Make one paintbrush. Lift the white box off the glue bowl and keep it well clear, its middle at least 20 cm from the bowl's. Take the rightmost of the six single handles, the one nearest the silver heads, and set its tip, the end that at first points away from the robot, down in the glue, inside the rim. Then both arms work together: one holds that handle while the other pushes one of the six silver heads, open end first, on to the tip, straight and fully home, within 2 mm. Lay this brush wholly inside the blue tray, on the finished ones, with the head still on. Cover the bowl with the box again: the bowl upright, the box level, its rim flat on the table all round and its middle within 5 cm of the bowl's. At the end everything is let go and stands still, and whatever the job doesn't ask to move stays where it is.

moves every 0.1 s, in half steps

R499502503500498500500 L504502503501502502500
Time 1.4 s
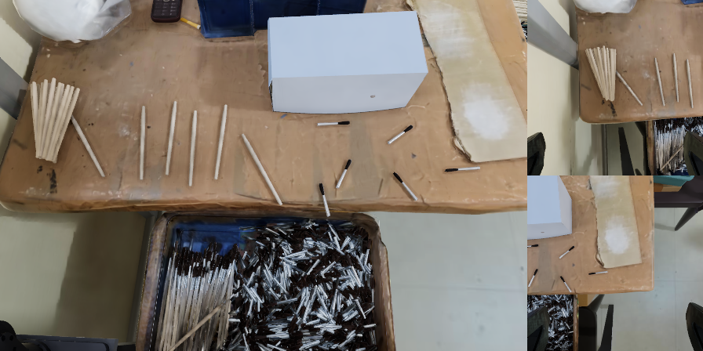C568 R589562302501588547600501497098 L414562308503589546600500494098

R497506508502494499500 L510506506501506502500
R495514516504488498500 L523514513503512505500
R492520524504480495500 L532516522505518506500
R488526533508470494495 L545524526508524511494
R481530541510462493495 L552526531510530515494
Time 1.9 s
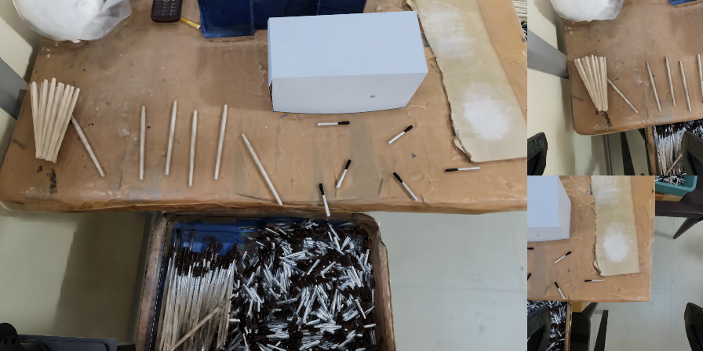C568 R590566307500587550600497504095 L421567313507588548599502483094

R476536544510456493494 L559530530511534517493
R473538548508452494500 L560528532512536519500
R474532536506460495500 L543522523508528516500
R472532537506458495500 L543522523509528518500
R470532543511456494500 L548528531512532519500
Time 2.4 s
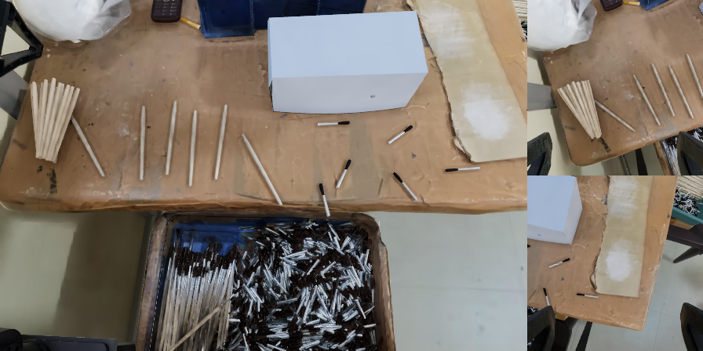C568 R588572315494584553597492524090 L431572319510585551594510466089

R474528536509462495500 L543528527508528516500
R471534535506460495492 L544532529507530517493
R470532543508456494492 L552536534507532519493
R474528536509460495500 L544532529507530517500
R472534537507458496500 L546536528506530520495
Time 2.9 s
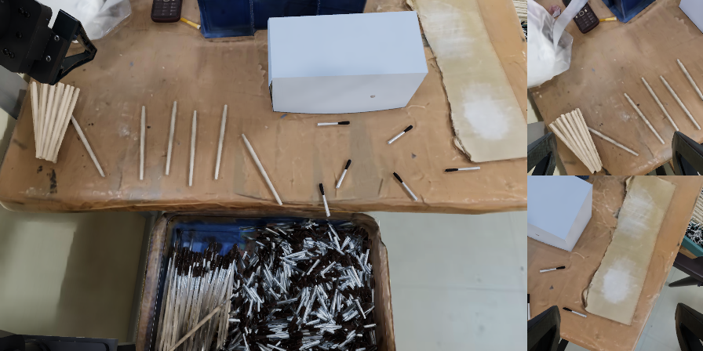C568 R586580324485582555588485545083 L443579326515583554583520448081

R471532540511456494500 L552534534510534520495
R473528534509460495500 L546530528508530516500
R470534534509458495493 L546536528505532518500
R469532541511456494493 L552536534509534518500
R471528535509460495500 L549532529509530518500
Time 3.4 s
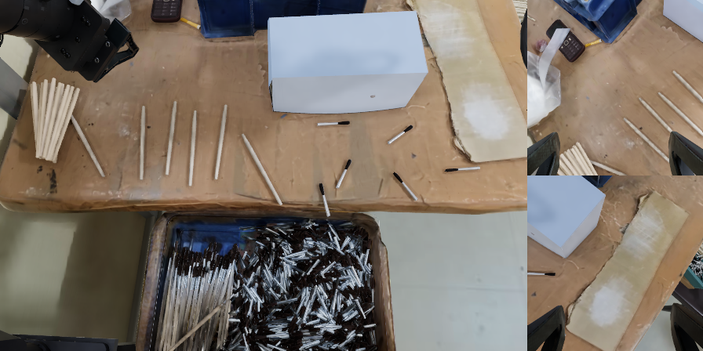C568 R583587332477580555575479562076 L454585334519580556570529434078

R469532536509458495500 L550536526507532519493
R469528545513456495500 L555536532510534520493
R471520540512460496500 L546530528508530516500
R472520542513458495492 L549534529507532519495
R470510551520456494492 L554530535512536519495
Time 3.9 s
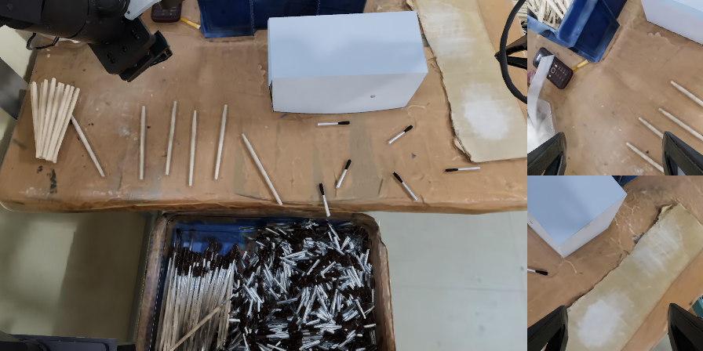C568 R581596338468580550560476576070 L464593339523580556554537424068

R474500550521460496500 L552524531510532515500
R471504549518458495500 L556520534512534514500
R472506555520456494500 L563512544516536514500
R474502550518460495500 L560502541515532512500
R470512547518460495493 L562512537515534512493
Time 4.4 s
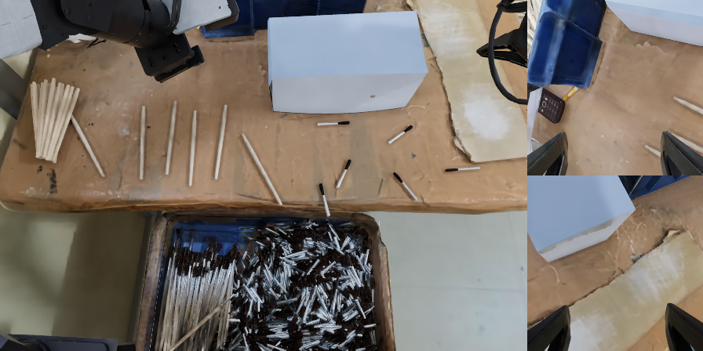C568 R578603346461579547541470586067 L474602345526580554535544417065

R469516548521456496493 L566514540517536511493
R469510541519462497500 L556510534514532509500
R467522535519462497500 L557524527512532510500
R462528535521460496500 L561528527513532507500
R465522532517464498500 L557520522512528505500
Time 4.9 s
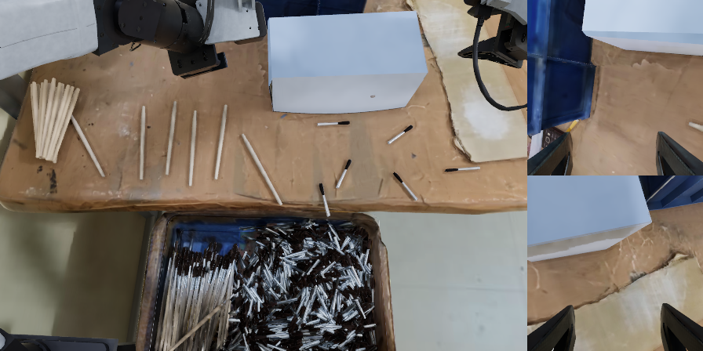C568 R575610352455578543523463590062 L482609350529579554519551416060

R465526523515468499494 L550526514509524504495
R468520521515470499494 L546520514510522502495
R468520517515472499500 L543522514508520503500
R471518513512478501500 L535520507505518502500
R473516509510482502500 L531516504505514502500
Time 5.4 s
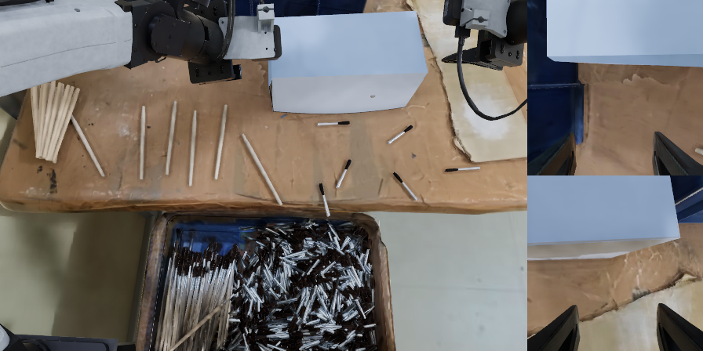C568 R571617355452577541508457590056 L488617352532579553508554416055

R475516504506484503500 L529512503506512499500
R475524500505484504500 L527516500503512501500
R476526497502486504500 L521524498501512502500
R475526495500486504500 L521526496501510502500
R478518496500488504500 L518518495501510502500
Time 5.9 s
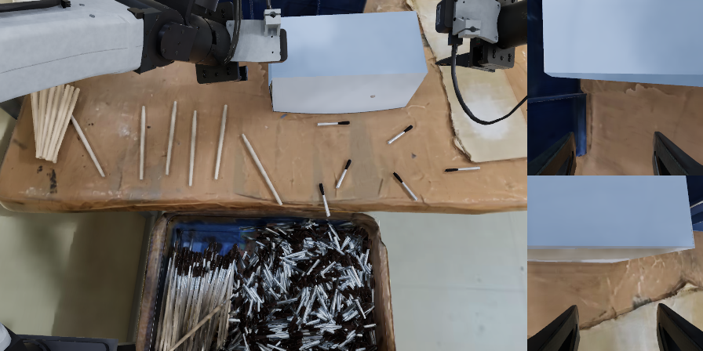C568 R569620355450577540502455589056 L490619354533577555506556417055

R478518498502488504500 L519520493499510503500
R478518498502488504500 L517524493499510503500
R478518496500490504500 L517524493499508503500
R479516495500492504500 L515518494500508500500
R482512496501492506500 L512514494500508500500
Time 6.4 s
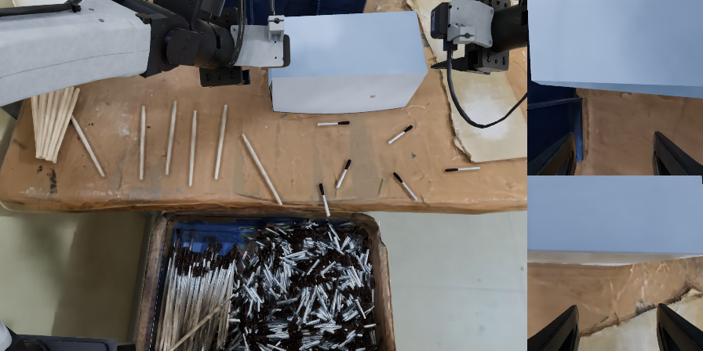C568 R568622355450577539500455589056 L491621354534577554504556417055

R483508498501492506500 L511512492498506501500
R483506498501494506500 L511512492498506501500
R483508498500494504500 L512510494498506501500
R485508497498494505500 L511510492498506501500
R485506497498494505500 L511510494498506501500
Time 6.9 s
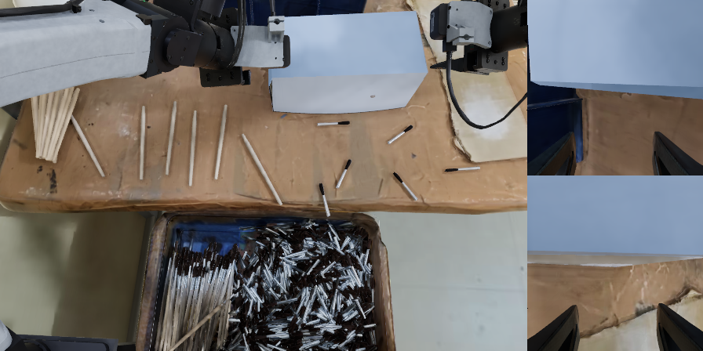C568 R568622355449577539499454589056 L491621354534577554504556417055

R485506497498494505500 L511510494498506501500
R485506497498494505500 L511510494498506501500
R485506497498494505500 L511510494498506501500
R485506497498494505500 L511510494498506501500
R485504497498494505500 L511508494500506500500
R485504497500494504500 L509502495
R487502498500494504500 L505500497
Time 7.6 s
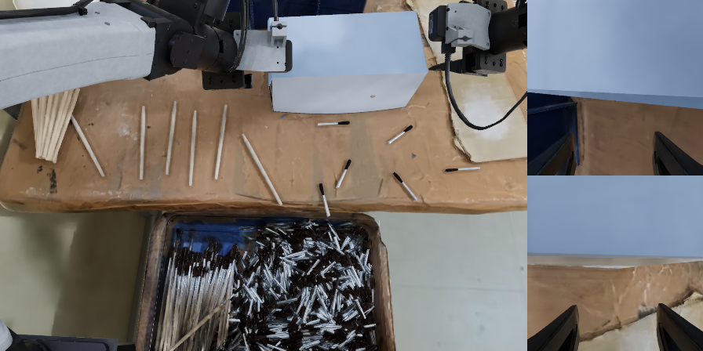C568 R568623355449577539499455589056 L492622353534578553502556417055

R488500499500496504500
R488500499
R490502498
R490502498
R490502498
R490502498
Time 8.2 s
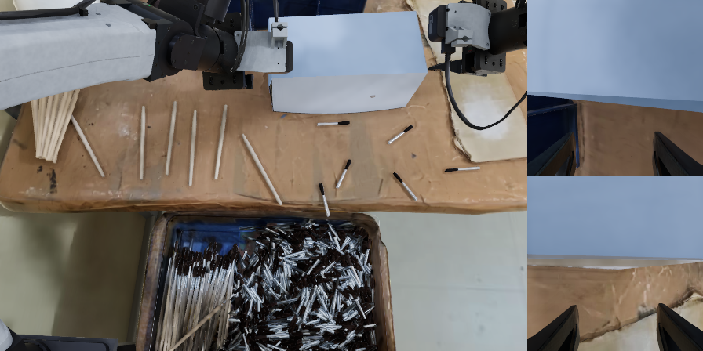C568 R568623355448577538499454589056 L493622353535577553502556417055

R490502498
R490502498
R493502499
R496500500
hold
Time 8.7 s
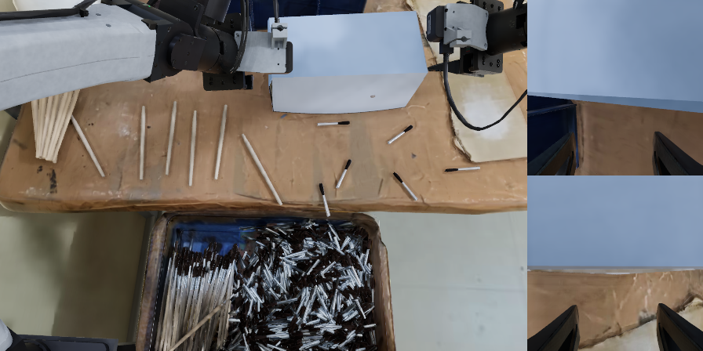C568 R566623355447576538498455589056 L493623352535577553502556417055

hold
R493500499 L506498499
R487500498501498502500 L512496498499502498500
R472500494499496503500 L527494495501504497500
R460498492500496504500 L540492495500504496500
R445494490501494506500 L555490494499506494500
R440490488499496507500 L566484497500506491500
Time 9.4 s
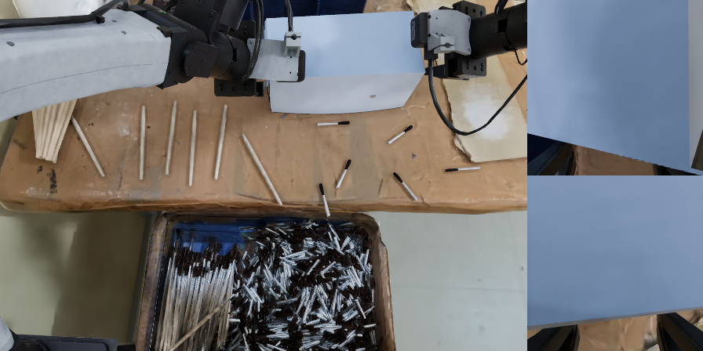C568 R561625354445576536496455589056 L497623350537578551498555417055

R443484489500496509500 L565478500502504490500
R431480484500492509500 L577476492502508487500
R429476481501488511500 L578472489502512486500
R425472478499486512500 L579470486501514484500
R427458477500484513500 L577458487501514484500
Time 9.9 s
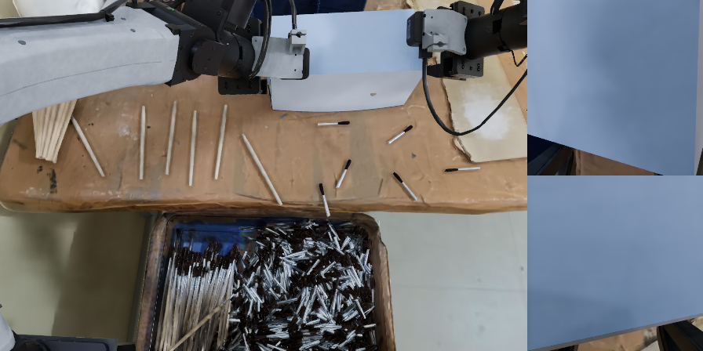C568 R561626355449577538499455589056 L498624351533578553500556417055

R428444479501482515500 L574446486500514482500
R430418482501482515500 L572422487500514482500
R432394486504482516500 L569402489501514481500
R432364495512480519500 L568374496504514478500
R430372500516480519500 L566384497508512476500
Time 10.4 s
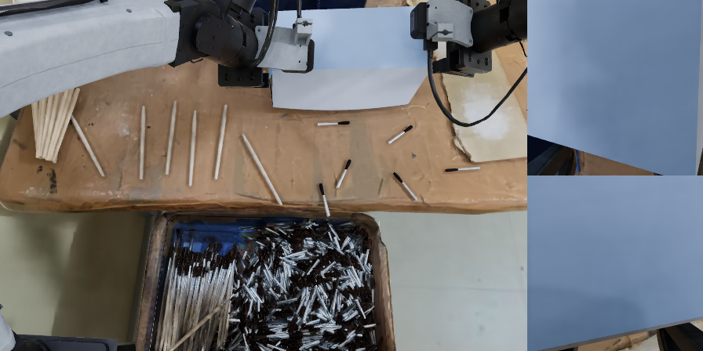C568 R562623353451580533500462592056 L498620350530582549497552414055

R429356503519480519500 L564370498509512475500
R427376498518480522500 L562386493508512476500
R419362497520480521500 L555368494509514475500
R418380491518480522500 L554386490509514475500
R414362491519480524500 L546370489509516475500
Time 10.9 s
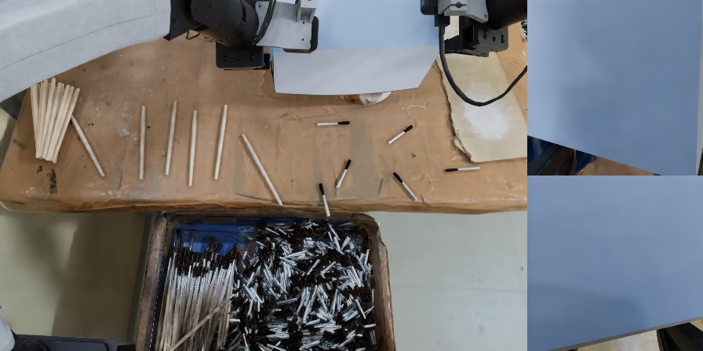C568 R562613354452581534499461592056 L499611351530582549497552415055

R413376489516480523500 L548384489509516475500
R390378483518484522500 L525386492509520473500
R395394480516484523500 L527404491508520476500
R376396470514488522500 L508406489508524476500
R392412470512486523500 L524416485508522476500
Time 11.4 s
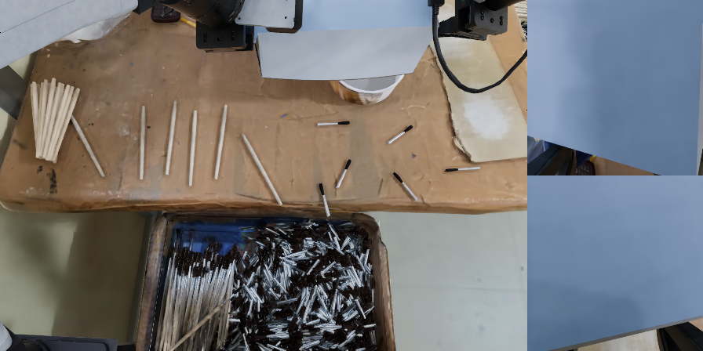C568 R557603355454580538501458591056 L493602353532581549496553415055

R374426462509488522500 L507428483506524477500
R358440452508490523500 L491444478502528478500
R370446453505488522500 L501456477501526479500
R372442449503488523500 L504458478503528480500
R366444450505490522500 L499460476503528480500
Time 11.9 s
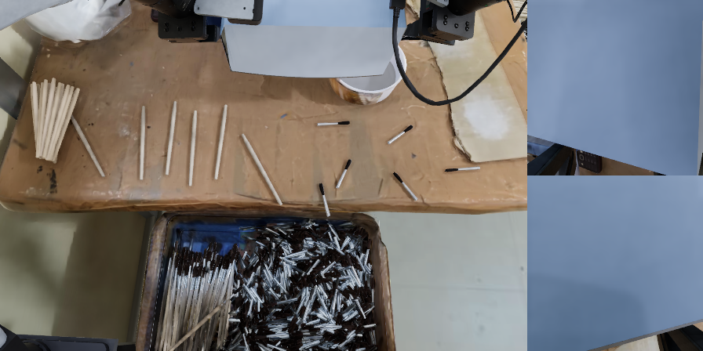C568 R546603353457580542506456590056 L482600354536580547493553416055

R378442455506486524500 L509458478503524480500
R370440453506488524500 L501456481505528479500
R369440451506488524500 L499460480504528478500
R378440455508486523500 L510460479502526478500
R372442458508486523500 L504462482505526479500
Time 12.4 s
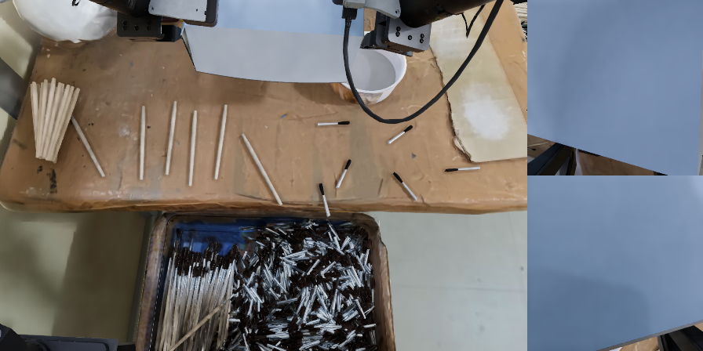C568 R534604350459580545511456589056 L470601355539580546489553416055

R364446460508484523500 L496466484503526480500
R351448460508484523500 L483470484502524478500
R347456467505482522500 L477476487502522478500
R346468472502482521500 L480478488502522478500
R346474481502480521500 L480476492503520480500
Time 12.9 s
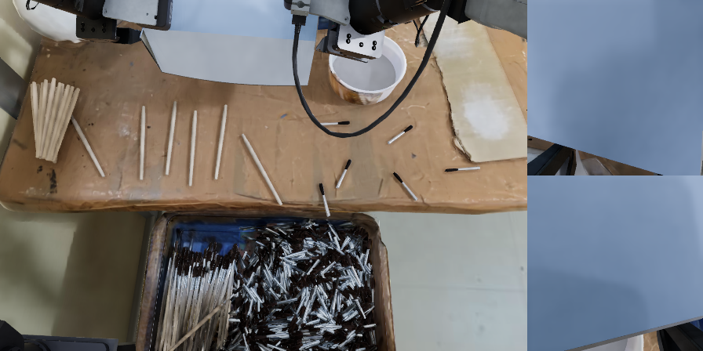C568 R520604349461579548514454588056 L457603356541580544486553416055

R344480486502480521500 L478482496503518480500
R345482488502480521500 L480492497503518480500
R351478487503478523500 L487498496501518479500
R362484486505478522500 L496514497499516480500
R375484486505480522500 L508526498497516481500
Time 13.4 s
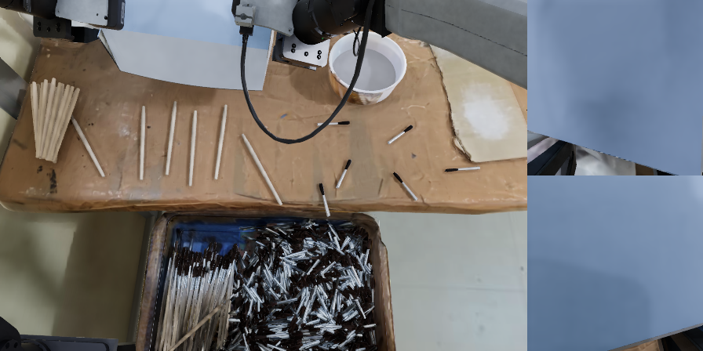C568 R503612352460579547514455588056 L441605359542578546486556418055

R383482484506480520500 L515532499497516481500
R398470481506478520500 L527522495497516481500
R405466482507478521500 L537518494497516481500
R410464484509478522500 L542514494499514480500
R412466483508478520500 L544518493497514481500
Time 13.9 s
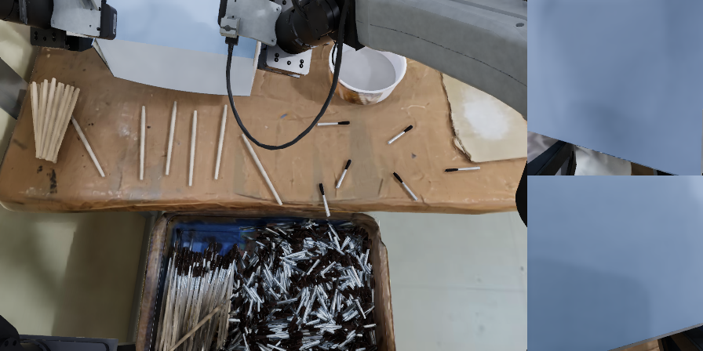C568 R499617353460579547515455588056 L436610361542578547486557419055

R414468477506478520500 L544520489494514480500
R416470476506478520500 L545520488494514480500
R416464476506478520500 L548514489495514482500
R417466475506478520500 L548512489495514482500
R417470475506478520500 L550514488497516481500
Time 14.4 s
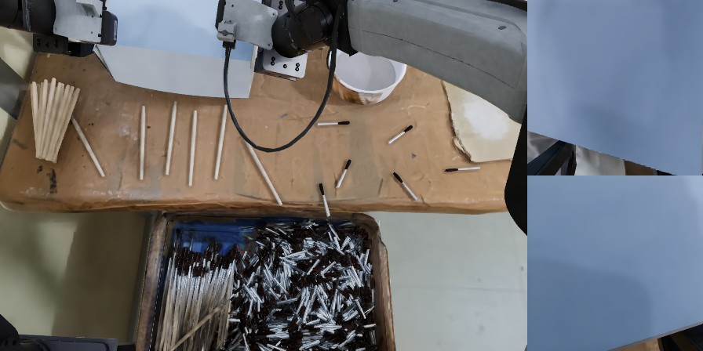C568 R498619354460578548515454588056 L435614361542578547486556418055

R416470474506478520500 L550514488497516481500
R419468470503476519500 L551510485495516482500
R423464468503478519500 L555506485494516480500
R423462470503478519500 L555502485494516480500
R423462470503478519500 L555502485494516480500
R423462470503478519500 L555500485495516482500
R423460470503478519500 L555500485495516482500
R423460470503478519500 L555498485497516481500
R423460470505478518500 L555498485497516481500
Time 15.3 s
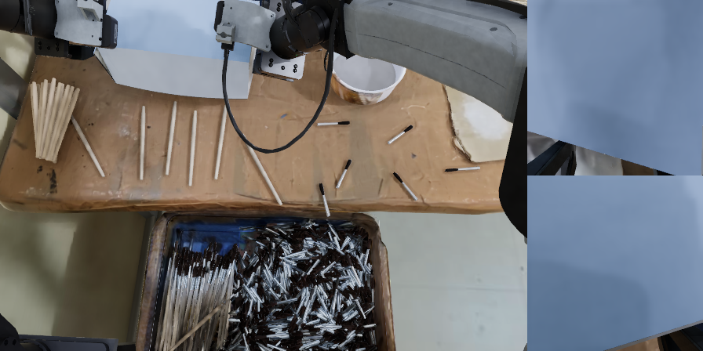C568 R497620354460578548515454588056 L434615361542578547487556418055

R422466471505478518500 L555504485495516482500
R422470471503478519500 L553508486495516482500
R419484470503478519500 L553522486494516480500
R419496470503478519500 L551536485494516480500
R420506467503478519500 L552546482494516480500
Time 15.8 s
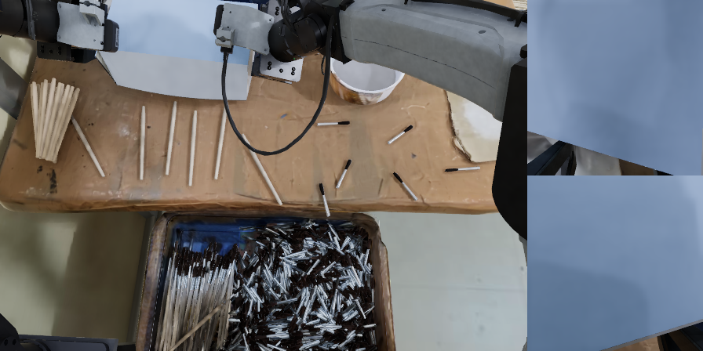C568 R496623355460577549515453587056 L434619362542577548487557419055

R422508466502478517500 L551550480493516481500
R431500466502478517500 L544540481493516481500
R438494467502478517500 L538530482493516481500
R458496468498482514500 L526526484492514484500
R477494469497484511500 L510522488491510487500
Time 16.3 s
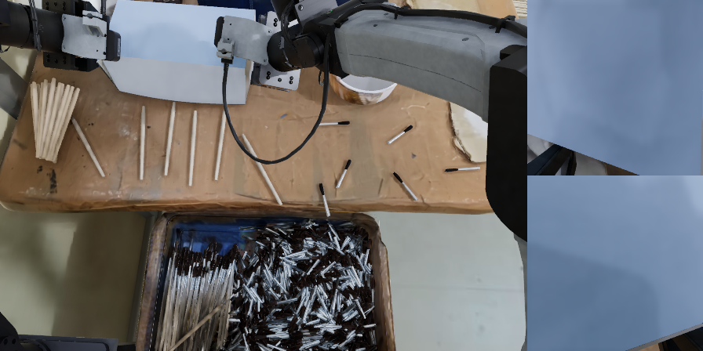C568 R495627355457576549514452587056 L433624363544576548487558419055

R502492474496488509500 L492516493493508490500
R527486483498494505500 L470506502495502496500
R542470494500504504500 L458492506501496497500
R549448504505514504500 L449478511505488497500
R547430505504530507500 L454468494503480494500
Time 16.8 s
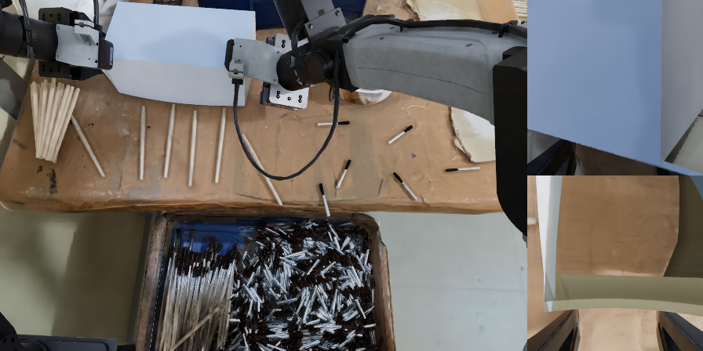C568 R499633348456579542512459591056 L429627361546577544488554417055

R539424498500540509500 L467462479504474491500
R529422491497550511495 L473456462502468487500
R527422486494558510495 L476444458502462486500
R520426483492560511500 L478442457502460486495
R516426478492562511500 L477446456501458484495
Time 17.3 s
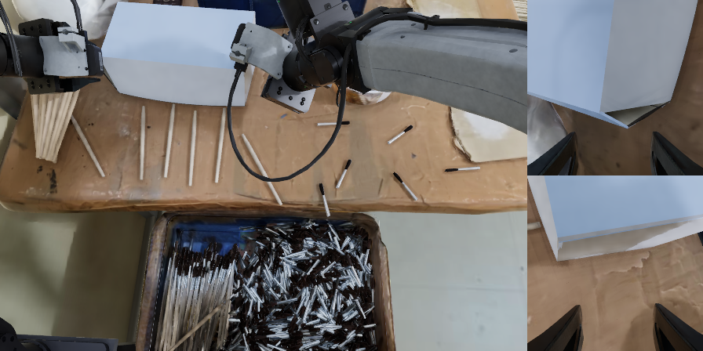C568 R502626343465582544537469587051 L427623352544573552505556417052

R519426481495562512500 L474452455499458485500
R522424482495564512500 L472454454496456484500
R522424482495564512500 L472456456499456485500
R521424484497566511500 L475456457499456485500
R521420493500566513494 L486462455498454483500
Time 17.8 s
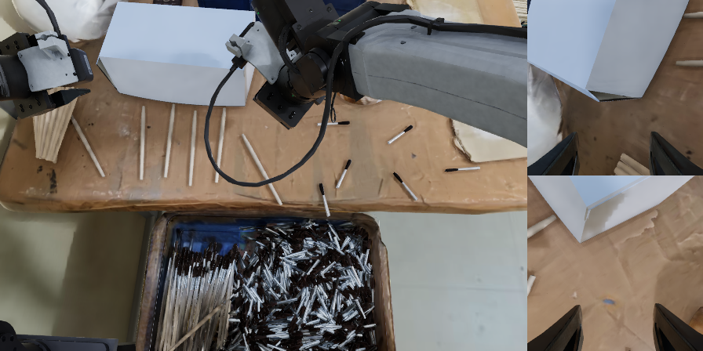C568 R505624334479589541564481574050 L426617341538570560527553420051

R522414504504566516494 L496466457500450482500
R532414513507564517500 L517474459499448480495
R538420516507564517500 L538480460496446479495
R545428517504564516500 L548486462495442478500
R549432520504564516500 L547488464495438478500
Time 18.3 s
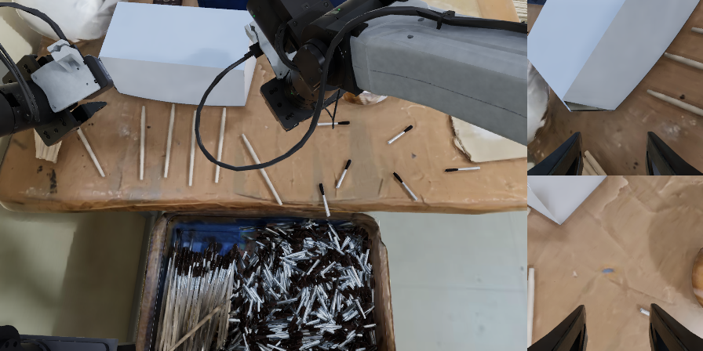C568 R510622329490592537586489550046 L436615332530567567551549429046

R550434522506562515500 L543488466497434477500
R556434525506564515500 L540488468499430476500
R559434526505564513495 L536488470500428478495
R558436524505564513495 L533486472501426477495
R556438525506564512500 L531484473503426476500
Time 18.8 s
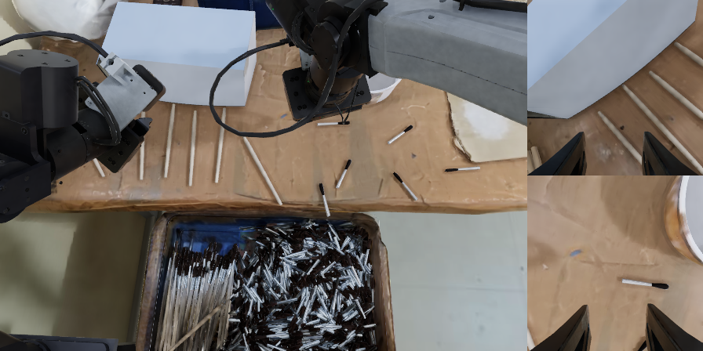C568 R519622327499596528598495519041 L453615322519568571574538444041

R555442523506562512500 L529486469503424476500
R555444523506562512500 L530484471506424477500
R556446521504562512500 L534478478508424476500
R555448519502560512495 L541466488514424475500
R550450519502560512495 L547458491517424471500
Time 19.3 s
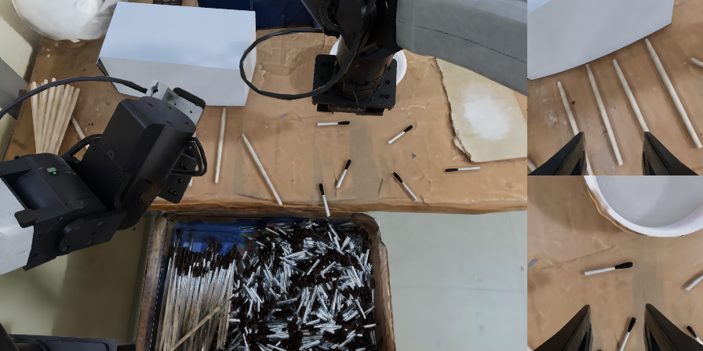C568 R530620326505598519599498485038 L466619311500572569590530469041

R549456517502560512500 L552458491520424469494
R550460514501560511500 L556460491522426468494
R552466513499558512500 L560462489524426467500
R552468513498558510500 L564462489524428465500
R552470513498558510500 L570462488525430462500
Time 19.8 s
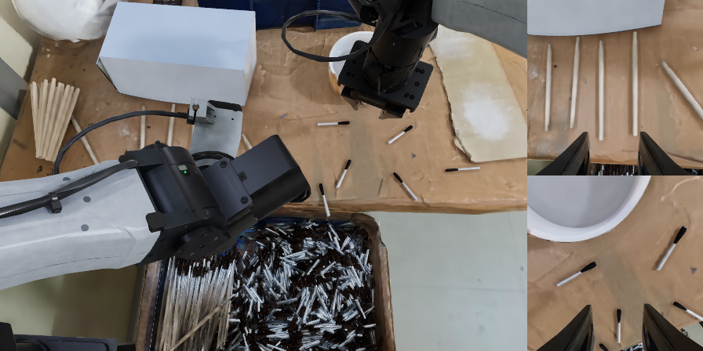C568 R539619325505599509588500453036 L479618303480573565597524503036

R549472513496558509500 L574464486525432462500
R549480513496556509495 L575474488525436462495
R550488514495554507495 L576482490524438463495
R548510511496546505500 L565500504522448468500
R544520511497538504500 L556512516521460471500
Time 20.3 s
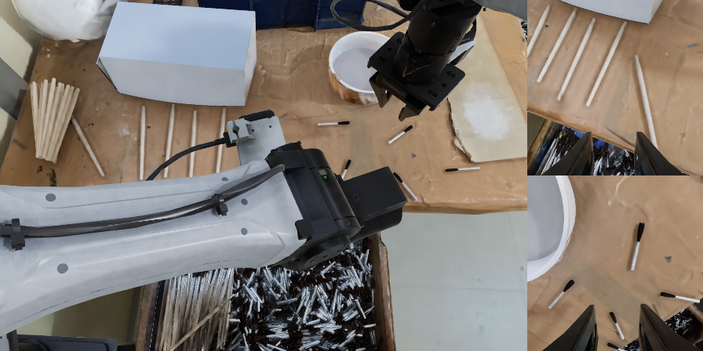C568 R547619324501600500570500429032 L493619298469573561593510535031

R537520506498528501500 L534512518517472480500
R533528503499520498500 L522510520512482489500
R529528503499514498500 L520508521510488493500
R529528503498512496500 L516508523509492495500
R529522503500510496500 L512506523509494495500
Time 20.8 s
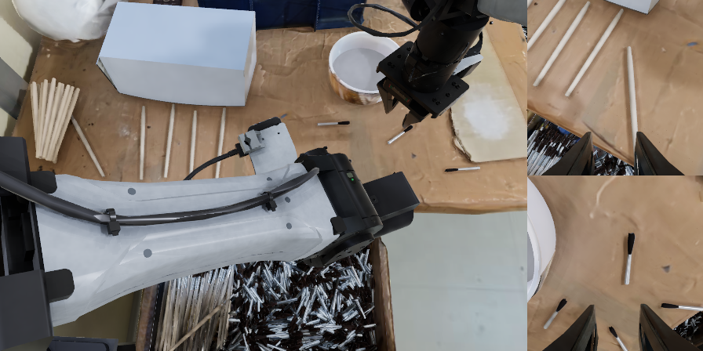C568 R550624324499600498564499423032 L497625299467573560590506543031

R527518504502510495500 L513502525509494495500
R524514503502508495500 L510498524509494495500
R525514505502508495500 L510500524507496496500
R527514504502508495500 L510498524507496496500
R527516504500508496500 L508500525508496498500
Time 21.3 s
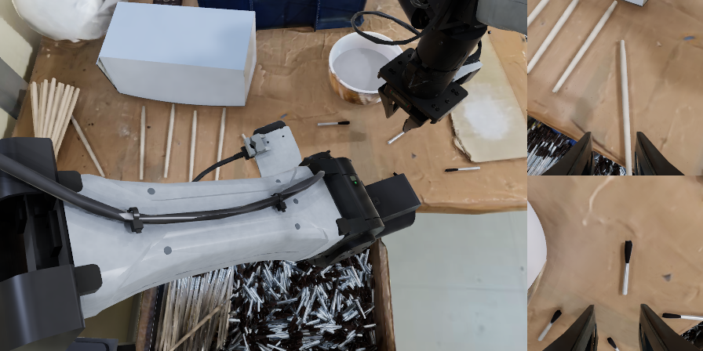C568 R551627324499600498563499422032 L499628300468573560590504543031

R525512505500508496500 L507498526508496498500
R523508506502508495500 L504492525508496498500
R521504505502506495500 L503486523508496498500
R521502505502506495500 L500486522508496498500
R521500505503506496500 L502486521508496498500
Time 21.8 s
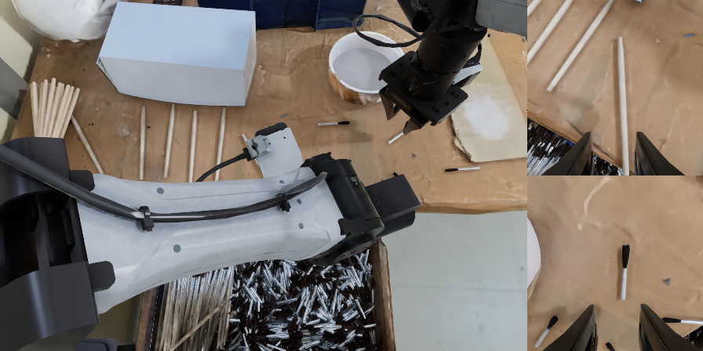C568 R552629324499600497562499422032 L499629300468573561590504543031

R519500506503506496500 L500486522508496498500
R521500505502506495500 L500486522506496499500
R519500506503506494500 L500486522506496499500
R519500506503506494500 L500486522506496499500
R519500506503506494500 L502486521509496500500
R521500505503506494500 L502486521509496500500
R519498506503506494500 L500488518507496501500
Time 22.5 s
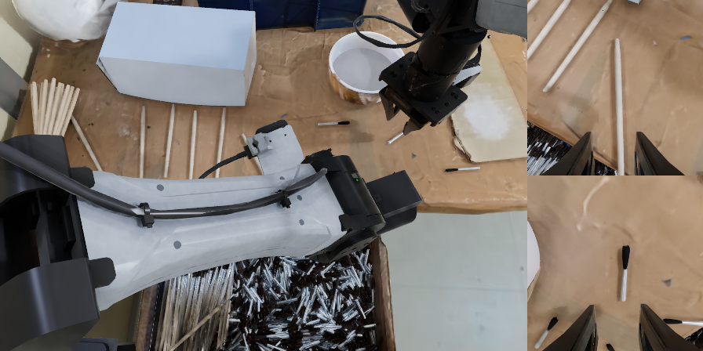C568 R552629324498600497562499421032 L500629301468573561590502544031

R519498506502506495500 L499488516507496501500
R519496506502504495500 L498488517507496501500
R519496506502504495500 L497488515507496501500
R517496507503504494500 L497488515507496501500
R516496505503504494500 L497488515507498501500
R516496505502504495500 L497488515507498501500
R516496505502504495500 L497488515507496501500
R516496505503504494500 L494488514507496501500
R516496505503504494500 L497488515507498501500
R516496505502504495500 L497488515507498501500
R516496505502504495500 L497488515507496501500
R516496505503504494500 L494488514507496501500
R516496505503504494500 L497488515507498501500
R516496505502504495500 L497488515507498501500
R518500504502504495500 L495490516507498501500
R518502504502502495500 L495494516505498502500
R520510503502502495500 L492500515505498502500
R521518501502502495500 L491508518504498503500
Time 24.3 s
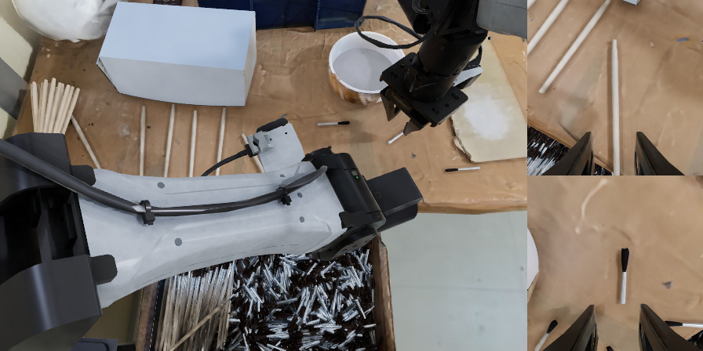C568 R552630324498600498561499421032 L500629302469573561590501544031

R521526498499500494500 L489518517
R523530497499500494500 L483528515502498508500
R523532497499498494500 L480534513500500509500
R525532496496498493500 L477536512500500509500
R523532497496498493500 L477534512498500510500
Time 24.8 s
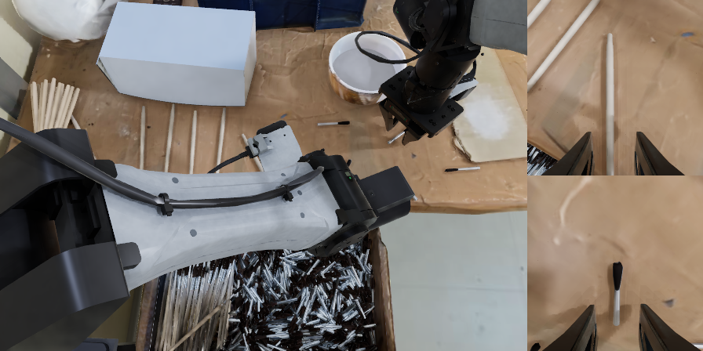C568 R554636323499600496561498421032 L500634304470573561590500544031

R523532497499498494500 L477534512498500510500
R523530497499496494500 L479532511497500508500
R522530495499496494500 L480530508497500508500
R524534494496498493500 L480526508497500508500
R524536494496500493500 L479528507497500508500
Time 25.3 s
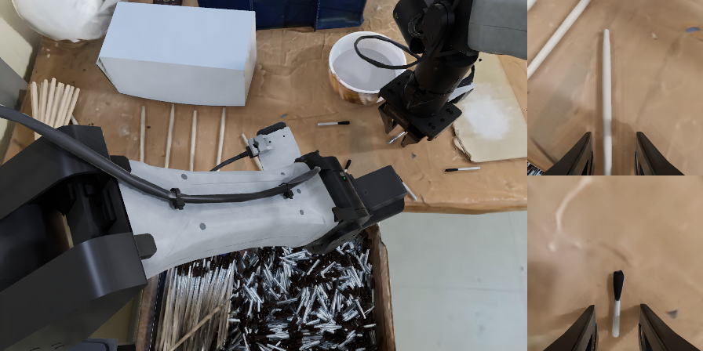C568 R554637323498600497563499422031 L500636305470573562590500543031

R523536492496500493495 L477528503497498508495
R525534492495500491495 L476528501496498509495
R526534489493500490490 L475528500495496507490
R524534490494500492490 L477528499495496507490
R524534490494500492490 L478528498493496508490
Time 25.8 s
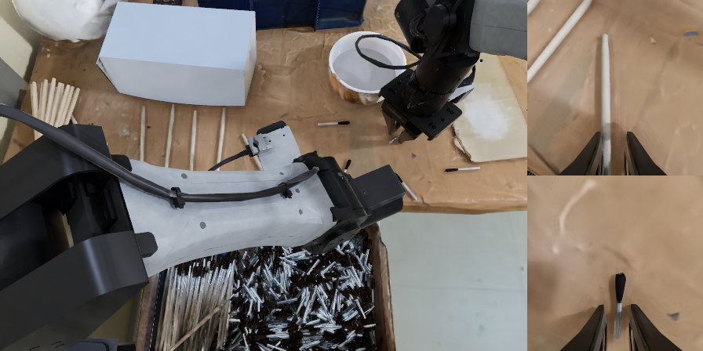C568 R554637323498600498563500422019 L500636306470572563590500543018

R524534490494500492491 L478528498492496506491
R521534489494500492492 L480528497492496506493
R521534489494500492494 L480528497492496506495
R519534488494500492495 L482528496492498506495
R524534490493500490495 L482528496492498506495
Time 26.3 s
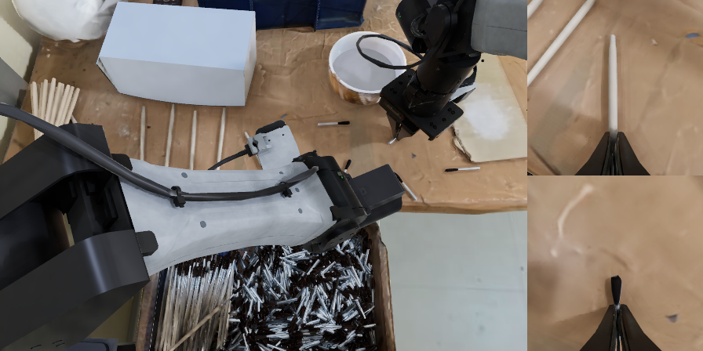C568 R554637323498600498562500422004 L500636306469572563590501543006

R520532487492500493500 L482528496492498506495
R519532488494500492500 L482528496492496506495
R520528490494500492505 L482518496494498505505
R520522490494500492500 L483506498494498505500
R519506493494500492500 L483478498496498505500
R517492493496500493500 L487450500
R516472501499500494500 L491412505
R514452506 L506374512505498493500
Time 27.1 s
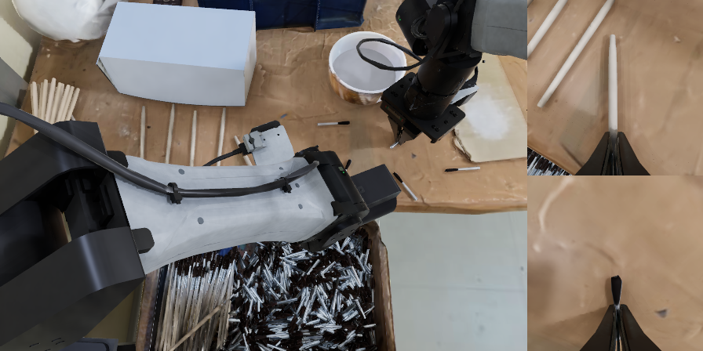C568 R555637321499600493562495422004 L495634304463573558589511543006

R513434520509500495500 L523348522513500486500
R511424530514500497500 L525342526517504485500
R514426527514504497500 L522366529515512494500
R518424527517508498500 L516388530513520504500
R522430525519514497500 L514414536514530513500
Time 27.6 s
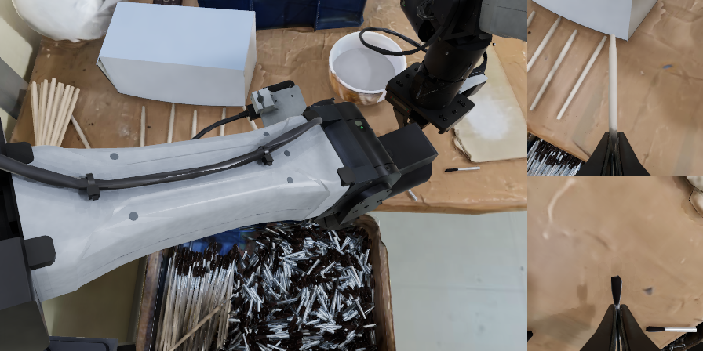C568 R555631321499600492562494422004 L500617306468573560592510538006

R526436520517518498500 L514426540513538520500
R528440515516522496500 L516430544513542525500
R529444512514524497500 L514432545513544529500
R530446509513524495500 L511432544514546531500
R530448505513524495500 L509434543514546531500
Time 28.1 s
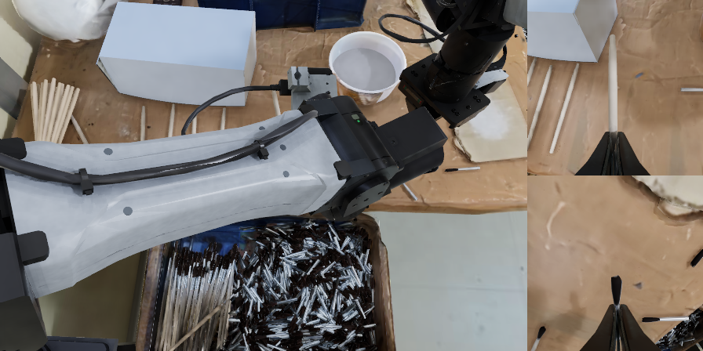C568 R558627321499600494553496415004 L506614312476569568597522512006

R530452505512524496500 L502438539512546536500
R531452500511524494500 L499440537511546539500
R532456497509524495500 L499442537511546539500
R531456495509524495500 L499442537511546539500
R533458494509526495500 L498442535511546539500
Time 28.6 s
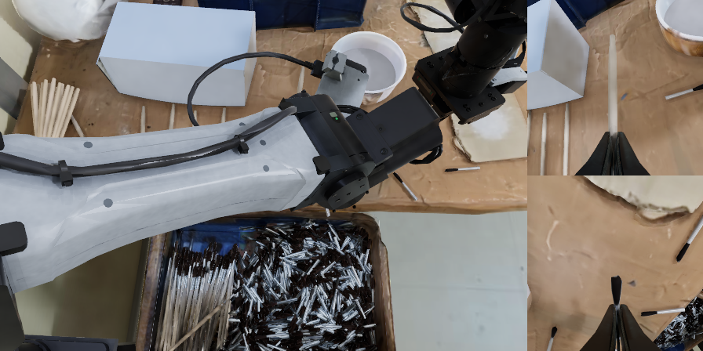C568 R561623321498600496541497409004 L510612319487564575591539483006

R534460491506526495500 L499444532510544540500
R533462490506524495500 L500446531510544540500
R531462491508524494500 L502448530509544538500
R531460491509524495500 L503450528506546537500
R533460490508524494500 L505450527505546536500
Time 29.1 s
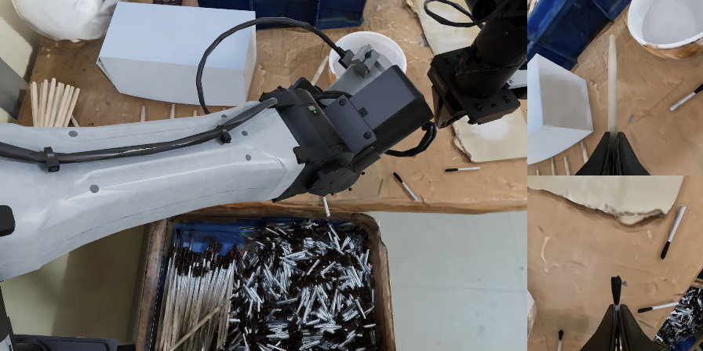C568 R565620319498600496529497404004 L513611325496561579571557460006

R531464491506522495500 L506450529505546536500
R529468491506518495500 L508452528504546534500
R528470492506514495500 L506454529504546534500
R526472493506512495500 L508454528506548533500
R523472492506510495500 L509456527505548531500
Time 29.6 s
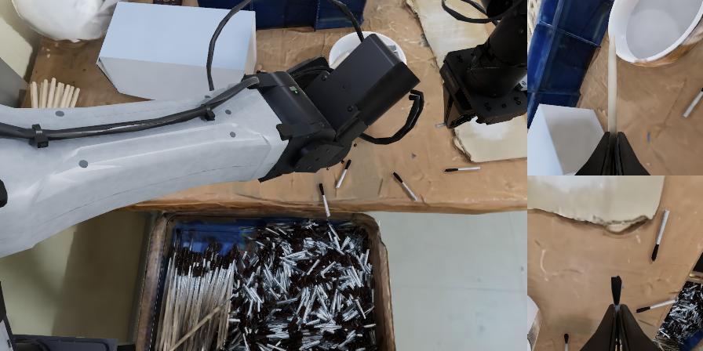C568 R567619318498600496521497402004 L517610331507562579543569442006

R523472492506510495500 L509456527505548531500
R525472492506510495500 L512456528505548531500
R525472492508510494500 L515454528506548529500
R525474492508508494500 L521450532507548526500
R524474494508508494500 L527446535508548525500
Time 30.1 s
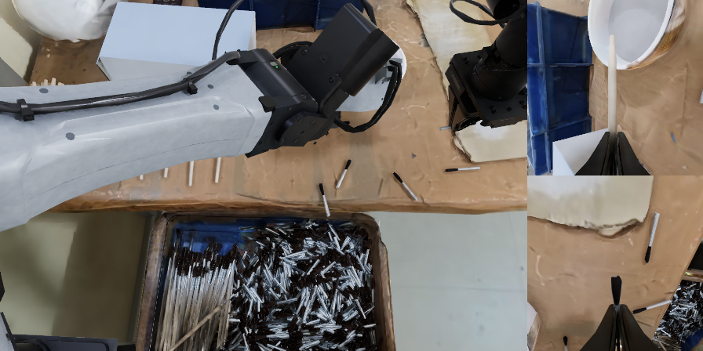C568 R568619317498600496518496402004 L518610336516566574508574433006

R525474496508508494500 L528450537508548525500
R525474496508510494500 L527464535505548527500
R525474496508510494500 L524478533502548530500
R525474496508508494500 L522482534502548530500
R525474496508508494500 L523478531505546527500
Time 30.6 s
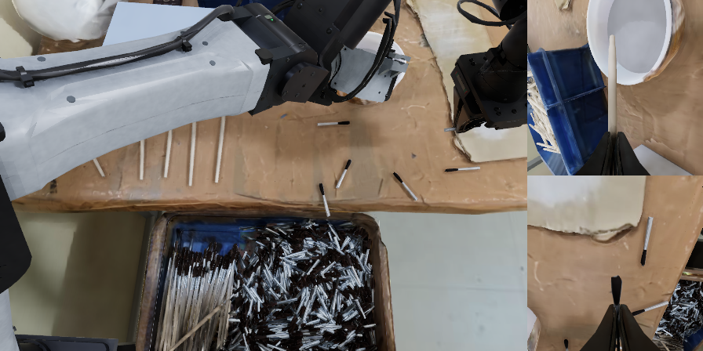C568 R570619316498600495515496401004 L521607342525569568475572435006

R523474497508508494500 L523474526506542524500
R523474497509508495500 L518474522506534520500
R521474498508506494500 L517476520506530515500
R521474498508506494500 L516478521505526513500
R520474499509506495500 L514480522504522512500
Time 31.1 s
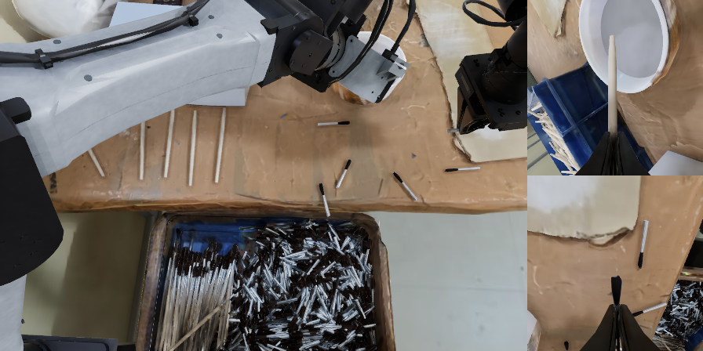C568 R571619315498600495514496401004 L524607346529573562453567443006

R520474499509506495500 L514480522504522512500
R520476499508506494500 L511478517504516507500
R518476500508506494500 L506476512504510503500
R516476501508504494500 L505476509504504500500
R516476501508504494500 L503476510
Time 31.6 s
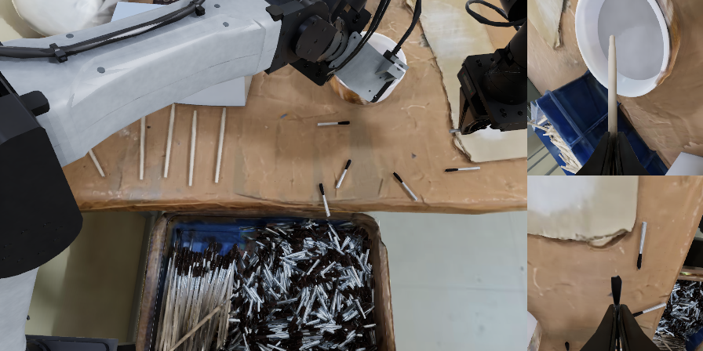C568 R571619315498600495513496401004 L526608347530574560445565447006

R516476501508504494500 L502478508
R516476501508504494500 L502478508
R516476501508504494500 L502478508
R516476501508504494500 L502478508
R516476501508504494500 L502478508
R516480501506504495500 L500476509
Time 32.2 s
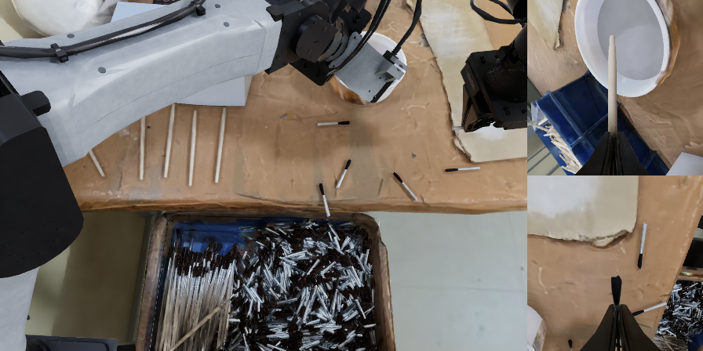C568 R572617315499600498512498401004 L526608347530574560445565448006

R512488498504502495500 L502476508
R508496498 L502478508
R505498497 L500476509
R504498498 L502478508
L502478508
L500478509
L500478509
L502478508
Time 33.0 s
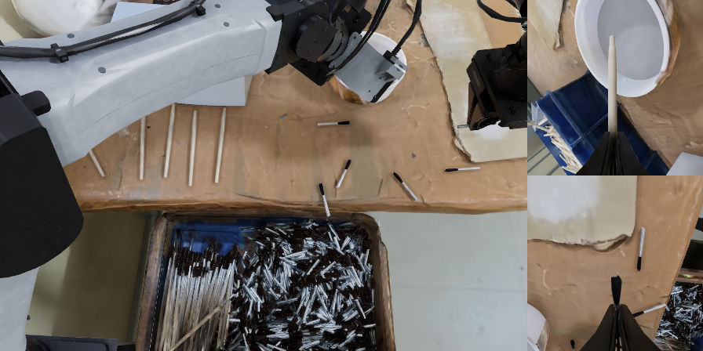C568 R573616315500600499511499401004 L526608347530574560444565448006

L502478508
L502478508
L502478508
L500478509
L499480507
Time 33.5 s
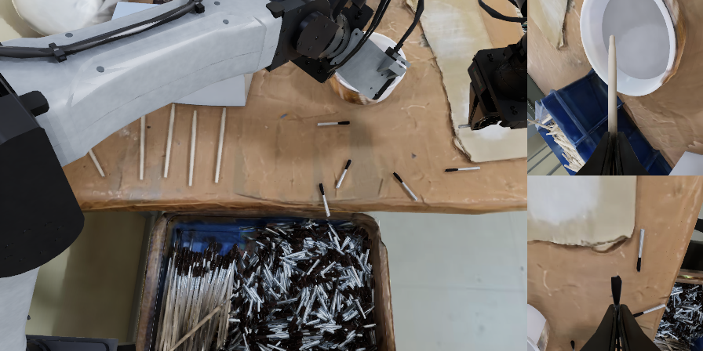C568 R573615315500600499511499401004 L526606348531574560445566448006

L498488505
L497490504
L497490504
L503496510501504502500
R502500499 L508500516500508504500
L509504518501512506500
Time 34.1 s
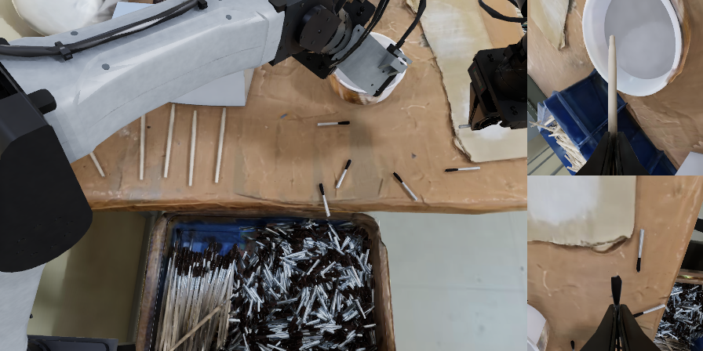C568 R573616315500600499511499401004 L527606349531574560443565449006

R502500499500502500500 L510506515501512506500
L507502510501508506500
L509500509502506504500
L507500510501506502500
L509504509
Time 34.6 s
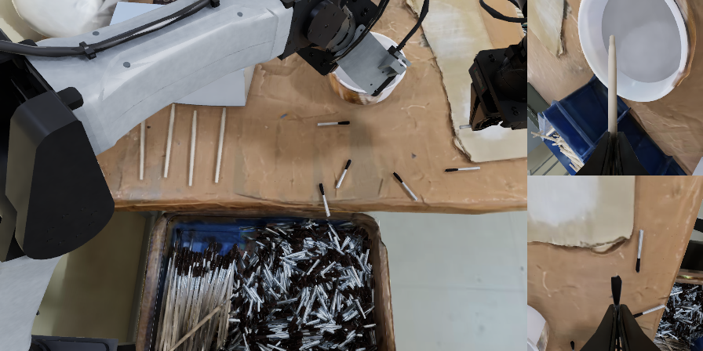C568 R573616315500600499510499401004 L529608351531575558439563452006

L506504508
L503500505
L500496504
L499494503
L499494503
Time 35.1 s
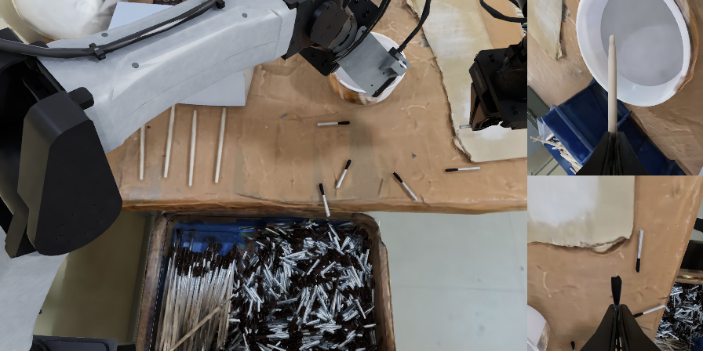C568 R574615315500600499510499401004 L530609352532575558438562453006

L499494503
L499494503
L499494503
L499494503
L499494503
L499494503
L499498503
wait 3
L501504502
L501508502
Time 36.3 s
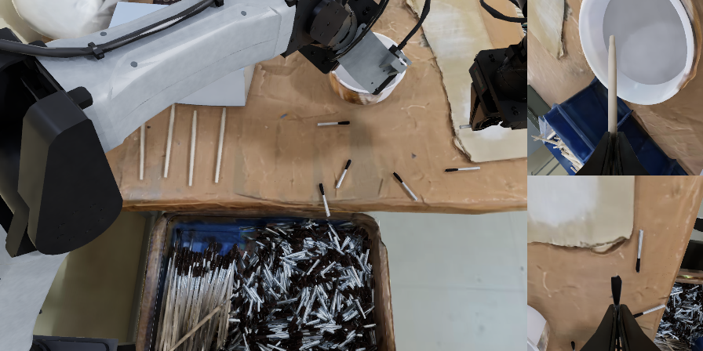C568 R574615315500600499510499401004 L530609352532575558438563453006

L504512503
L504516503
L505518504
L506518503
L506520503
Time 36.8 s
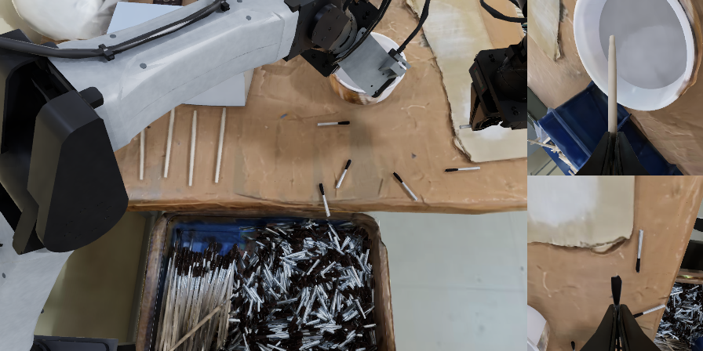C568 R574615315500600499510499401004 L530611353532575558438563453006

L504522503
L503524501
L502526499
L499530498
L497536495
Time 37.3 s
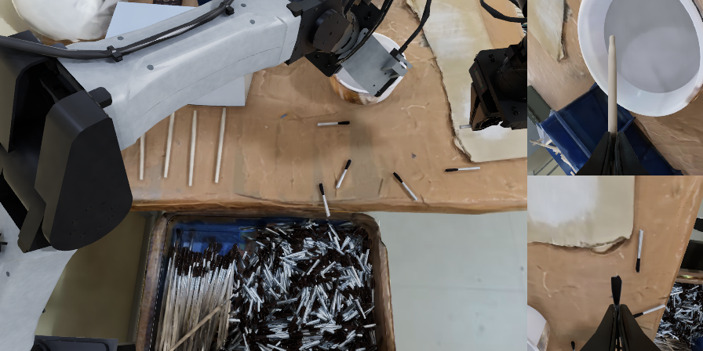C568 R574615315500600499510499401004 L531612354533574559439564454006

L494544492
L494544492497500506500
L494544492496500505500
L495542494
L495542494
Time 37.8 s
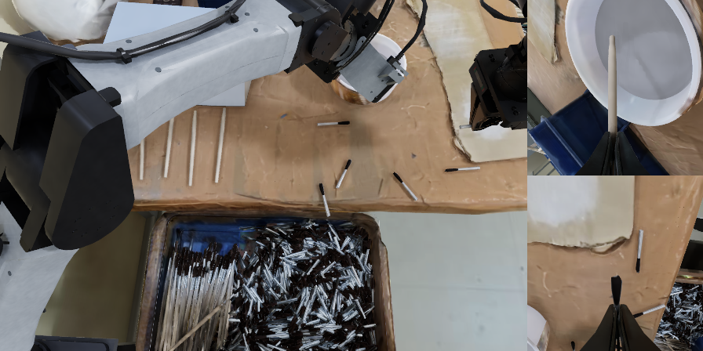C568 R574615315500600499510499401004 L531616354533574559439564454006

L494542492
L494544492
L494542492
L494542492
L494542492
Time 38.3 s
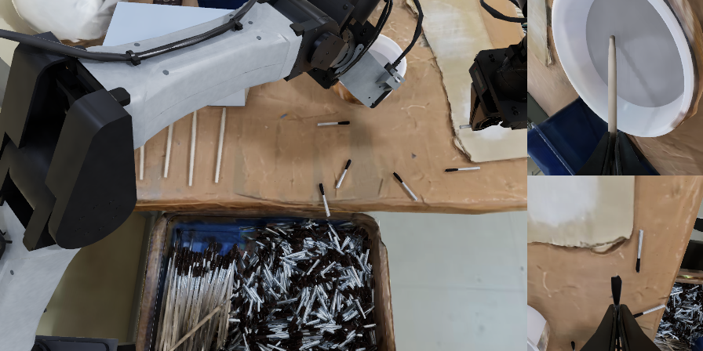C568 R574615315500600499510499401004 L531619354533574559439564454006

L494544492
L494544492
L493544490
L490548489497500506500
L489554488495500507500
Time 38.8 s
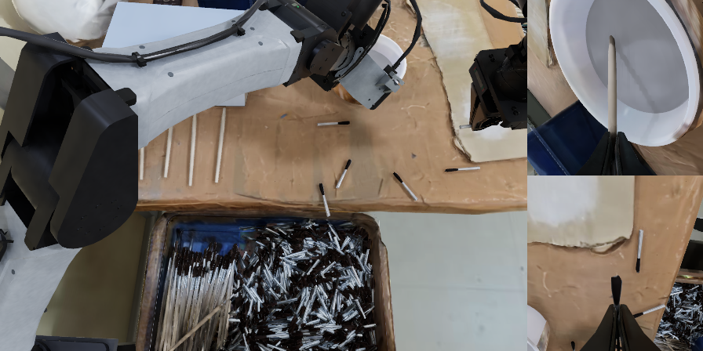C568 R574615315500600499510499401004 L532621355534572560440566455006

L500500500500500500500
L500500500
hold
hold
hold
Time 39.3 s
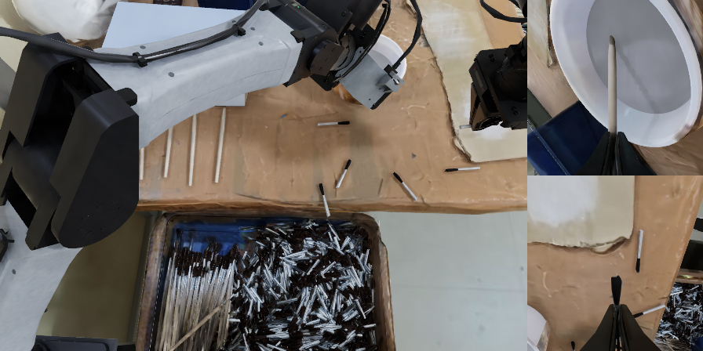C568 R574615315500600499510499401004 L532621355534572560440566455006

hold
L499492498
L496482497
L495456494
L494430492
R498500501 L491410487500496491500
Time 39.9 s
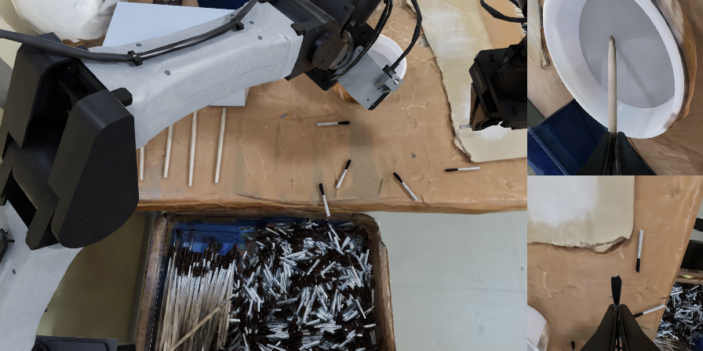C568 R574615315500600499510499401004 L531620353531576557437562453006

R496500500500498500500 L493392481499494485500
R491500500500496500500 L493392470492488477500
R487500500500494500500 L499392462490480467500
R483500498500492500500 L500410453482474462500
R481500499500492500500 L496436441475472461500
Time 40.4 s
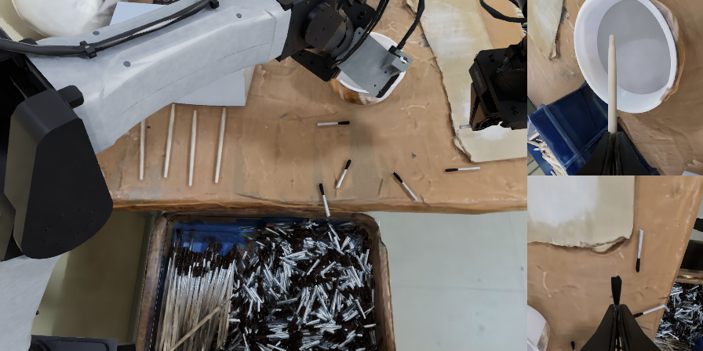C568 R573616315500600499510499401004 L529610348534577553448563442006

R476500497500490500500 L492466432467470463500
R474500498500488500500 L493480429465470462500
R473500496500488500500 L493478427465470462500
R475500495500488500500 L497472425465472462500
R475500495500488500500 L502464427467472458500
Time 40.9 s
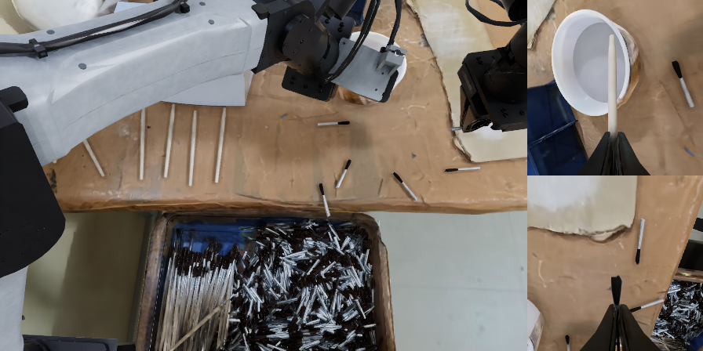C568 R570616314501600499514499401004 L525612339537582543468555423006

R476500497500488500500 L506462425467472458500
R476500497500486500500 L505466423465472459500
R474500498500486500500 L505470423465472462500
R474500498500486500500 L502472422465472462500
R473500496500486500500 L502474422465472462500
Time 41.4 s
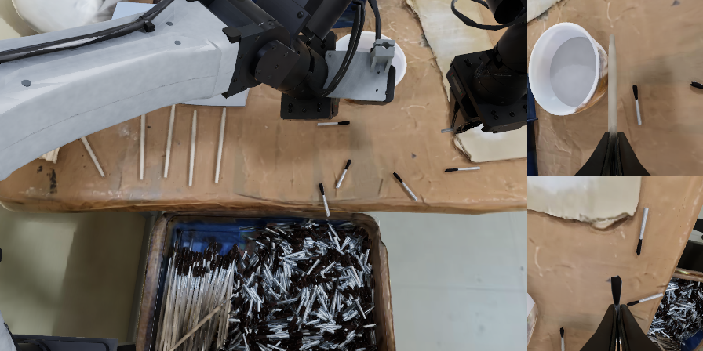C568 R567616314501600499519499402004 L524612328547582533493541409006

R471500497500486500500 L504478417463472463500
R469500496500486500500 L505482414463472463500
R466500495500486500500 L508488412464474465500
R469500496500488500500 L509490418466476468500
R471500497500490500500 L508490428470478473500
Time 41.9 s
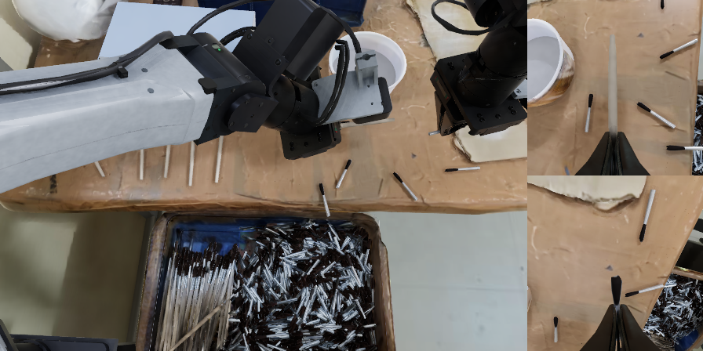C568 R562616313501600499525499403004 L524614314558578525517518403006

R478500498500492500500 L505486448481484481500
R479500499500494500500 L503484453485488483500
R481500499 L505482457487490484500
R479500499 L502482456487492484500
R479500499500494500500 L503482458490492485500
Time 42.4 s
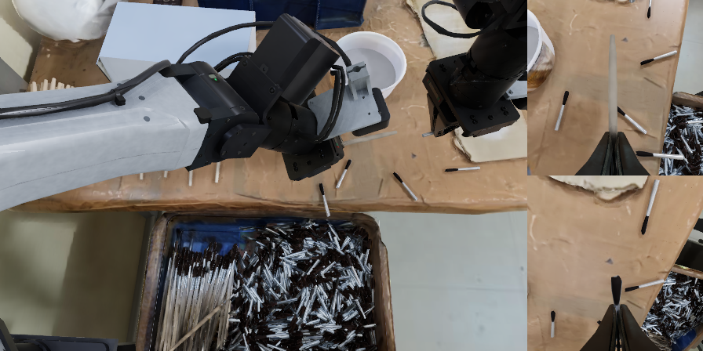C568 R560616313501600499527499404004 L525616309562576522525507403006

R482500500 L502480461491492487500
R485500501 L502480465492494489500
R485500501 L503480467494496488500
R482500500 L501480468494494488500
R483500502 L500480466494496489500
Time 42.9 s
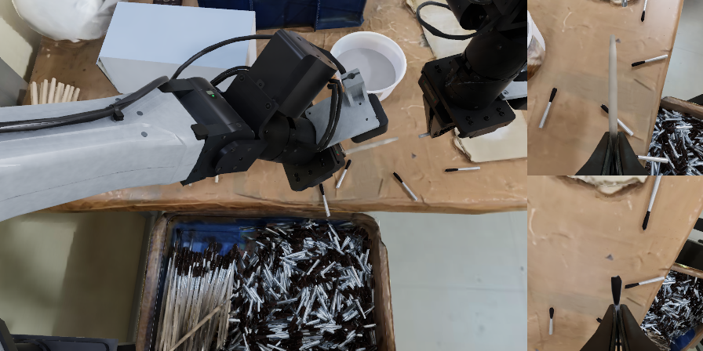C568 R558616313501600499528499404004 L525617306564574521529502404006

R485500501 L500478470497498490500
R488500502 L501476477498498492500
R488500502 L501476479501500493500
R488500502 L501476479501500493500
R489500501 L499476480501500493500
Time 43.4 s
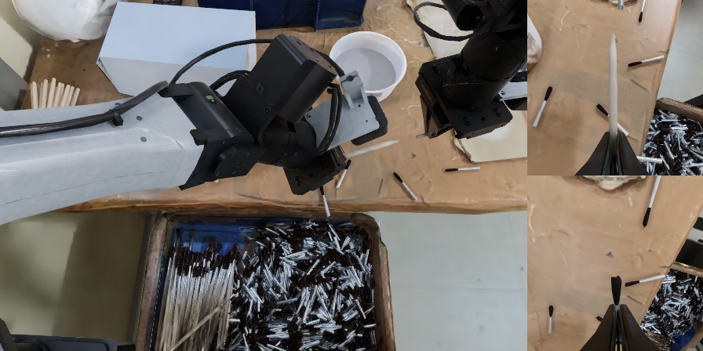C568 R557616312501600499529499404004 L525617305564574520530500405006

R493500504 L499476480501500493500
R496500505 L499476480501500493500
R497500504 L499476480501502493500
R496500505 L499476480501502493500
R496500505 L499476480501502493500
R497500504 L499476480502500495500
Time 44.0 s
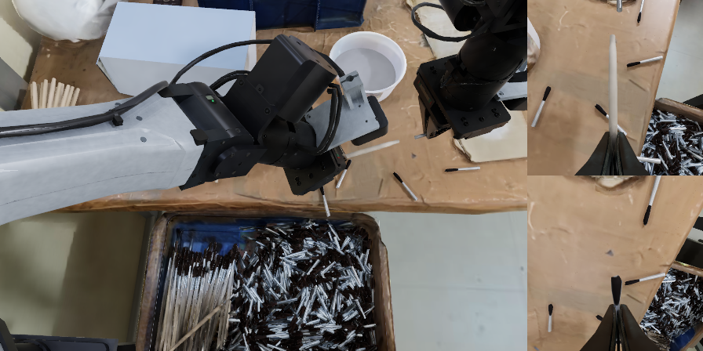C568 R557616312501600499529499404004 L526617305564574520530499405006

R497500504 L500476482502500495500
R496500505 L498476483502500495500
R496500505 L500476482502500495500
R497500504 L500476482502500495500
R497500504 L500476482502500495500
R496500505 L500476482502500495500
R497500504 L500476482502500495500
R497500504 L497482486
R496500505 L496492493
R496500505
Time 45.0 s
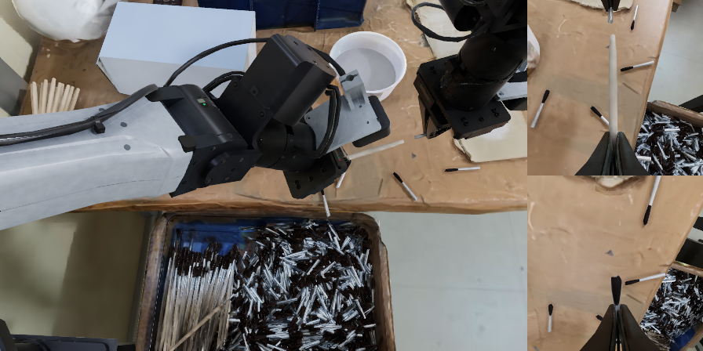C568 R557616312501600499529499404004 L526614302566572520530499405006

R497500504
R497500504
R496500505
R497500504
R497500504
R496500505
R497500504
R496500505
R497500504
R497500504
R496500505 L498502501
R493500504 L496502502501498502500
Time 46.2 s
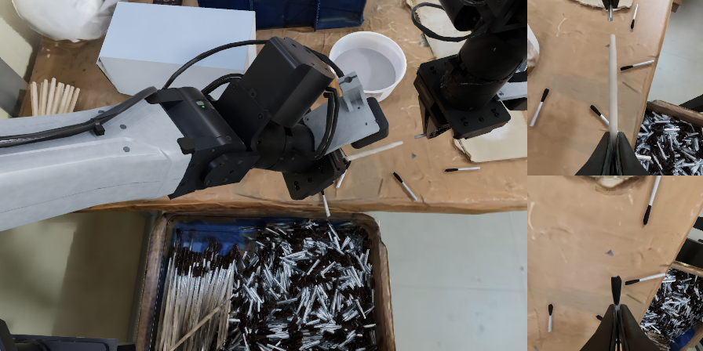C568 R557616312501600499529499404004 L525614302566572520530499405006

R489500501 L496504502
R485500501 L496502502
R482500500
R481500499
R481500499
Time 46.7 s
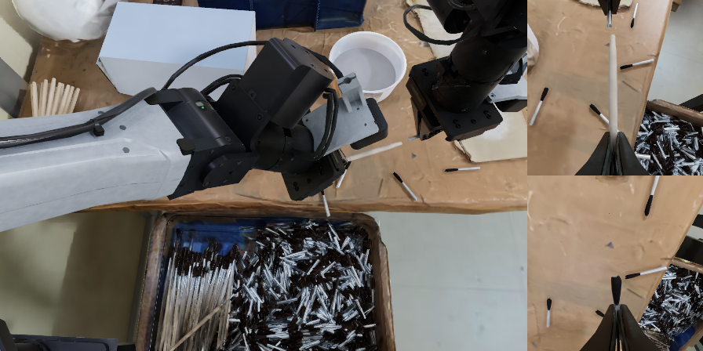C568 R554616312501600499530499404004 L525614302566572520530499405006

R483500498
R483500498
R483500498
R481500499
R481500499
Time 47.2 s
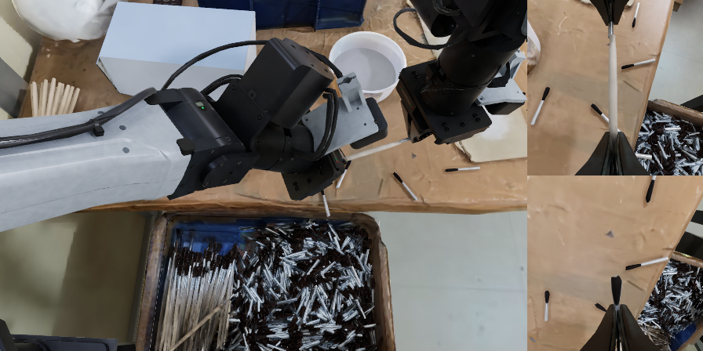C568 R551616311501600499530499404004 L525614302566572521530499405006

R483500498
R480500497499500503500 L502500499
R478500496 L503498501
R465500493497496508500 L507492501501502497500
R456500489496494513500 L509488500
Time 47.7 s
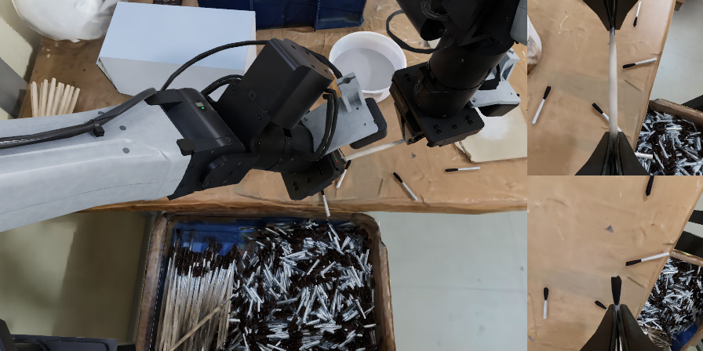C568 R549616310502600500530499405004 L525614303565573521531500405006

R459500490496494513500 L512488501
R459500490495496516500 L513486500502502495500
R453500488494496519500 L516484501503504494500
R448500487494494519500 L516482501503504494500
R442500483493494522500 L519480501503504494500
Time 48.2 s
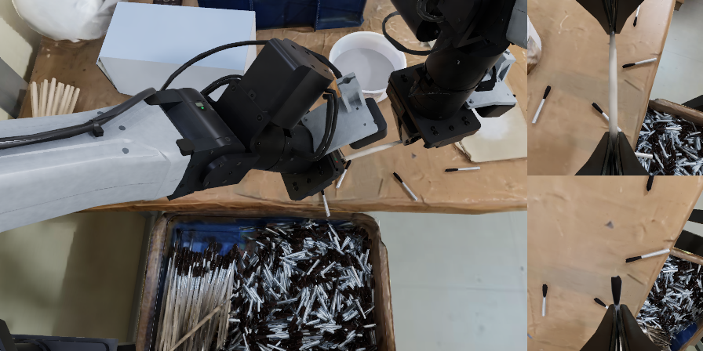C568 R549616310502600500530499405004 L525614303565573521531500405006

R442500483491494522500 L519480501503504494500
R438498480491492525500 L521478501504504491500
R432498477490492528500 L523476501504504491500
R430498478490492528500 L523476501504504491500
R430498478490492528500 L523476501504504491500
R430498478490492528500 L523476501504504491500
R430498478490492528500 L522476500504504491500
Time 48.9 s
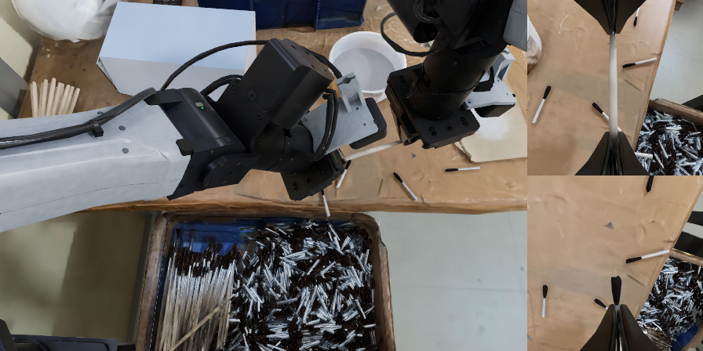C568 R549616310504600500530499405004 L525614303565573521531500405006

R430500478488492529500 L522476500504504491500
R430498478489492531500 L522476500504504491500
R431498480489492531500 L522476500504504491500
R430498478489492531500 L522476500504504491500
R430498478489492531500 L522476500504504491500
R430498478489492531500 L522476500504504491500
R430498478489492531500 L522476500504504491500
R430498478489492531500 L522476500504504491500
R430498478489492531500 L522476500504504491500
R437498479490492528500 L521478501503504492500
R443500482491492525500 L519480501503504492500
R459500485492496520507 L513486500502504495500
R473500491494498514500 L509490500501502497500
R485500497495498512514 L505494502
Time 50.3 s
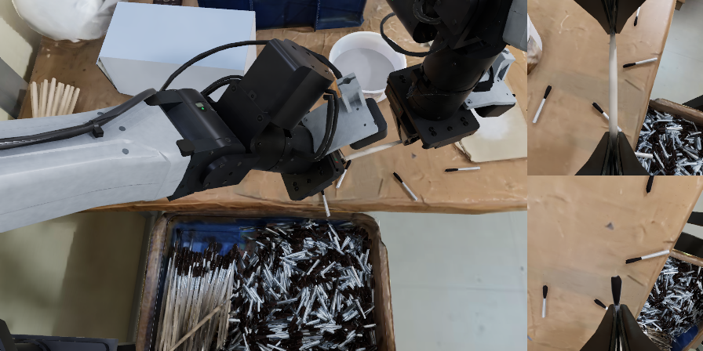C568 R548616310503600500530499405007 L525614303565573521531500405006

R496500500497500508506 L503498501500500500500
R505494504498500505513 L500500500
R513486507499500503510 L500500500
R524468512499498503512 L494500497
R533448521502498504506 L488500495
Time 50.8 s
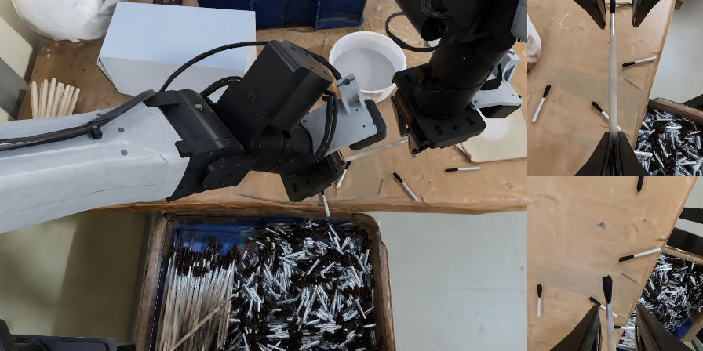C568 R550614309502600497529496404028 L524615302565573521531500405006

R534440530506492503500 L474500484501492502500
R531440529507486501500 L463500476503484501500
R520456526506476499500 L450500465504474503500
R510470524508470498500 L440502459505464504500
R505484518505474497500 L451502471503466505500
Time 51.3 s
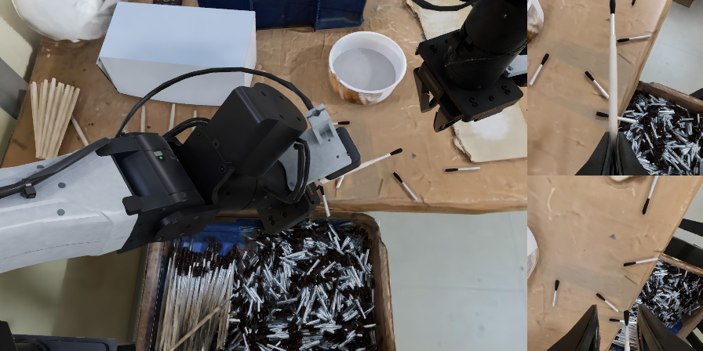C568 R554605312503600500537499407029 L515614293561574529540502409006

R501488515503474496505 L449504475505462504500
R499490516503472494505 L441508472505456504500
R498494517503474494500 L442510471503460505500
R497498515503472494500 L441506474505456504500
R490500516503468494500 L433508472504452507500
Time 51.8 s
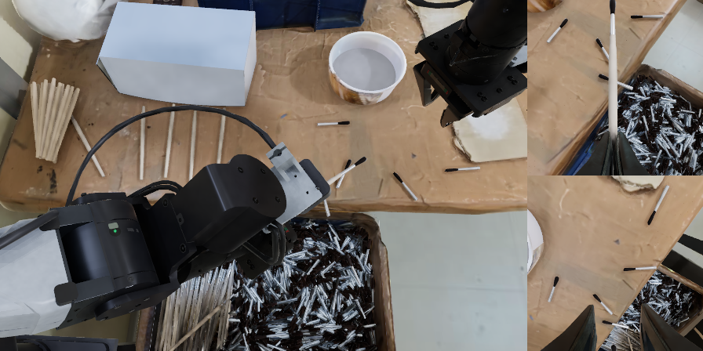C568 R555604313505600502549499413033 L505614284552574542558506419006

R490500516502470495500 L436510472504456507500
R491500518502468495500 L435508475507454505500
R490500521503466492500 L432512472507450505500
R490504519501470493500 L438512476507454505500
R489506517501468493505 L439514478508452503500
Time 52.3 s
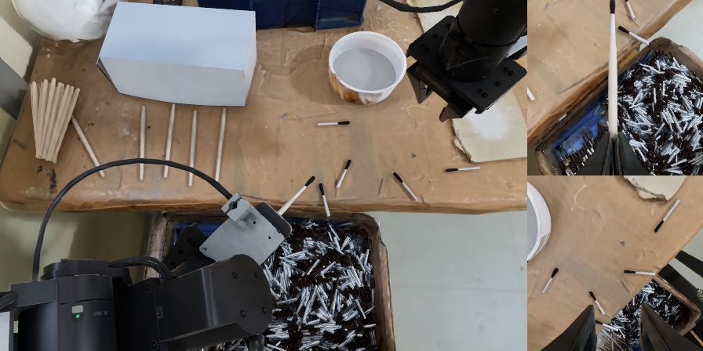C568 R553602314508600505563499422035 L493617273536576554574511434006

R490506519500466491505 L435516475510448502500
R490506519501468493500 L442518479510454502500
R488506520503466492500 L443518478512450498500
R489506522503466492500 L439522473512448501500
R488506520503468492500 L448524478511454499500
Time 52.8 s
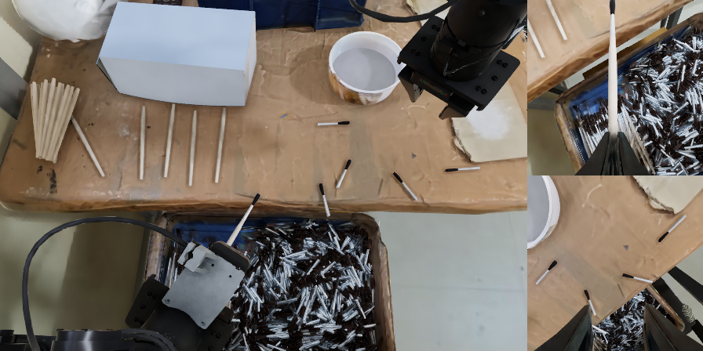C568 R552602315511599507576497435038 L480621264517576563587519454006

R489506522503466492500 L454524477512452494500
R488506524503464492500 L449524470513450495500
R487506523503466492500 L456522471512454496500
R485506523503464492506 L469532475510456488500
R483506524503462492506 L475542474511460486500
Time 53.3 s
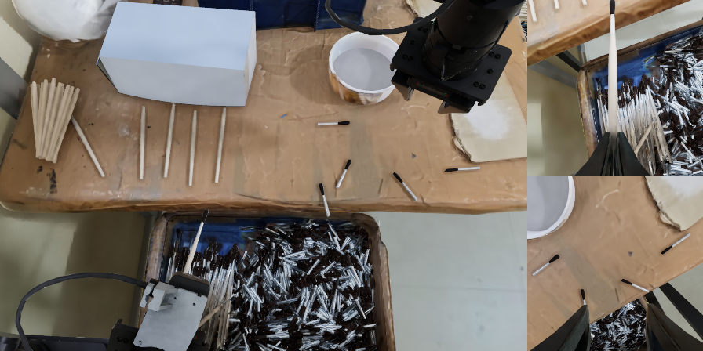C568 R550602317513598512586495450042 L469628257499573568595523477006

R487506523503468492500 L476540481509468491500
R487506523503468492500 L475556491505474497500
R487506523503466492500 L474572498504480500500
R487506523503466492500 L471584501503486505500
R486506521502466490505 L471586504502492508500
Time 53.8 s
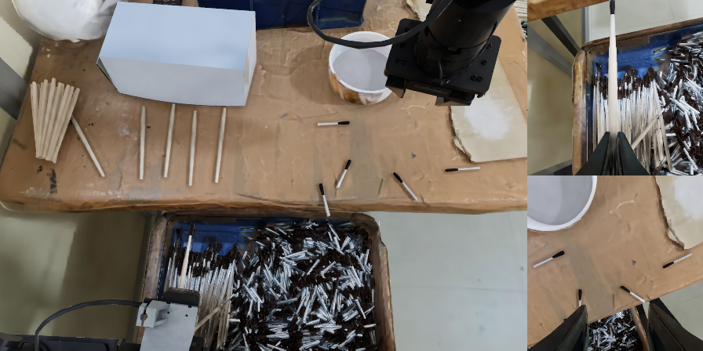C568 R549602318514598516593492464044 L467639255494572569598518490006

R486506521502464490505 L475588508502494508500
R484506522502464490500 L474590511504498512500
R488508520501472493500 L472562512505498513500
R488508520501470493500 L469560514505498513500
R486508521503466492500 L473570514503498510500
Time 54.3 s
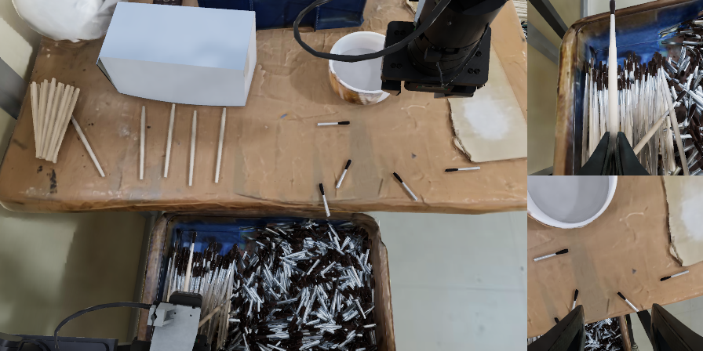C568 R547601321515597520598489482048 L466656255495572569598516491006

R485508519502464490500 L470574516504498512500
R485508515500464491500 L464570521505498513500
R489510513500466491500 L466564522505498513500
R489510513500470491500 L466556522505500513500
R491510509498476492500 L470538520504502516500
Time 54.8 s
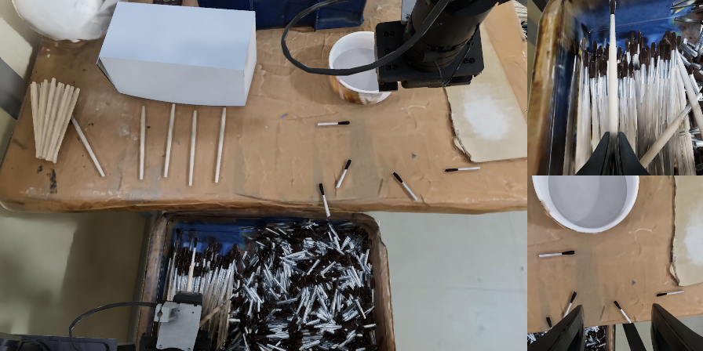C568 R545600323514596525599485500048 L463669256494572569599515492006

R492512506499480494505 L476532519505502513500
R493512508497484495505 L479530520505502513500
R494512505497484495500 L478530518505502513500
R496512505497486495500 L480524517505502513500
R494512505498488496500 L482522518506502512500
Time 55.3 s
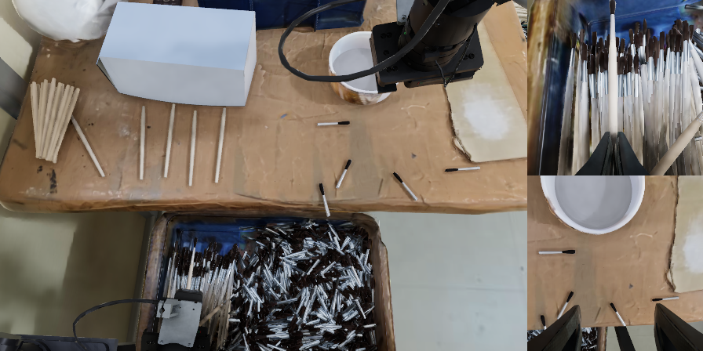C568 R545600323514595526598484507053 L462674258493573568598517492006

R494512505498490496500 L484520517506502511500
R493512504498490496500 L484520517506502511500
R493512504498490496500 L486520516506502511500
R493512504498490496500 L486518516506502511500
R496512505498492496500 L488514515506502511500
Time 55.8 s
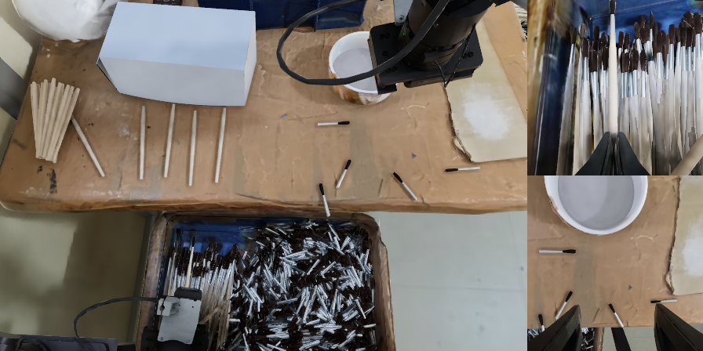C568 R545600323514595527598483510053 L461676259492573568598518492006

R496512505499494498500 L491510514505502509500
R496514505499494498500 L490508512506502508500
R495514503497494499500 L490506512506502508500
R496514500496494497500 L490506512506502508500
R496514500496494497500 L490506512506502508500
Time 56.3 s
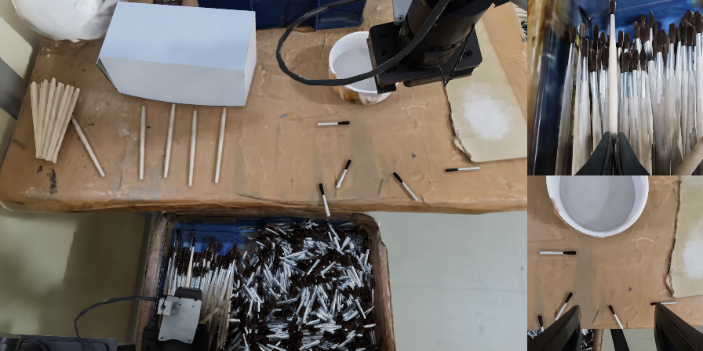C568 R545600324514595528598483510053 L461677259492573568598518492006

R496512500 L490506512506502508500
R496512502 L492506511505502506500
R496512502 L492506511505502506500
R496512500 L490506512506502508500
R496512500 L492506511506502508500
R496512502 L492506511506502508500
R496512500 L492506511506502508500
R496512500 L492506511506502508500
R496512502 L490506512506502508500
R496512500 L489506513506500508500
R496512502 L489506513506502508500
R496512500 L490506512506502508500
R496514500 L490506512506502508500
R496512500 L490506512506502508500
R496514500 L489506513506502508500
R496514500 L489506513506502508500
R496512500 L490506512505502509500
R496512500 L490506512505502509500
R496512502 L490506512506500508500
R496512502 L490506512506500508508
R495512503497494499500 L490506512505500506500
R491514505499492498500 L491506509506500508514
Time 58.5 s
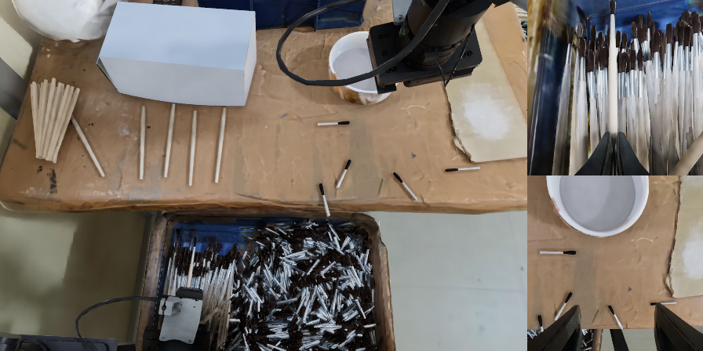C568 R545600324514595528598482511053 L461677259493573568598518491006

R488514506499488498500 L491504509506500508507
R485514510501484497500 L496490505506500508509
R481516512501482497500 L496474502505500509505
R479516511501480497500 L512448501505502504507
R479518511500478496500 L531430500504506498500
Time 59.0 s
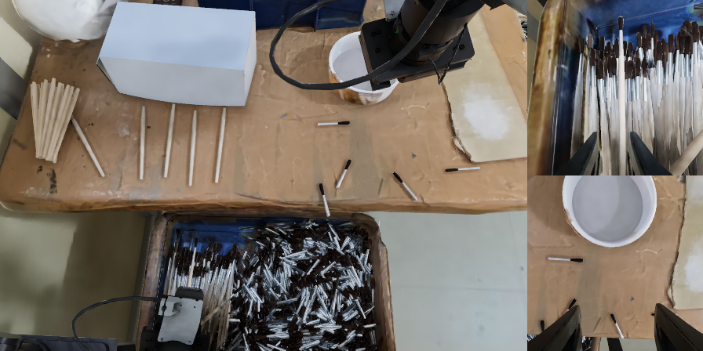C568 R542600326511594532597482517053 L462671259490572569597522492023

R482520509498480496500 L530438500502508499500
R482522509498480496500 L526438511505512504500
R480524510498480496500 L521434523506518512500
R478524509498478496500 L526424529507522514500
R482526505495482496500 L517448527507518514500
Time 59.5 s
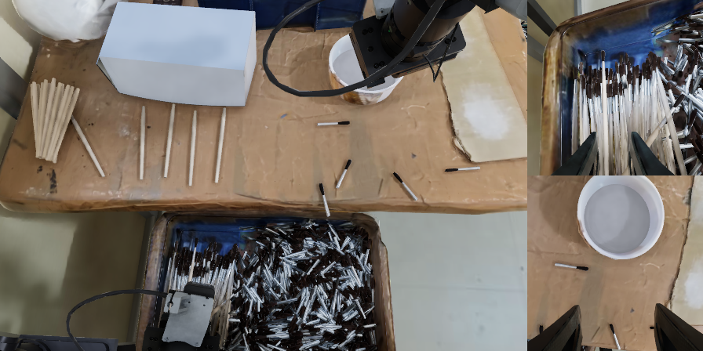C568 R539599329509593537595481526053 L469657259497572569597519485024

R483528507495482496500 L517448532508522516500
R480528508498482496500 L516444539509524522500
R474530511498480496500 L524428546509528522500
R480530506495482496500 L519446537508524520500
R480530508495482496500 L518446543508526520507
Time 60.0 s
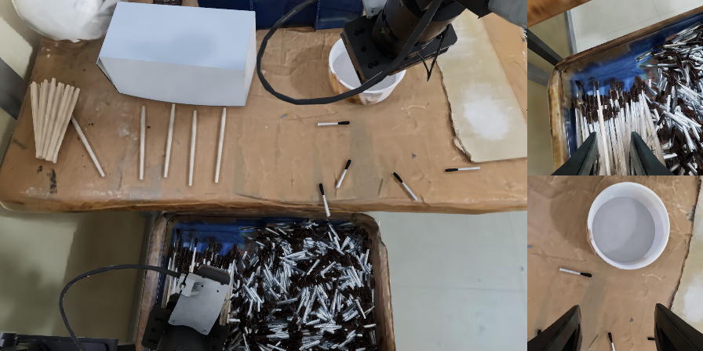C568 R537599331506591540592479532053 L473646264502572570594523473026

R479530511496480497500 L517442550509528522507
R472530512496476497500 L519430558509530522500
R472532510496476497500 L511432564511534526500
R470532511496474497500 L505436570510534528500
R468532512496474497500 L499440572509536529500
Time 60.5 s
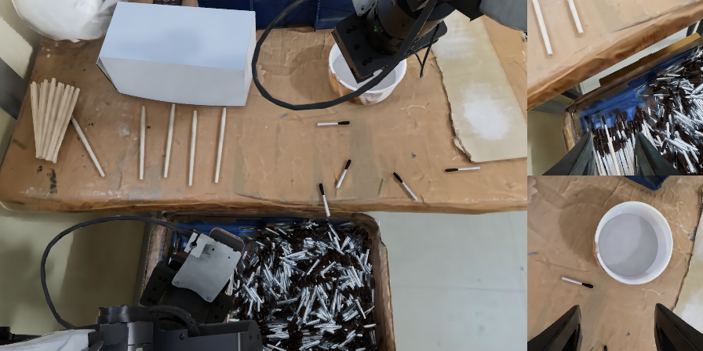C568 R534599334503589545588477541053 L478632276510569572588527461030

R474534507495478498500 L494466548506528529500
R471534506495478498500 L488472547504530529500
R471532509497478499500 L485472553501532529500
R469534509496474497500 L484460565502534526500
R469536509496474497500 L477462564500538527507
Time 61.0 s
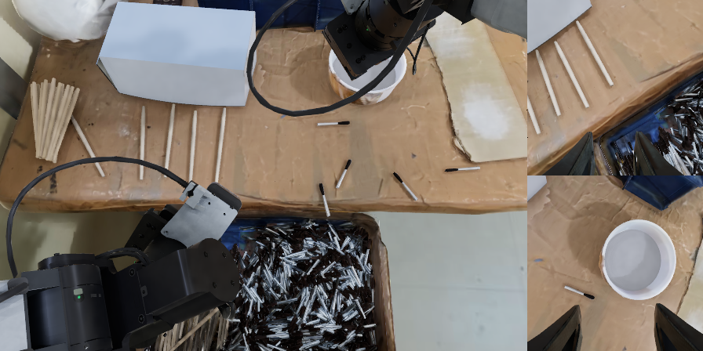C568 R530599336499588548584475548053 L475621288515567573580535451032

R467536510496472497500 L468472560500540530507
R464536510496472497500 L464476557499542528500
R464536510496472497500 L460482553499542528500
R464536510496472497500 L459486551498544526500
R465532511496472497500 L458488549497544524500
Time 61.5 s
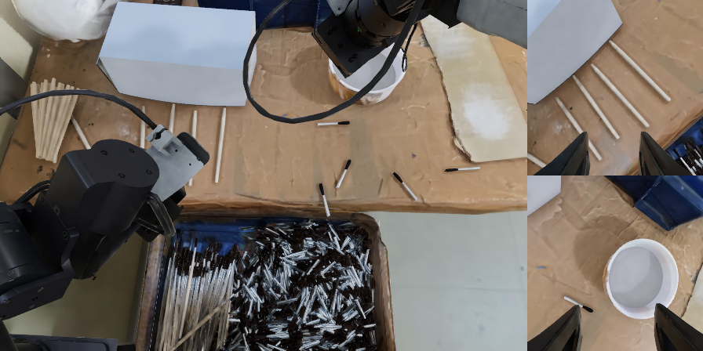C568 R527600339494586550577471557053 L465614302518568571568544441037

R470530507496476497500 L477496530496538518500
R469528509497476499500 L480490531497540515505
R466524513500474500500 L474480541498540513505
R463524515500474500500 L463468555500540513500
R469526509497478499500 L486466543502536508500
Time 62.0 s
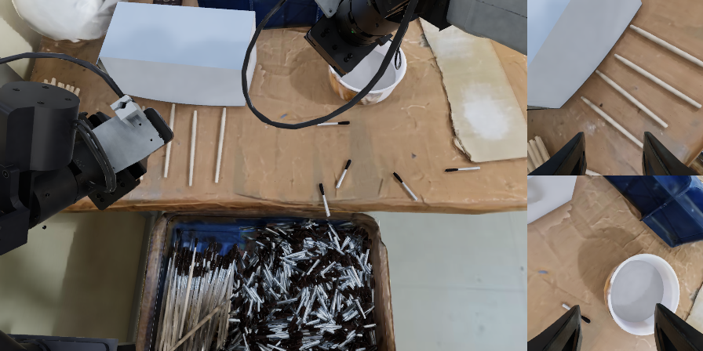C568 R524601341490585551570469565053 L454611310522570567555548432042

R467524510500476500500 L490468546504538507500
R462518518503474501500 L478478550500538509500
R459520517503472501500 L463476562499538512500
R465524511498476501500 L482478548502536508500
R462520513500474500500 L486480550504538507505
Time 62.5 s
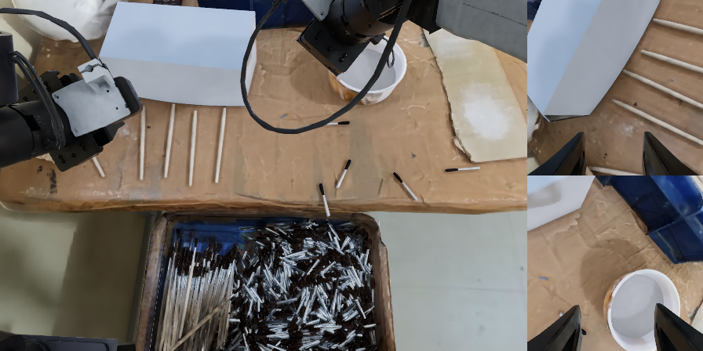C568 R520602343485584552562467571053 L446607320528572564541551425043

R460516519503472501500 L478482557502538508505
R456512523505470502500 L464482570502538508500
R460510519504474503500 L478484554503532505500
R460508519504472503500 L481486555505534504500
R456508523504470503500 L473490561503536505500
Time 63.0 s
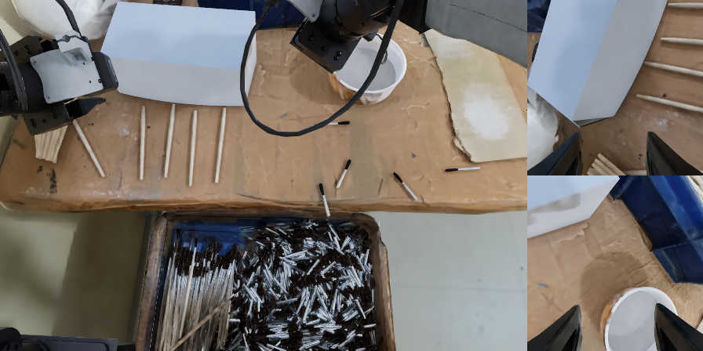C568 R517603346480583553553464577053 L439606330533574559527552419046

R453510527505468502500 L460490575504536507500
R461512520504474503500 L473492557505530504500
R461512520504472503500 L476492558507532505500
R457510522506470503500 L468492564505534504500
R453512527508468503500 L456494579505534506500
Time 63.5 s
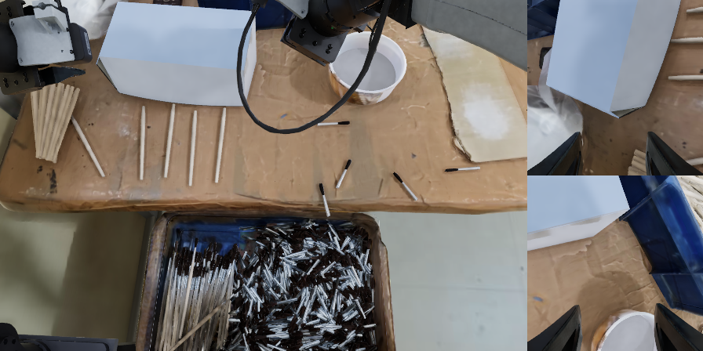C568 R512603349473580553542461582053 L431604342538576553512553416046

R465514518504474503500 L470498559506528503500
R463524519504472503500 L479510558506528503506
R457534522505468502500 L480522565505530504506
R461534520505472502500 L479524563504526503500
R463552515503472501500 L488544556503524501500
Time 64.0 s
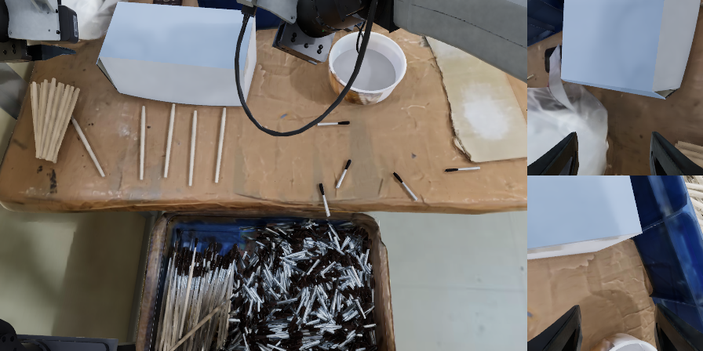C568 R507607352466578552531457585053 L425607354541577549498555416052

R463560515504472503500 L502550551504520500500
R466570509501474502500 L505556549504518498500
R473580500497476499500 L507552544502514499500
R481580494495480498500 L509542538504512498500
R483572493495482498500 L511532535503512496500
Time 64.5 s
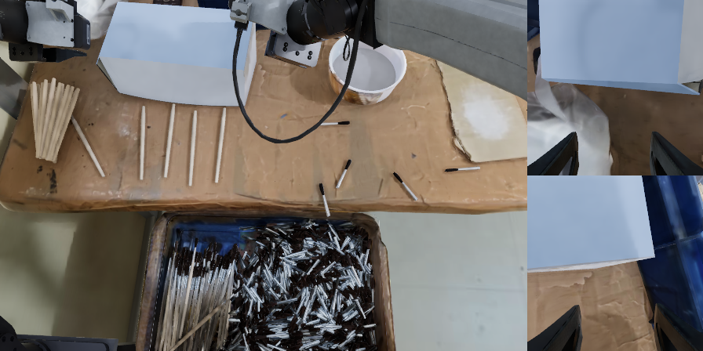C568 R502612355460575553523452585053 L425615360542578547492555417052

R485564492495484498500 L513530529503512496500
R485558492493484499500 L512528528503510496500
R486556491493486499500 L512526523503510496500
R486556491493486499500 L512524523500510496500
R487554493493488499500 L512526523500510496500
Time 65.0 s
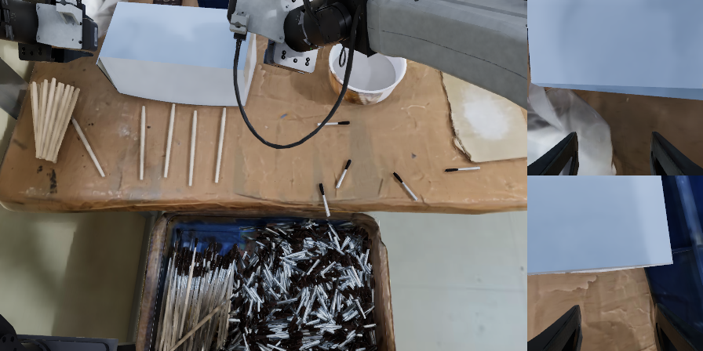C568 R501617356458575552519452585053 L426619363542578547489555417052

R486556491493488499500 L512526523500508496500
R489554492494488501500 L514526518500508496500
R490548489494490501500 L508522516501508497500
R492544489493490499500 L506518515501506497500
R493542490493492499500 L503516514503506496500
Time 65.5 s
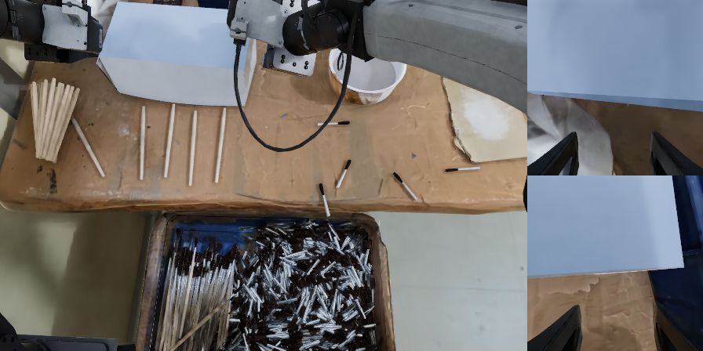C568 R500618356457574551517451585053 L427621363543578546488555417052

R491542491493492499500 L503516514502506495500
R491542491493492499500 L505516513500506496500
R493542490491492500500 L504518512500506496500
R491540491493492499500 L504518512500506496500
R491540491493492499500 L504518512500506496500
R491540491493492499500 L504516512500504496500
R493540490493492499500 L504518512500504496500
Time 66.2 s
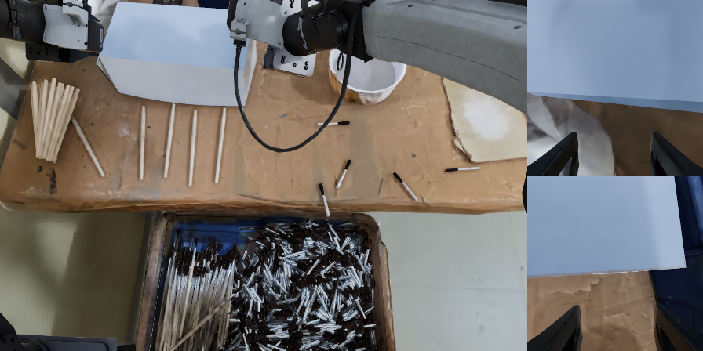C568 R500619356457575551517451586053 L427621364544577546488556418052

R493538490493492499500 L503516510
R494532492494494501500 L500512509
R492524493494494501500 L500512509
R495524494494494501500 L500512509
R495524494496496500500 L500512509
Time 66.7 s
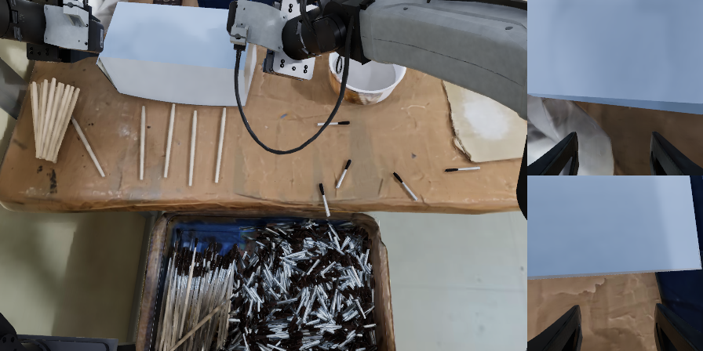C568 R500621355457575550516452586053 L427621364544577546488556418052

R495522494496496502500 L500512509
R495520494496496500500 L499512507
R495522494496496500500 L497508504
R495522494496496500500 L496502502
R495522494496496500500 L496500502
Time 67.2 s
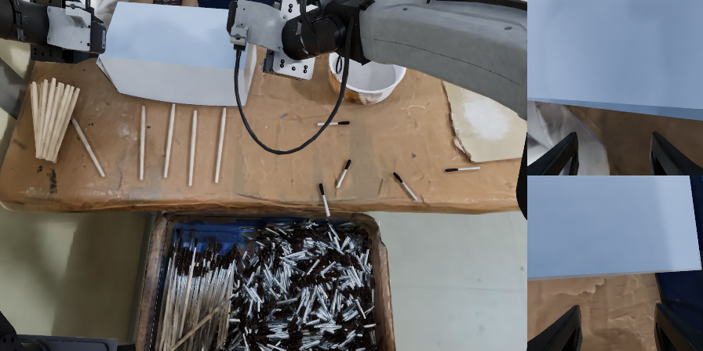C568 R500621356457575550516452586053 L428622365546577545488556418052

R495522494496496500500 L496500502
R495522494496496500500 L496500502
R495518494496496500500 L496500502
R495512496 L496500502
R496504497
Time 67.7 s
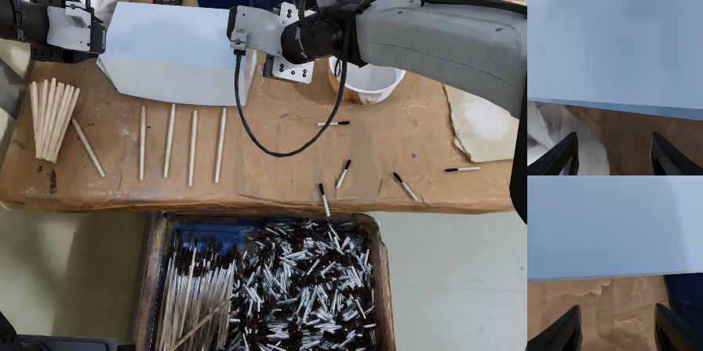C568 R500623355456576548515454587053 L428623365546577545487556418052

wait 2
R492500497 L504500500
R487500498499498503500 L511500499500502500500
R471496497500496504500 L527500495499504498500
R457490495500494504500 L543500491498506496500
R440482497504492507500 L562500486499508494500
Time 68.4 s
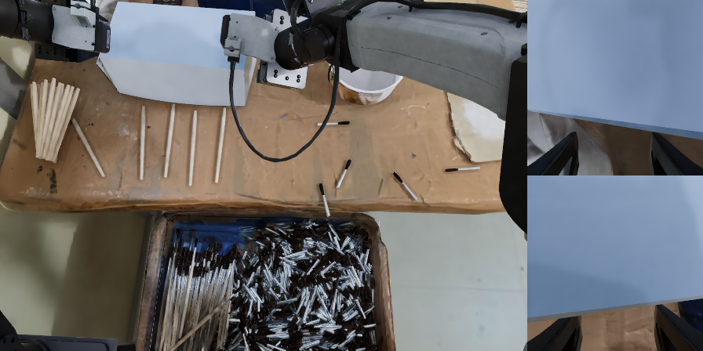C568 R497625353455577546512455588053 L430622366546576545486557419052

R430472500505494509500 L572502478495508491500
R437470504503496510500 L568506469493506490500
R430466500504492512500 L577504462489510488500
R432460495505490513500 L582498462491514487500
R430458491506488515500 L583494461493516486500
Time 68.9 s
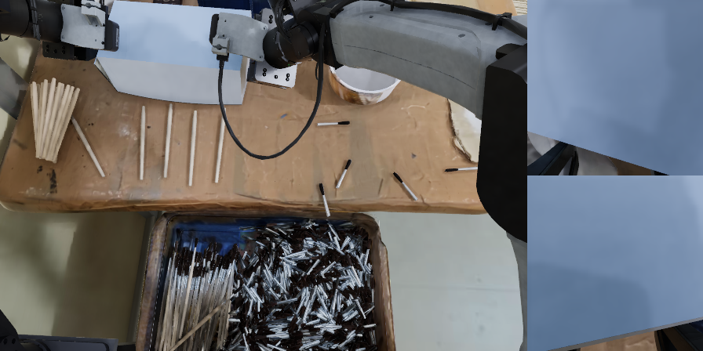C568 R494626354457578546513455589053 L432623367544576548487558420052

R432446490506486515500 L583480461492516484500
R435432491506486515500 L582466462492518484500
R438410489508486516500 L582440462492518484500
R442388488509484518500 L580414467496518484500
R451362483510484520500 L585386469502518483500
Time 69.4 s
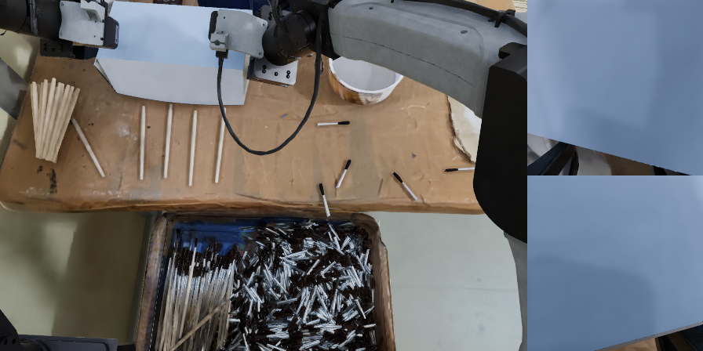C568 R495625354461581543513459590053 L432620365543579543487553416052

R446366487514484522500 L584396475507518483500
R453346484516484523500 L585388472507518483500
R451354485517484525500 L582414471506518481500
R450368486517484525500 L579428475506518481500
R468362478519484524500 L595418462506518481500
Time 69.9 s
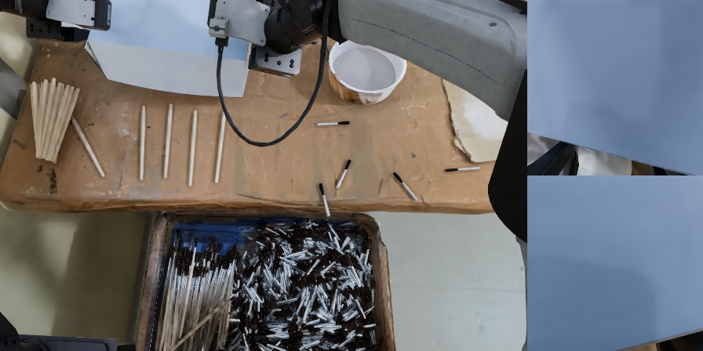C568 R496618353461582543513459590053 L434611364542579545487554417052

R489350465518484522500 L614406450506518481500
R487358466518484522500 L610410452508518480500
R499370462520482521500 L620424444508518480500
R507396453521478518500 L630450434505518479500
R513412451519478515500 L633468431501518481500
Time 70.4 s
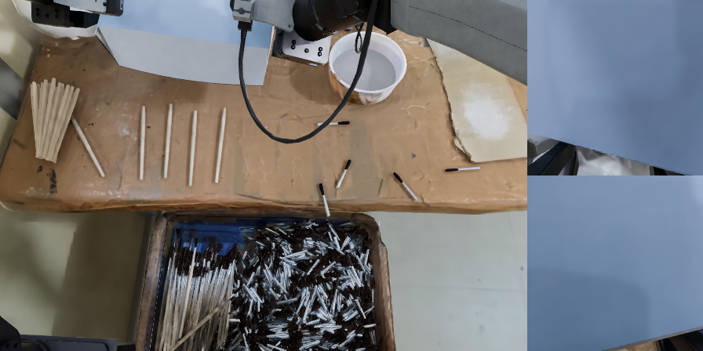C568 R506607349461579548515454588053 L444599361543575551486561422052

R517412451522478516500 L635468425501518481500
R520410451525476518500 L637468424503518480500
R523412450524476517500 L639470421503518480500
R525416453524474517500 L641476420503516480500
R524420456525472518500 L638480419504514482500
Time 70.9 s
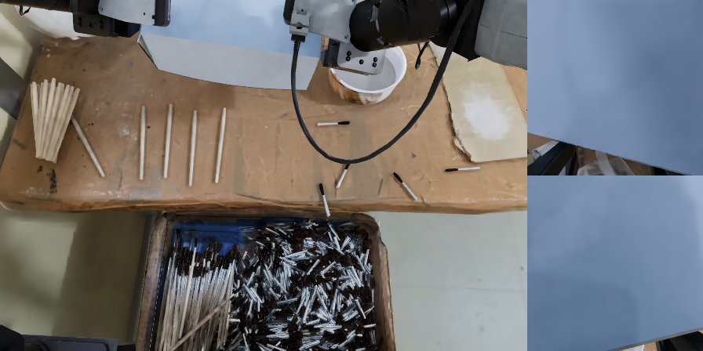C568 R522603344463575555515447583053 L461595356545569557487568428052

R520424456525470518500 L633484417502514483500
R520430460523466518500 L633486417501512484500
R520432465524464519500 L631488418502510486500
R518434470524462519500 L630492421502508486500
R518438470524460519500 L629494419502508486500
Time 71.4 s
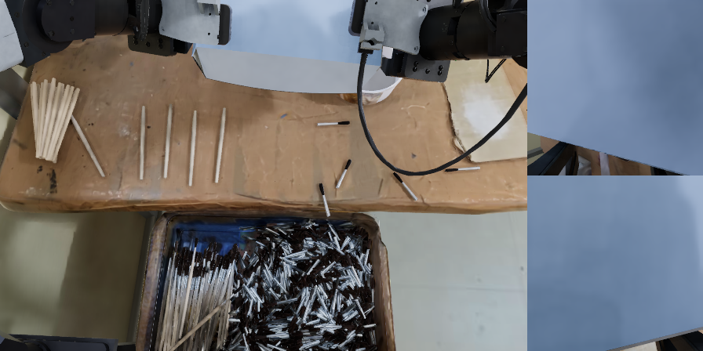C568 R541601341462571559511440580053 L478594350543563565490574434052

R516440474525458518500 L628496420502506486500
R514440475526458520500 L626496421502506487500
R514442475526456520500 L626498421502504487500
R517446476525456518500 L627504423502504487500
R509450475524458519500 L621512428500506487500
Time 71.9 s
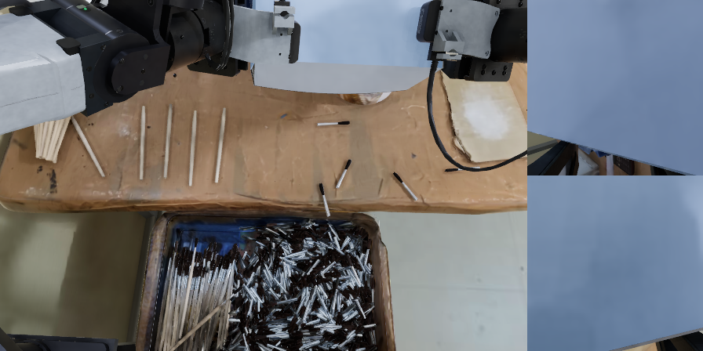C568 R558600341456566561505434575053 L496592343538556574496581441052

R500464478523460518500 L610528438498506488500
R486474482520462517500 L598536447496508488500
R478480484520462517500 L590536451497510490500
R459480485516464519500 L573528453495512491500
R447486485513466520500 L560530460494516492500
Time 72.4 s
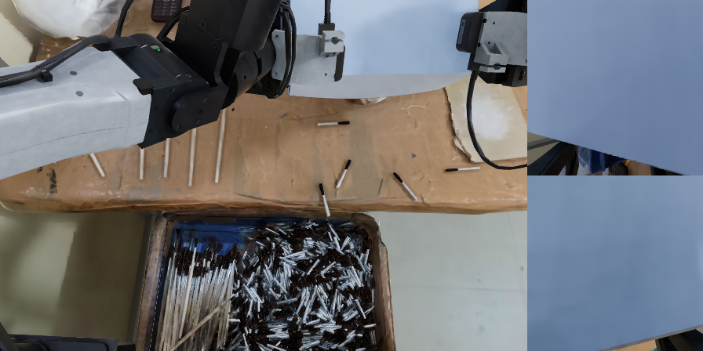C568 R568602342454562564501428570053 L505595341534552578500583445052

R439488487510466520500 L554530465494518492500
R438492485508468520500 L553534463494518492500
R436494481508468520500 L550536463494518492500
R433494480508468520500 L549534461495518494500
R434488478506468520500 L549528459493520495500
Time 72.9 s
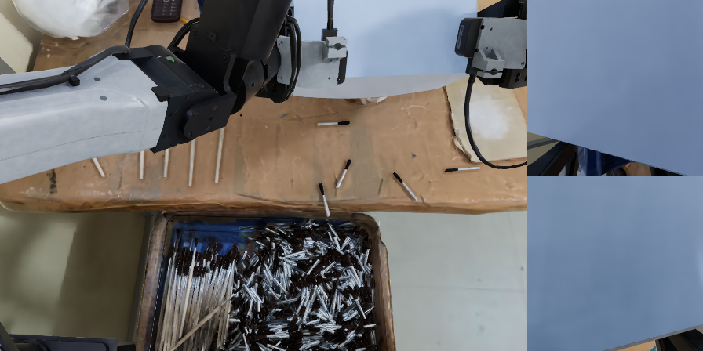C568 R569604344454560565500426567053 L506599343534550580501584446052

R432490477504468521500 L547528460493520495500
R431490480506468520500 L548528462495520494500
R431490480506468520500 L546528463495520494500
R429488476504468521500 L545526461493520495500
R430484473504470521500 L546520458493520495500
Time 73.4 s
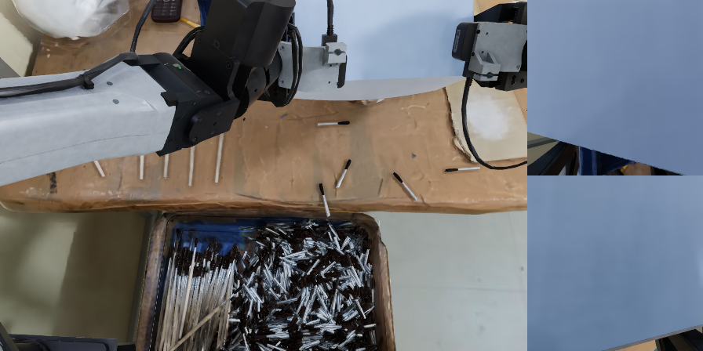C568 R569607345454560565499426567053 L507601343534550580502585447052

R430480473504470521500 L546516458492520493500
R430478473504470521500 L546514458492520493500
R428478474504470521500 L546514458495520494500
R430478473504470521500 L546514458495520494500
R430478473504470521500 L546514458493520495500
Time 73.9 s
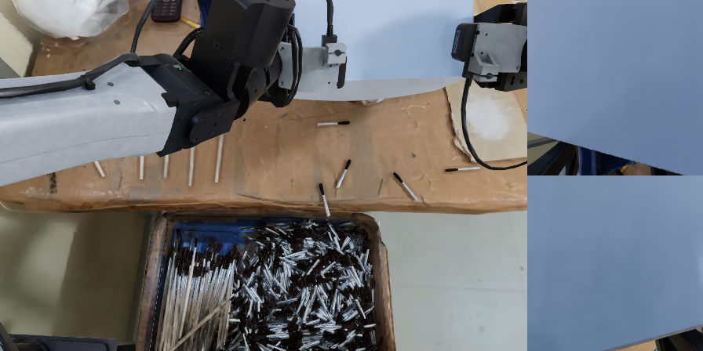C568 R569607345454560566499426567053 L507601343534550580502585447052

R430478473504470521500 L546514458493520495500
R428478474504470521500 L546512458493520495500
R429482476504470521500 L545516461493520495500
R429484481504470521500 L545520465495520494500
R427494490505468522500 L547530473495522494500
R427504498505468522500 L547538482495522494500
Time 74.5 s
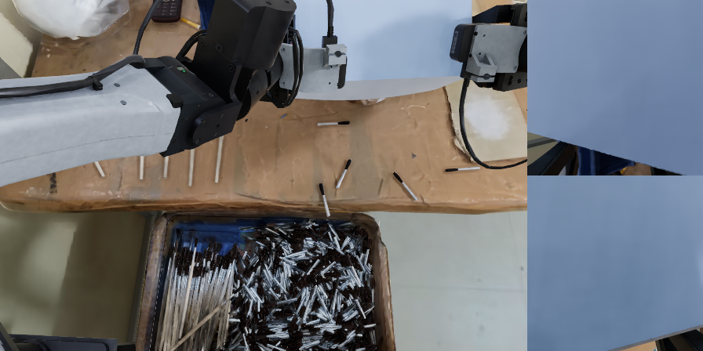C568 R570608346454559566499425566053 L507602344533549580502585447052

R423512504502468521500 L545546488493522495500
R422512507502468521500 L545546495492522493500
R421504509499470521500 L545540495489522492500
R421494512497470520500 L546532497486522489500
R424486515492472520500 L552520496478522489500
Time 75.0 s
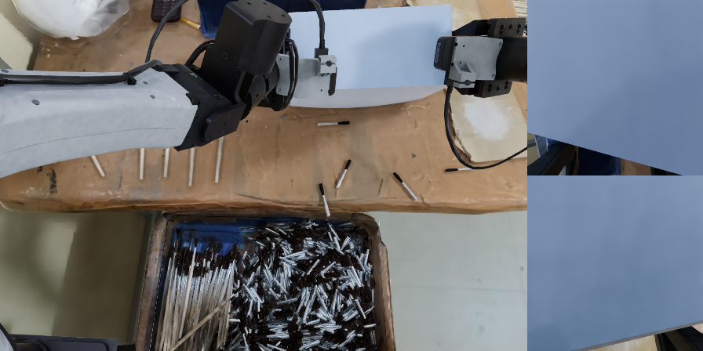C568 R569619350451563561499430571053 L505614349531554578500582443052

R428486513485474519500 L556512491473522487500
R429488510482476518500 L560514485469522484500
R430490509482476518500 L562514481467522481500
R431498506481478516500 L562522477465522480500
R431506506479478516500 L563530474462522479500
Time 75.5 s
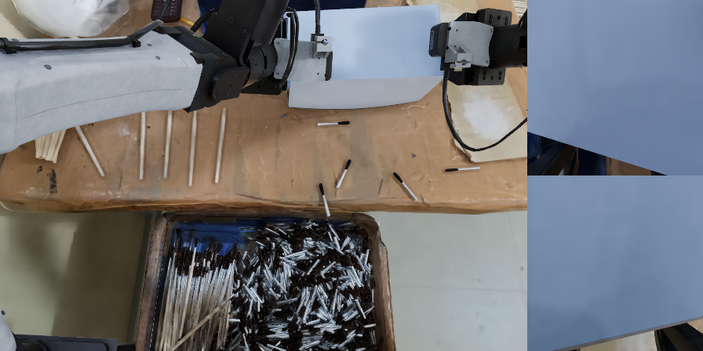C568 R568623353449571549499443582053 L505619354531567568500571430052

R433508501479480516500 L563532469463522481500
R436512497479482516500 L563532465466522482500
R444508496483484515500 L560522460472522481500
R450502495488486515500 L557512457477522482500
R465494498494488514500 L540508459481520485500
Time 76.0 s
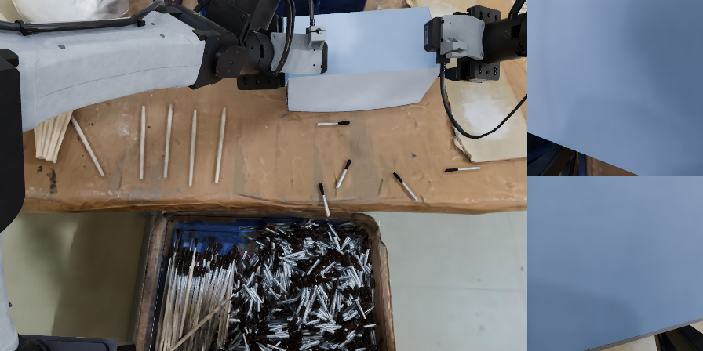C568 R567627354448576539498454589053 L504624355532574559502562421052

R481492499498490513500 L524510463485516488500
R503492501501492511500 L501512468486514491500
R522492504501494506500 L479514473488510495500
R541484506502498504500 L459506474490506498500
R556470512504502500500 L447488480494502501500
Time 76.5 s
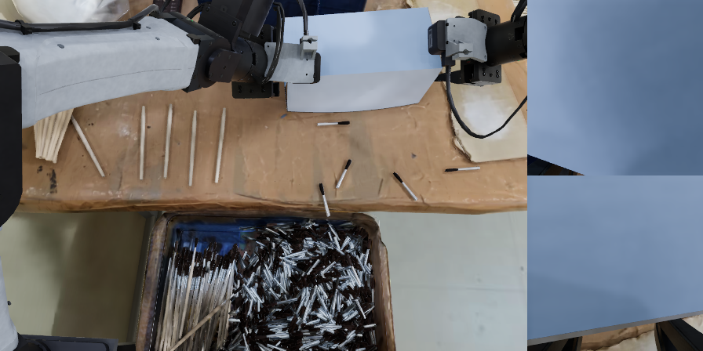C568 R569628353445576534496457590053 L502628352536578552500556417052

R565440509508504498508 L440444484500498500509
R562420502508504498508 L442408479502498499509
R550392492511502499513 L455378465504500498513
R545362488515500499509 L461366459504500495509
R540342490519500497510 L467372458504502495511
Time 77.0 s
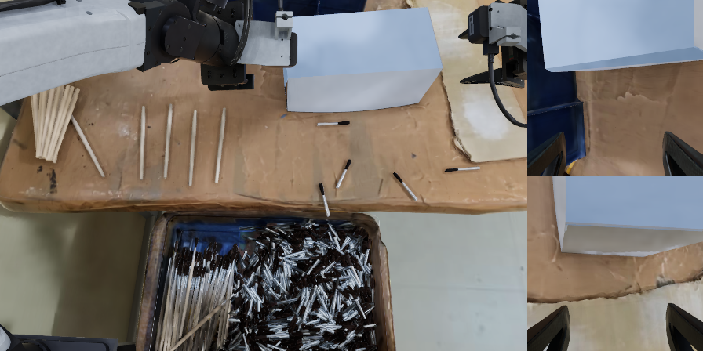C568 R579619348445578530499464593071 L493613348534579551500554416071

R537338494525498496507 L467382463504500495507
R529368499523498497506 L475404474504500495505
R523398497519500497500 L483416484506500495500
R516428501515500499500 L488438490506500495500
R512442501514502497500 L490452494504500495500
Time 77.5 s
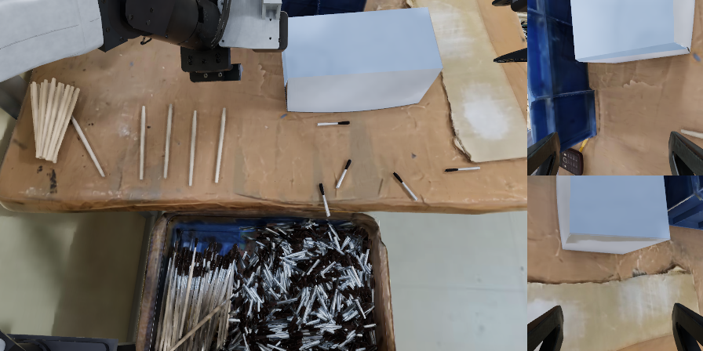C568 R582605347445577532497460592078 L490603345534579551500554416078

R511446503514502497500 L492460493504500495500
R510448502512502498500 L493460495504500495500
R509448500512502498500 L493462495504500495500
R510446502514502497500 L493462495504500495500
R510448502512502498500 L493464495504500495500
R510448502512502498500 L492464493504500495500
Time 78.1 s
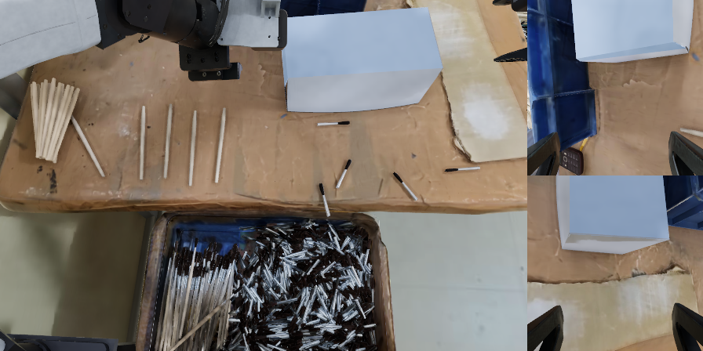C568 R582605347445577533497459591078 L489602344534579551500554416078

R510448502512502498500 L494466497507500496500
R510446502512502498500 L494470497505500497500
R510446502512502498500 L494474497
R511448503514502497500 L494476497
R510448502512502498500 L494476497
R510448502512502498500 L494476497
R510448502512502498500 L494476497
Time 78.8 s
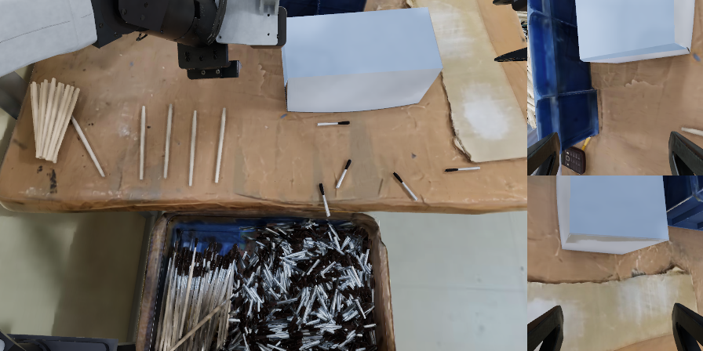C568 R582605347445577532497459591078 L489601344534579551500555416078

R510448502512502498500 L495476496
R510448502512502498500 L495480496
R511448503512502498500 L495490496
R511448503512502498500 L496498497
R508454503512502498500 L496498497
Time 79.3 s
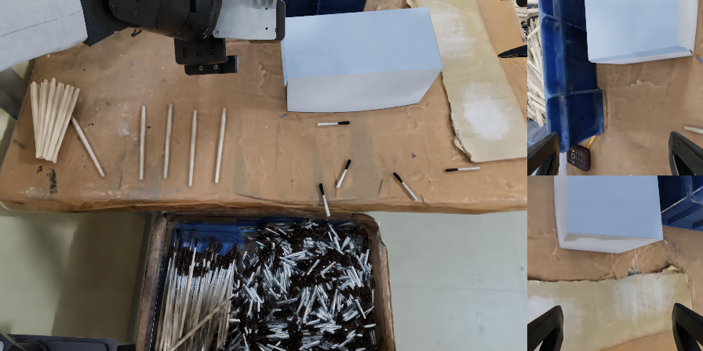C568 R583603348446577534497458591078 L489598344535577553501556417078

R506462499511502499500 L496500497
R506464499509502500500 L496500497
R505468497507502501500 L496498497
R505470497507502501500 L496498497
R505470497506502499500 L496500497
R505470497506502499500 L496500497
R506470499508502498500 L496500497
R506470499508502498500 L496500497
R505470497506502499500 L496500497
R505470497506502499500 L498498496
R505470497506502499500 L498500496
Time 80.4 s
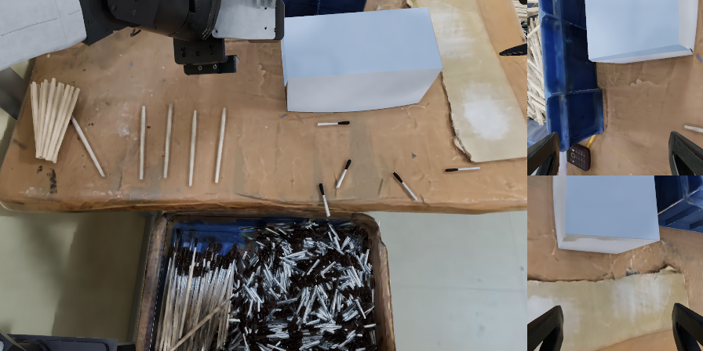C568 R583602348446577534497457590078 L489598344535577553501556417078

R506470499508502498500
R506470499508502498500
R505470497506502499500
R505472497506502499500
R505470497506502499500
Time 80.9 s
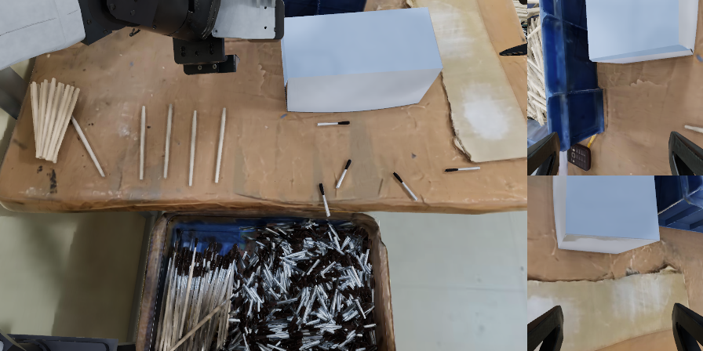C568 R583602348446577534497457590078 L489597344535577553501556417078

R505470497506502499500
R506470499508502498500
R506470499508502498500 L499504498
R505470497506502499500 L499504498
R505472497506502499500 L499504498
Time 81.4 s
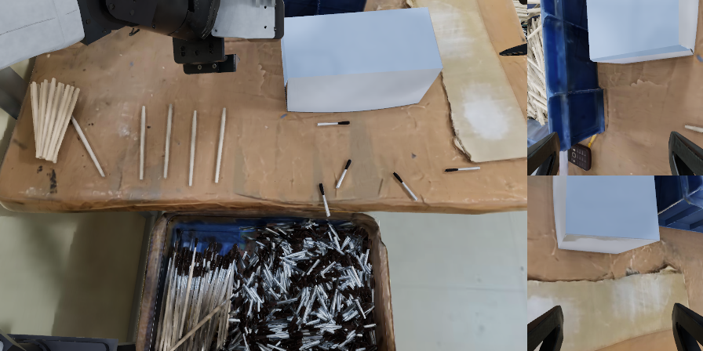C568 R583602348446577534497457590078 L489597344535577553501556417078

R505470497506502499500 L499504498
R505470497506502499500 L499504498
R506470499508502498500 L499504498
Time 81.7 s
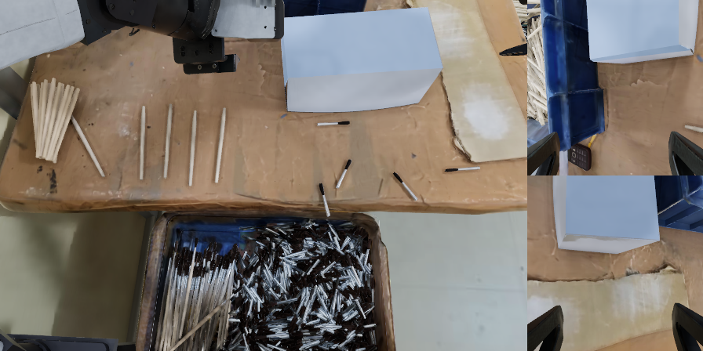C568 R583602348446577534497457590078 L489597344535577553501556417078

R506470499508502498500 L499504498
R505470497506502499500 L499504498
R505472497506502499500 L499504498
R505470497506502499500 L499504498
R505470497506502499500
R506470499508502498500
done
